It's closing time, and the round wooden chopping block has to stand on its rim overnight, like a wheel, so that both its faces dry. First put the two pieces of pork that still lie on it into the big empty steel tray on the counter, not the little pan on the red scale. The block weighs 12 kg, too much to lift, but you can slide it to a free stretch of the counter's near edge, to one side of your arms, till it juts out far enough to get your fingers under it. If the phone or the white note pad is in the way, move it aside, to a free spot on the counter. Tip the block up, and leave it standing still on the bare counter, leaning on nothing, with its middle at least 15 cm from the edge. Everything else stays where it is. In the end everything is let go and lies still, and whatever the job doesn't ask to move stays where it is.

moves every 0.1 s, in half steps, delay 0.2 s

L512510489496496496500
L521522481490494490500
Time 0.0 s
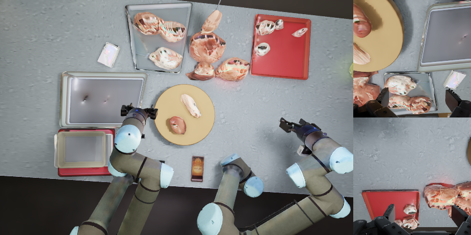C586 R642717256503588547400501506088 L472721269502589545400498509087

L540542462481488483500
L550552454475486477500
L569568437469480469500
L577576428464478466500
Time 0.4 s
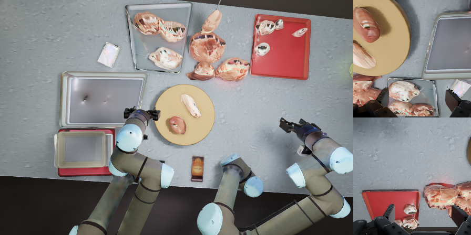C586 R642717256503588547400501506088 L477726265506592539400505504087

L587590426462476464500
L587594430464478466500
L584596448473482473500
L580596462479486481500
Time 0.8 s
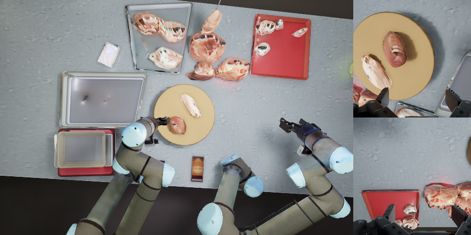C586 R642717256503588547400501506088 L491740252522596519404525487087

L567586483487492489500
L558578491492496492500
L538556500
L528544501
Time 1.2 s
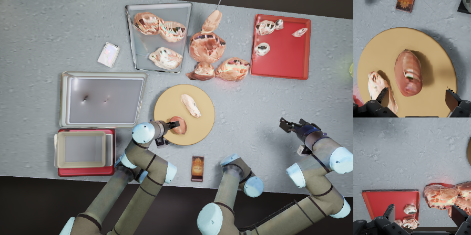C586 R642717256503588547400501506088 L505757246532594510409534475087

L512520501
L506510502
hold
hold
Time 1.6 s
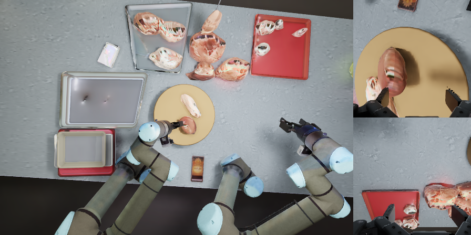C586 R642717256503588547400501506088 L509764246533594509410534475087

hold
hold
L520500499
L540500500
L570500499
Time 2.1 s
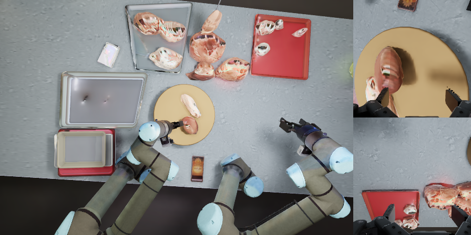C586 R642717256503588547400501506088 L510764246533594509410534475087

L582500500
L576498498
L558500499
L528500499
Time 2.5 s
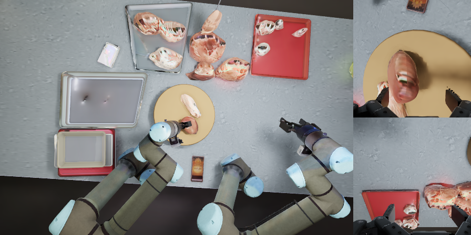C586 R642717256503588547400501506088 L521764246533594509410534475087

L514500501
hold
hold
hold
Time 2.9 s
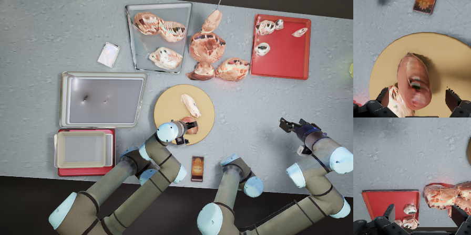C586 R642717256503588547400501506088 L527764246533594509410534475087

hold
L504512502
L510528504
L518552505500504502500
L524566505
L524568505500506500500
L522562505
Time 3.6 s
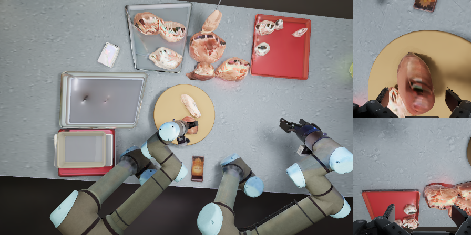C586 R642717256503588547400501506088 L529770247533594509409534476087

L518550505
L514544503500502502500
L512538501
L510534500
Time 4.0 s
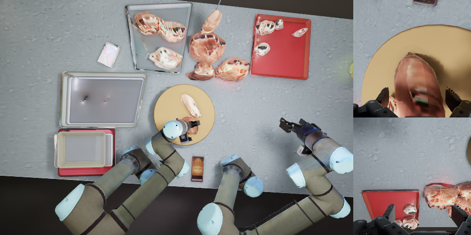C586 R642717256503588547400501506088 L533780248534594508409535478087

L506522500
L502510500
hold
hold
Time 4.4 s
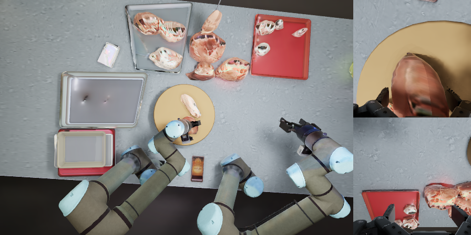C586 R642717256503588547400501506088 L535785248533594508409534478087

L498500498500500500460
L498500498500500500460
L498502498498500500460
L500504498498500500460
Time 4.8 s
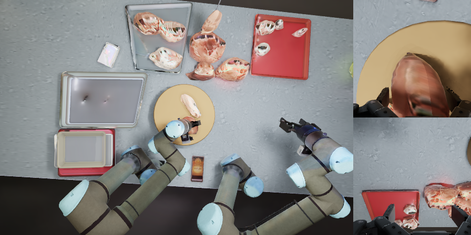C586 R642717256503588547400501506088 L535785248533594508409534478080

L500504498498500500460
L500504498500500500460
L498504498500500502460
L498504498
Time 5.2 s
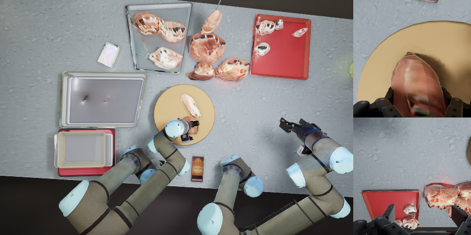C586 R642717256503588547400501506088 L535785249534594508409535478070

L498504498
L498504498
L498504498
L498504498
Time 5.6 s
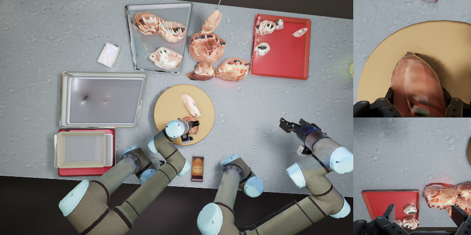C586 R642717256503588547400501506088 L535785249533594509409535478070

L498504498
L498504498
L498504498
L498504498
L498504498
L498502498
L498502498
L498504498
L498504498
L498504498
L498504498
L498504498
L494484498
L490464498
L478432503
L472414507
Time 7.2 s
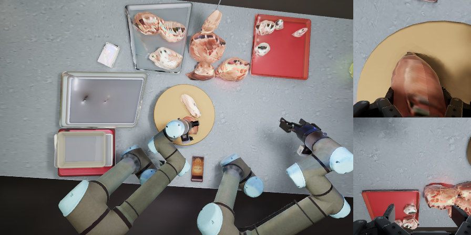C586 R642717256503588547400501506088 L535783248533594508408534478070

L437418515
L411434520500498498490
L373474528500496498490
L361498533500494498490
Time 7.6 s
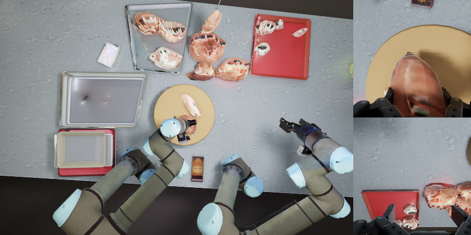C586 R642717256503588547400501506088 L527770250533594508408534478070

L347520533
L349522531500494500490
L349522533
L349520533500494500490
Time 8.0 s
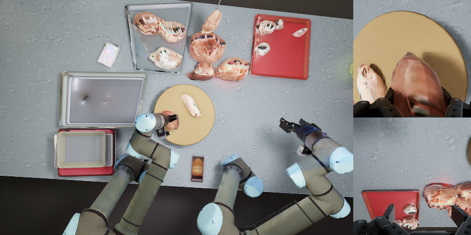C586 R642717256503588547400501506088 L501770256533594509409534475070

L349520535500494500490
L349520533500494500490
L349524533500494500490
L349526533
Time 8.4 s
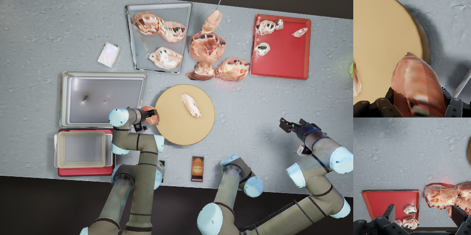C586 R642717256503588547400501506088 L473774262533594510410534472070

L349530535500494500490
L353532533
L357536533500496500490
L361538531500496500490
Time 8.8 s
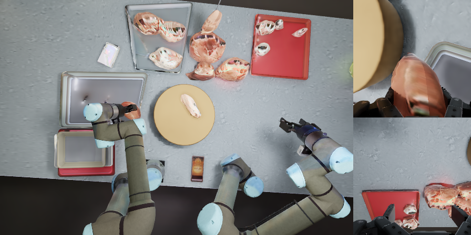C586 R642717256503588547400501506088 L446779268532594511411534469070

L363542531
L363546531
L365548530
L365550530500498500490
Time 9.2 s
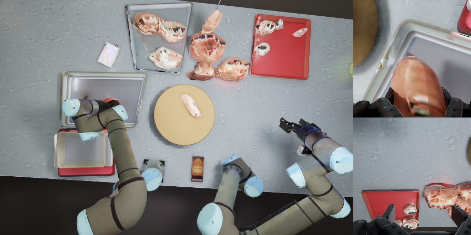C586 R642717256503588547400501506088 L421786273532594512412534467070

L371550528
L375552528500496500490
L405562521
L433572515
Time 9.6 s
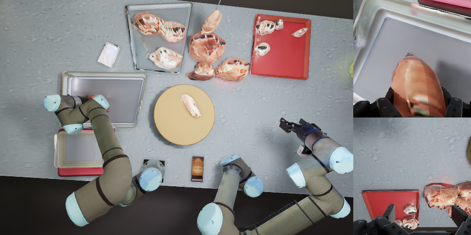C586 R642717256503588547400501506088 L397795279532594512412534466070

L468574508
L482566505
L496552500
L498544500
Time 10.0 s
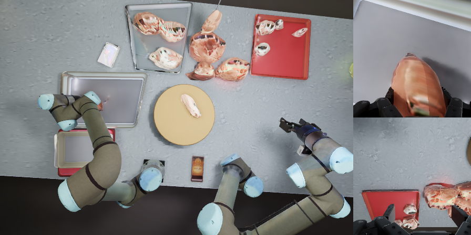C586 R642717256503588547400501506088 L385808281532594512413534465070

L500524500
L500510500
hold
hold
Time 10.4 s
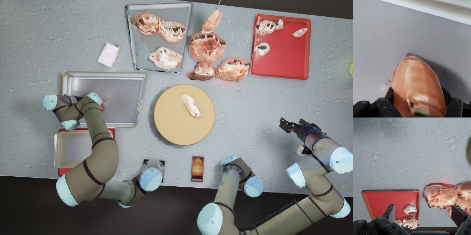C586 R642717256503588547400501506088 L385814281532594512413534465070

hold
L500500500500500500518
L500500500500500500518
L500500500500500500518
L500500500500500500513
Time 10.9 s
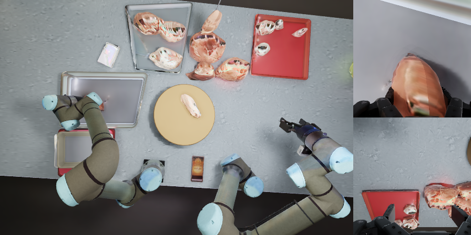C586 R642717256503588547400501506088 L385814281532594512413534465072

hold
hold
hold
hold
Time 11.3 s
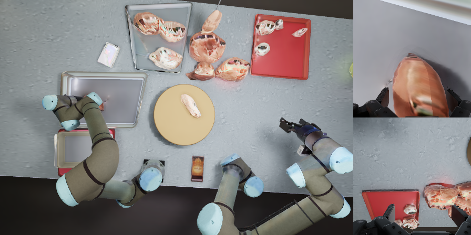C586 R642717256503588547400501506088 L385814281532594512413534465087

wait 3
L494482496
L488464495
L478428491
L473410489
L501392488500498502500
L534392490498498504500
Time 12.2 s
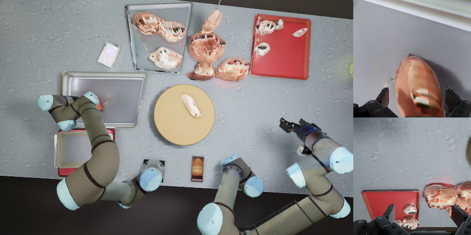C586 R642717256503588547400501506088 L382806280532594512413534465087

L590408496496494506500
L622430498494494508500
L646446501494492510500
L646444501496494510500
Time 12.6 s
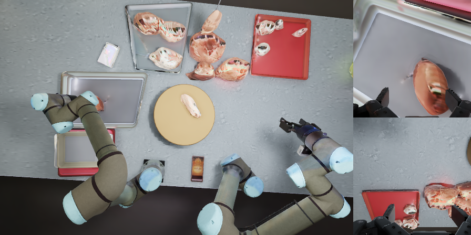C586 R642717256503588547400501506088 L391788279529595512413531462087

L646446501496492510500
L646446501494492508500
L646450501494492508500
L648454501494494508500
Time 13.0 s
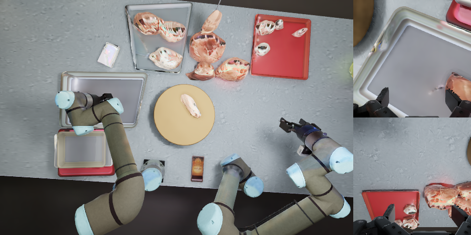C586 R642717256503588547400501506088 L418778279522597510413525458087

L650462499494494510500
L652466499494494510500
L652472499494492508500
L652476499496494508500
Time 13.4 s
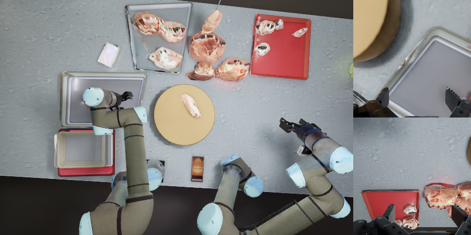C586 R642717256503588547400501506088 L445770279516598508413518453087

L654482499496494508500
L654486497496494508500
L656494497494492508500
L656498495494494508500
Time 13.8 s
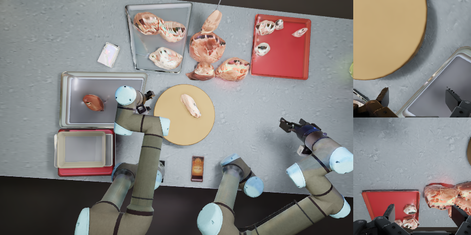C586 R642717256503588547400501506088 L473766279511599506415512449087

L656504497496494508500
L656508497496494508500
L652512497496494506500
L650510497496494506500
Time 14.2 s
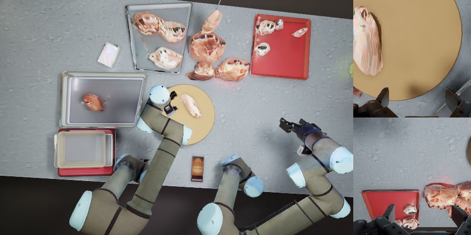C586 R642717256503588547400501506088 L501765278506600503416506446087

L628510496496496506500
L612508499496496506500
L578508498
L558506499
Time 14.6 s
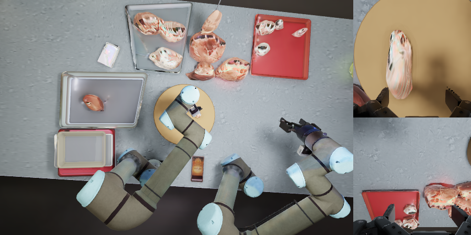C586 R642717256503588547400501506088 L527767277502600501418502443087

L526504499
L512500501
hold
hold
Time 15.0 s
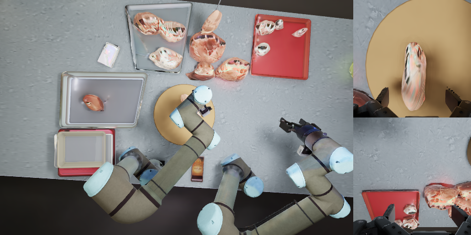C586 R642717256503588547400501506088 L536768277501600500418501442087

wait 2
L502522500
L502544500
L502574498
L502586498500502502500
L502580498
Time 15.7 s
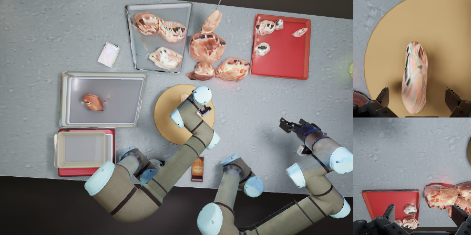C586 R642717256503588547400501506088 L536773277501600500418501442087

L500566500
L500550500
L500546498
L500526498
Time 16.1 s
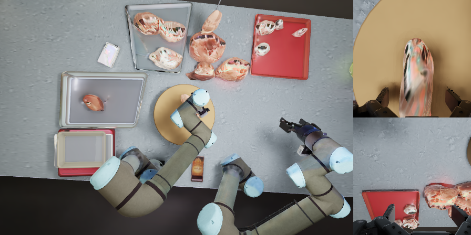C586 R642717256503588547400501506088 L536786277500600500418500443087

L500512498
hold
hold
L500502500500502500460
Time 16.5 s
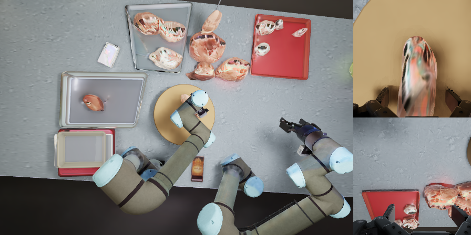C586 R642717256503588547400501506088 L536790277500600500418500443087

L500502500500502500460
L500500500500502500460
L500500500500500500460
L498500500498500500460
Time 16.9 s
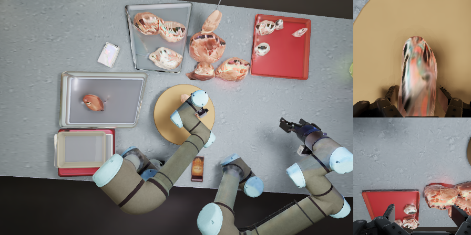C586 R642717256503588547400501506088 L536790277500600500417500444062

L500500500500500500460
L500500500500500500460
L500500500500500500460
hold
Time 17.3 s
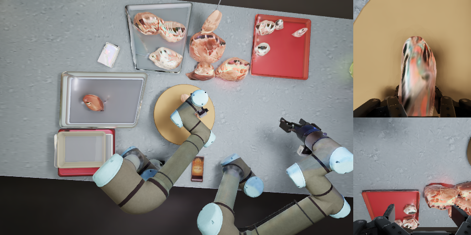C586 R642717256503588547400501506088 L536790277500600500418500443050

hold
hold
hold
hold
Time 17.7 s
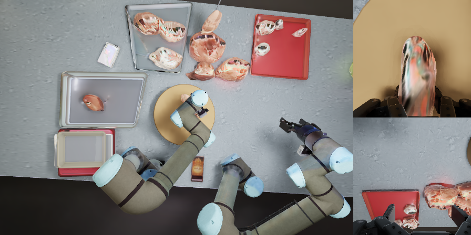C586 R642717256503588547400501506088 L536790277500600500418500443050

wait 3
L494482500
L486466501
L462442504
L444434507
L404450511502504500490
L378474512502508500490
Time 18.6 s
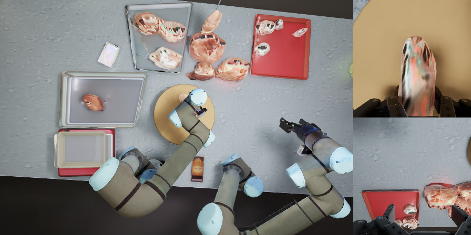C586 R642717256503588547400501506088 L532784277499600499418499443050

L352498513500510500490
L350506513500508498490
L348512513500508498490
L348510513502508500490
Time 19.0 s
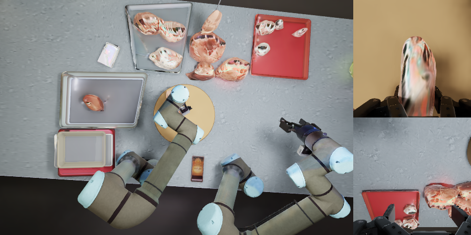C586 R642717256503588547400501506088 L510780279500600500415499447050

L348510513502510500490
L348510513502510500490
L349516515500508500490
L351520515500508500490
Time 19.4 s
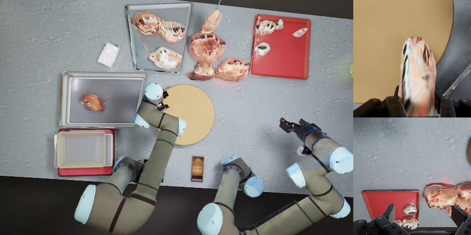C586 R642717256503588547400501506088 L482782282500600500412500452050

L357530515500508500490
L360542513500508500490
L370558512
L375568514502504500490
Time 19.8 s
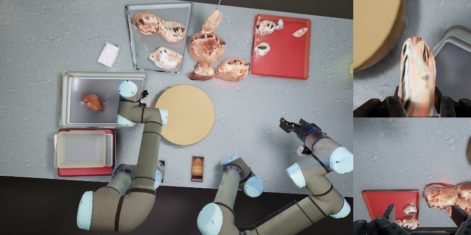C586 R642717256503588547400501506088 L455787284500600500410500457050

L386574511502504500490
L394574511502506500490
L424578508
L448580506
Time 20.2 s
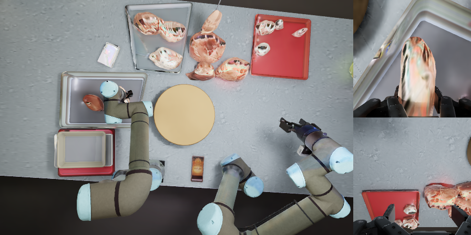C586 R642717256503588547400501506088 L433799286500600500409500459050

L478574503
L488566501
L496550500
L498540500
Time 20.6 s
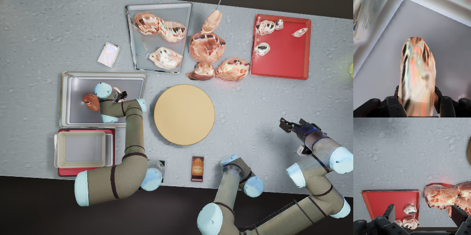C586 R642717256503588547400501506088 L424813287500600500408500460049

L500520500
L500510500
hold
hold
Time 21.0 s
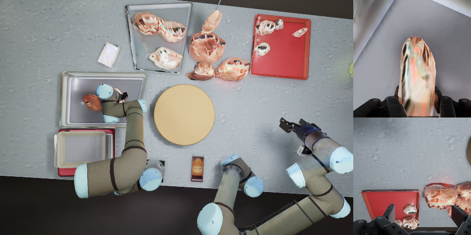C586 R642717256503588547400501506088 L424819287500600500408500460049

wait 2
R500500500500500500460 L500498500500500500539
R500500500500500500460 L500498500500500500539
R500500500500500500460 L500498500500500500539
R500500500500500500460 L500498502500500500531
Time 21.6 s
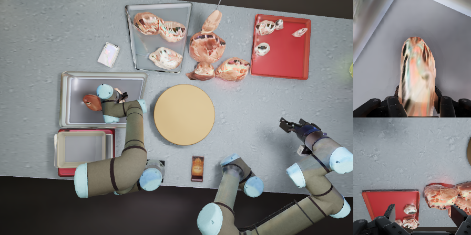C586 R642717256503588547400501506078 L424820287500600500408500460053

R500500500500500500460 L500500502500500500518
R500500500500500500460 L500500500500500500505
R500500500500500500468
R500500500500500500485
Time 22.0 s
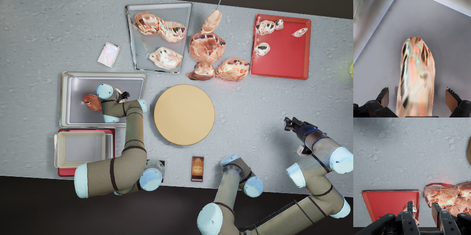C586 R642717256503588547400501506024 L424819287500600500408500460087

R500500500500500500494
hold
hold
hold
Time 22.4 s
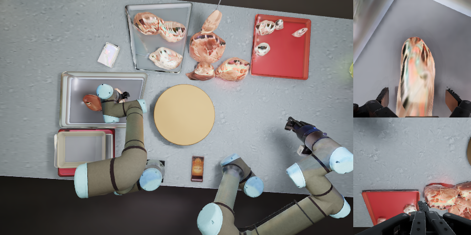C586 R642717256503588547400501506000 L424819287500600500408500460087

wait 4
L500484500
L500470500
L500444502
L500432502
L500422502
L500426502
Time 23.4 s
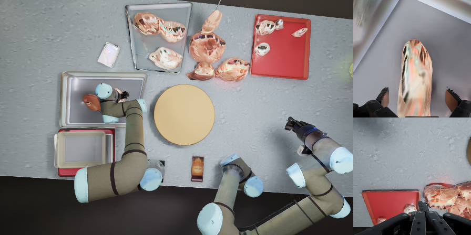C586 R642717256503588547400501506000 L424813287500600500408500460087

L500442502
L500456502
L500480500
L500490502
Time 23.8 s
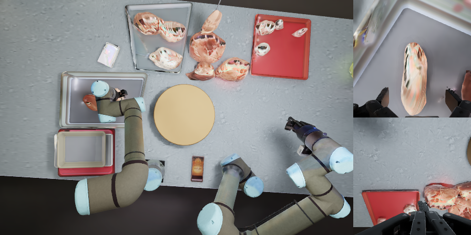C586 R642717256503588547400501506000 L424801287500600500408500460087

hold
hold
R473510511494492502500 L508492496502508500460
R445518521488486505500 L516484491502516500460
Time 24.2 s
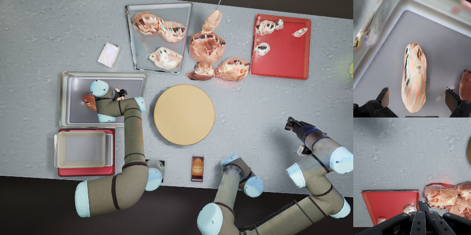C586 R642717256503588547400501506000 L424799287500600500408500460087

R402534537480474507500 L531478481504528498460
R382540544476470507500 L537478476504534498460
R358550551472466505500 L543484470506540496460
R356550551472466503500 L543488472506542498460
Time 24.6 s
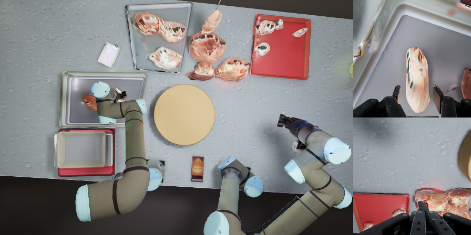C586 R630721260496592540400498495000 L427797285501600502404501471050

R352552551472468501500 L545492470504542498466
R352552551472468499500 L545494472504542498481
R350552549474472497500 L545496472504540496493
R352554549476472495500 L543498472506540496500
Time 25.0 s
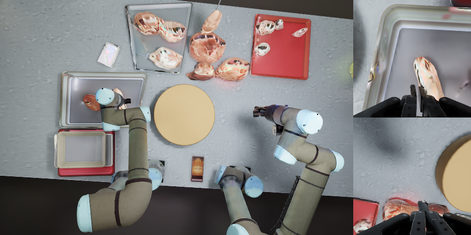C586 R608729268488596524403493477000 L434795280503600504400503494007

R352554547478474493500 L543498472506540498500
R352556547480474493500 L541498470506540498500
R352556545482476491500 L543498470504540498500
R354558545484476491500 L541498472506538498500
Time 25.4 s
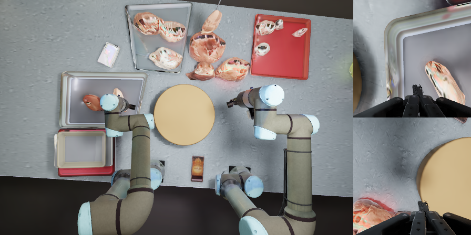C586 R577740278488599504409491460000 L443794274507600506403505522000

R354560541485478489500 L541500472506538498500
R354562539488478491500 L541500472506538496500
R352564539489480488500 L541500472506540496500
R354564539490480490500 L541500472506540498500
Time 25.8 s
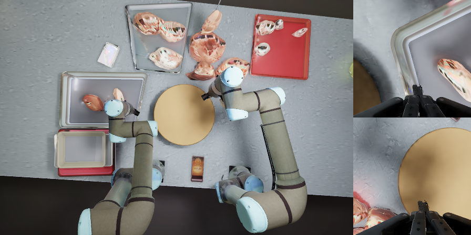C586 R550751286495600493415492447001 L450794269510599508411505546000

R352564537492480490500 L541500470506540498500
R354566537494480490500 L541500470506538498500
R351568535498482490500 L541500470506538496500
R353570533500482492500 L541502472508540498500
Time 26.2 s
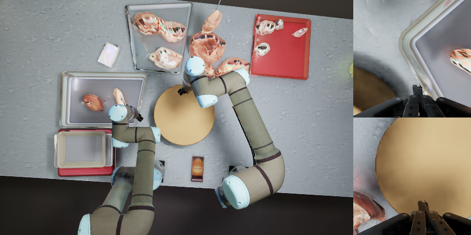C586 R527760293501599487421493439000 L457794265513599508423505564000

R361584521500482490500 L545506472508542496500
R368596512499480488500 L549510470508544498500
R391618491493482482500 L553518467506544496500
R411632476489482480500 L555526467506546498500
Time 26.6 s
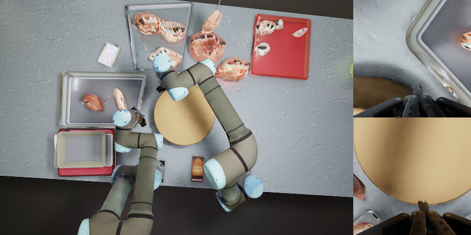C586 R497775299510599487430497429000 L465794259518598509445503583000

R450632460483484477500 L547536470504540498500
R474622453481486475500 L541540474502536498500
R498590458483492479500 L527536481500524498500
R502568466487494483500 L519530485498518500500
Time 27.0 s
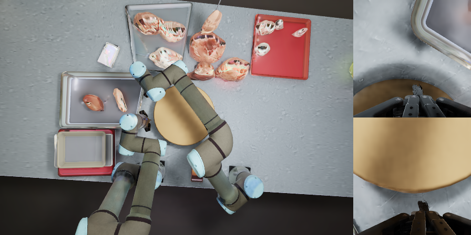C586 R483798294524595481438500422001 L475799253522597507469500595000

R505532484494498492500 L508516492500508500500
R500516494 L502506496
hold
hold
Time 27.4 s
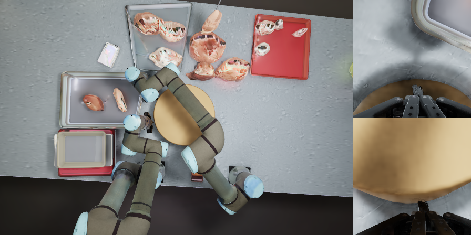C586 R483809289533591475441500419000 L478804251523597504479501598000

hold
hold
R502504498 L502502500
R504504498 L504502500
R504504498 L504504500
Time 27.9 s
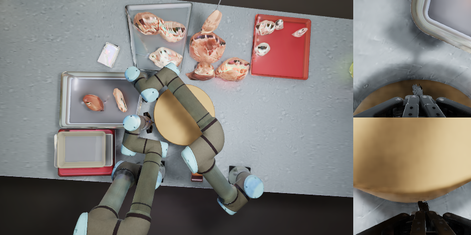C586 R483809289533591475441500419001 L478804251523597504479501598000

R502498500 L504504498
R502498498 L504506500
L504504500
R502498498 L502504500
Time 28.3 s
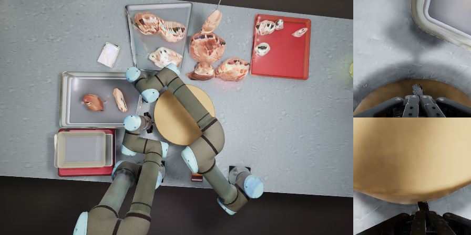C586 R484810288533591475441500420001 L478804251523597504479501598000

L502504498
hold
R500494500
R500494500
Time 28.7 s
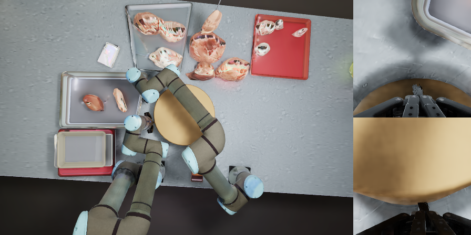C586 R484811288533591475441500420001 L479804251523597504479501598000

R500496500
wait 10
R502498500 L500498502
R502496500 L502496502
R502496500 L502496504
R502496500 L502496504
L502496504
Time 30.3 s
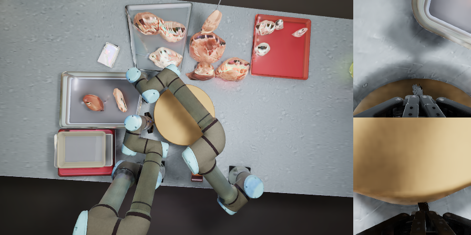C586 R484810288533591475441500420001 L479805251523597504479501598000

L502496502
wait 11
L502496502
R502496500 L502494504
R504496500 L504494504
R504496500 L504494506
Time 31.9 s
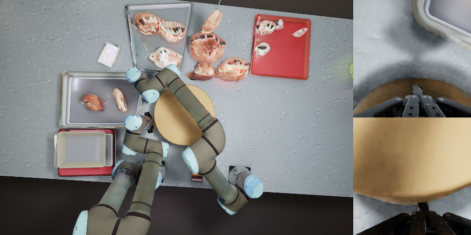C586 R484810288533591475441500420001 L479804251523597504479501598000

R504498500 L504494504
L504494504
L504494504
L504496504
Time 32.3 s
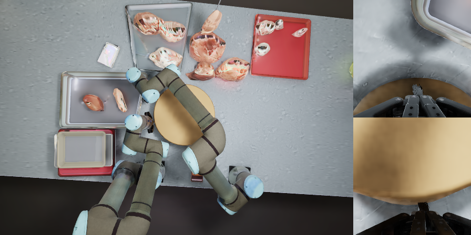C586 R484810288533591476441500419001 L479804251522597504479501598000

L504496504
L504496504
L504496504
L504496504
L504496504
L504496504
L504496504
L504496504
L504496504
R504498500 L504496504
R504496500 L504496504
R506494500 L504496506
R506492500 L504494506
R506492500 L504494506
R506494500 L504496504
R504496500 L504496504
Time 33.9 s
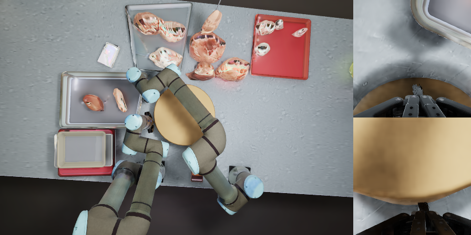C586 R484809288532591476441500419001 L479804252523597504479501598000

R504498498 L504496502
L504496502
L504496502
L504498502
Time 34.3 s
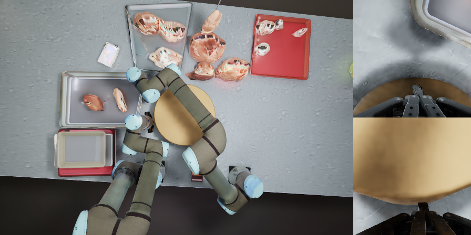C586 R484808288532591476441500419001 L479803252523597504479501598000

L504498502
L504498502
L504498502
L504498502
L504498502
L504498502
L504498502
L504498502
R504498498 L504496504
R506494498 L506494506
R506496498 L506494506
R506496498 L504494504
L504496504
L504496504
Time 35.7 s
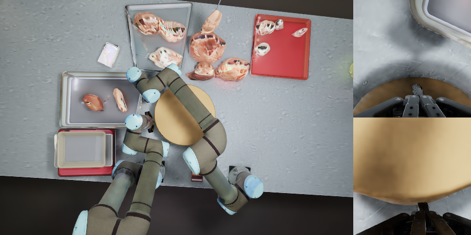C586 R485808288532591476441500420001 L480803252522597504479501598000

L504496504
L504496504
L504496504
L504496504
L504496504
L504496504
L504496504
L504496504
L504496504
R504498500 L504494504
R506496500 L506490506
R506496498 L506492506
R504498498 L506494506
L504496504
L504496504
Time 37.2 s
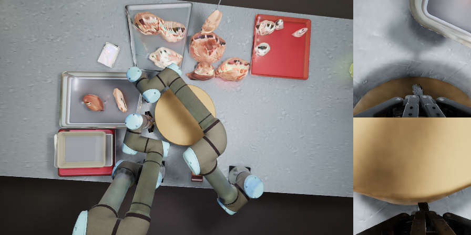C586 R485807288532591476441500420001 L480802252522597504479501598000

L504496504
L504496504
L504496504
L504496504
L504496504
L504496504
L504496504
L504496504
L504496504
R504498498 L504496504
R504496498 L504494506
R506496498 L504494506
R506494500 L504494506
R506494500 L504494504
R504496500 L504496504
R504498498 L504496504
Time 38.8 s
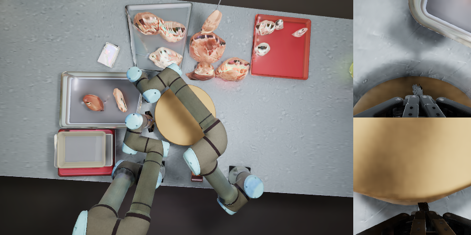C586 R485806288532591476441500419001 L480802253523597504479501598000

R504498498 L504496504
R504500498 L504496504
L504496502
L504496502
L504496502
L504498502
L504498502
L504498502
L504498502
L504498502
L504498502
R506500498 L506498502
R506500498 L506498502
R510500498 L510498502
R510502498 L510498500
R514502497 L514498499
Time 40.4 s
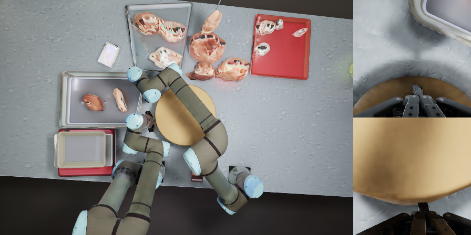C586 R486806288532591476441500420001 L480802253522597504479501598000

R514502497498498498500 L516498499
R520502497 L520498497500502496500
R520502497 L520498497
R524500497 L524496497
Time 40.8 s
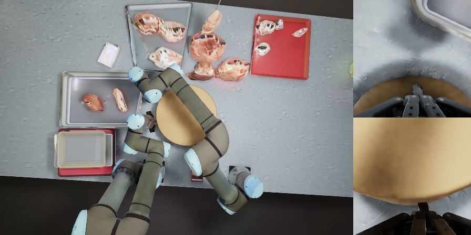C586 R487806288533591476441499419001 L482802252522597504479501598000

R526500497 L526498497
R530500495498498500500 L530498497
R500500500500500500500 L500500500
R500500500500500500500 L500500500
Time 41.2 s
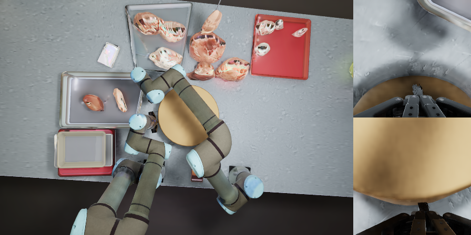C586 R491806287533591476442499419000 L485802252524597503479501598000

R488504501 L472498505
R488502501 L484498505
R490500500 L492500502
R498506498
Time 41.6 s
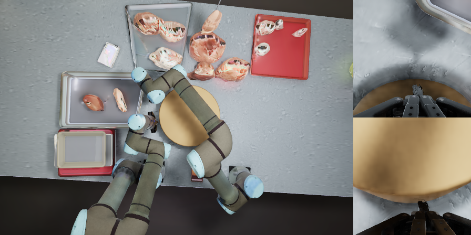C586 R490805288532591476442499419000 L484802252524597504480501598000

R498506500
R498504500
R500506498
R500504498
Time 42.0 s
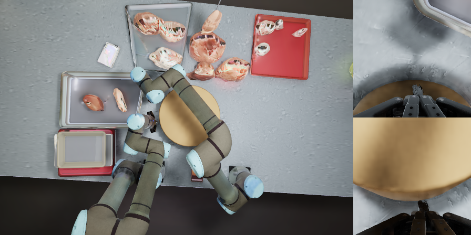C586 R490805288532592476442499419000 L483802252524597504480501598000

R498502500
hold
hold
hold
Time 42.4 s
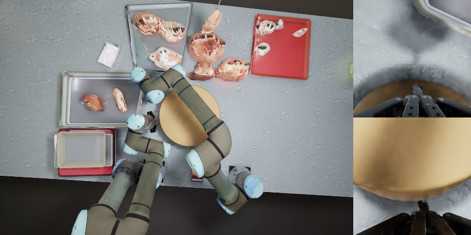C586 R490806288532592476442499419000 L483802252524597504480501598000

hold
R504502500 L504500500
R506500498 L506500500498498502500
R508500500 L510500498
R508494502 L508498498
R510494504 L510498500
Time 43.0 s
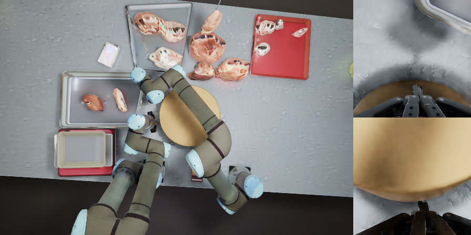C586 R490806287533591475442499419000 L484802252524597503479502598000

R510494502 L508498500
R510494502 L508500498502502498500
R508494502 L508498498
R508492502 L510500498
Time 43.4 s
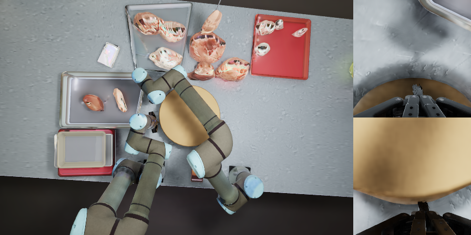C586 R492807287533591475442499419000 L486802252523597503479502598000

R510494502500500500500 L510498500
R514494501 L510500500
R516494501 L510498500
R520494499 L512498497
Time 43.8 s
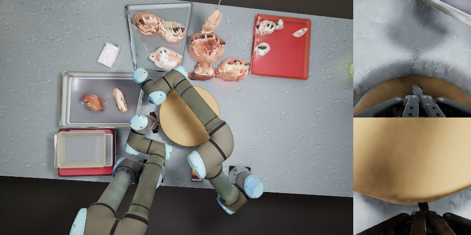C586 R492807287532592476442499419000 L487802251524597504480501598000

R520494499498498498500 L514498497
R522496499 L516498497
R524496499 L518498499
R500500500 L500500500
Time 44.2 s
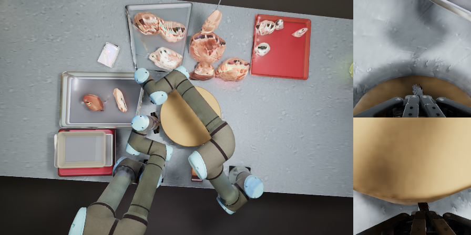C586 R494806287532592476442499418000 L489802251524597504480501598000

R500500500 L500500500
R506496500 L498500504
R500492504 L494500502
R500496502 L492500502
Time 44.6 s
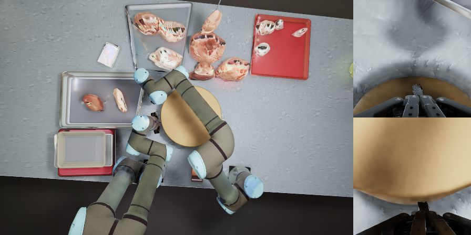C586 R494807286533591475442498418000 L489802251524597504480501598000

R500496502
R500496502
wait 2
R496496504494486504500 L496498500504514502500
R492496506488474509500 L492498498506526504500
R488498507477446513500 L488498499514554503500
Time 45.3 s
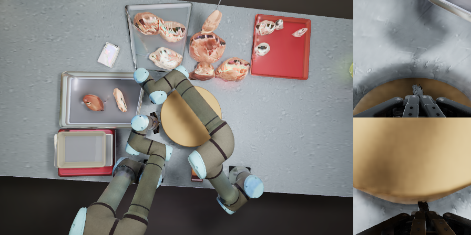C586 R494806287533591475443498418000 L488802251524597504480501598000

R488506503469430515500 L488496501520570503500
R488504501461406522500 L488496503526594505500
R490502498455398524500 L492496502528604505500
R496502494453390526500 L496498504530612507500
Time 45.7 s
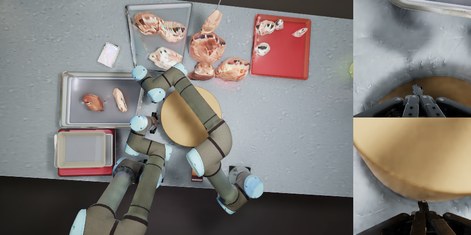C586 R492805288534590473475481405000 L486802251524597505515492598000

R500502494453390524500 L502496504530612505500
R504502492457400524500 L506496506528602505500
R506500492461410520500 L510498504524592503500
R508504492471434515500 L510498506518566503500
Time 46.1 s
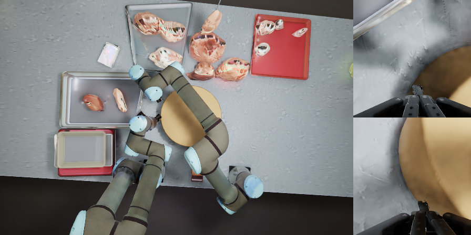C586 R492804287538588472543457421000 L486801251524597506574477563000

R508504492478450511500 L510500504514550503500
R504502496488476505500 L506500502506524502500
R500498498496490502500 L502500500502510500500
hold
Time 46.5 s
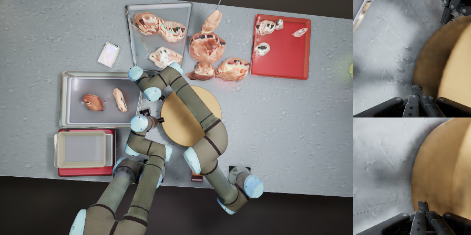C586 R493805286541587472573450453000 L487801252525597507593474525000

R500508496
hold
hold
hold
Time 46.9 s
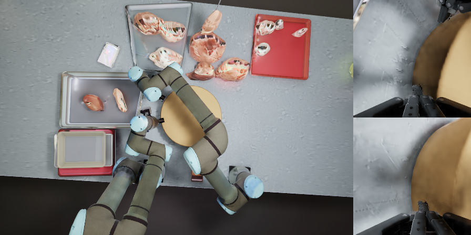C586 R493805286541587473574450455000 L487801252525597507594474523000

hold
R502500500 L504500500
R504500500 L506500500
R508500500 L508500500
R508500500 L506500500
R510500500 L506500498
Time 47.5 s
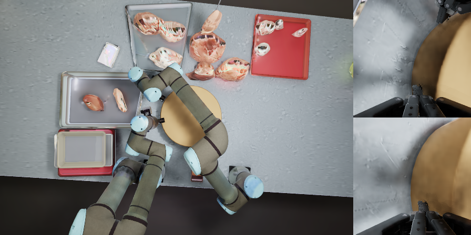C586 R493805286541587473574450455001 L488801252525597507594474523000

R508500500 L506502498
R510500502 L508502498
R510500502 L508502500
R510500502 L512500497
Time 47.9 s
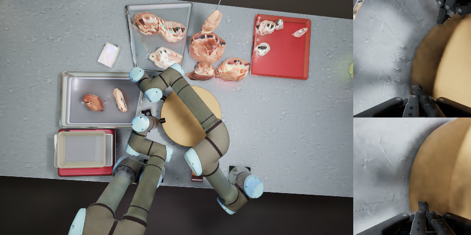C586 R494805285541587473574451455000 L489801252525597507594474523000

R500500500 L500500500500500500500
L500500500
L492498500
R502506498 L486500503
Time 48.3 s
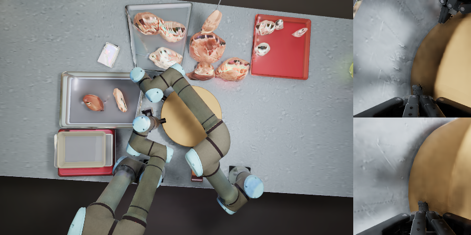C586 R495804286541587473575451455000 L490801252524597507594475524000

R502506500 L488500501
R502506500 L492500500
hold
hold
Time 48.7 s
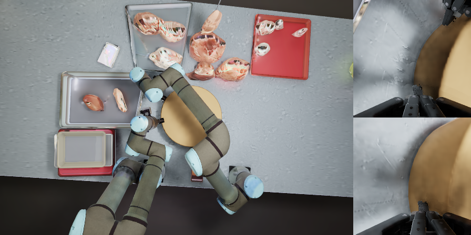C586 R495804286541587473574451455000 L487801252524597507594475524000

hold
R500502500 L508502500500502498500
R498502498502498500500 L514504499
L512504499
L504502498
R498494500
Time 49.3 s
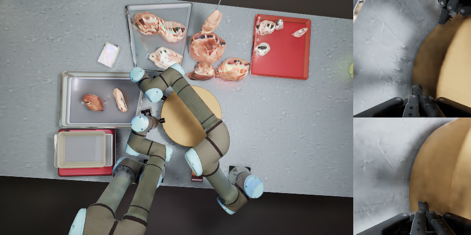C586 R495805286542587473574450455001 L489801252525596507594474523000

R498494500
R498494500
hold
hold
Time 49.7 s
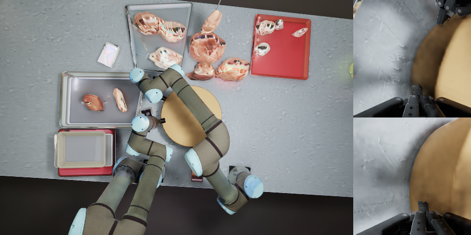C586 R495805285542587474575451455001 L489801252525596507594474523000

hold
R502500500 L502500500
R506500498 L504498502
R506502498 L504498502
R504502500
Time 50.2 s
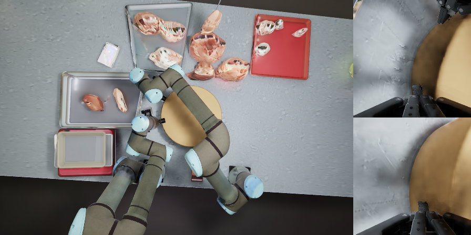C586 R495805285542587474575451455001 L489801252525597506594474523000

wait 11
R506502500 L502500500
R508502500 L504500500
R508502500 L504500500
R508502500 L504500500
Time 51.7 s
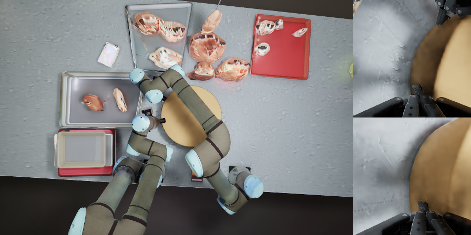C586 R495805285541587474575451455000 L490801252525597506594474523000

R506502500
R506502500
R506502500
R506502500
R506502500
R506502500
R506502500
R506502500
R506502500
R506502500
R506502500
R508504500 L504500500
R508504500 L506500500
R510504500 L508500500
R510502500 L508498498
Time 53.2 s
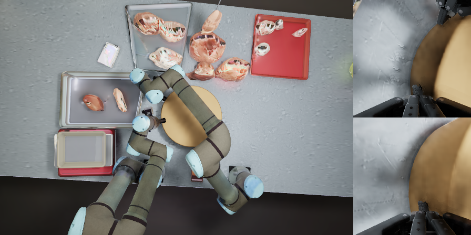C586 R495805285541588475575452455000 L490801252525597506594474523000

R512502497 L510498498
R512502497 L510498500
R514502497 L510500500500502496500
R514502499 L510500500
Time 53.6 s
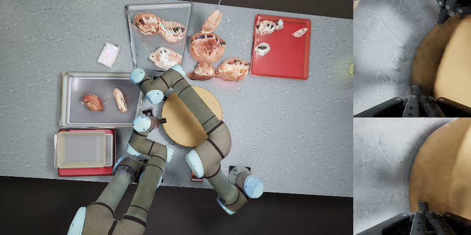C586 R496805285541588474575452455000 L490801252525597506594474523000

R516502497 L514498499
R518502497 L514498499
R520502497 L516498499
R500500500500500500500 L500500500
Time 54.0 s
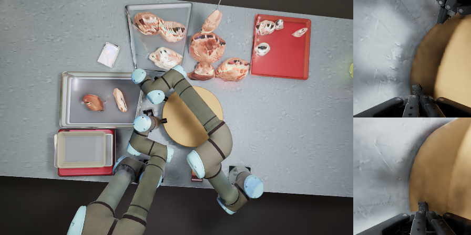C586 R497805285541588475575452455000 L491801252526596506594474523000

hold
R486502503 L480500501
R490506500 L484500501
R494506500 L488500501
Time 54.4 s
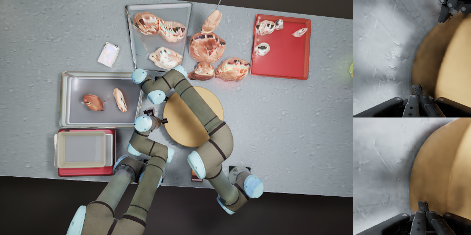C586 R497804285541588475575452455001 L492801251525597506594474523000

R500508498
R500508500
R500506500
R500506500
R502504498
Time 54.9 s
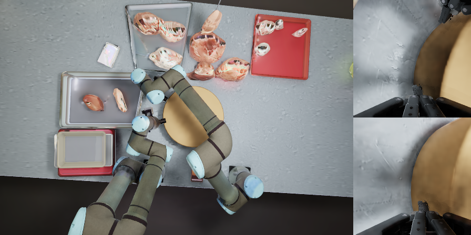C586 R496804285541588475575452455001 L490801251526596506594473522000

hold
hold
hold
hold
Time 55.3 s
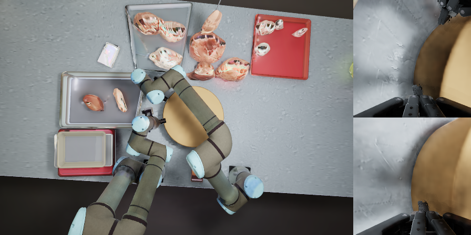C586 R496805285541588474575452455001 L490801251526596506594473522000

R506504502 L510500502
R510508502498502496500 L518498503
R512506501 L516498503
R508500502 L508500502
R506502500 L504500502
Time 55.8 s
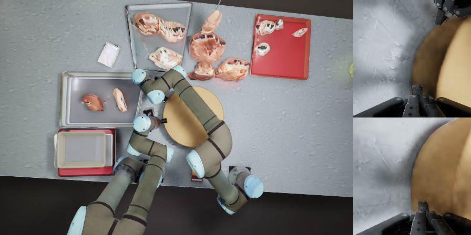C586 R497806285542587474575451455001 L492801252527596506594473522000

R506498498 L506500502
R504496500 L504500502
R504496500 L504500502
R502496502 L504498502
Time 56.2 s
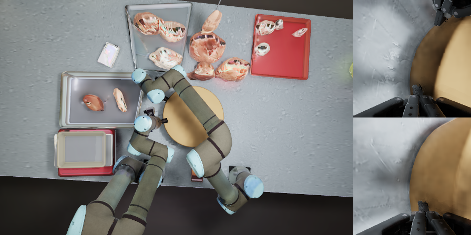C586 R498806285542587473574450455000 L493801252526596506594473523000

R502496502 L504498502
R502496502 L504498502
L504498502
L504498502
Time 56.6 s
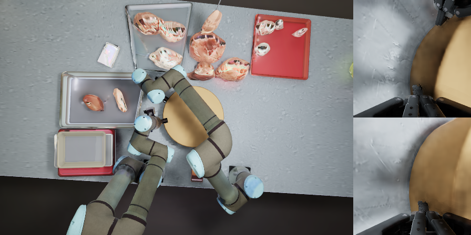C586 R498806285542587473574450455000 L493801252526596506594473523000

L504498502
L504498502
L504498502
L504498502
L504498502
L504498502
R502498500 L506498502
R504498498 L508498502
R504498498 L508498502
R500500500 L500500500
L500500500
hold
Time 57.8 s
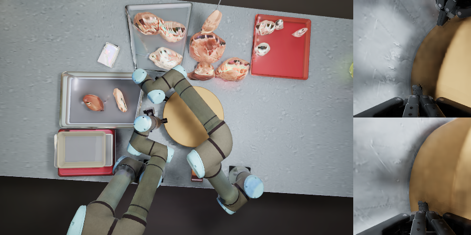C586 R498806285542587474574451455000 L492801252526596506594473523000

hold
hold
hold
hold
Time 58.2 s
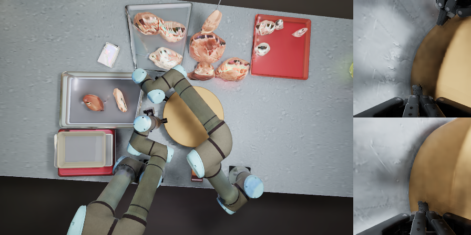C586 R498806285542587473574450455000 L492801252526596506594473522000

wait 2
R494506500 L494510502502500494500
R486510501 L490520502503500488500
R482512503 L488528503503498484500
R488512501 L496528502503498484500
R498514500 L502530502503500482500
R500512498 L504526500503500484500
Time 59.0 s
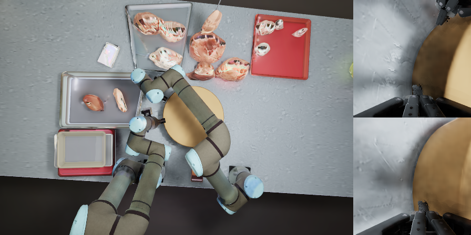C586 R496807285542587473574450455000 L491805252533594508591466522000

R502506498 L506516498502500492500
R504500500 L506504498
R506496500 L506498500
R504488502 L504494500
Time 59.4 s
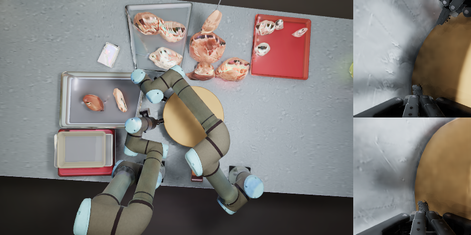C586 R496810285542586473574450455000 L491808252541591510588458522000

R504484500 L504492500
R504484500 L504490500
R504484500 L504490502
R502486502 L504492502
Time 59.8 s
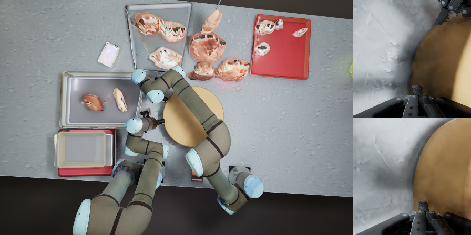C586 R497809285542586473574450455000 L492807252540591509588458522000

R502486502 L504492502
R504486502 L504492500
R504484502 L506490500
R506484500 L506490500
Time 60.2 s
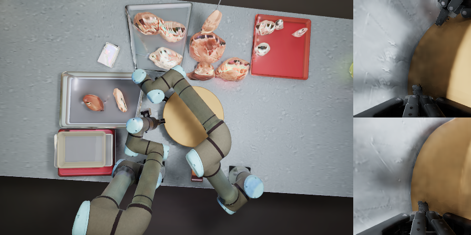C586 R498808285542586473574450455000 L493806252540591509588458522000

R508484500 L508490502
R510484498 L510488502
R512484497502500502500 L512488501
R514484497 L514488501
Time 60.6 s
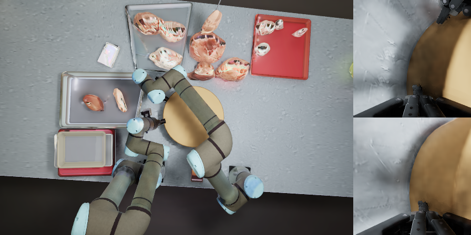C586 R498806285542587473574450455000 L493805252540591509589459522000

R516484497 L516488501500500498500
R518484497 L518488501
R518486497 L518486501
R520484497 L520486501
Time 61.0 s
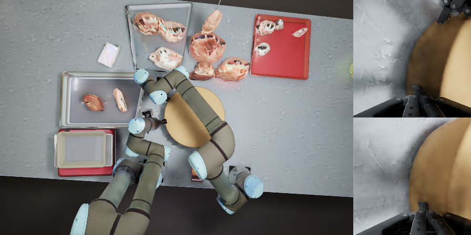C586 R500804284541587474575452454000 L495803251540591509588459522000

R522484497 L522486501
R524484497 L524488501
R524486497 L526488501
R524486497 L526488501500500498500
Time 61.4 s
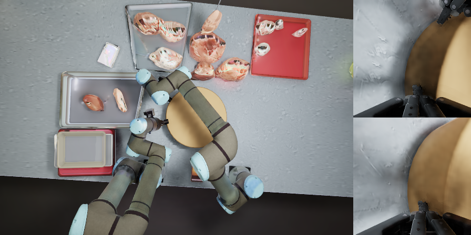C586 R503803284541587474575452454000 L498802251540591509588459522000

R526486495500502498500 L528488499
R500500500500500500500 L500500500
R500500500 L500500500
R486506505 L478504503
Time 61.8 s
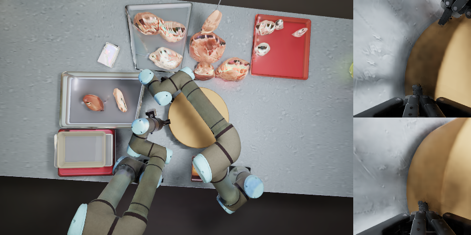C586 R506802284541588474575452454000 L500801251540591509588459522000

R492500500 L486506505
R490498502 L494502502
hold
hold
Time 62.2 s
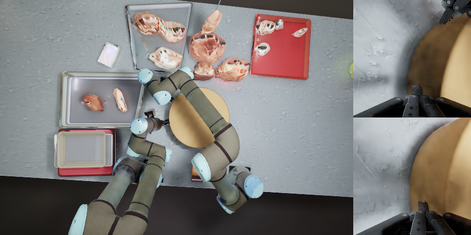C586 R505802284541587474574451454001 L499801251541591509588458523000

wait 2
R494498500 L496500500
R490498500 L490500502
R492512500500504500500 L490512502496494500500
R496524500498508500500 L496524504490486498500
R498532502498512498500 L500534504486482497500
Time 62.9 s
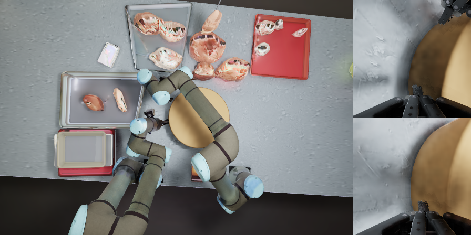C586 R504802284541587474574452454001 L498801251541591509588458523000

R500522502498508498500 L500522500490488496500
R504520502498508498500 L502522500490488496500
R510522500498508500500 L506524500490486496500
R512530501498512500500 L508534502486482497500
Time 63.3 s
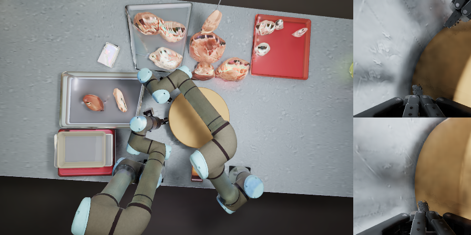C586 R503806284540587471572451451001 L498805252542591506585459533000

R508522500498508500500 L506524500490488496500
R508510500 L506512498496494498500
R510504498 L508502498
R510498500 L508498498
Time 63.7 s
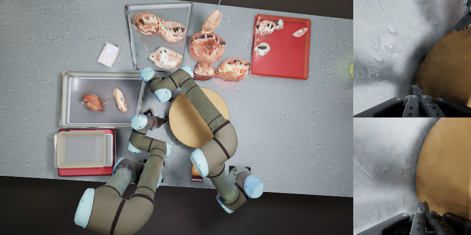C586 R504810284538587468569450447001 L499810252543590504581459543000

R506490502 L506496500
R506488502 L502494498
R506488502 L504494500
R506490502 L504494500
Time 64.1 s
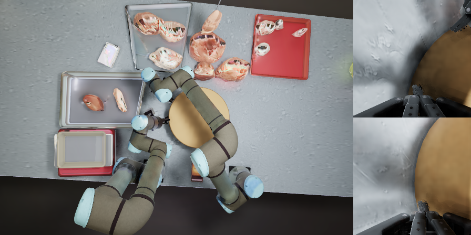C586 R505811284538586467569450447001 L501810252543590504581459543000

R506490500 L504494500
R506490500 L504492500
R506488500 L506492500
R508490502 L508492500
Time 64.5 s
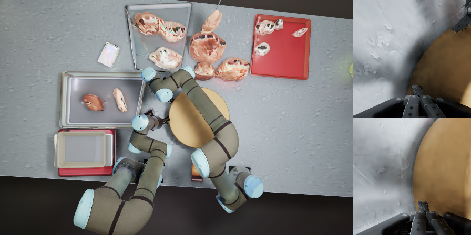C586 R506810284538586468569450447001 L501809251543590504581459543000

R508488500 L510492500
R510490500 L514490499
R512488499500500498500 L516492501
R500500500 L500500500500500500500
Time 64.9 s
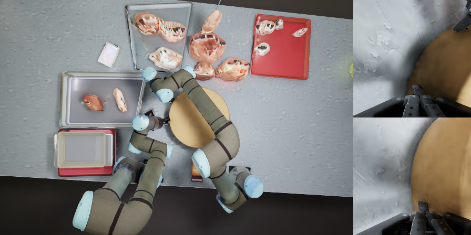C586 R507809284538587468569450447000 L501808251543590504581460543000

R500500500500500500500 L500500500
R488508503 L474510499
R492506500 L484508499
R494500502 L494506500
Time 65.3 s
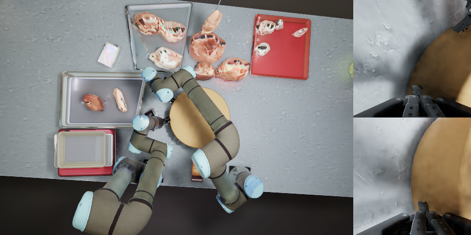C586 R507808283539586468569450447001 L501807251543590505581460543000

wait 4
R502500500 L502500498
L504500498
R502500502 L504500498
R502498504 L504500498500500498500
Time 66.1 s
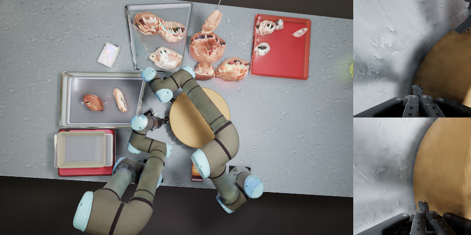C586 R506809284538587468569450447001 L500808251543590504581460543000

R504498504500500498500 L504500498
R504498504 L506498498
R504500502 L506500500
R504504500 L504500500
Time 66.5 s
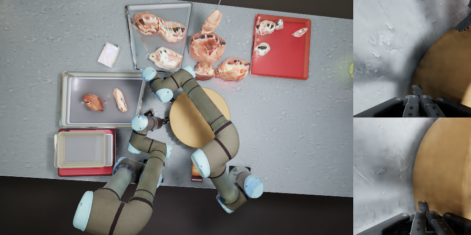C586 R507809284539586468569450447001 L501808251544590504580459543000

R504504500 L504500500
R504502500
R504502500 L504500500
R506500498 L504500502
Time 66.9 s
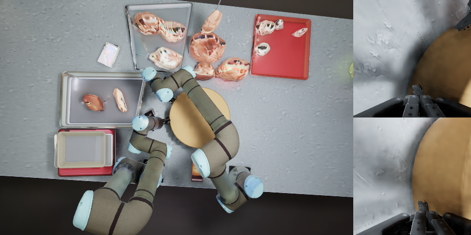C586 R507809284539586468568449447001 L501808251544590504580459543000

hold
hold
hold
hold
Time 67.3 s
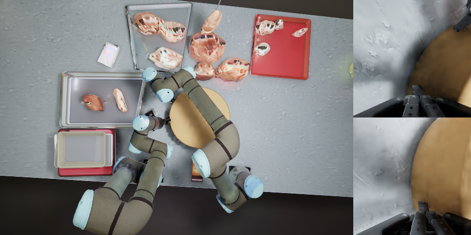C586 R508809284539586468568449447001 L502808251544590504580459543000

hold
R502500500
hold
hold
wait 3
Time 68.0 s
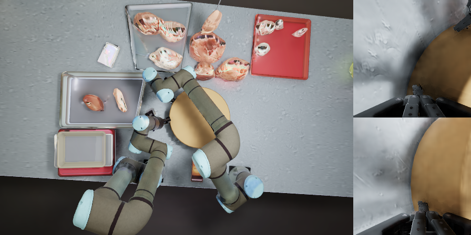C586 R508809284539586468568450447000 L502808251543590504580459543000

R502500498 L502500500
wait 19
R504500498 L502500500
R506500498 L504500500
R508500498 L506500500
R510500498 L508500498
R510500496 L508500498
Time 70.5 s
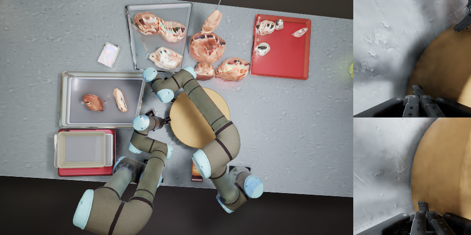C586 R508809284539587468569450447000 L502808251543590504580459543000

R508500496 L508500498
R508500496 L508500498
R510502498498500496500 L508500498
R500500500500500500500 L500500500
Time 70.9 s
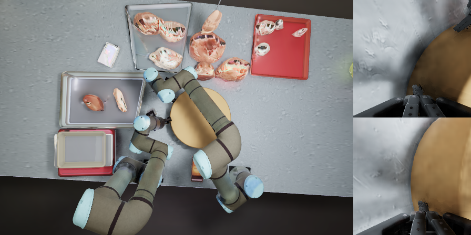C586 R509809284539587468569450447000 L503808251543590504580459543000

L500500500
R486504501 L490496498
R488500503 L496498500
R490502500
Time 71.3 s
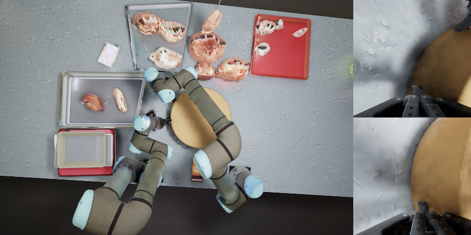C586 R509809284539587468569450447001 L503808251543590504580459543000

R498506498
R498506498
R498506498
R498506498
R498504498
hold
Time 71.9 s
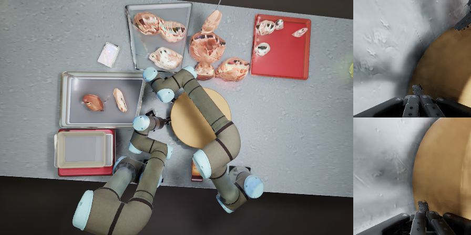C586 R508808284539587468569450447000 L503808251543590504580459543000

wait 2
R506502500498502498500 L502504502
R510504502 L504508504500502500500
R530498499498504496500 L524500499
R546488494 L546490494
R568476489500502494500 L568480489
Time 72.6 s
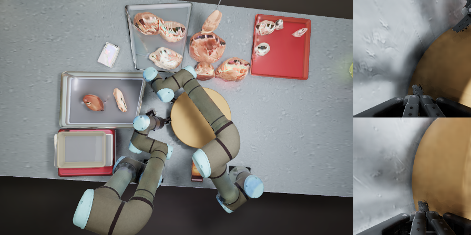C586 R509809283539586467568449447001 L503808251544590504581459543000

R500500500500500500500 L500500500
R500500500 L500500500
R496496506 L452512508
R488500507 L470510503
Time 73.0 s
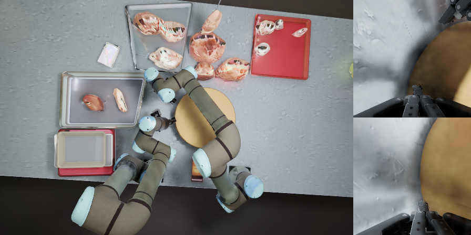C586 R510811283539586466567448447001 L509807251542590504581460543000

L494502500
hold
hold
hold
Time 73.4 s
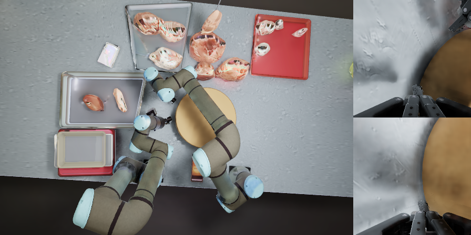C586 R509811284539586466567449446001 L504808251544590504581459543000

R533490510500504498500 L524504507500504500500
R565484521500510496500 L547508516500510500500
R561484517500510496500 L547506516500508500500
R532490504 L526504509
R528490493 L530494497
R548484490500500498500 L546488492
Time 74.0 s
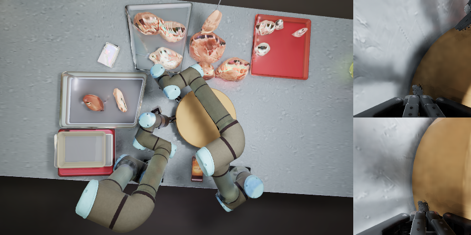C586 R518809286539585464563447444001 L510809253544590502582459539000

R500500500500500500500 L500500500
R500500500500500500500 L500500500
R510498496
R502496504 L492500500
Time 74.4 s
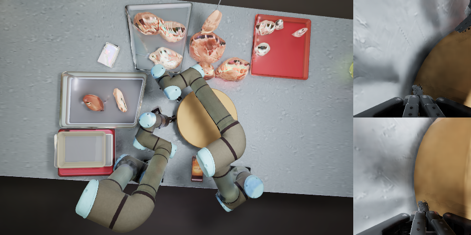C586 R518809285539585464564447443001 L511809254544590502582459540000

R494498504
hold
hold
hold
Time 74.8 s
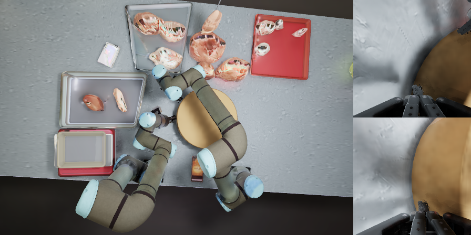C586 R519808285538585465564448443001 L510808254544590502582459539000

hold
R500502502 L506500498
R500504506500498498500 L512500495
R504504502 L516500495
R508504498 L514500497
R527496489500500498500 L530494495
R544484490500502498500 L546488492
R500500500500500500500 L500500500
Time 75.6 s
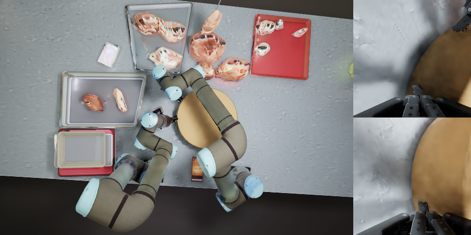C586 R520809285540585465564447444001 L513808253544590502582459539000

R500500500 L500500500
R480508503
R486506501 L496500500
R492504500
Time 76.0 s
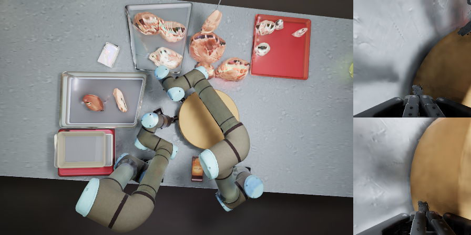C586 R523808285539585465563447443001 L513808253544590502582459539000

hold
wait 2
R498500494502498500500 L508502490500496500500
R497500488500496498500 L515504479500492498500
R503500488 L517504481500494498500
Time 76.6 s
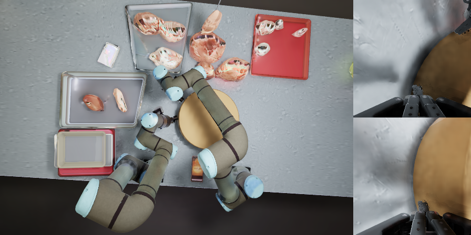C586 R521809285540585465564447444001 L513808253544590502582459540000

R508496492 L514502493
R530492493 L530494497
R548482492502500498500 L546488494
R568476489 L568480489
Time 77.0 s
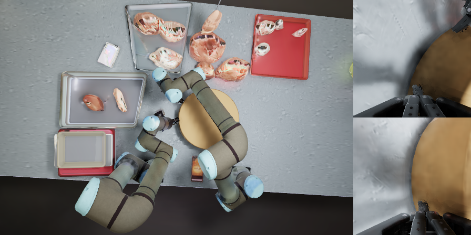C586 R522809282541584465564446445001 L516808251545589504581458542000

R500500500500500500500 L500500500
R500500500500500500500 L500500500
R504502494 L452512510
L470510503
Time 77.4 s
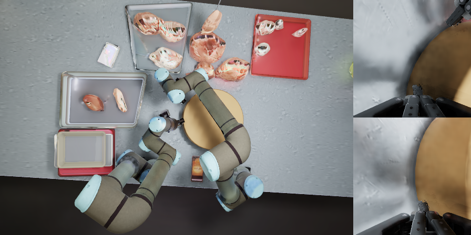C586 R525809282541585466564447445001 L521807250544590504581459542000

R494498504 L492504498
hold
hold
hold
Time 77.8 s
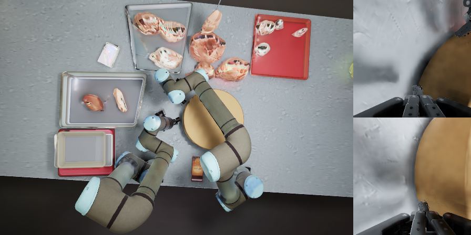C586 R525809282541584466564446445001 L517808251545589504581458542000

hold
R516502509500504498500 L522502503500502500500
R533504518500506498500 L542504508500506500500
R533502514500506498500 L542502508
R520502503 L524500507
R528490493 L530492499
R546482490500500498500 L548486494
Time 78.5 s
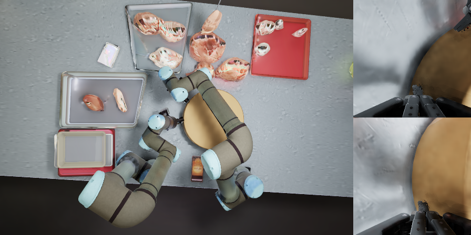C586 R530810284541584464562445443001 L522809251545589502582458540000

R565474485500500496500 L569478487
R500500500500500500500 L500500500
R500500500 L500500500
R457514514 L464510510
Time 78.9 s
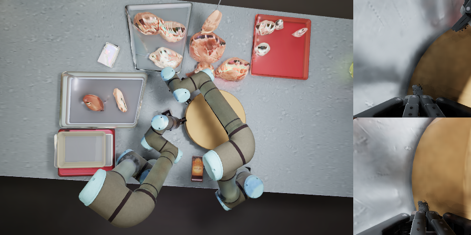C586 R534809283542584464561445443001 L527807250544590502582459540000

R467504512 L480506505
R488502503 L492502500
hold
hold
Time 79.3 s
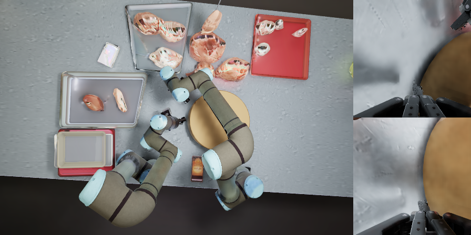C586 R531810284541584464562446443001 L525808251545589503582458540000

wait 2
R525496487498498496500 L527502489500496500500
R555494473498496494500 L555504477500494500500
R553492473498496494500 L555504481
R531494486 L530502493
R528490493 L530494499
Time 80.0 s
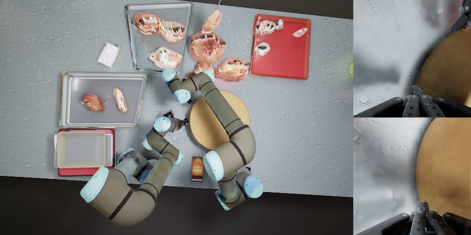C586 R536810281544582464561443445001 L530808249545589504581458542000

R548484490500500498500 L548486494
R568476489502500496500 L570480491500498496500
R500500500500500500500 L500500500500500500500
R500500500 L500500500
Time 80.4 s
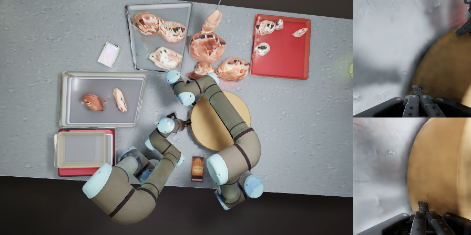C586 R540809280544583464561444445000 L533809248544590504581459542000

R500498504 L460510508
R490500506 L472508505
L494504500
hold
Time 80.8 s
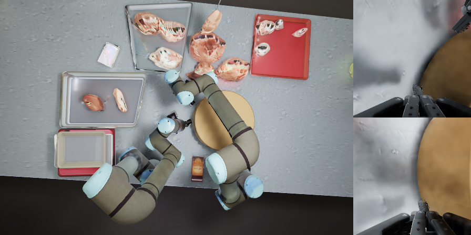C586 R539809280544583464561444445001 L533809248544590504581459542000

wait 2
R496500500 L494500500
R490500500 L490500502
R500508498498498498500 L500506502500498494500
R512516495498496494500 L518512499502496490500
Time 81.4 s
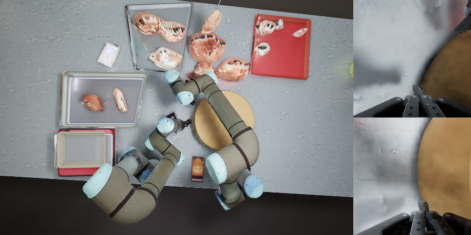C586 R539809280544583464561444445001 L532809248544590504581459542000

R520518495498496494500 L522514499501496488500
R522516495498496494500 L524512497502496490500
R524514495498496494500 L524512499502496490500
R528516495498496494500 L530514497502496490500
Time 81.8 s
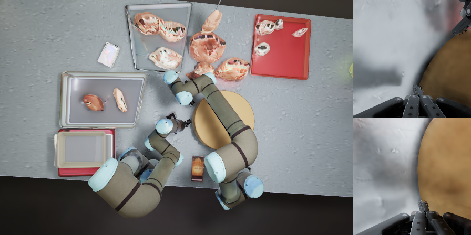C586 R540811279547581464561441446001 L535811248549587505577454543000

R522512497 L522510499502498494500
R516506497 L516504497
R512500499 L510500498
R508494500 L508498498
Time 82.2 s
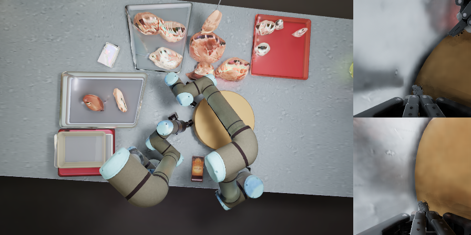C586 R544814278550579464560439448001 L539813248553584507574450544000

R506490502500500498500 L504496500
R504488502 L504492500
R504488502 L504490502500500498500
R506492500 L506490502
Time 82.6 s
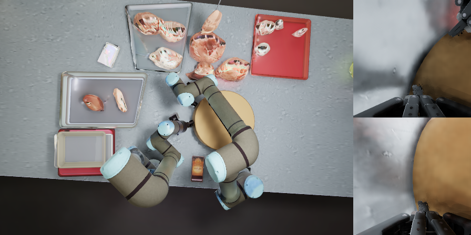C586 R545813278550579464560438449001 L540812247553584507574450544000

R506490500 L504492502
R506488500 L506492500
R506488500 L506492500
R508488500 L508490500
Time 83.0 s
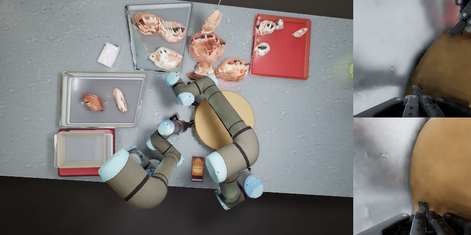C586 R546812278550578464559438449001 L541811247554584507574449545000

R508490500 L508490500
R512490499 L508490500
R514488497 L510490500
R500500500 L500500500
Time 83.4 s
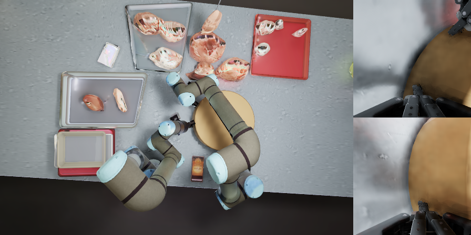C586 R546811278550579464560439448000 L542810247553584507574449545000

R500500500 L500500500
R490504506 L490508502
R496502500 L494504500
R496500502 L494504500
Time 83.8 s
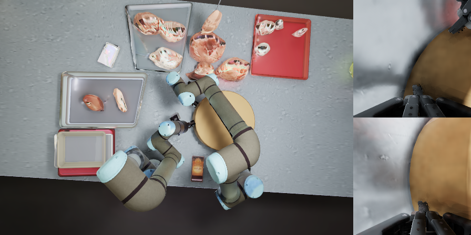C586 R546811279550579464560439448001 L542810247554584507574449545000

hold
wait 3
R505488516511510520500 L493490514500508500500
R507476530524520537500 L487482527500518500500
R513476525520518533500 L493482526502514500500
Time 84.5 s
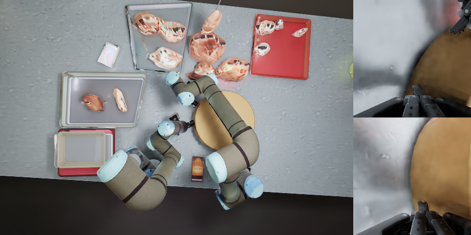C586 R545811279549579464560439448001 L541810247554584507574449544000

R510486508509508514500 L504492510500506500500
R530492493 L530494497
R547486488502500496500 L548488492500500496500
R569478487 L569482487502498494500
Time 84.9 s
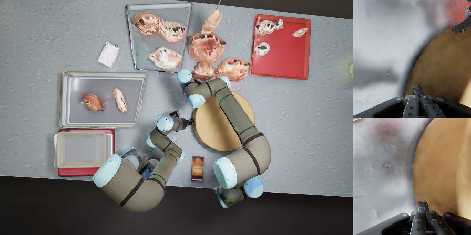C586 R547808282534589468563454438001 L540808250554584503577449539000

R500500500500500500500 L500500500500500500500
R500500500 L500500500
R464512506 L460508510
R480506503 L476504507
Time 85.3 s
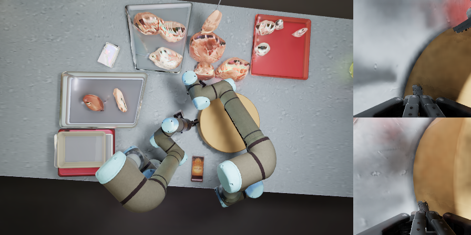C586 R552806281533589470563455437001 L545807249554584504576449540000

R494502502 L494502502
hold
hold
hold
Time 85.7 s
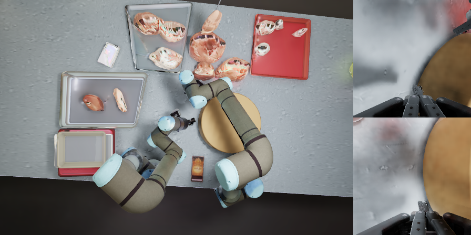C586 R549807282533589469563455437001 L541808250554584503577450539000

hold
R525504485500496496500 L531502483502494496500
R551508470500492492500 L564504465504488492500
R549506470500492492500 L561506467502490492500
R527500485 L531504486
R528490493 L528494499
R548484490504500498500 L548486494500498496500
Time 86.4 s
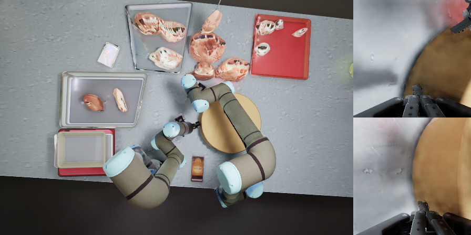C586 R555809277538588470564452440001 L550808246557582507573446542000

R568478489 L570480491
R500500500500500500500 L500500500500500500500
R500500500 L500500500
R446518511 L458508508
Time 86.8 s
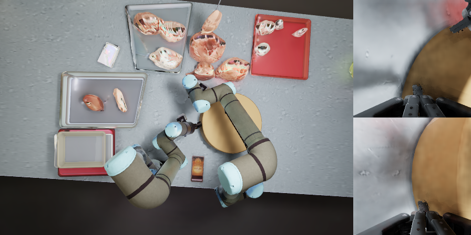C586 R560807277538588471564452440001 L554808245557582507573446543000

R470506503 L476502505
R492502500 L492502500
R500500500 L500500500
hold
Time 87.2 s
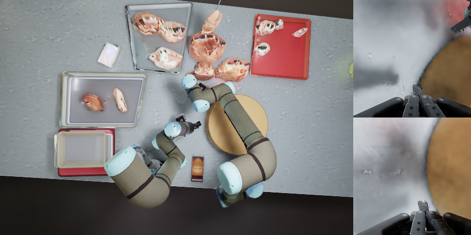C586 R556809278537588470564452440001 L551808245556582507573447543000

hold
hold
R537500480502496498500 L541500484500496496500
R574498460506492496500 L580502466502490494500
R570496465504492496500 L575502468502492494500
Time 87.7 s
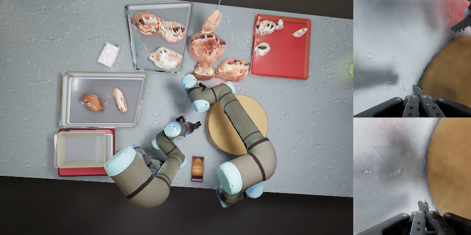C586 R556809277538588470564452440001 L552808245557582507572446543000

R535494484 L535502488
R528492497502500498500 L528494499500498498500
R548486494 L548486496
R570478491504500496500 L570480491500498494500
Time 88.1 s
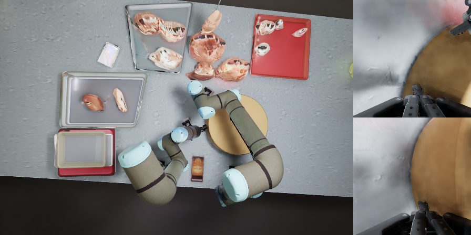C586 R566809272540587473566452442001 L562809241559580510569444546000

R500500500500500500500 L500500500500500500500
R500500500 L500500500
R486504499 L444514507
R486498503 L468508504
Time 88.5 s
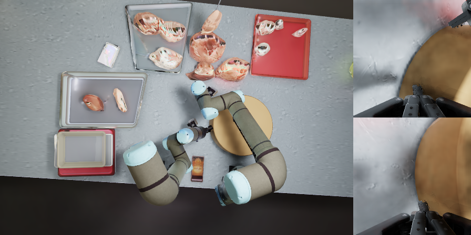C586 R570807273541588475565453441001 L568807240560580510568443547000

R490502500 L492502500
hold
hold
hold
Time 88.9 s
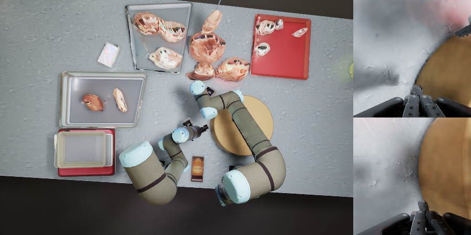C586 R569807273540588474565453441001 L563809241559580510569444547000

hold
R522504497502500496500 L528500497500500496500
R544508494 L556500493500500494500
R544508492 L556500493
R526500495 L530500499
R530492495502500498500 L530494499
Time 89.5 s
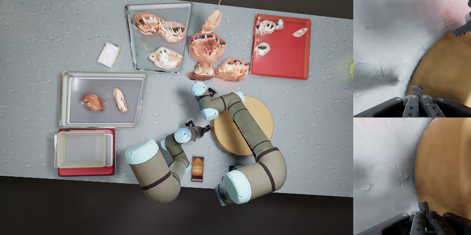C586 R573808272542587475565452441001 L568809240560579510568443547000

R548486494 L548488496500498496500
R570478491504502496500 L570480491500498494500
R500500500500500500500 L500500500500500500500
R500500500 L500500500
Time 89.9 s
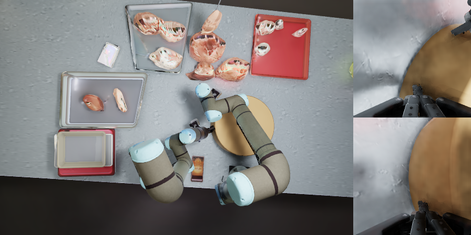C586 R577808271542587475564452440000 L573808240560579510567443547000

R478510497 L472504505
R478504503 L490502502
R490502502 L492502500
hold
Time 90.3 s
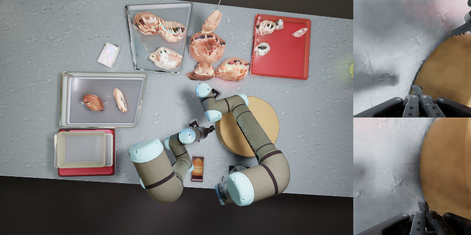C586 R576808271542588476565453440001 L572809240560579510567443547000

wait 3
R532502494500500498500 L530500495500500496500
R562504489502502496500 L558500491502498494500
R560502489 L556502493
R532498494 L530500499
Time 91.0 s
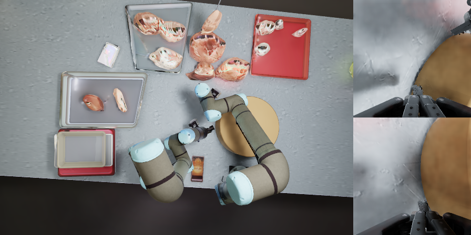C586 R578809271542587475564452440001 L574809239561578510567442547000

R530490495 L530494499
R548484492502500496500 L548488494500498496500
R568478491 L570480491
R500500500500500500500 L500500500500500500500
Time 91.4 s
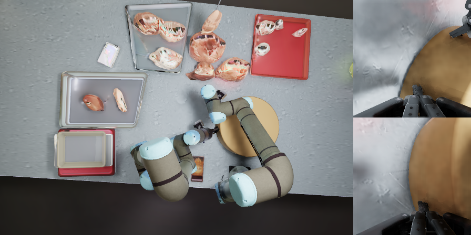C586 R585809270543587476563452439000 L581809239562578511565441547000

R500500500 L500500500
R466512504
R478510501
hold
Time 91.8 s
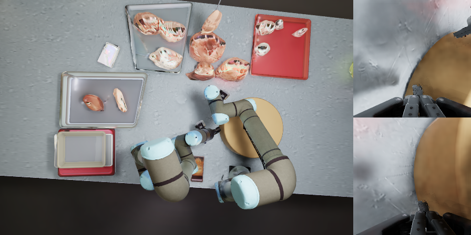C586 R587808270542587476564453439001 L582809238562578511565441547000

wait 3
R522498503500506498500 L510502506500504498500
R542498506500510496500 L521504511500510496500
R542498504500510496500 L523504511500508496500
R524500497 L516502507
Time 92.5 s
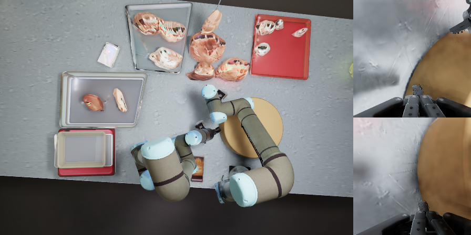C586 R587809270543587475562452438001 L583809238563577510566441546000

R532492490 L530494499
R550486490500498496500 L548486494
R570478489498498494500 L567480487498502498500
R500500500500500500500 L500500500500500500500
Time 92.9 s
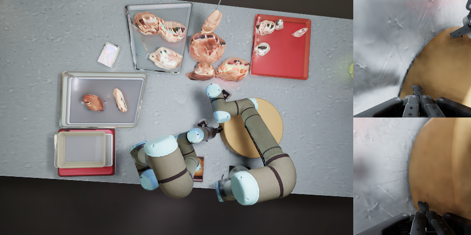C586 R593809270543587474560451436000 L587809239563577508566440545000

R500500500 L500500500
R458514506 L440516507
R472506503 L460510506
R494502500 L494500502
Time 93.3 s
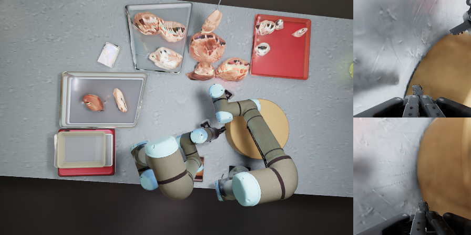C586 R594809270542587474560451436001 L588809239563577508567441545000

hold
hold
R549498518498514496500 L535498520498516498500
R598498533496528492500 L568498541498532496500
R591498528496526492500 L566498539500528498500
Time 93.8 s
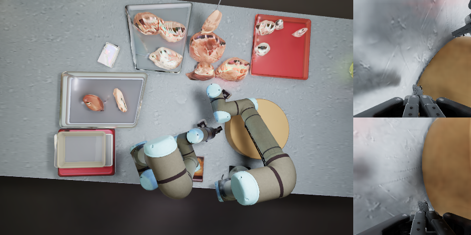C586 R592809271542587474560451436001 L586809239563577508567441545000

R544500506498510498500 L533502516500512500500
R527494489498500498500 L528496493
R545488486 L545486488
R567480481498498496500 L565482477
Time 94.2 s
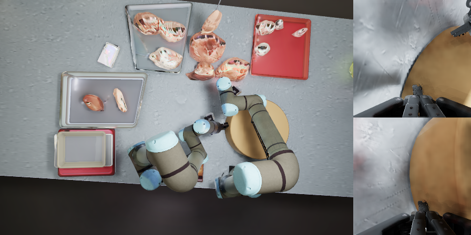C586 R605809274542585467550448431001 L595809244564577499572440536000

R500500500500500500500 L500500500
R500500500 L500500500500500500500
R464512510 L494502502
R478506505 L486504503
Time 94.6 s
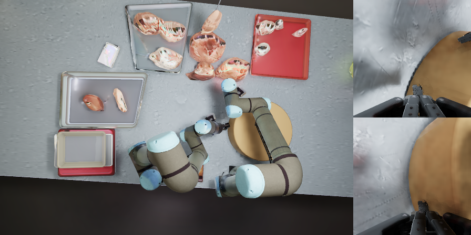C586 R610808273542585467551448431000 L597809243564577499572441536000

hold
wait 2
R522500497498502498500 L520498497500504498500
R546500496498506498500 L540498494500510496500
R546502492498506498500 L540500496500508498500
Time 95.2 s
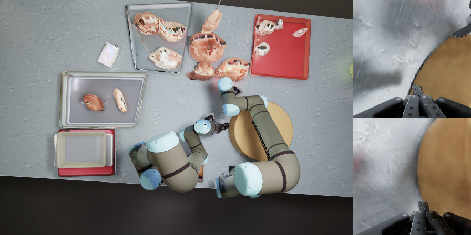C586 R606809274542585467550448431001 L596810244564577498572441536000

R526500491 L524502497
R527492487500500498500 L530496493
R547484484498500496500 L545488484
R567480477496498496500 L565482477
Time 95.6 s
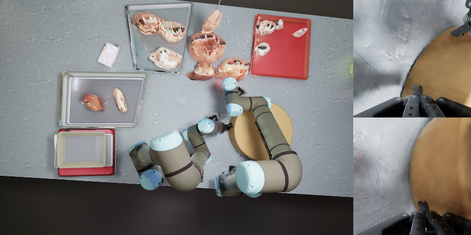C586 R613809272541584464548447430001 L602809243565576496573440533000

R500500500500500500500 L500500500
R500500500 L500500500
R516496491 L451514518
R506496502 L463508514
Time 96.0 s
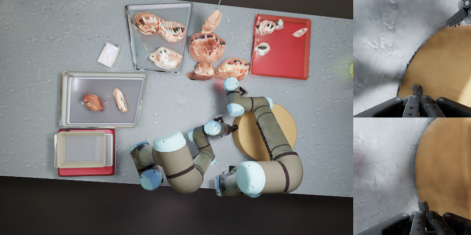C586 R615809272542584465547447430001 L608808241564577496573441534000

R494500502 L494504502
hold
hold
hold
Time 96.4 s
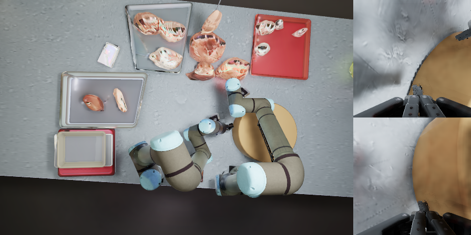C586 R616808272542584465547447430001 L602809243564576496573440533000

R527504517498514498500 L521502519500514500500
R552510534496528496500 L544504536500528500500
R549510528496524496500 L544504534500524500500
R526506505498510498500 L525504513500510500500
R525494483 L525496489
R543486478498500498500 L543488480
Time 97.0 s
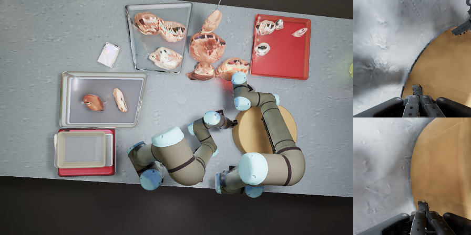C586 R623810276538582458538445426001 L608810247564576488576440524000

R563478469496500496500 L563480467498502500500
R500500500500500500500 L500500500500500500500
R500500500 L500500500
R469512514 L459512518
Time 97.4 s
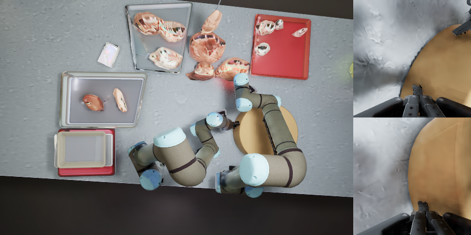C586 R625809274539582458538445426001 L611810245563577488577441525000

R476506509 L478502511
R490504506 L494500504
hold
hold
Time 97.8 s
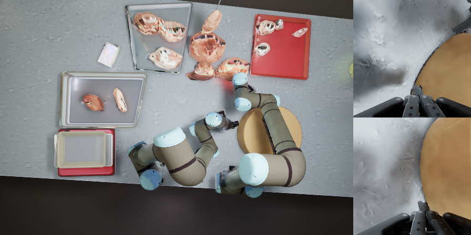C586 R624810275538583459538445426001 L610810246563577489577441525000

R546500502496512498500 L529498513498514498500
R592500502494526496500 L557498523498530498500
R584500498496522496500 L555500519498526498500
R540500492498510498500 L528502505500510500500
R523494481 L525498485498500500500
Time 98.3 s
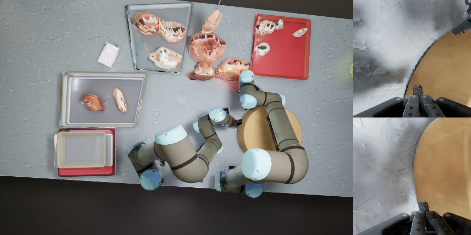C586 R631810276536581454532443424001 L614809248563576483578440519000

R539484474496500498500 L541490474
R558478461 L558484461494502498500
R500500500500500500500 L500500500500500500500
R500500500 L500500500
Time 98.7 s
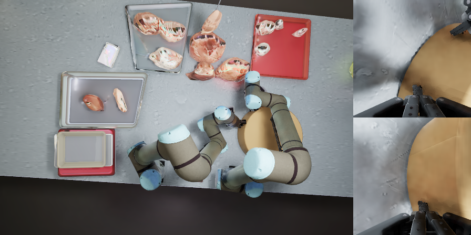C586 R638809273534581452529443423000 L620809247562576479579440516000

R469514521 L508498494
R481508513
R498500502
R500500500
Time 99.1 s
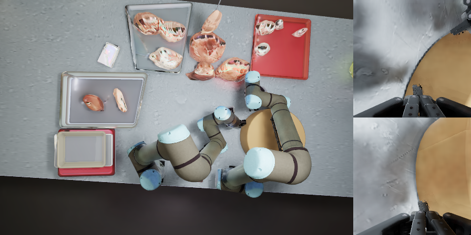C586 R638810274534581452529443423001 L620809247562576479579440515000

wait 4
R520500491498504498500 L512504495498504500500
R537500484496510498500 L524506493498510498500
R537500480496510498500 L528506493498510498500
R519502485 L520502493
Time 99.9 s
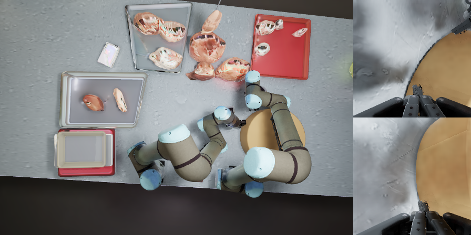C586 R639810273534581452528442423001 L621810247561576478579440515000

R523494479 L527494483498500500500
R539486472498500498500 L541486472496500498500
R556476459494500498500 L558478459492502496500
R500500500500500500500 L500500500500500500500
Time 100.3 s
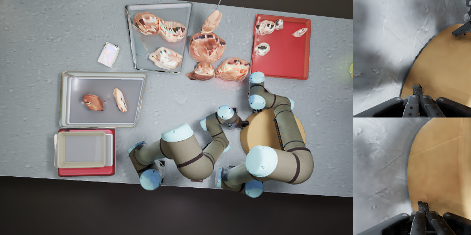C586 R644810270532580449525441423000 L625810245561575476579440513000

R500500500 L500500500
R471514523 L504498498
R481508515
R496502504
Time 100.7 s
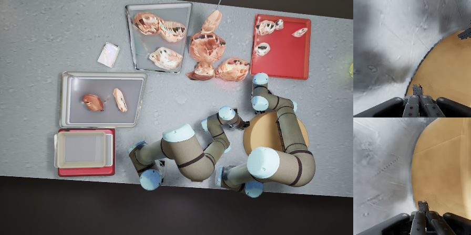C586 R647809269532580449525441423001 L626810244561575475579440514000

hold
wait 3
R524500493496508498500 L512500501496508498500
R549502486494514498500 L524502503496518496500
R547502484496514498500 L526500503496516496500
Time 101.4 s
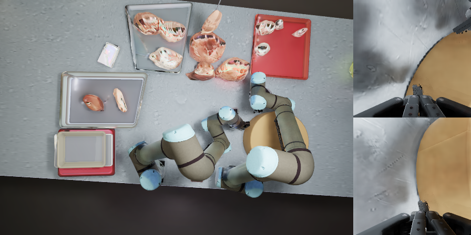C586 R645810271532580449525441423001 L627810244561575475579440514000

R523500487 L518500497498508498500
R521492479498500500500 L523494483
R537484468496500498500 L537488468496500498500
R554478455 L552480455492500496500
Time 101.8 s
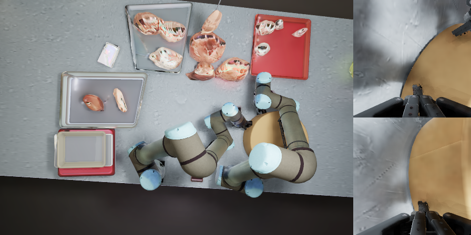C586 R651810268529579446520439423001 L631810244560573469579439509000

R500500500500500500500 L500500500500500500500
R500500500 L500500500
R473512525 L506496496
R483506517
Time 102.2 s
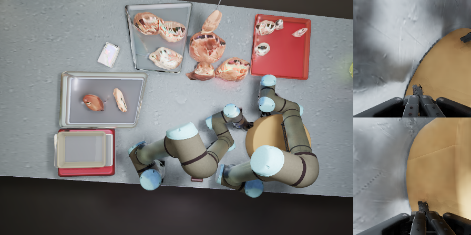C586 R655808265529579446520439423001 L632810242560574469579440509000

hold
hold
hold
R520500491498506498500 L510502500498506498500
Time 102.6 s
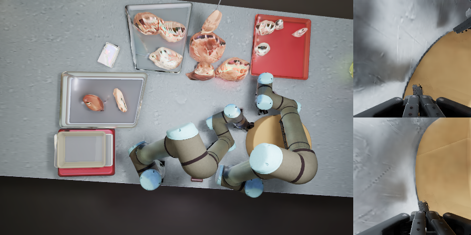C586 R653810267529579446520439423001 L633810242560574469579439509000

R541502482496514498500 L522504499496514496500
R539502478498512498500 L524504499496512496500
R521500485500506500500 L516500497498506498500
R519494477498500500500 L523494483498500500500
R536484466 L537486468496502498500
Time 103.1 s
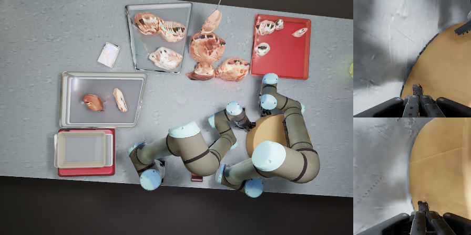C586 R658810265526578443515438423001 L636810241559572464578438506000

R550476450 L552480453488502493500
R500500500 L500500500500500500500
R500500500 L500500500500500500500
R481510513 L461514530506498504500
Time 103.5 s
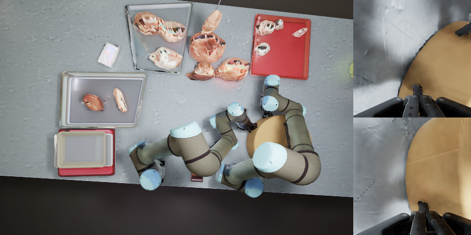C586 R661809263526578443515438423001 L640809238560570461578438508000

R485504517 L490500506
R492502508 L494502504
hold
hold
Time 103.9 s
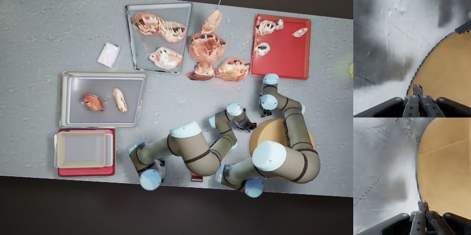C586 R659810264526577442515437424001 L637810240560571463578438508000

R546500492500516500500 L532500508498518500500
R591500484500530500500 L565500515496534498500
R583500482500528500500 L561498513498530498500
R537502484500512500500 L530500501500512498500
R513494473502498500500 L519492479494500494500
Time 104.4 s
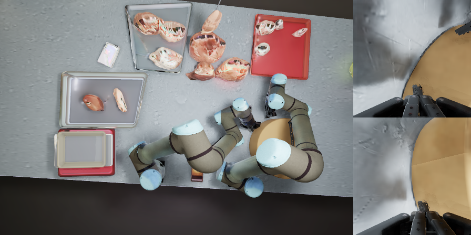C586 R668810262520577439507437422001 L644810242555570454578438499000

R524484461506496500500 L534484466486502491500
R537472444510494498500 L550478450477502485500
R500500500500500500500 L500500500500500500500
R500500500 L500500500500500500500
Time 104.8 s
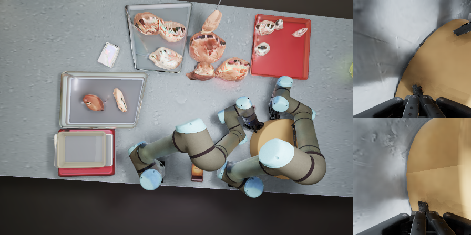C586 R671810259519578441506439421000 L648809239556566449576435500000

R478518533 L522490489496500496500
R489510525 L512496493494500496500
R496504506
hold
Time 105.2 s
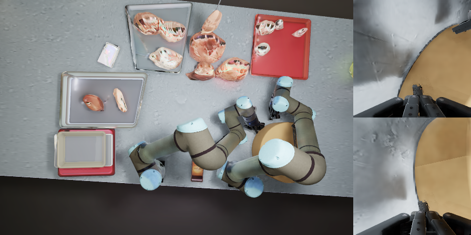C586 R671810260519578440505439421001 L649809238556564448576435501000

hold
hold
R517498481502500500500 L504504496498504498500
R532496462504502498500 L510506490496506496500
R530494463 L514504489496506496500
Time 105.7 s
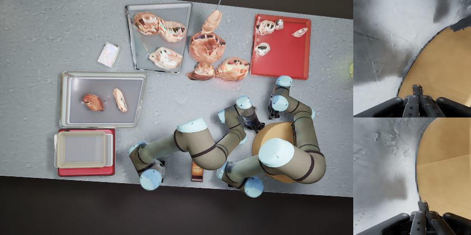C586 R671810260519578440505439421001 L649809238557564448575434501000

R515496477 L514500491
R515490475504498500500 L525490479492500494500
R524482461506496498500 L534484464486500491500
R535472444510494498500 L550476448477500485500
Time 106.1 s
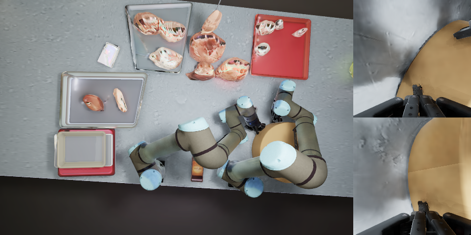C586 R675810255519579442504440420001 L651810236557562445574433501000

R500500500500500500500 L500500500500500500500
R500500500 L500500500500500500500
R483516515494502502500 L464518536512500507500
R489510529 L496500506
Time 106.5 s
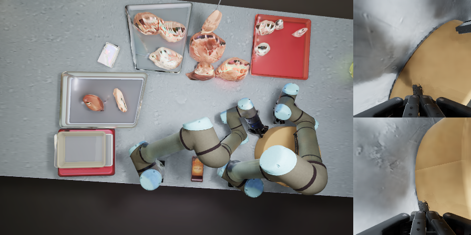C586 R677808252520581446506444418001 L654809233559557442572431505000

R494504510 L496500504
hold
hold
hold
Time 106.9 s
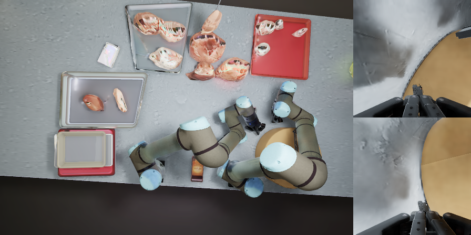C586 R675810255519580444505442419001 L652811236558559444573432504000

R516496467502498498500 L523496475490502492500
R533492436506498498500 L546492448481504487500
R531492438 L544492452483504489500
R517494469 L525496475494502494500
R515490475502498498500 L521492481492500494500
R524482459506496498500 L534486464486500491500
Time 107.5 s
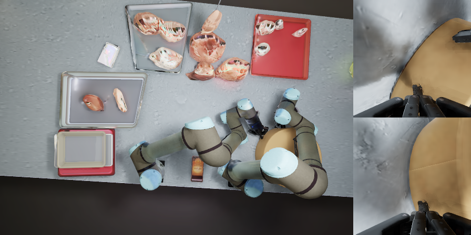C586 R679809247520582446505444417001 L658809229560550438569428508000

R532476448506496498500 L540480454484500493500
R500500500500500500500 L500500500500500500500
R500500500 L500500500
R485512515 L468514534510500504500
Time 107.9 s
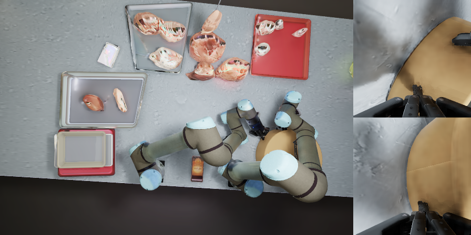C586 R682808244522583448506446416001 L661808226561546436567427512000

R489506521 L494498508
R494502508 L496498506
L500496500
hold
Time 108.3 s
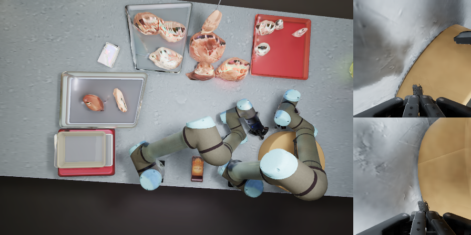C586 R680809246521582447506445417001 L659810228561548437568427510000

hold
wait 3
R506498504 L486482507500500508500
R514498507502500498500 L471466513503498516500
R529498513 L443436521503500526500
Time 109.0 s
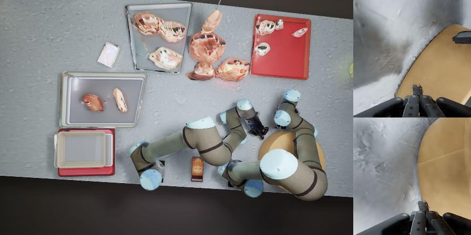C586 R680809246521582447506445417001 L659809228561548437568427510000

R537500514504502496500 L425422524504500532500
R545500516504504496500 L405402521500502538500
R549500516502504494500 L397396517498502540500
R557502513500504496500 L388388507490506539500
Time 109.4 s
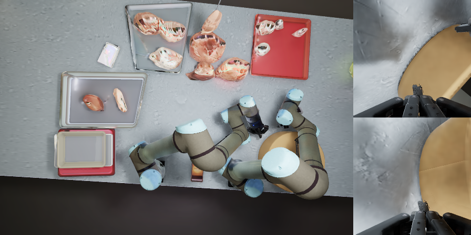C586 R685808248522583448504446416001 L648798231552558438579440509000

R559504513500504496500 L386384503486506537500
R561506509500506496500 L382384494478506533500
R562506509498506494500 L377384490471504531500
R566508507498506496500 L373388482461502528500
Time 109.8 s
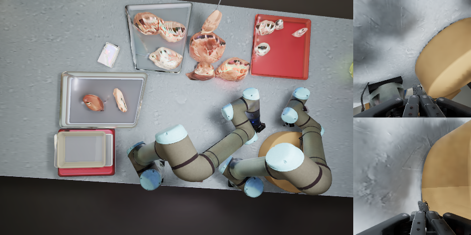C586 R695808250523582448500447415001 L628778232534565432592462510000

R568508507498506496500 L371388476455498526500
R574510504496508496500 L378384464443488521500
R578510502494508494500 L388376455435478515500
R580512500494508494500 L421372438428462511500
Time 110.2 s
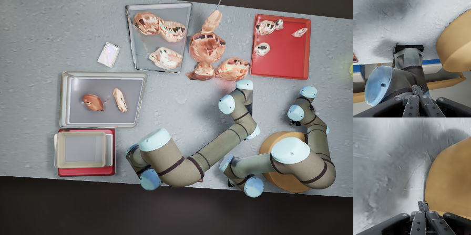C586 R707809251523581446496446416001 L605757229523551417597482516000

R580512500494506492500 L444372427428450509500
R576510502492506490500 L482386411433440513500
R570508503489506488500 L500400408439436515500
R556506505489504488500 L528424409441438525500
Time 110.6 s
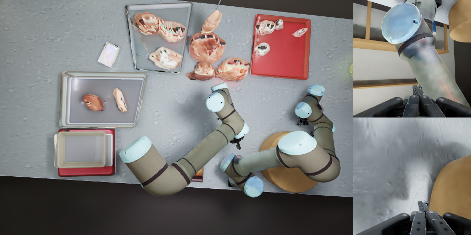C586 R722811252524578442489443419001 L591734217542514411590503543000

R550506506491502488500 L540438416443440531500
R540504508491500488500 L561456425444448539500
R534504508491500486500 L569464429444452543500
R524502509493500486500 L579472434444458549500
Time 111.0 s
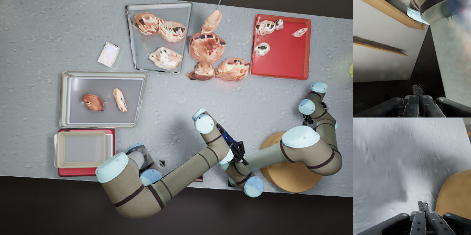C586 R732812253529572437483439423001 L595720201574494433564537567000

R517502511493500486500 L583478436446460553500
R509502512495498486500 L587486440447460557500
R503502512493498486500 L587492442449458558500
R492504510497496486500 L588506452451454560500
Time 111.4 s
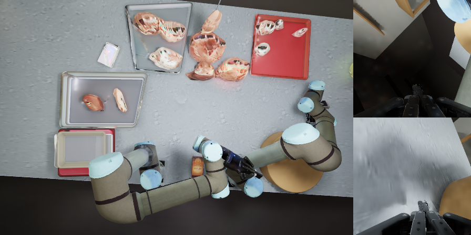C586 R737811254535567434478437425001 L609715188590500457528575560000

R484504511497496486500 L592514460453452560500
R486504509500498492500 L561514479472468539500
R494500504 L528506491489486517500
L500504502
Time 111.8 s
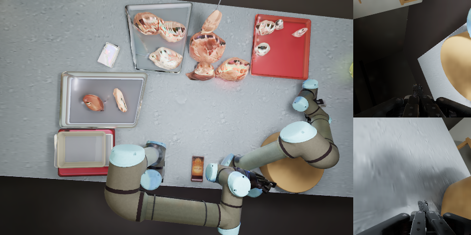C586 R735812256542562433474438426001 L625716180595525480483592536000

hold
hold
R484502503500498496500 L540522498487478521500
R468500506502496492500 L580540496472454539500
R450498504504494490500 L614568501464432550500
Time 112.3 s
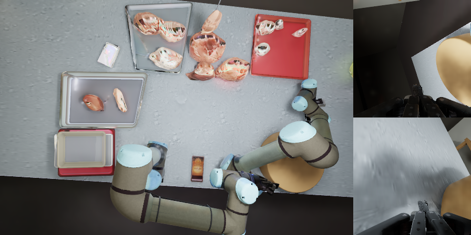C586 R735812256542562433473438426001 L627717180594529483477592532000

R444492503508494490500 L617584512466428546500
R436490495512496491500 L606616533472424541500
R434486493514496491500 L594632550474422537500
R431484487516498493500 L563652571480424533500
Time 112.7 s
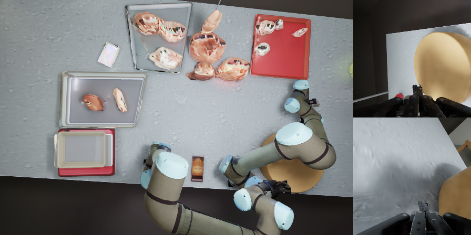C586 R726812256547561436472442424001 L646729181583554511446584497000

R431482485516498493500 L544654584481428531500
R435482479518500497500 L510662594483434529500
R439482479518500499500 L495662596485438527500
R447482476518500501500 L474668589485446525500
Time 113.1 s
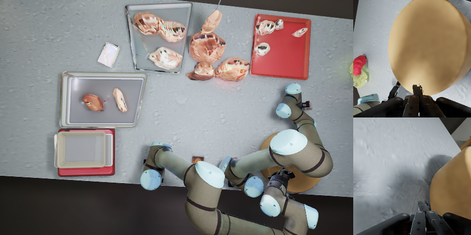C586 R714809254551565443471450418001 L657755193558573536440569459000

R449484476518498501500 L470668586485450521500
R459486474516498501500 L471658565483456515500
R463488476512498501500 L478640549482462507500
R475492481508500502500 L505592522482474495500
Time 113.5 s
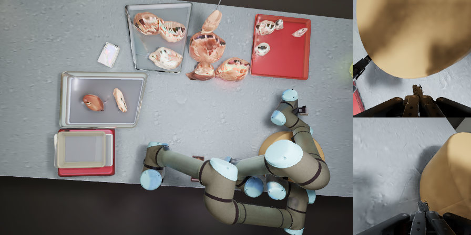C586 R704806249551571451472460413001 L653785209533584544450555433000

R481494487506500502500 L526556507481484485500
R492498494 L526520499489492488500
R496498498 L510510500496496496500
hold
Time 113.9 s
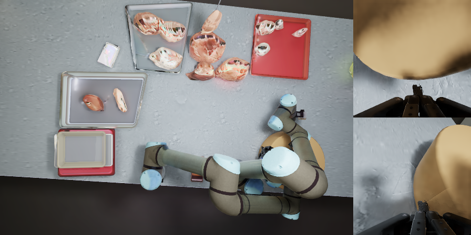C586 R700805246550574455472464411001 L654801214529587539463548420000

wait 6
R500500492 L504500498
R501500486 L508500496
R501500482 L512500493
R503498486 L512500495
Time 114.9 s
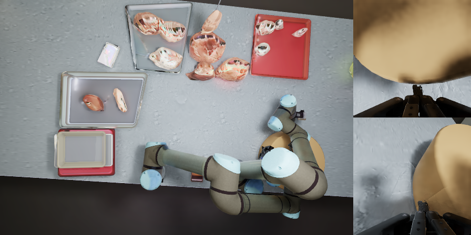C586 R699805245550574455473464411001 L655802213529588539464547420000

R513494471492500510500 L521496485498504496500
R524488457483500519500 L531492473496508494500
R535484440473500527500 L546486458492514492500
R500500500500500500500 L500500500500500500500
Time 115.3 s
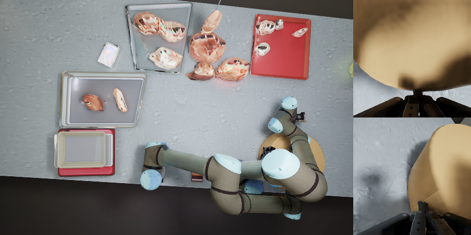C586 R700804242548575454474461411000 L658802212530588538463547420000

R500500500500500500500 L500500500500500500500
R482508539512500489500 L496494508
R479508525510500490500 L492500508
R502502500 L494500504
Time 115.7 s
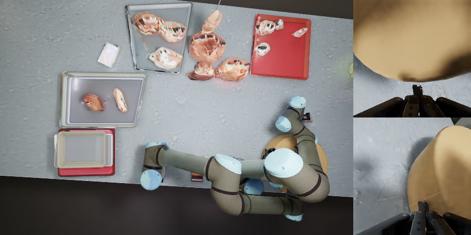C586 R702803240544575450476456413001 L660801210532588536461546420000

hold
hold
hold
hold
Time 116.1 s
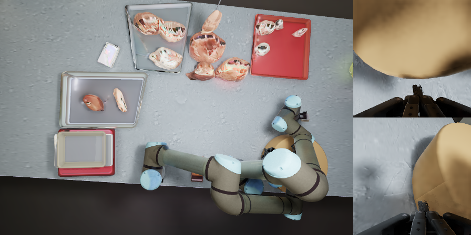C586 R701804242545575451475458413001 L659801211531588536462547420000

hold
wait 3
R515504485494506504500 L512504501498506498500
R533510470488510509500 L522508503498510496500
R529510469490510506500 L524508501498508498500
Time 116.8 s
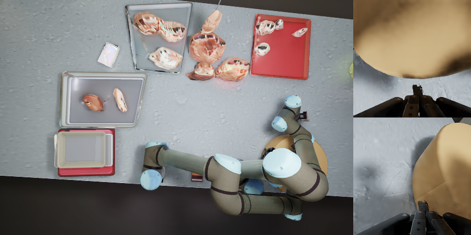C586 R701804242545575451475458413001 L659801210532588536462547420000

R513504479 L518508499
R509496472492500508500 L523500485498504498500
R520488457485498517500 L533496472496508496500
R531482438475498527500 L546490456494514494500
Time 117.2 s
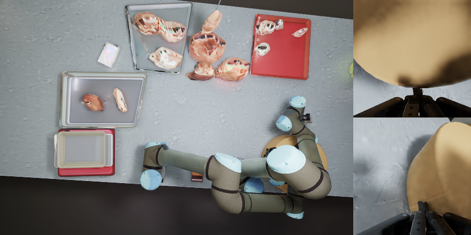C586 R706806237540574445473452416000 L663802210534588534459546421000

R500500500500500500500 L500500500500500500500
R500500500500500500500 L500500500500500500500
R481510531508500492500 L481510519
R479508523506500492500
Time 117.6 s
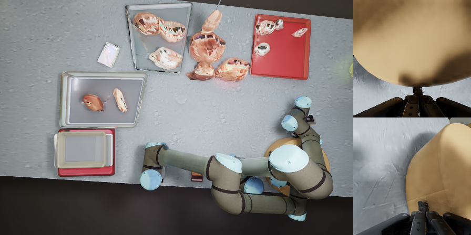C586 R708805233534573441478445419001 L665801208537588531456545422000

R495500512 L494504506
hold
hold
R505502484494500504500 L508506490
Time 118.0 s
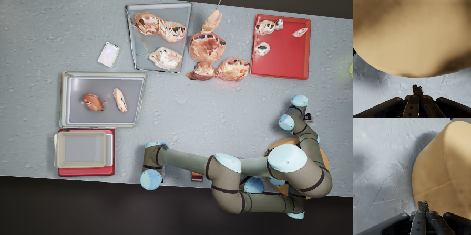C586 R706806237537573443476449418001 L664801209536588531456545422000

R510502465490498508500 L513514479498498498500
R512500463492498508500 L515516477
R505500476 L513512487
R511492473492500508500 L523500481498504498500
R520490457483498517500 L533496470496508496500
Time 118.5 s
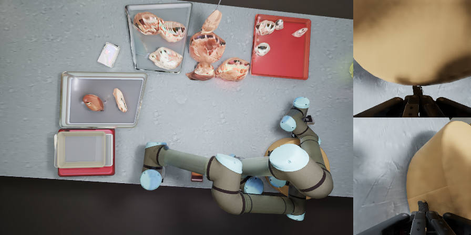C586 R707806232535573441479444420001 L666802206537588531458545421000

R533482440477496525500 L546490452494512492500
R500500500500500500500 L500500500500500500500
R500500500500500500500 L500500500500500500500
R478512539510502490500 L514494493
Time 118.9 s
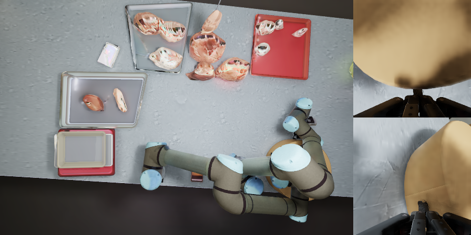C586 R710805228531571437484438423001 L668802204537588529456544422000

R481506525506502492500 L500506498
R495500512 L494506504
hold
hold
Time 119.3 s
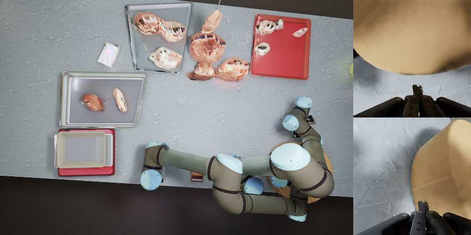C586 R708806231532572438482441422001 L669802204538588528455544422000

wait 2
R519502481492502506500 L512508493498504498500
R538504460485504513500 L525516487498510496500
R536504460486504511500 L525516487498508498500
R515504475494502504500 L516512493
R511496471494498506500 L519500481498502498500
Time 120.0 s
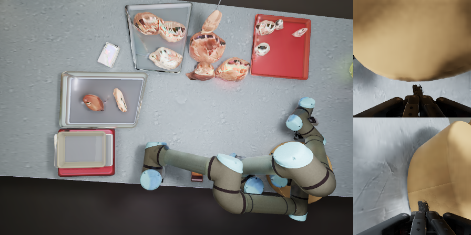C586 R712806227528570434484436425001 L671803203540588526454544423000

R520490455489496515500 L530496467496506494500
R526486449487496517500 L536492456494508492500
R500500500500500500500 L500500500500500500500
R500500500 L500500500500500500500
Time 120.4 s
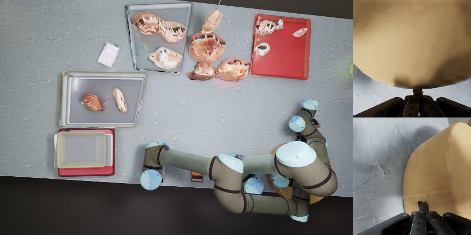C586 R714806224525569432487433427000 L675803200542588524452544424000

R482512541506502492500 L506496498
R483508529504502494500 L502504498
R494504510 L494506506
hold
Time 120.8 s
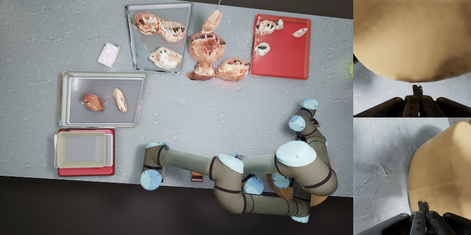C586 R714807225525569432487433427001 L675803200542587524452544424000

hold
hold
R505498480496496504500 L500506490
R508498462492494508500 L501512480498498498500
R508498462492496506500 L505510480
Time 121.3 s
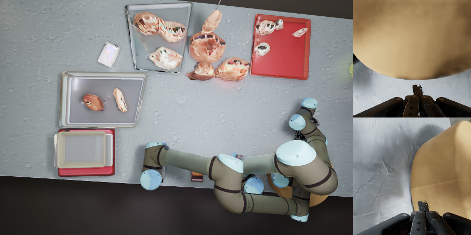C586 R713807226525569432487433427001 L675803201542587524452544424000

R505500478 L507504488
R511494473496498504500 L521496479498504496500
R520490459492496510500 L528496465496506494500
R531482438485494517500 L541490446494510490500
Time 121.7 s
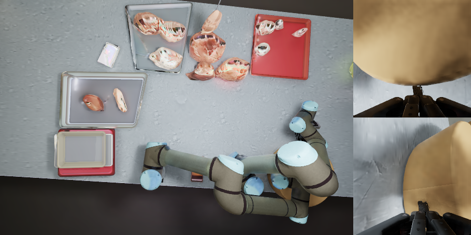C586 R714807220524568430491430429000 L676803198543587523453544423000

R500500500500500500500 L500500500500500500500
R500500500500500500500 L500500500
R482510533504502494500 L502504496
R485504525502502494500 L494510502
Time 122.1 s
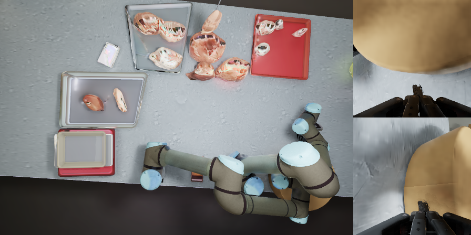C586 R717806217522566429496427431001 L676803197544587523453544423000

R495504512
R500502500
hold
hold
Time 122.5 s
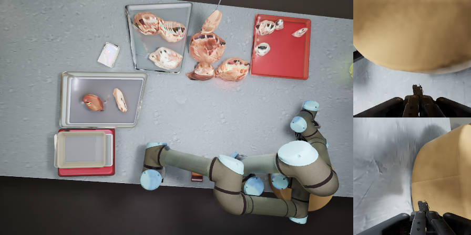C586 R715807221523567430494429430001 L676804197544587522453544423000

R489504473496490502500 L498502466498492498500
R479506447492482506500 L497506432496486494500
R481504447492484504500 L501506438496488494500
R495500472498494502500 L507502472
R513494473496498504500 L523494481498502496500
R524488461490496510500 L532494466498506494500
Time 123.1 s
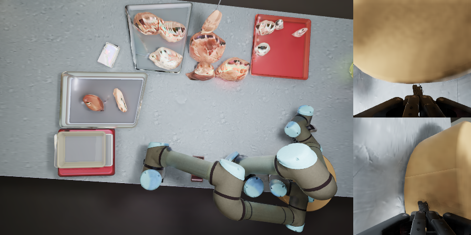C586 R712808214527565429501426432001 L676804188545586523459543420000

R535480440485494515500 L546488448494508490500
R500500500500500500500 L500500500500500500500
R500500500500500500500 L500500500
R479508529504502496500 L460518536502496506500
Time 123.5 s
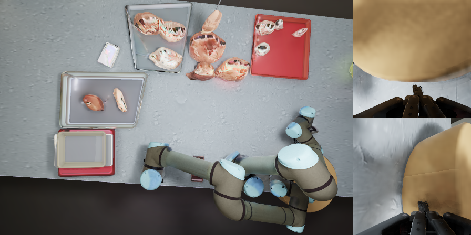C586 R714807211526565428505425434001 L679804185547586521458543420000

R483504525502502494500 L475510531
R494502510 L496500506
hold
hold
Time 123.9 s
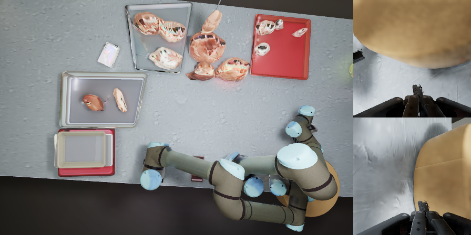C586 R713807213527565429504426433001 L676805188546586522458543420000

hold
R512486501502504502500 L498480494
R524472503506508506500 L494460492500500496500
R546446506512514509500 L495430480500498492500
R558432505517516511500 L497414472498498490500
R576414494523524515500 L509406443497498486500
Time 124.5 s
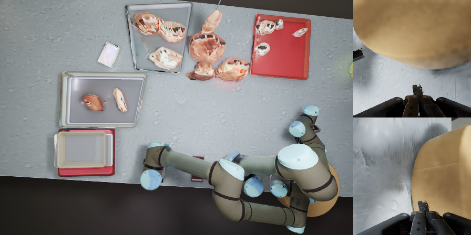C586 R716804213523567430504427432001 L676800187547586522459543420000

R583408482527528517500 L516404423497498480500
R586414448529534521500 L521424391501498474500
R582430424529532525500 L516444379501500472500
R573456394525532525500 L506478372503500470500
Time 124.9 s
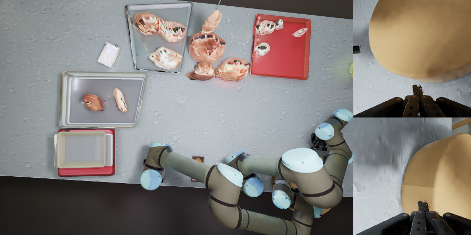C586 R729789212506578438499438422001 L677784176555581521464546419000

R567470385523530525500 L498492376500500468500
R556488373521530523500 L491512384500498466500
R554490373521528523500 L489518392498498466500
R552492373521528521500 L488530406496498466500
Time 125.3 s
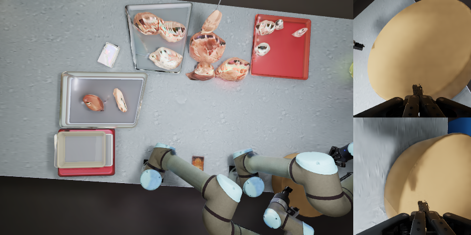C586 R742781193482586452491450414001 L678780154570568522474553419000

R554492373521528521500 L488534412494498466500
R556492371523528519500 L492544424492498466500
R556494371523528517500 L495548430490498466500
R554496371523528515500 L501558442488496467500
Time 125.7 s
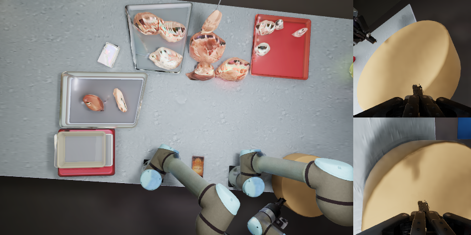C586 R752779170463587469481460410001 L677785137583552522487555418000

R554502373523530515500 L505566446488496467500
R552512371523530515500 L514580453488494467500
R550520371525530515500 L516584457486494469500
R540540376527530515500 L522594461485492469500
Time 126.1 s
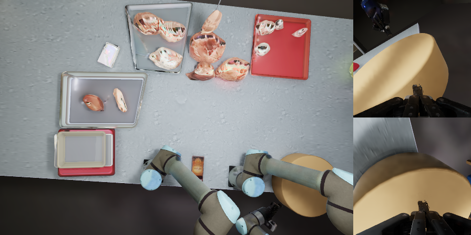C586 R762779146450586490468471410001 L677795126592534521501550414000

R534554380529532517500 L524598465485492469500
R517582395531532521500 L529598469485492471500
R506598408531532523500 L529594473483492473500
R487618431533530524500 L533588476481492473500
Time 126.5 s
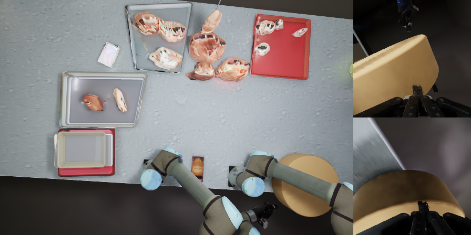C586 R769786124442580515453482414001 L682811118596517523514540409000

R477624443533530524500 L533584478481492473500
R462628464537530528500 L541574486479494473500
R455628472540530532500 L548568490477494471500
R440618493546530540500 L562552503472496465500
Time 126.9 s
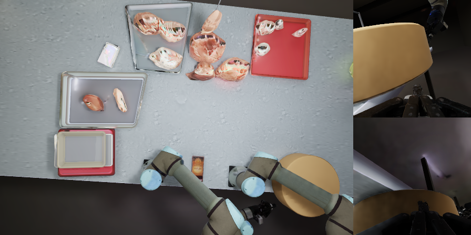C586 R767807111436565542439491421001 L688826114596503526525525406000

R430610503550530544500 L573542511470496461500
R425576528552526546500 L577518522470498461500
R428550539550520546500 L573504527472496463500
R442514547544514540500 L557490527479498469500
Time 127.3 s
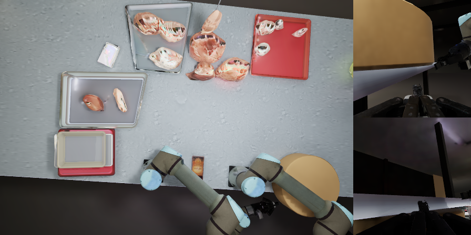C586 R756828110435532569427495432001 L699834114595486530530502405000

R454500544538510536500 L547488524483498475500
R470490535527506525500 L531488519489498482500
R477492529519504519500 L523492515491498486500
R489494515508502510500 L508498508498498494500
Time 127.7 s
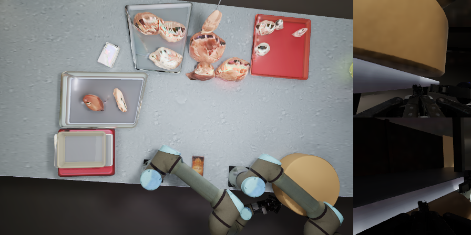C586 R746831117437499578422494437001 L709832118591474533530485406000

R494498506504502506500 L502502504
L498504500
L498504500
hold
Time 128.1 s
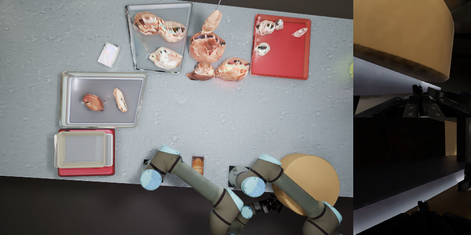C586 R743830121439487578422493438001 L712831120589470535531480407000

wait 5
R502496498 L502494496
R502490496498500502500 L504486494
R502486496 L504482494
R500486498 L504478498
R502486500 L502482498
R502488500 L500486500
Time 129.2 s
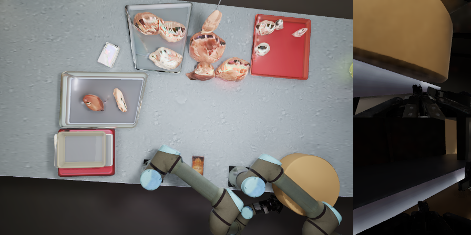C586 R743829120440487578422491438001 L712830120589470535531480407000

R502488500 L500488500
R502488498 L502488500
R500490500 L502490498
R500492500 L502490498
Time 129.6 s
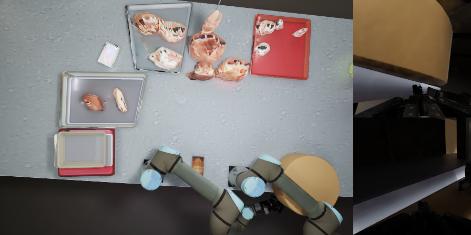C586 R744828120440487579422491438001 L712828120589470535531480407000

R500492500 L502488498
R502494498 L502488500
R502494498 L502490500
R502494498 L502490500
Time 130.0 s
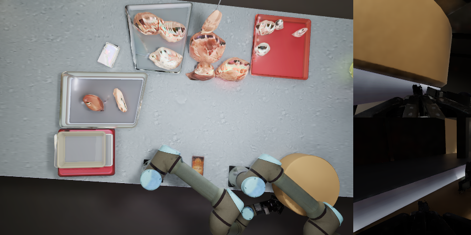C586 R743827120440487579422491438001 L712827119589470535531480407000

R500496500 L502490498
R500496500 L502492498
L502494500
L502494500
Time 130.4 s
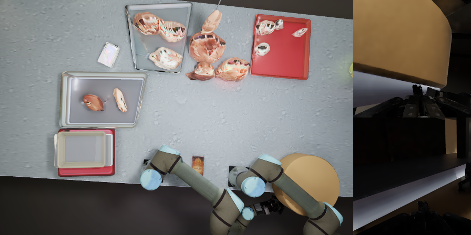C586 R744826120440487579422491438001 L712827119589470535531480407000

L502494500
L502496500
hold
hold
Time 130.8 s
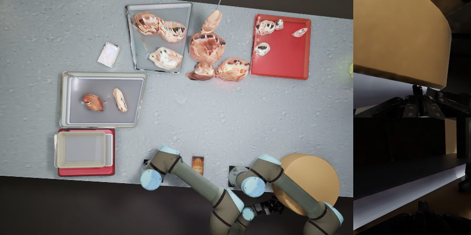C586 R744826120439487579422491438001 L712826119589470535531480407000

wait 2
L500498500
hold
R500498500 L500496500
L500496500
L500494498
L500494498
L500492498
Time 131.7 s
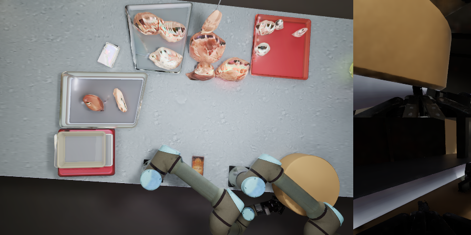C586 R744826120439487579422491438001 L712826119589470535531481407000

R500498500 L502492498
L502490498
L502490498
R500496500498500498500 L502488498
R500496500 L502488498498498500500
R500494500 L502486498
R500492500 L502484498
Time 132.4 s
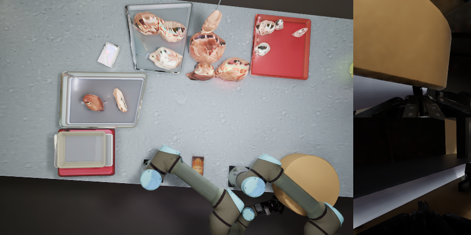C586 R744826120439488579422491438001 L712826119589471535531481407000

R500490500498500502500 L502482496496502496500
R500488500 L502480498
R502486500 L502478496496500496500
R502484500498502500500 L504476496
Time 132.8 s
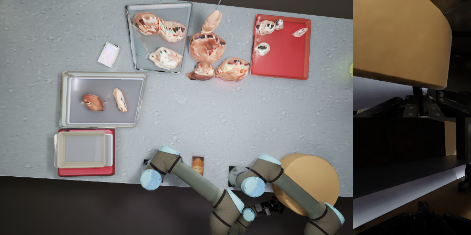C586 R743826120439489579422491438001 L712826119589472536532481407000

R502484500 L504476498496500498500
R500500500500500500500 L500500500500500500500
R500500500500500500500 L500500500
R500508502 L502508500
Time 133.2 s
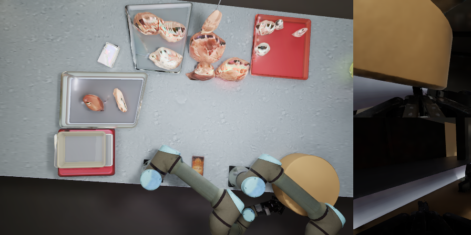C586 R744826120440490579422490439000 L712826120589472536532480407000

R500520502 L502518498
R500518500 L500528498
R498514500 L498526500
R500506500 L498516500
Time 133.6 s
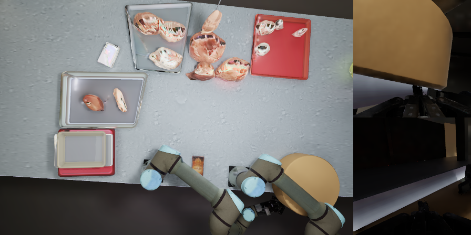C586 R744827120440491579422490439001 L712827119589472537532480407000

L498506500
L498506500
L498504500
L500504500
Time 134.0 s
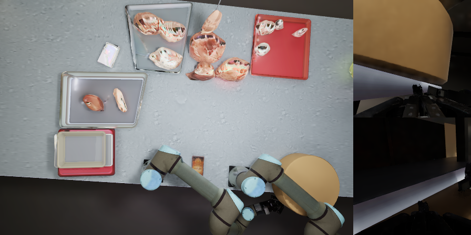C586 R744828120440491579422490439001 L712829119589472537532480407000

hold
hold
hold
hold
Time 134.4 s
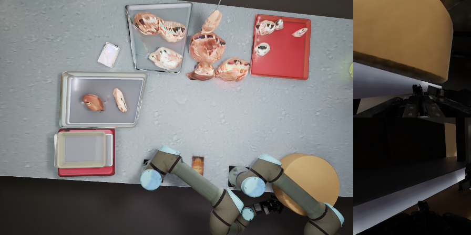C586 R744828120440490579421490439001 L712830119589472537532480407000

R500494500504500502500 L500494500
R502490500508500502500 L500488500502502500500
R502488500506500502500 L500484500
R500492500 L502480500
R500494502 L502484502
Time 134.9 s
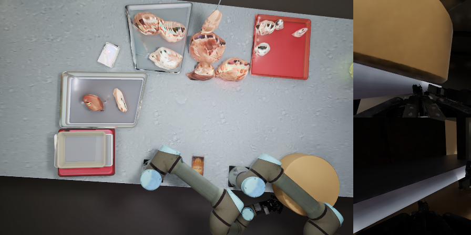C586 R744827120440488579421491439001 L712829119589472536531481407000

R500492500 L500488502
R502492500 L500490500
R502492500 L502488500
R502492500 L502488498
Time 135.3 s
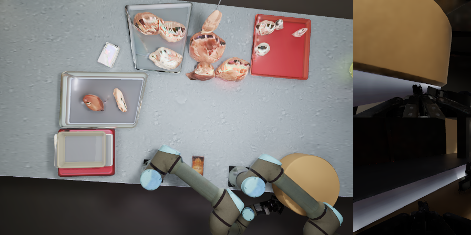C586 R744827120440487579421491439001 L712827120589472536531481407000

R502492500 L502490498
R502492500 L502490500
R500492500 L502490500
R500494500 L502492500
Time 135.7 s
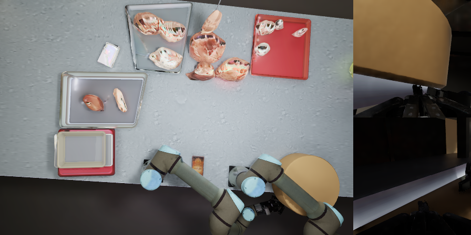C586 R744826120440487579421491439001 L712827119589472536531481407000

R500494500 L502494500
R502496498 L502494500
R502496498 L500496500
L500496500
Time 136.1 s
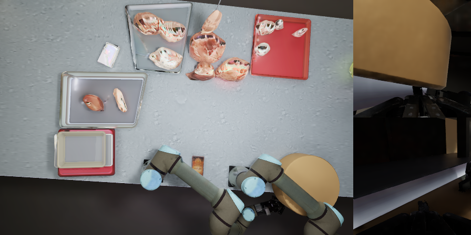C586 R743826120440487579421491439001 L712826119589472536531481407000

L500496500
L502496500
L502496500
L502496500
L500496500
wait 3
R500496500 L500496498
R500494500 L500494498
R500494500 L502494498
R500492500 L502492498
R500494500 L502494498
R500494500 L502494498
R500494500 L500494498
R500494500 L500494498
R500494500 L500494498
R500494500 L502494498
R500494500 L502494498
R500494500 L502494498
R500496500 L502496498
R500496500 L502496498
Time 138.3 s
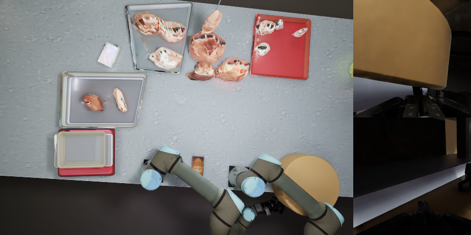C586 R744825120440487579422491439000 L712826119589472536531481407000

R500496500 L502496498
R500494500 L502496498
R500496500 L502496498
R500494500 L500494498498500498500
R500494500 L500494498
R500492500498500500500 L500492498496500498500
R502490500 L502490498
R502490500 L502490498
R502490500 L502490498
R502488500498500500500 L502488498498500498500
R502486500 L500488498
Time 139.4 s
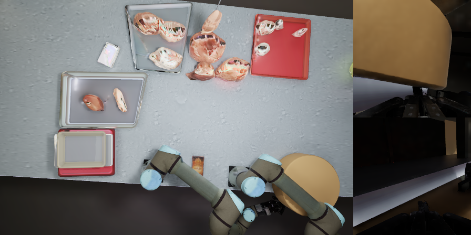C586 R744825120440488579422491439000 L712825119589472536531480407000

R500490500 L500490498
R500494500 L500494498
R500494500 L500494498
R502494500 L502494498
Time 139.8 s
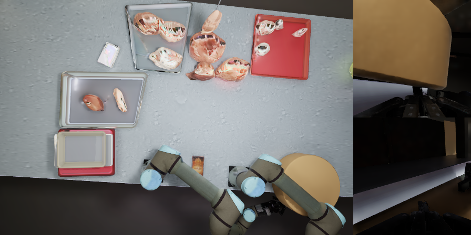C586 R744824120439489579422490439000 L712824119589472536531479407000

R502494500 L502494498
R502494500 L502496498
R500496502 L500496498
R500500500 L500500500
hold
R500510500 L500510500
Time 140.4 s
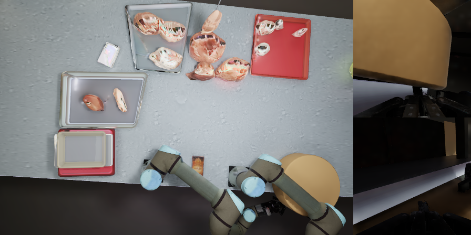C586 R744824120439490579422490439000 L712824119589472536531479407000

R500520500 L500520500
R500530500 L500528500
R500530500 L500528500
R500534500 L500534500
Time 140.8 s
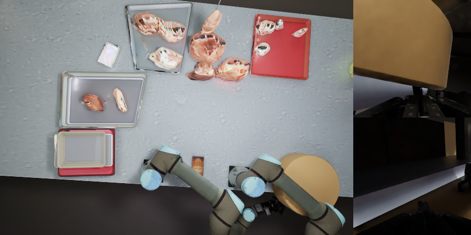C586 R744825120439489579422490438000 L712826119589472536531479407000

R500528500 L498534500
R500518500 L496526502
R500512500 L496518502
R500510502 L496518502
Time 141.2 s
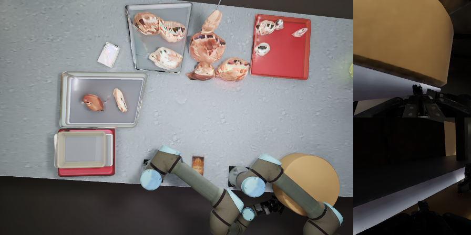C586 R744829120439489579422490438000 L713828119588471537531478408000

R500510502 L496516502
R500508502 L496516502
R500506500 L496512502
L498508500
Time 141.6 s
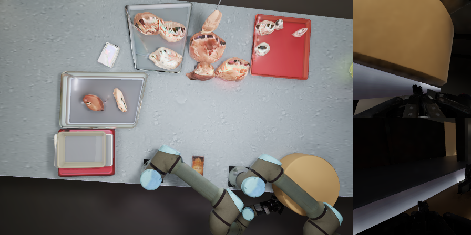C586 R744829120440489579422490439000 L713829119588471537531478408000

L498506500
hold
hold
hold
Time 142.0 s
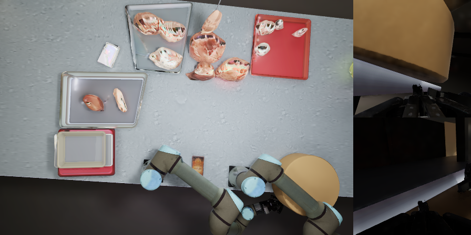C586 R744830120440489579422490439000 L712830120589472536531479407000

hold
R500492500502500498500 L500496500504500502500
R500484500504500498500 L500490500506500504500
R500480500 L500486500506500504500
R500480500 L500480500
R500486500 L500486500
R500490500 L502488500
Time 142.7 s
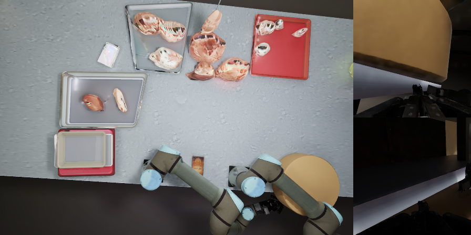C586 R744828120440488579421492439000 L712830119589472536532482407000

R502494500 L502490500
R502494500 L502492500
L502492500
L502494500
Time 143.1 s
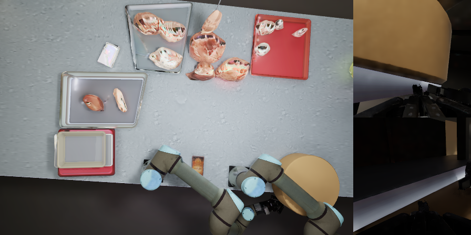C586 R744827120440488579421492439001 L712829119589472536532482407000

L502494500
L502494500
L500496500
hold
hold
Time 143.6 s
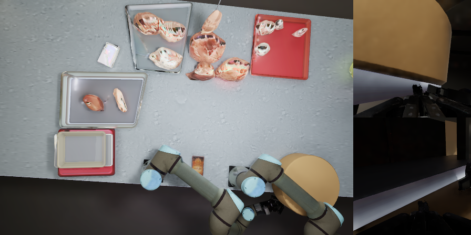C586 R744827120440488579422492439001 L712828119589472536532482407000

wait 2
R500498500 L500498500
L500496500
L500494500
R498498500 L500496500
L500494500
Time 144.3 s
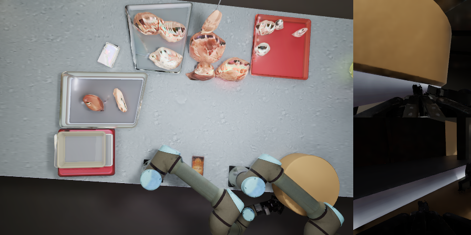C586 R744826120440488579422492439001 L712827119589472536532482407000

L500496500
R500498498 L500496500
L500498500
L500496500
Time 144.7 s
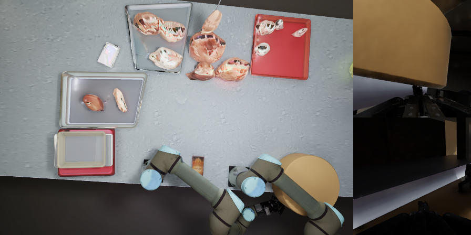C586 R744826120439488579422492438000 L712826119589472536532482407000

R500498500 L500496500
R500496500 L502496500
L502494498
L502494498
L502492498
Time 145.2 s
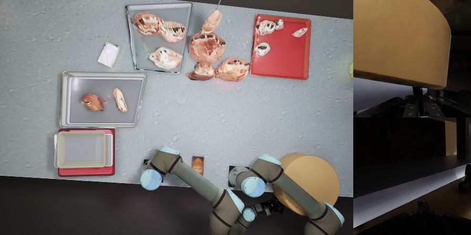C586 R744826120439488579422492439000 L712826119589472536532482407000

R500496500 L502492498
R500496500 L502490498
R500494500 L502490498
R500494500 L502488498
R500494500 L502488498
R500494500 L502488498
R500494500 L502488498
R500494500 L502488498
R500494500 L502490498
R500494500 L502490498
R500494500 L502488498
R500494500 L502488498
R500494500 L502490498
R502494500 L504490498
R502494500 L504488498
R502494500 L504488498
R500500500 L500500500500500500500
R500500500
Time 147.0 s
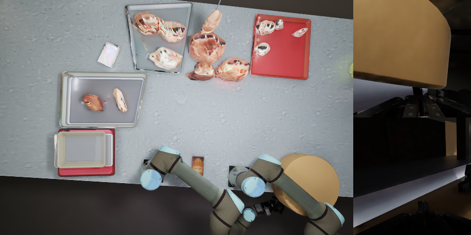C586 R744826120439489579422492439000 L712826119589473536532483407000

L500510500
R498510502 L500510500
R500510500 L500508500
R500510500 L498508500
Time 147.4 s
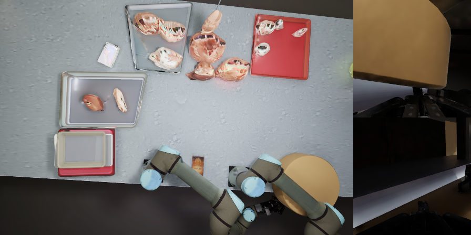C586 R743826120439489579422492439001 L712826119589473536532483407000

R500508500 L498508500
R498508502 L498508502
R498508502 L498508502
R498508502 L498508502
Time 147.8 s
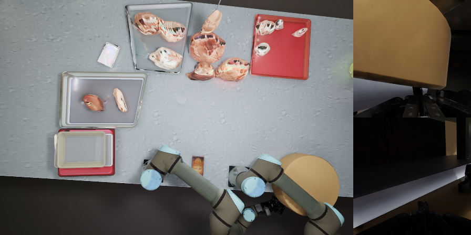C586 R744826120440488579422492439001 L712826119589472536532482407000

R500504500 L500506500
L500504500
hold
hold
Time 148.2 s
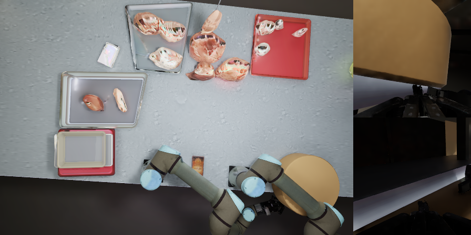C586 R743827120440488579422492439001 L712827119589473536532483407000

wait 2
R500498500 L500498500498500496500
hold
L500498500496500494500
L500498500
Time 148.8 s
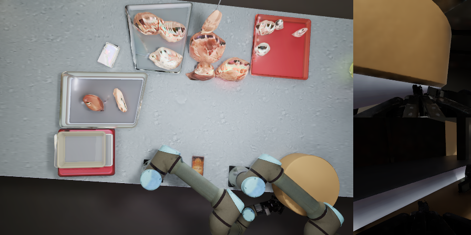C586 R743827120440488579422492439001 L712827119589472536532482407000

R502498500 L500496500
L500496500
L500494500
L502492500
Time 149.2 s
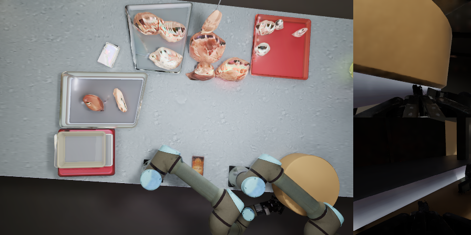C586 R743827120440488579422492439001 L712827119589471536531480407000

L502492500
L502490500
L502490500
L502488498
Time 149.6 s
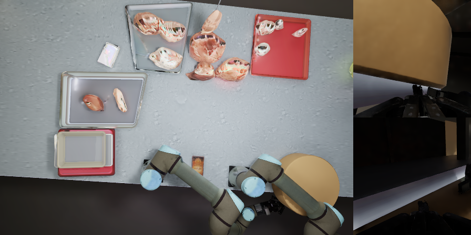C586 R744826120439488579422492439001 L712827119589471536531481407000

L502492500
L502490498
L502490498
L502490500
L502490500
L502490500
L502490498
L502492498
L502492500
L502492500
L502492500
L502492498
L502490498
L502492500
L502492500
L502492498
R500498500 L502490498
R500496500 L502490498
R500496500 L502490498
R500494500 L502490498
R500492500 L502488498
R500492500 L502488498
R500490498 L502488498
R500492498 L502488498
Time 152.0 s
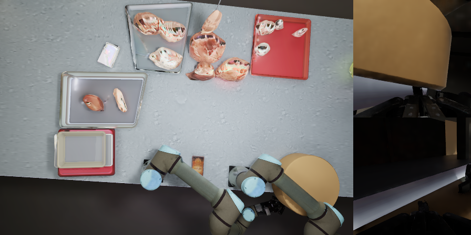C586 R744826120440488579422492439001 L712826119589472536532481407000

R500494498 L502488498
R500496498 L502488498
R500496498 L502488498
R500496498 L502488498
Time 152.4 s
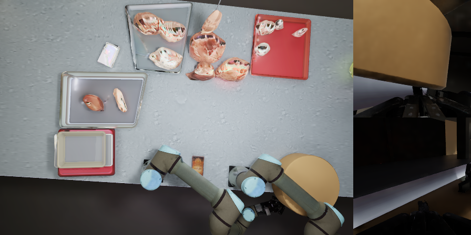C586 R743826120440488579422492439001 L712826119589472536532481407000

R500496500 L502488498
R500496500 L502488498
L502488498
L502488498
L502488498
L502488498
L502488498
L502488498
R500496500 L502488498
R500494500 L502486498
R500494500 L502486498
R500494500 L502486498
R500494500 L502486498
R500494500 L502486498
R500496500 L502488498
L502488498
L502488498
L502488498
L502488498
L502488498
L502488498
L502488498
L502488498
L502488498
L502488498
R502496500 L502488498
R502494500 L502486498
R502494500498500502500 L502486498
R500494500 L502486498
R500494500 L502486498496500498500
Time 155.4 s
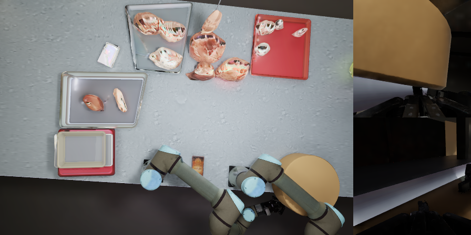C586 R744825120439489579422492438001 L712825119589472536532481407000

R500494500 L502486498
R500494500 L504488498
R500494500 L504488498
R500494500 L504488498
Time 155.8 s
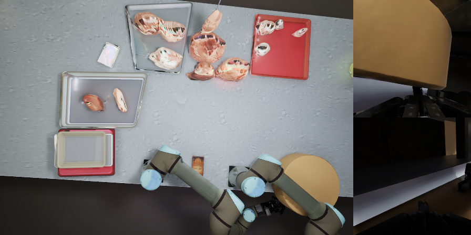C586 R743825120439489579422491438001 L712825119589472537532480407000

R500496500 L502490498
L502490498
L502490498
L502490498
L502490498
L502490498
L502490498
L502490498
L502490498
L502490498
R500496500 L502488498
R500494500 L502488498
R500494500 L502486498
R500492500 L504486498
R500492500 L504486498
R500492502498500500500 L504486498
R500492500 L502486498
R500492500 L502484498
R500492500 L502486498496502498500
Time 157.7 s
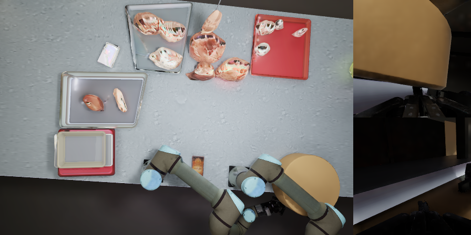C586 R743824120440490579422490439000 L712824119589472537532480407000

R500494500 L502486498
R502494500 L502486498
R502496500 L502488498
R502496500 L504488498
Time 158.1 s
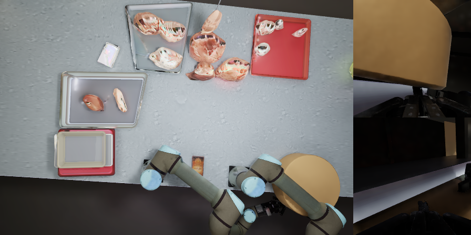C586 R743824120439490579422490439000 L712824119589473537531478408000

R500500500 L500500500500500500500
R500500500 L500500500
R498512502 L500512500
R498520502 L500520500
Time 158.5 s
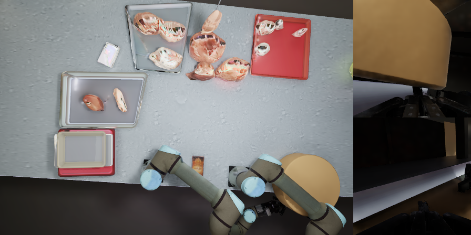C586 R743824120439490579422490439000 L712824119589473537531479408000

R500528502 L500528500
R500528502 L500526500
R500534502 L500532500
R498528502 L498532502
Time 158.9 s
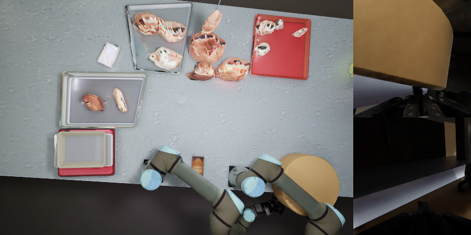C586 R743826120439490579422490439000 L712826119589473537531478408000

R498518502 L498522502
R500510502 L496514502
R500510502 L496514502
R500512502500504498500 L496516502504498504500
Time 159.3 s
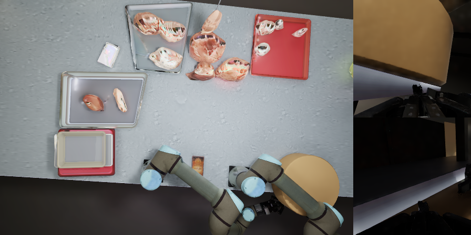C586 R743829120439490579422490439000 L712828119589472537531478408000

R500516502502510496500 L496516502506498506500
R502514502504522490500 L492514502515494511500
R504504500503532486500 L490508500519492515500
R506500500505542482500 L488502499525490519500
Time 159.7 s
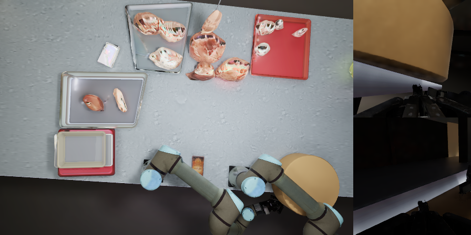C586 R743831120443490581419492442000 L712830119589473537533481407000

R506500500507546482500 L490498498525490521500
R508498500509550480500 L488498499527488523500
R506496500507552478500 L488496499529486525500
R508494498507552478500 L488494499529486523500
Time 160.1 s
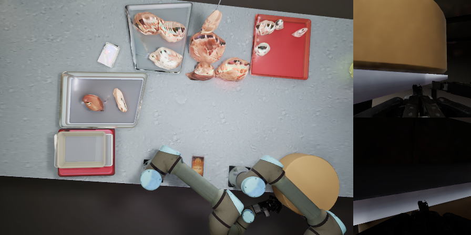C586 R744831120464491593407503464001 L710832120590478539539499408000

R506494498507550478500 L488492499529488523500
R508494498507544482500 L490490498525490519500
R506492498505540484500 L490488498523490517500
R506492498503528488500 L492490498517492511500
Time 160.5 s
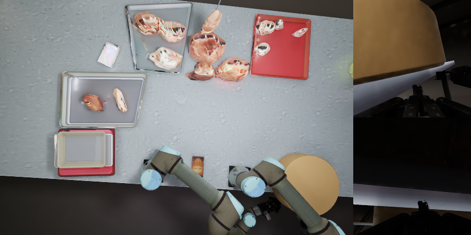C586 R745830120494489599401517496001 L708832120589484543545522414000

R502492498502520492500 L496490498510494510500
R502494498500510496500 L500488498504498504500
R500492498 L500488498
R502494498 L500490498
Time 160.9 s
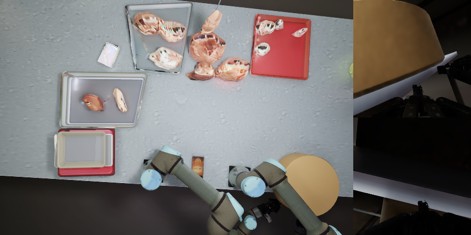C586 R746829120511486598404523514000 L706831120588487545547534419000

L500494500
L500496500
L500496500
hold
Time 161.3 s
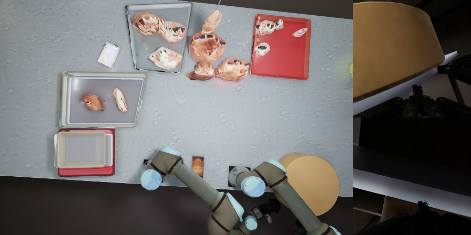C586 R746828120512486598404523515000 L706830120588487545547534419000

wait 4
R500498500 L500496500
R500494500 L500490498
R500492500 L500488498
R500492502 L500490500
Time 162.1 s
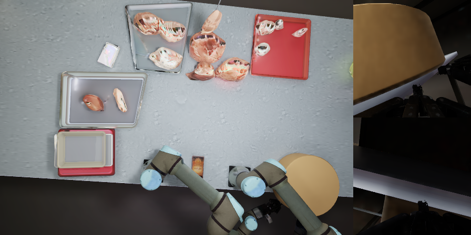C586 R746828120512487598404524515000 L706829120588487545547534419000

R500496502 L500494500
hold
hold
hold
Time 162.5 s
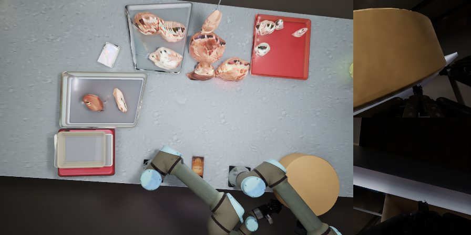C586 R746827120512487598404524515001 L706827119588487545547534419000

hold
R498498500 L500498500
R498496500 L500496500
R500496500 L500494500
R500496498 L500496500
hold
R500498498 L500496500
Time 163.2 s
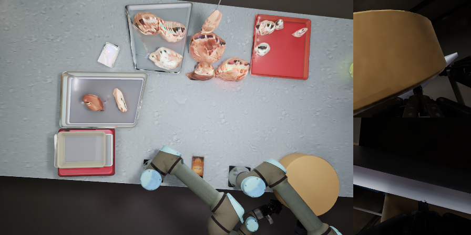C586 R746826120512486598404524515001 L706826119588487545547534419000

R500496500 L502494498
R500496500 L502492498
R500496500 L502490498
L502490498
R500496500 L502490498
L502490498
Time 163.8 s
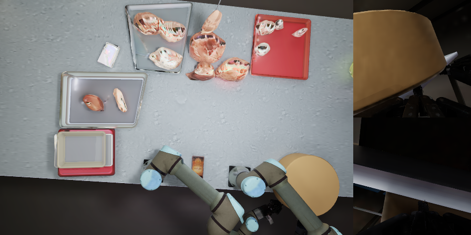C586 R746826120512487598404524515000 L706826120588487545547535419000

L502490498
L502490498
L504490498
L504490498
L504490498
L504490498
L504490498
L504490498
L502490498
L502490498
L502490498
L504490498
L504490498
R500496500 L502488498
R500492500 L502486498
R500490500 L502484498
R500490500 L504484498
R500490500 L504484498
R500490500 L504484498
R500488500 L504482498
R500488500 L502482498
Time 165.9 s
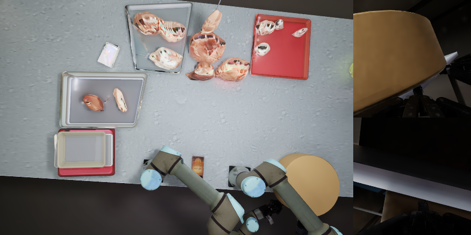C586 R746825120512487598404524515000 L706825120588487545547535419000

R500488500 L502482498
R500488500 L502482498
R500488500 L504482498
R500488500 L502482498
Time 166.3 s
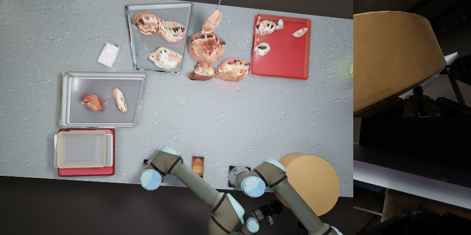C586 R746823120512487598404524515000 L706824120588487545547535419000

R500488500 L502482498
R500488500 L502482498
R500488500 L504482498
R500488500 L504482498
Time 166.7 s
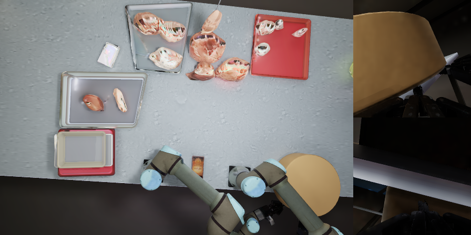C586 R746822120512487598404524515000 L706823120588487545547535419000

R500486500 L504480498
R500486500 L502480498
R500486500 L502480498
R500488500 L502480500
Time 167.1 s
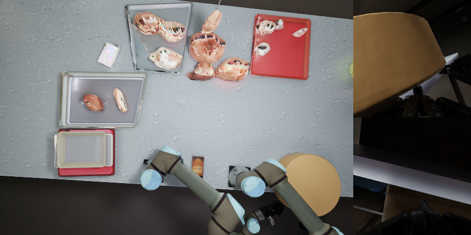C586 R746821120512487598404524515000 L706821120588487545547535419000

R500488500 L502480498
R500486500 L502480500
R500486500 L502482500
R500486502 L504482500
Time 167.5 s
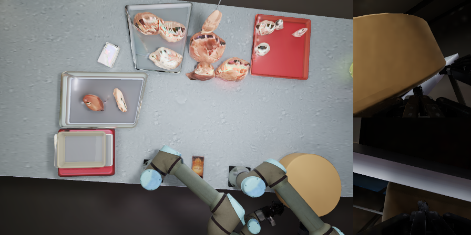C586 R746819120512487598404524515000 L706820120588487545547535419000

R500486502 L504482500
R500486502 L504480500
R500486502 L502478500
R498486500 L502480500
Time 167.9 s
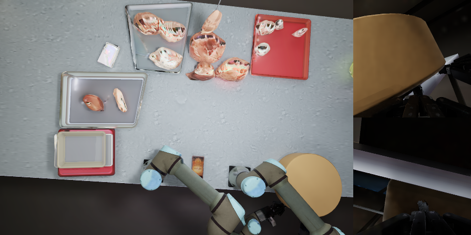C586 R746817120512487598404524515000 L706818120588487545547535419000

R498486502 L502480500
R500486502 L502480500
R500484502 L502478500
R500486502 L504478500
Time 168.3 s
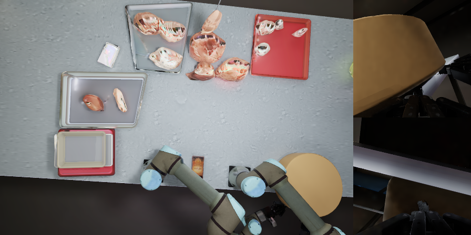C586 R746816120512487598404524515000 L706817120588487545547535419000

R500484502 L504480500
R500486502 L502480500
R500484502 L502478502
R500484502 L502478502
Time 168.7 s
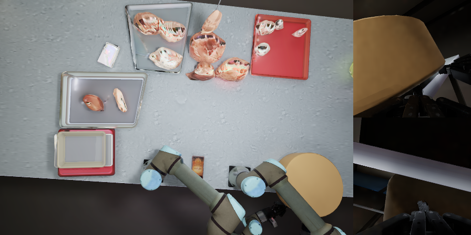C586 R746814121512487598404524515000 L706815120588487545547535419000

R500484502 L502480502
R500484502 L502480502
R500486502 L502480502
R500484504 L502478502
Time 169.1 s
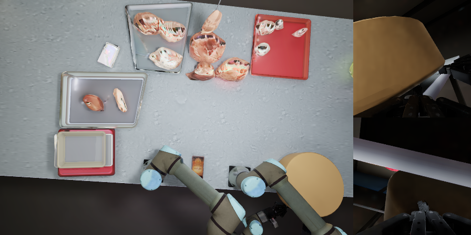C586 R746812121512487598404524515000 L706813121588487545547535419000

R500484504 L502478502
R500482504 L502478502
R500484504 L502480502
R500484504 L502480502
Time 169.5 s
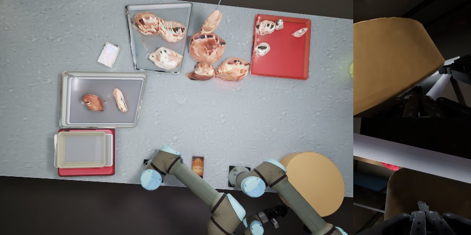C586 R746810121512487598404524515000 L706810121588487545547535419000

R500484504 L502480502
R500484504 L502478504
R500484504 L502478504
R500484504 L502478504
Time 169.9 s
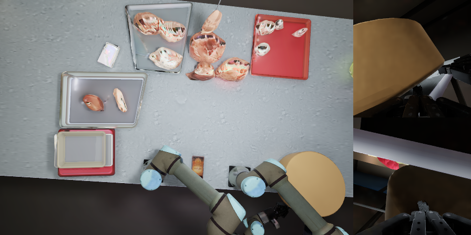C586 R746807122512487598404524515000 L706808122588487545547535419000

R500484504 L502478504
R500482504 L502478504
R500484504 L502478504
R500482506 L502478504
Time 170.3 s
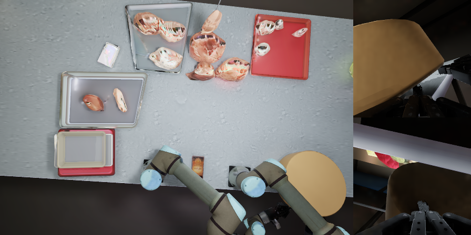C586 R746805122512487598404524515000 L706806122588487545547535419000

R500484504 L502478504
R498482506 L502478504
R498484506 L502480504
R498484506 L502478504
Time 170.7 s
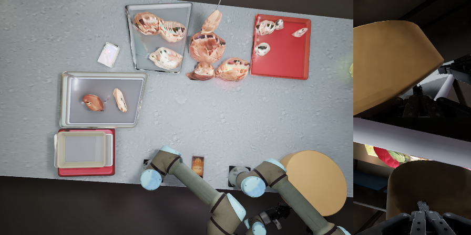C586 R746803123512487598404524515000 L706804123588487545547535419000

R500484506 L502478504
R500484506 L502476506
R500482506 L502478506
R498484506 L502480506
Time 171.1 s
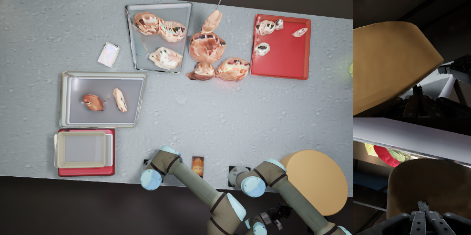C586 R746800124512487598404524515001 L706801123588487545547535419000

R498482506 L502480506
R498484506 L502478506
R500482506 L502478506
R500484508 L502478508
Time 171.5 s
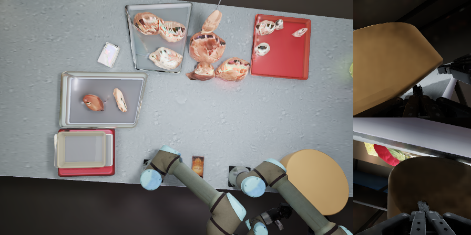C586 R746798125512487598404524515001 L706799124588487545547535419000

R500482508 L500478508
R498484508 L500478508
R500484508 L500478508
R500484508 L502480508
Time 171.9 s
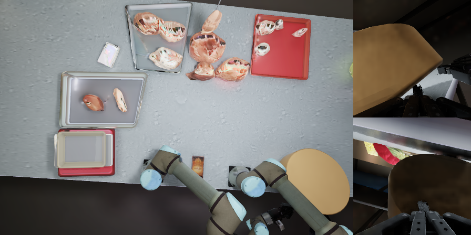C586 R746795126512487598404524515000 L706796125588487545547535419000

R500482508 L502480508
R500482508 L500480508
R500484508 L500478508
R500484508 L500478510
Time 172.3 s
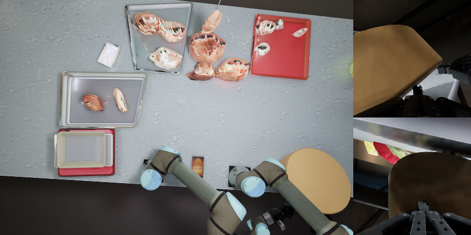C586 R746793127512487598404524515000 L706794126588487545547535419000

R500484510 L502478510
R500484510 L500480508
R500484508 L500482508
R500486508 L500484508
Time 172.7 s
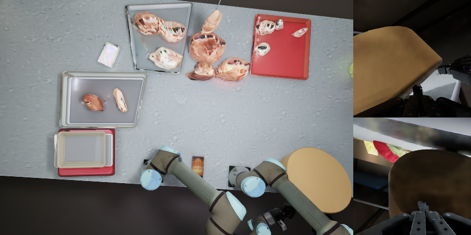C586 R746790128512487598404524515000 L706791127588487545547535419000

R500500500 L500500500
R500500500 L500500500500500500500
R500512494 L502518492
R500516492 L502522490
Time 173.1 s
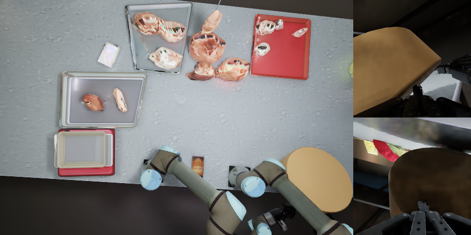C586 R746789128512487598404524515000 L706790128588487545547535419000

R499524488 L501526488
R499524488 L500518492
R499524488 L500510496
R499526486 L502510494
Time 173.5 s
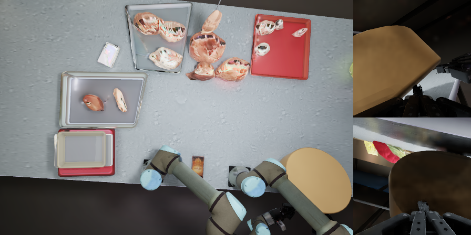C586 R746792127512487598404524515000 L706793126588487545546535419000

R499528486 L502516490
R499526486 L501524486
R499524488 L501526486
R501526486 L501524486
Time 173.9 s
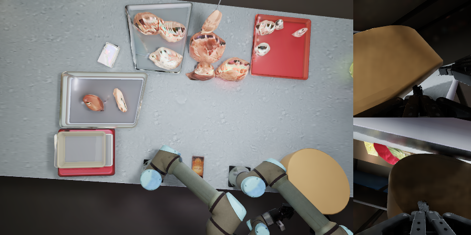C586 R746796125512487598404524515000 L706796125588487545546535419000

R499526486 L501522486
R499526486 L501522486
R500518492 L502514490
R500508496 L502506494
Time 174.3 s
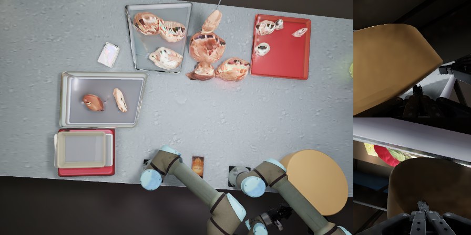C586 R746800122512487598404524515000 L706801123588487545547536419000

L502498496
L502498496
R500498500 L502494498
R498496502 L502492498
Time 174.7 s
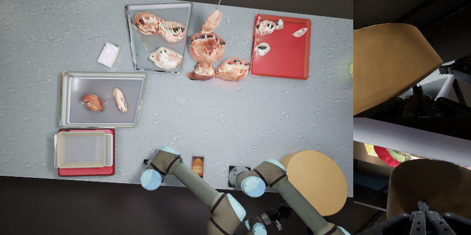C586 R746802122512487598404524515000 L706802122588487545547536419000

R498492502 L502488500
R498488504 L502486500
R498486504 L502482502
R498486506 L502480502
R500500500 L500500500
R500500500 L500500500500500500500
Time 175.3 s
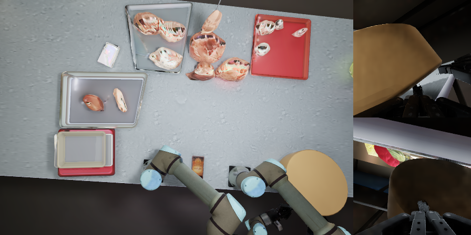C586 R746800122512487598404524515000 L706802122588487545546536419000

R502512496 L500516494
R500516494 L500524492
R502526490 L502528490
R502526490 L502526490
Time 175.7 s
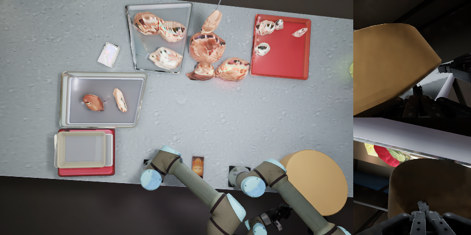C586 R746801122512487598404524515000 L706802122588487545546536419000

R502526490 L502526490
R500526492 L502526490
R500526490 L501526488
R500526490 L501526488
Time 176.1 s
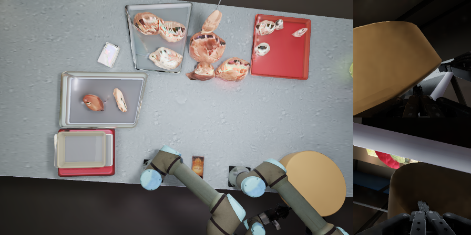C586 R746806120512487598404524515000 L706807120588488545546536419000

R500526490 L501526486
R500526490 L501526486
R501530488 L501528484
R501536486 L500520492
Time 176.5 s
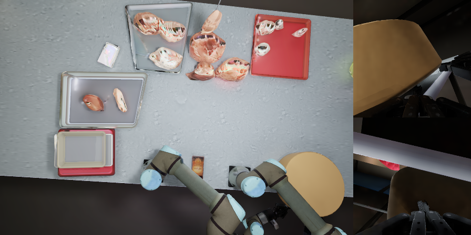C586 R747809119512487598404525515001 L706812119588488545546536419000

R500516494 L502506494
R500512496 L502502492
R496500502 L502494494
R496500504 L502494494
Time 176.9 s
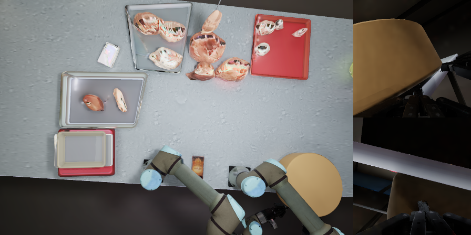C586 R747814116512487598404524515001 L706816118588488545546537419000

R498500502 L502494494
L502494494
R498502502 L502496494
R498506504 L504498494
R498510504 L504502494
R498514504 L504504494
R496518502 L504506494
R498520502 L504508494
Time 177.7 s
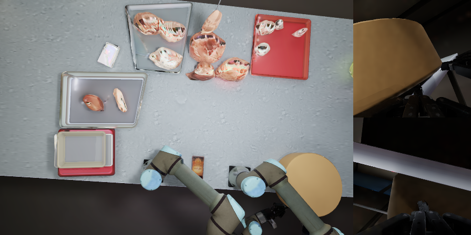C586 R747815116512487598404524515000 L706817118588488545546537419000

R498522502 L504508494
R498520504 L504508494
R498520504 L504508494
R498520504 L504510494
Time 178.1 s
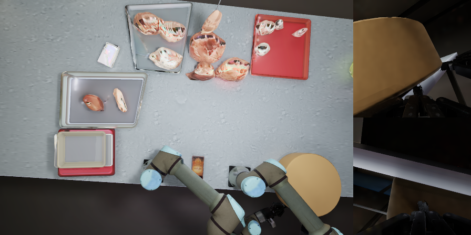C586 R747818116512487598404524515000 L706819118588488545546537419000

R498516504 L504502494
R496516504 L504502494
R496514504 L504502494
R498514504 L504502494
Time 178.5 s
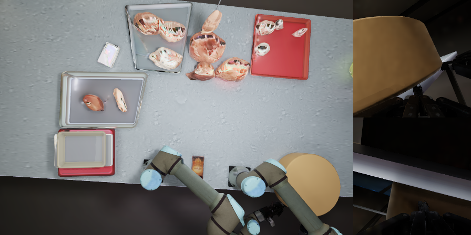C586 R747820116512487598404524515000 L706822118588488545546537419000

R498512502 L504498494
R498514502 L504500494
R498514502 L504498494
R498514502 L504498494
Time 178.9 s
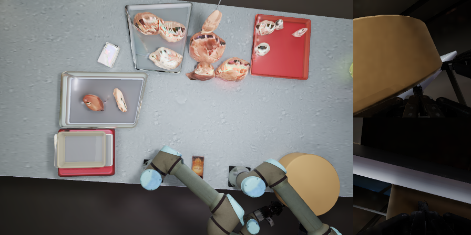C586 R747822116512487598404524515000 L706824118588488545546537420000

R498512502 L504496494
R498512502 L506496494
R498512502 L506494494
R498512502 L506494494
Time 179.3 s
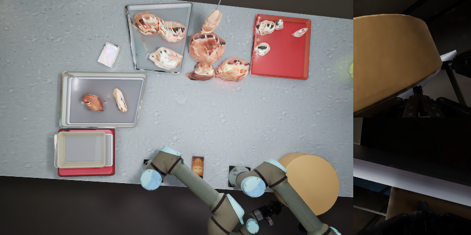C586 R747824116512487598404524515000 L706826118588488545546537420000

R498512502 L504494494
R498510502 L504494494
R500510502 L504496494
R500512502 L504498494
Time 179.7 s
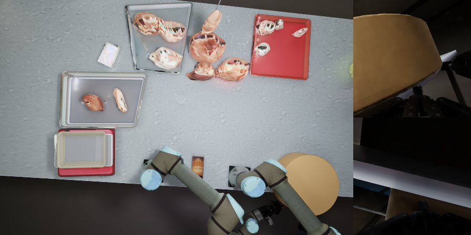C586 R747824116512487598404524515000 L706826118588488545546537419000

R500514502 L504500494
R500512502 L504500494
R500510502 L502502494
R500512502 L502504496
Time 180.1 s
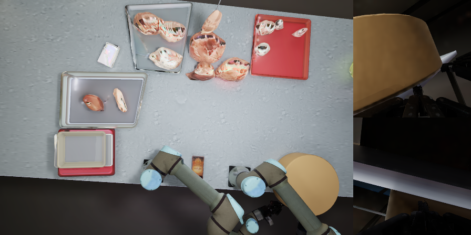C586 R747825116512486598404524515000 L706826118588488545547536419000

R500512500 L502506496
R500508500 L502506496
R500508500 L500508496
R498508500 L498510498
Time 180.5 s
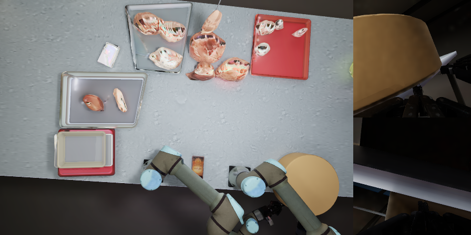C586 R747827116512487598404524515000 L706826117588487545547536419000

R498510500 L498512498
R500506500 L498512498
R500506500 L498512498
R500504500 L498512500
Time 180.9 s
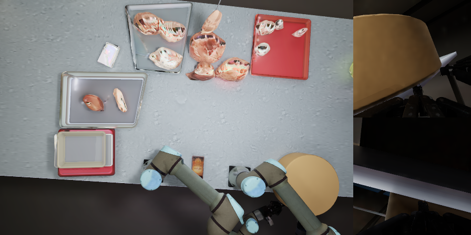C586 R747827116512487598404524515000 L707826117588487545547535419000

R498504500 L498512500
L498508500
L498506500
hold
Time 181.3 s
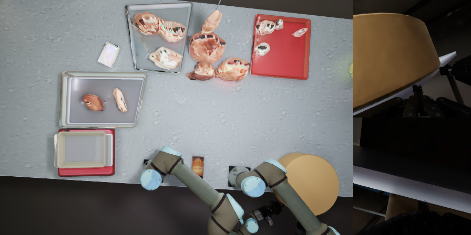C586 R747828116512487598404524515000 L707827117588487545547535419000

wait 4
R498502502 L498504504
R494506502500502500500 L496506506500498498500
R488506505502506500500 L494506508502494496500
R484504503502510500500 L495506512502490494500
R484500503502510500500 L493504512502490492500
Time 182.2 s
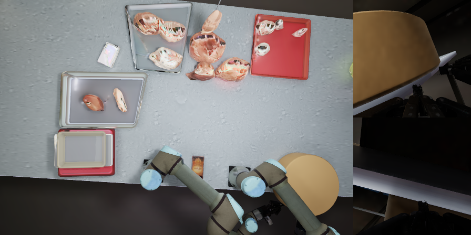C586 R746829117513486598404524516000 L706828117588487546547536419000

R484496503502510498500 L493502512502490492500
R488496503502508498500 L492500510502492494500
R488496503502508498500 L492502508502492496500
R490496500500506500500 L492500508502494494500
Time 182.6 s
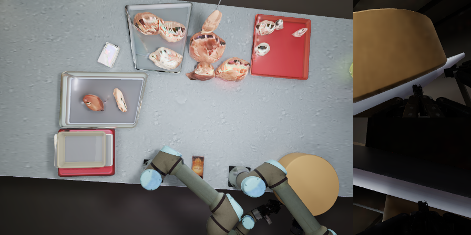C586 R743829118518484597405523522000 L705829120584482551554534423000

R488494501502506500500 L494500508502494494500
R492494500500506500500 L494500508500494496500
R492494500 L496498508500494496500
R494494500500504500500 L496496506500494496500
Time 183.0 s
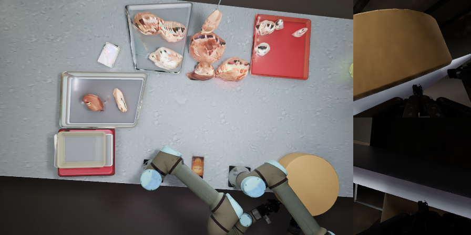C586 R740829118522483596406523526000 L703829121581479554558533426000

R494494500502504500500 L498496504
R494494500 L496498504502496498500
R494494500500504498500 L496498504
R496494498 L498498504500496498500
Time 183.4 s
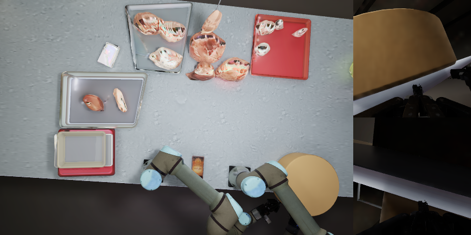C586 R739829119525482595407522529001 L703829122579477557561532427000

R496494500500504500500 L498500504500498498500
R498494500 L500496504500496496500
R498494500500504500500 L498496504
R498494498 L498496504500496496500
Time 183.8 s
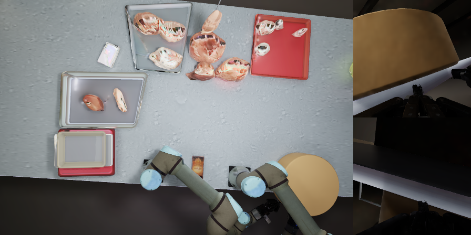C586 R738828119527481595407522530000 L702829123578476558563532429000

R498494498500504498500 L498496504
R496494498500504500500 L498494504500494496500
R496492500502506500500 L498494504502494496500
R498492500 L498494504502494496500
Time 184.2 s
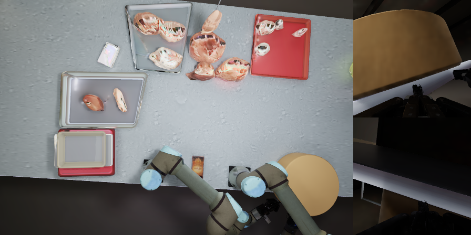C586 R737828119528481594408522532000 L702828123576474559565531430000

R500492498 L500494502
R502494498 L502496502
R502494498
R502496498
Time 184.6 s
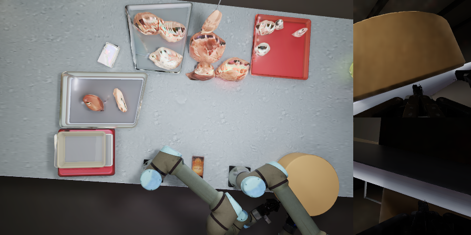C586 R737827119530480593409522535001 L701827124574473561567530432000

R500496498
hold
hold
hold
hold
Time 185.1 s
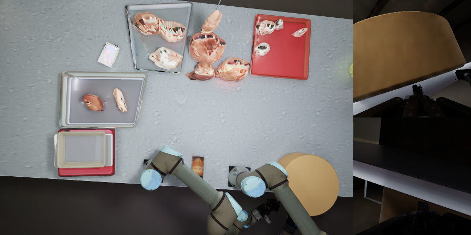C586 R737827119530480593409522535001 L702827124574472561567530432000

R500498500 L500496498
R500496500 L498494498
R500494500 L498492498
R500496500 L500490498
L502490498
R500498500 L502492498
R500498500 L502490496
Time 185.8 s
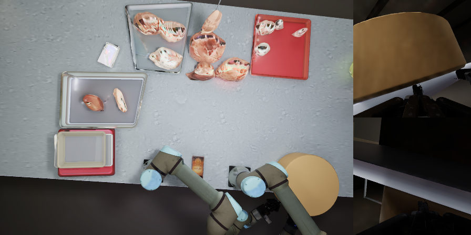C586 R737826119530480593409522534001 L701827124574472561567530432000

R500496500 L502488496
R498496500 L502488496
L500490498
R500496500 L500490498
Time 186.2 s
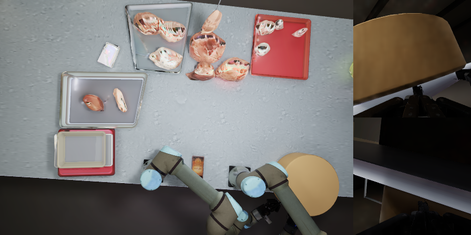C586 R737826119530480593409522535001 L702826124574472561567530432000

R500496500 L500490498
L502490496
L502490496
L502490496
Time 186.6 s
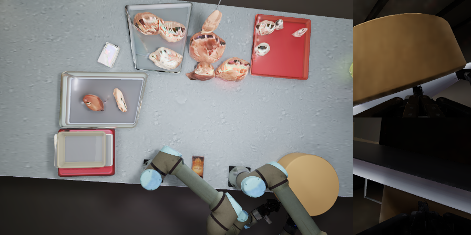C586 R737826119531480593409522535000 L702826124574473561567531433000

L502490496
L502490496
L502490496
L502490496
L502490496
L502490496
L502490496
L502490496
L502490496
R500496500 L502490496
R500494500 L502488496
R500492500 L502486496
R500490500 L502484496
R500490500 L502484496
R500490500 L502482498
R500490500 L502482498
R500488502 L502482498
R502488502 L504482496
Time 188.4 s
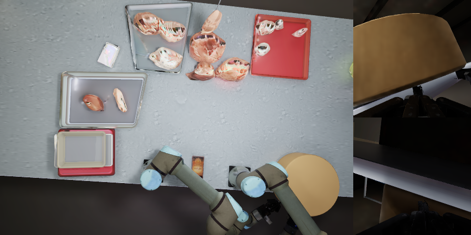C586 R736825119530480593409522534000 L701825124574473561567531433000

R502488502 L504480496
R502488500 L504480496
R500486500 L504480498
R500488502 L504480498
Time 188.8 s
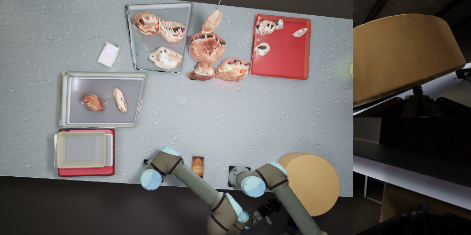C586 R737823119531480593409522535000 L702824124574473561567531433000

R500486502 L504480498
R502486502 L504480496
R502486502 L504478496
R502486502 L504478498
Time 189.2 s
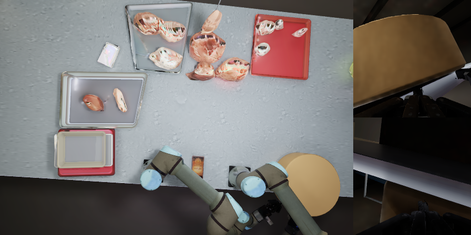C586 R737822119531481593409522535000 L702823124574473562567531433000

R502484502 L504478498
R502484502 L504476498
R502484502 L504476498
R504484502 L506476498
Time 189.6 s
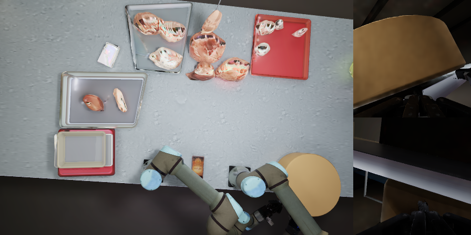C586 R737820119531480593409522535000 L702821124574473562567531433000

R504484502 L506476498
R506484502 L508476498
R506482502 L506474498
R506482502 L508474498
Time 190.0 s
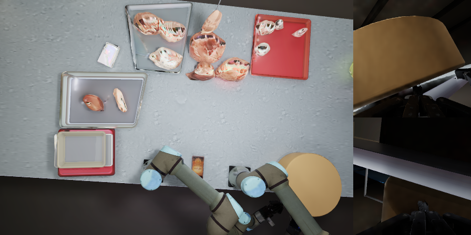C586 R738818119530480593409522534000 L702819124574473561567531433000

R506480504 L508472498
R506482504 L508474498
R508480504 L508472498
R508480504 L510472498
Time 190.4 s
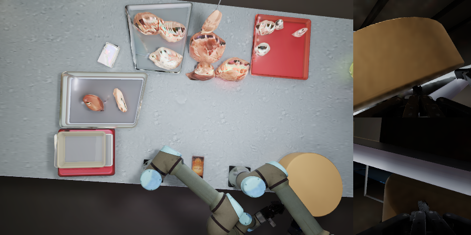C586 R738816120530480593409522534000 L703817124574473561567531433000

R510480504 L510470498
R510478504 L512470497
R510478504 L512470497
R510478506 L514468497
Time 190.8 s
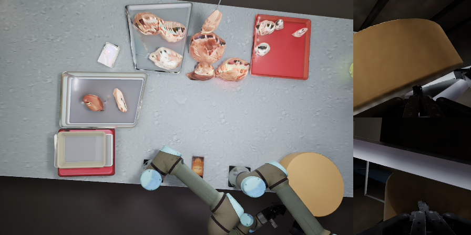C586 R740813120530480593409522535000 L704814124574473561567531433000

R510476506 L512468499
R512476505 L514466499
R512474505 L514466499
R514476507 L514466499
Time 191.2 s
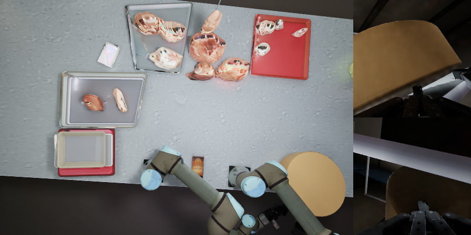C586 R741810121531480593409522535000 L706811124574473561567531433000

R514474507 L514464501
R516474507 L516464501
R516472509 L518462501
R516472509 L518462503
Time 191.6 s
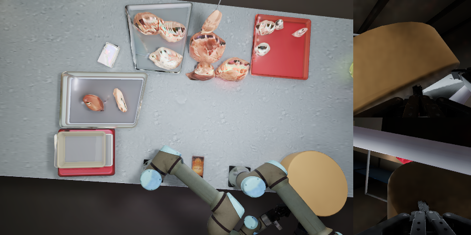C586 R744806122530480593409522535000 L708807124574473561567531433000

R517470511 L518460503
R519470511 L518462505
R519470513 L520460505
R512480509 L514468503
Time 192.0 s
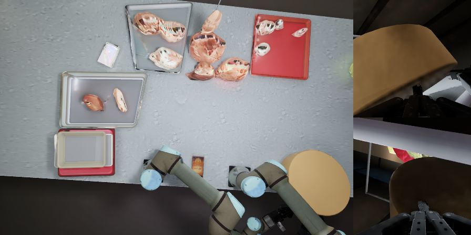C586 R746801124531480593409522535000 L711802124574473561567531433000

R512480509 L514470505
R512478509 L514468507
R515476511 L514466507
R513478511 L512466507
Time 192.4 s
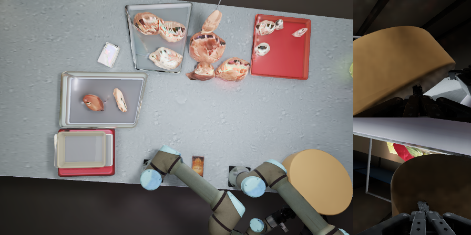C586 R749798125531480593409522535000 L713799125574473561567531432000

R515476511 L514466509
R515476511 L514468507
R515476513 L514466509
R513476513 L513466511
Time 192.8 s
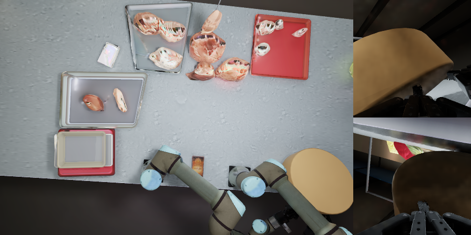C586 R751794127531480593409522535000 L715795126574473561567531432000

R513476513 L513466511
R513476513 L511466514
R513474515 L511464514
R511476516 L511468514
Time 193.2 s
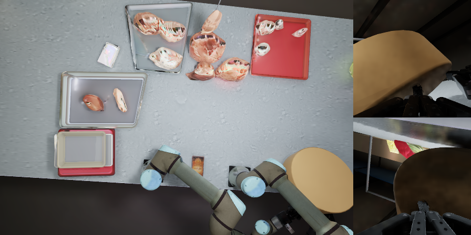C586 R753790129531480593409522535000 L717791127574473561567531432000

R511476516 L511468516
R509476518 L509466516
R507476516 L507468516
R507478516 L507468518
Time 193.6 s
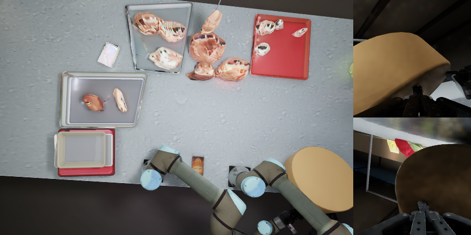C586 R755786131531480593409522535001 L718787128574473561567531432000

R507476518 L505468518
R505478516 L505472518
R503478516 L503472518
R501478516 L501472520
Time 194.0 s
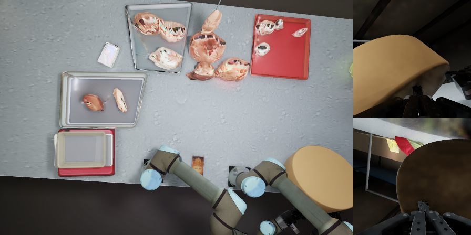C586 R756782134531480593409522535001 L719783131574473561567531432000

R501478516 L501474518
R503480516 L501474520
R503478518 L501474522
R501480518 L499474520
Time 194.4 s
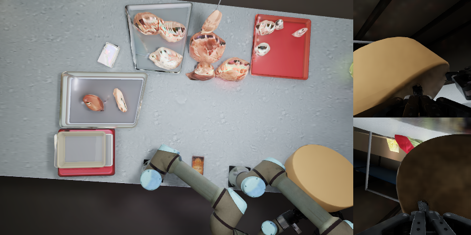C586 R756778136531480593409522535001 L719779133574473561567531432000

R501482518 L499476522
R501480518 L501476522
R501480518 L501478520
R501482518 L501478522
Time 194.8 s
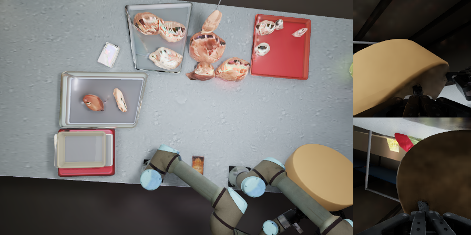C586 R757775139531480593409522535001 L719775136574473561567530432000

R501480520 L499478524
R501482518 L499478522
R503482518 L499478524
R503482520 L499480524
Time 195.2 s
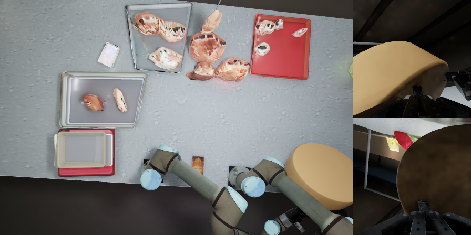C586 R757771142531480593409522535001 L719772138574472561567530432000

R501482520 L499480524
R501484520 L501482524
R501484520 L501482524
R501484520 L501482524
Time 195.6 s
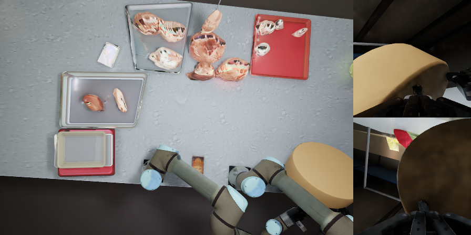C586 R757768144531480593409522535001 L719769141574472561567530432000

R499484520 L499482526
R499482522 L499480528
R501484520 L499482526
R501484520 L499482526
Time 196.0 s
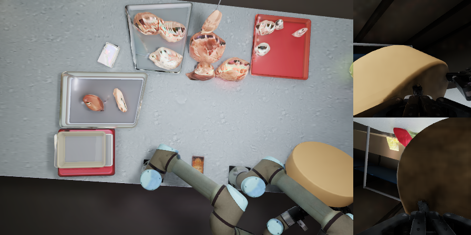C586 R757765148531480593409522535001 L719766144574472561567530432000

R501484522 L499484528
R501484522 L497484526
R501486522 L499484526
R501486522 L497484528
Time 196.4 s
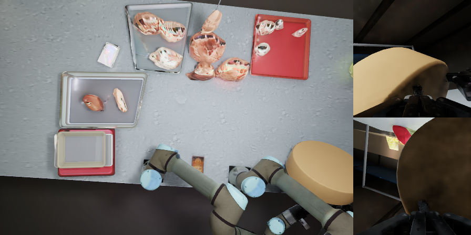C586 R757762151531480593409522535001 L719762148574472561567530432000

R499486522 L499486526
R499486520 L499486526
R499486522 L499486526
R499484526 L499484530
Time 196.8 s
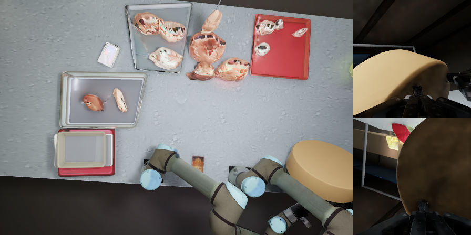C586 R757759154531480593409522535001 L718759151574472561567530432000

R499488522 L499486528
R501492518 L499490522
R501494516 L499492520
R500496510 L499496514
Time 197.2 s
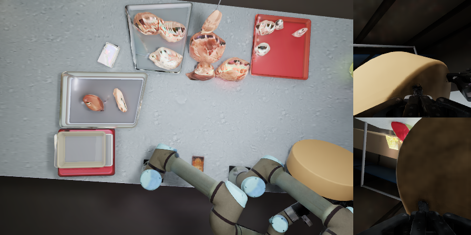C586 R757757158531480593409522535001 L718757155574472561567530432000

R500500506 L498500510
L498502506
L500502506
L500502506
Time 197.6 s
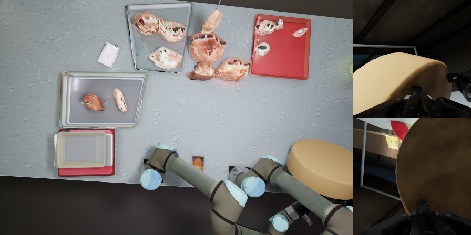C586 R757756159531480593409522535001 L718756156574472561567530432000

L500502506
L500504506
L500504506
L500504506
L500504506
L500504506
L500504506
L500504506
R500500504 L498502508
R500498506 L499500512
R501494512 L499496516
R501492516 L499492520
R499488520 L499488524
R499488522 L499486526
R499486526 L499484528
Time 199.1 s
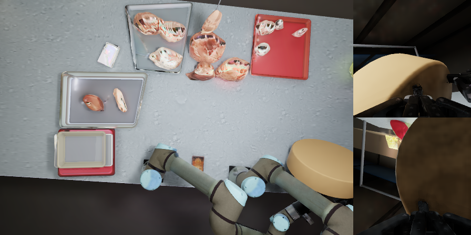C586 R757755161531480593409522535001 L718754158574472561567530432000

R499486528 L497482528
R501490520 L499488520
R501492520 L499488520
R501492520 L499486522
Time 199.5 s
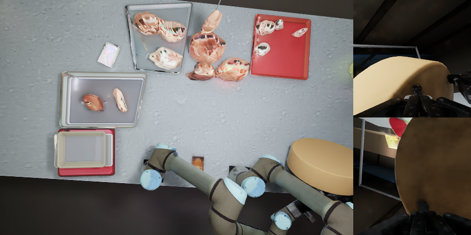C586 R756752166530480593409522535001 L718751162574472561567530432000

R499492518 L499488520
R499492518 L499488518
R499492522 L499488520
R499492520 L499490518
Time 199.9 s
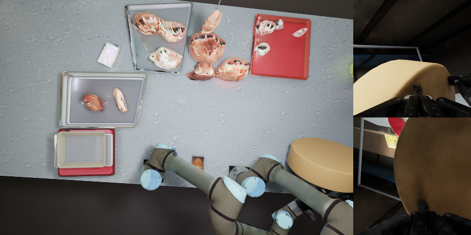C586 R756751169530480593409522535001 L718748165574472561567530432000

R499492520 L499490520
R501492520 L499490520
R501492520 L497492520
R501494518 L497492518
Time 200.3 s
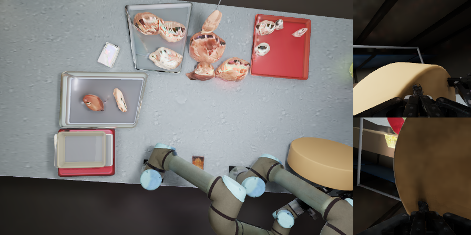C586 R756749172530480593409522535001 L718746168574472561567530432000

R499494518 L499494518
R499496518 L499494518
R499496516 L499496516
R501496514 L499496514
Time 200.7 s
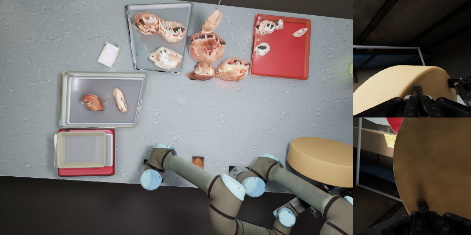C586 R756747176530480593409522534001 L718744172574472561567530432000

R501496514 L499498516
R501496514 L499498514
R501496514 L499500514
R501496514 L499498516
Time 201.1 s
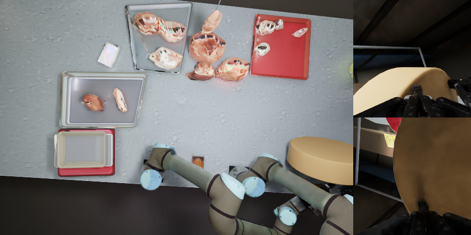C586 R756746178530480593409522534001 L717742174574472561567530432000

R501498512 L499500514
R500498510 L501502512
R498498510 L500502510
R500498508 L500502508
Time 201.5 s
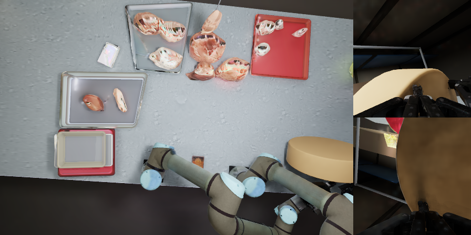C586 R756746181530480593409522534001 L717741177574472561567530432000

R500500508 L498502508
R500500508 L498502508
R500500506 L498504508
R500498506 L500504506
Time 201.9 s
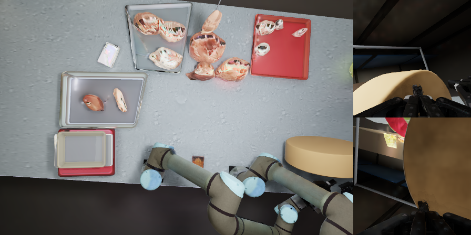C586 R756745182530480593409522534001 L717740178574472561567530432000

R500500506 L500504506
R500500504 L500504504
R500500504 L500504504
R502500504 L500502504
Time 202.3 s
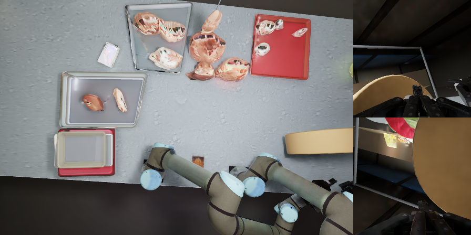C586 R755745184530480593409522534001 L717740179574472561567530432000

R502500506 L500502506
R500500504 L500502504
R500500504 L500502504
L500502502
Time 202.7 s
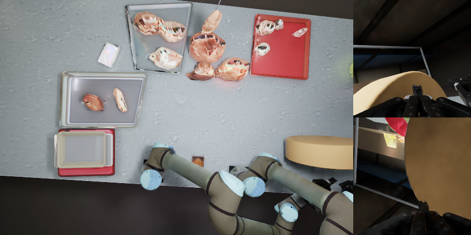C586 R756744184530480593409522534001 L717740180574472561567530432000

R502500504 L498502504
R500500504 L498500504
R500500506 L498500506
R500500504 L500502504
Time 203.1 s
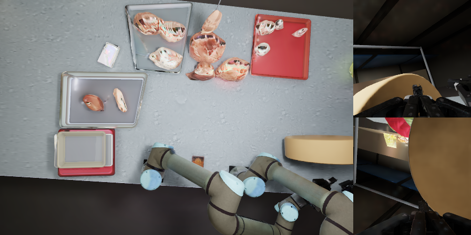C586 R755744185530480593409522534001 L717740181574472561567530432000

hold
hold
hold
hold
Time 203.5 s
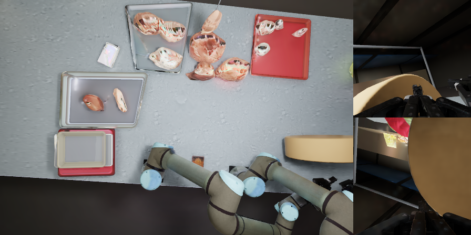C586 R755744186530480593409522534001 L717740182574472561567530432000

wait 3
R502502494500500500540 L500504490500500500540
R503500486500500500540 L501506482500500500540
R507500476500500500540 L501508472500500500540
R507500472500500500540 L503508470500500502540
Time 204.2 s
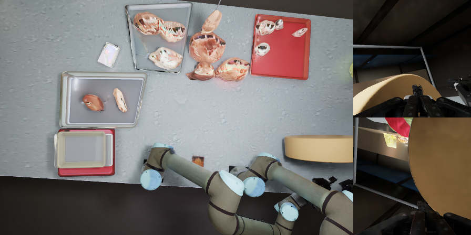C586 R755744185530480593409522534009 L717740181574472561567530432007

R509502472500500500540 L500506466500500500540
R507502476500500500540 L503504470500500500540
R507502474500500500532 L501506470500500500534
R505500474500500500519 L503508470500500500521
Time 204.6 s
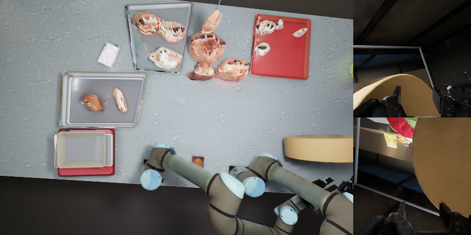C586 R757744181530480593409522534063 L717741175574473561567530432059

R507500470500500500505 L500508466500500500508
R507500472 L502506466
R509502472 L500504466
R505502482 L501504478
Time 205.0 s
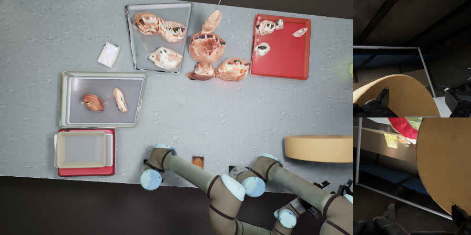C586 R758744176530481593409523534088 L717742170574473561567530432087

R505502482 L501504480
R503502482 L501504480
R505502478 L501504474
R505500480 L501504478
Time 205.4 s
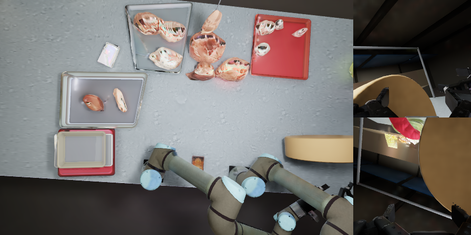C586 R759744174530481593409523534088 L717743166574473561567530432087

R505500482 L501504480
R503500484 L501504482
R503502484 L501502482
R503502486 L501502486
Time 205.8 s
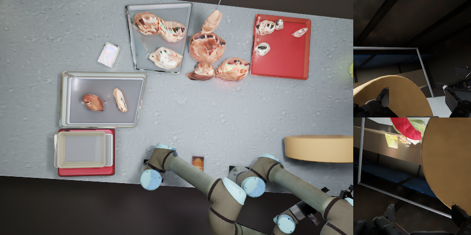C586 R759744170530481593409523534088 L717744162574473561567530432087

R503502488 L501502486
R502500490 L501502488
R501500488 L501502488
R504502490 L502502490
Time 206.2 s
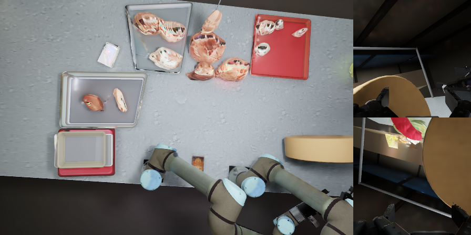C586 R760744168530481593409523534088 L717744159574473561567530432087

R504502490 L502502490
R502502492 L500502490
R502500492 L500502492
R502502492 L500502492
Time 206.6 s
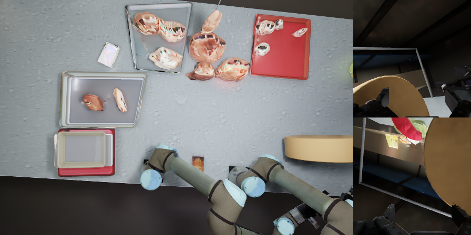C586 R760744166530481593409523534088 L718744158574473561567530432087

R502502492 L502502494
R502502494 L502502492
R502500494 L502502494
R502500494 L500502494
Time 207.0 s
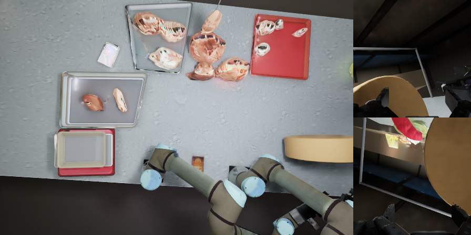C586 R760744165530481593409523534088 L718745156574473561567530432087

R500500494 L500500496
R500502494 L500500494
R502502494 L500500494
R502502494 L502502494
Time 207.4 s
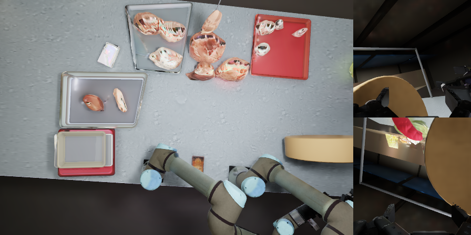C586 R761744165530481593409523534088 L718745156574473561567530432087

R502500494 L502502494
R502500494 L502502494
R502500494 L500500494
R502502494 L500500496
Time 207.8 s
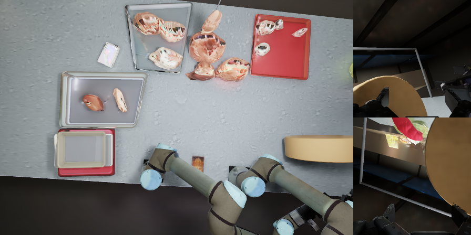C586 R761744164530481593409523534088 L718745155574473561567530432087

R500502496
hold
hold
hold
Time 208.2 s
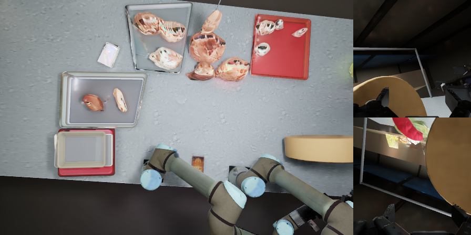C586 R761744164530481593409523534088 L718745154574473561567530432087

hold
hold
hold
hold
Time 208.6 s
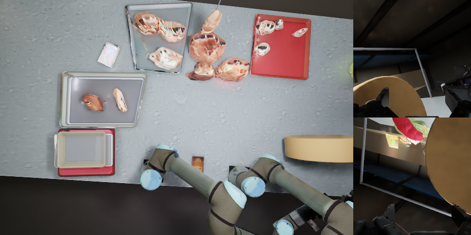C586 R761744163530481593409523534088 L718745154574473561567530432087

hold
hold
hold
hold
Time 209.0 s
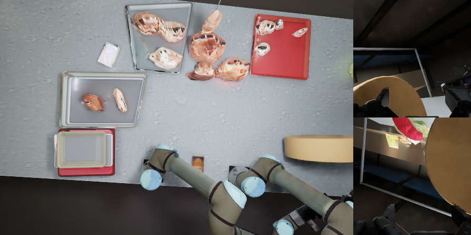C586 R761744163530480593409523534088 L718745154574473561567530432087

hold
hold
hold
hold
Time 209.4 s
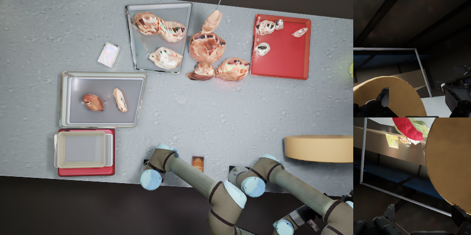C586 R761744163530480593409523534088 L718745154574473561567530432087

done
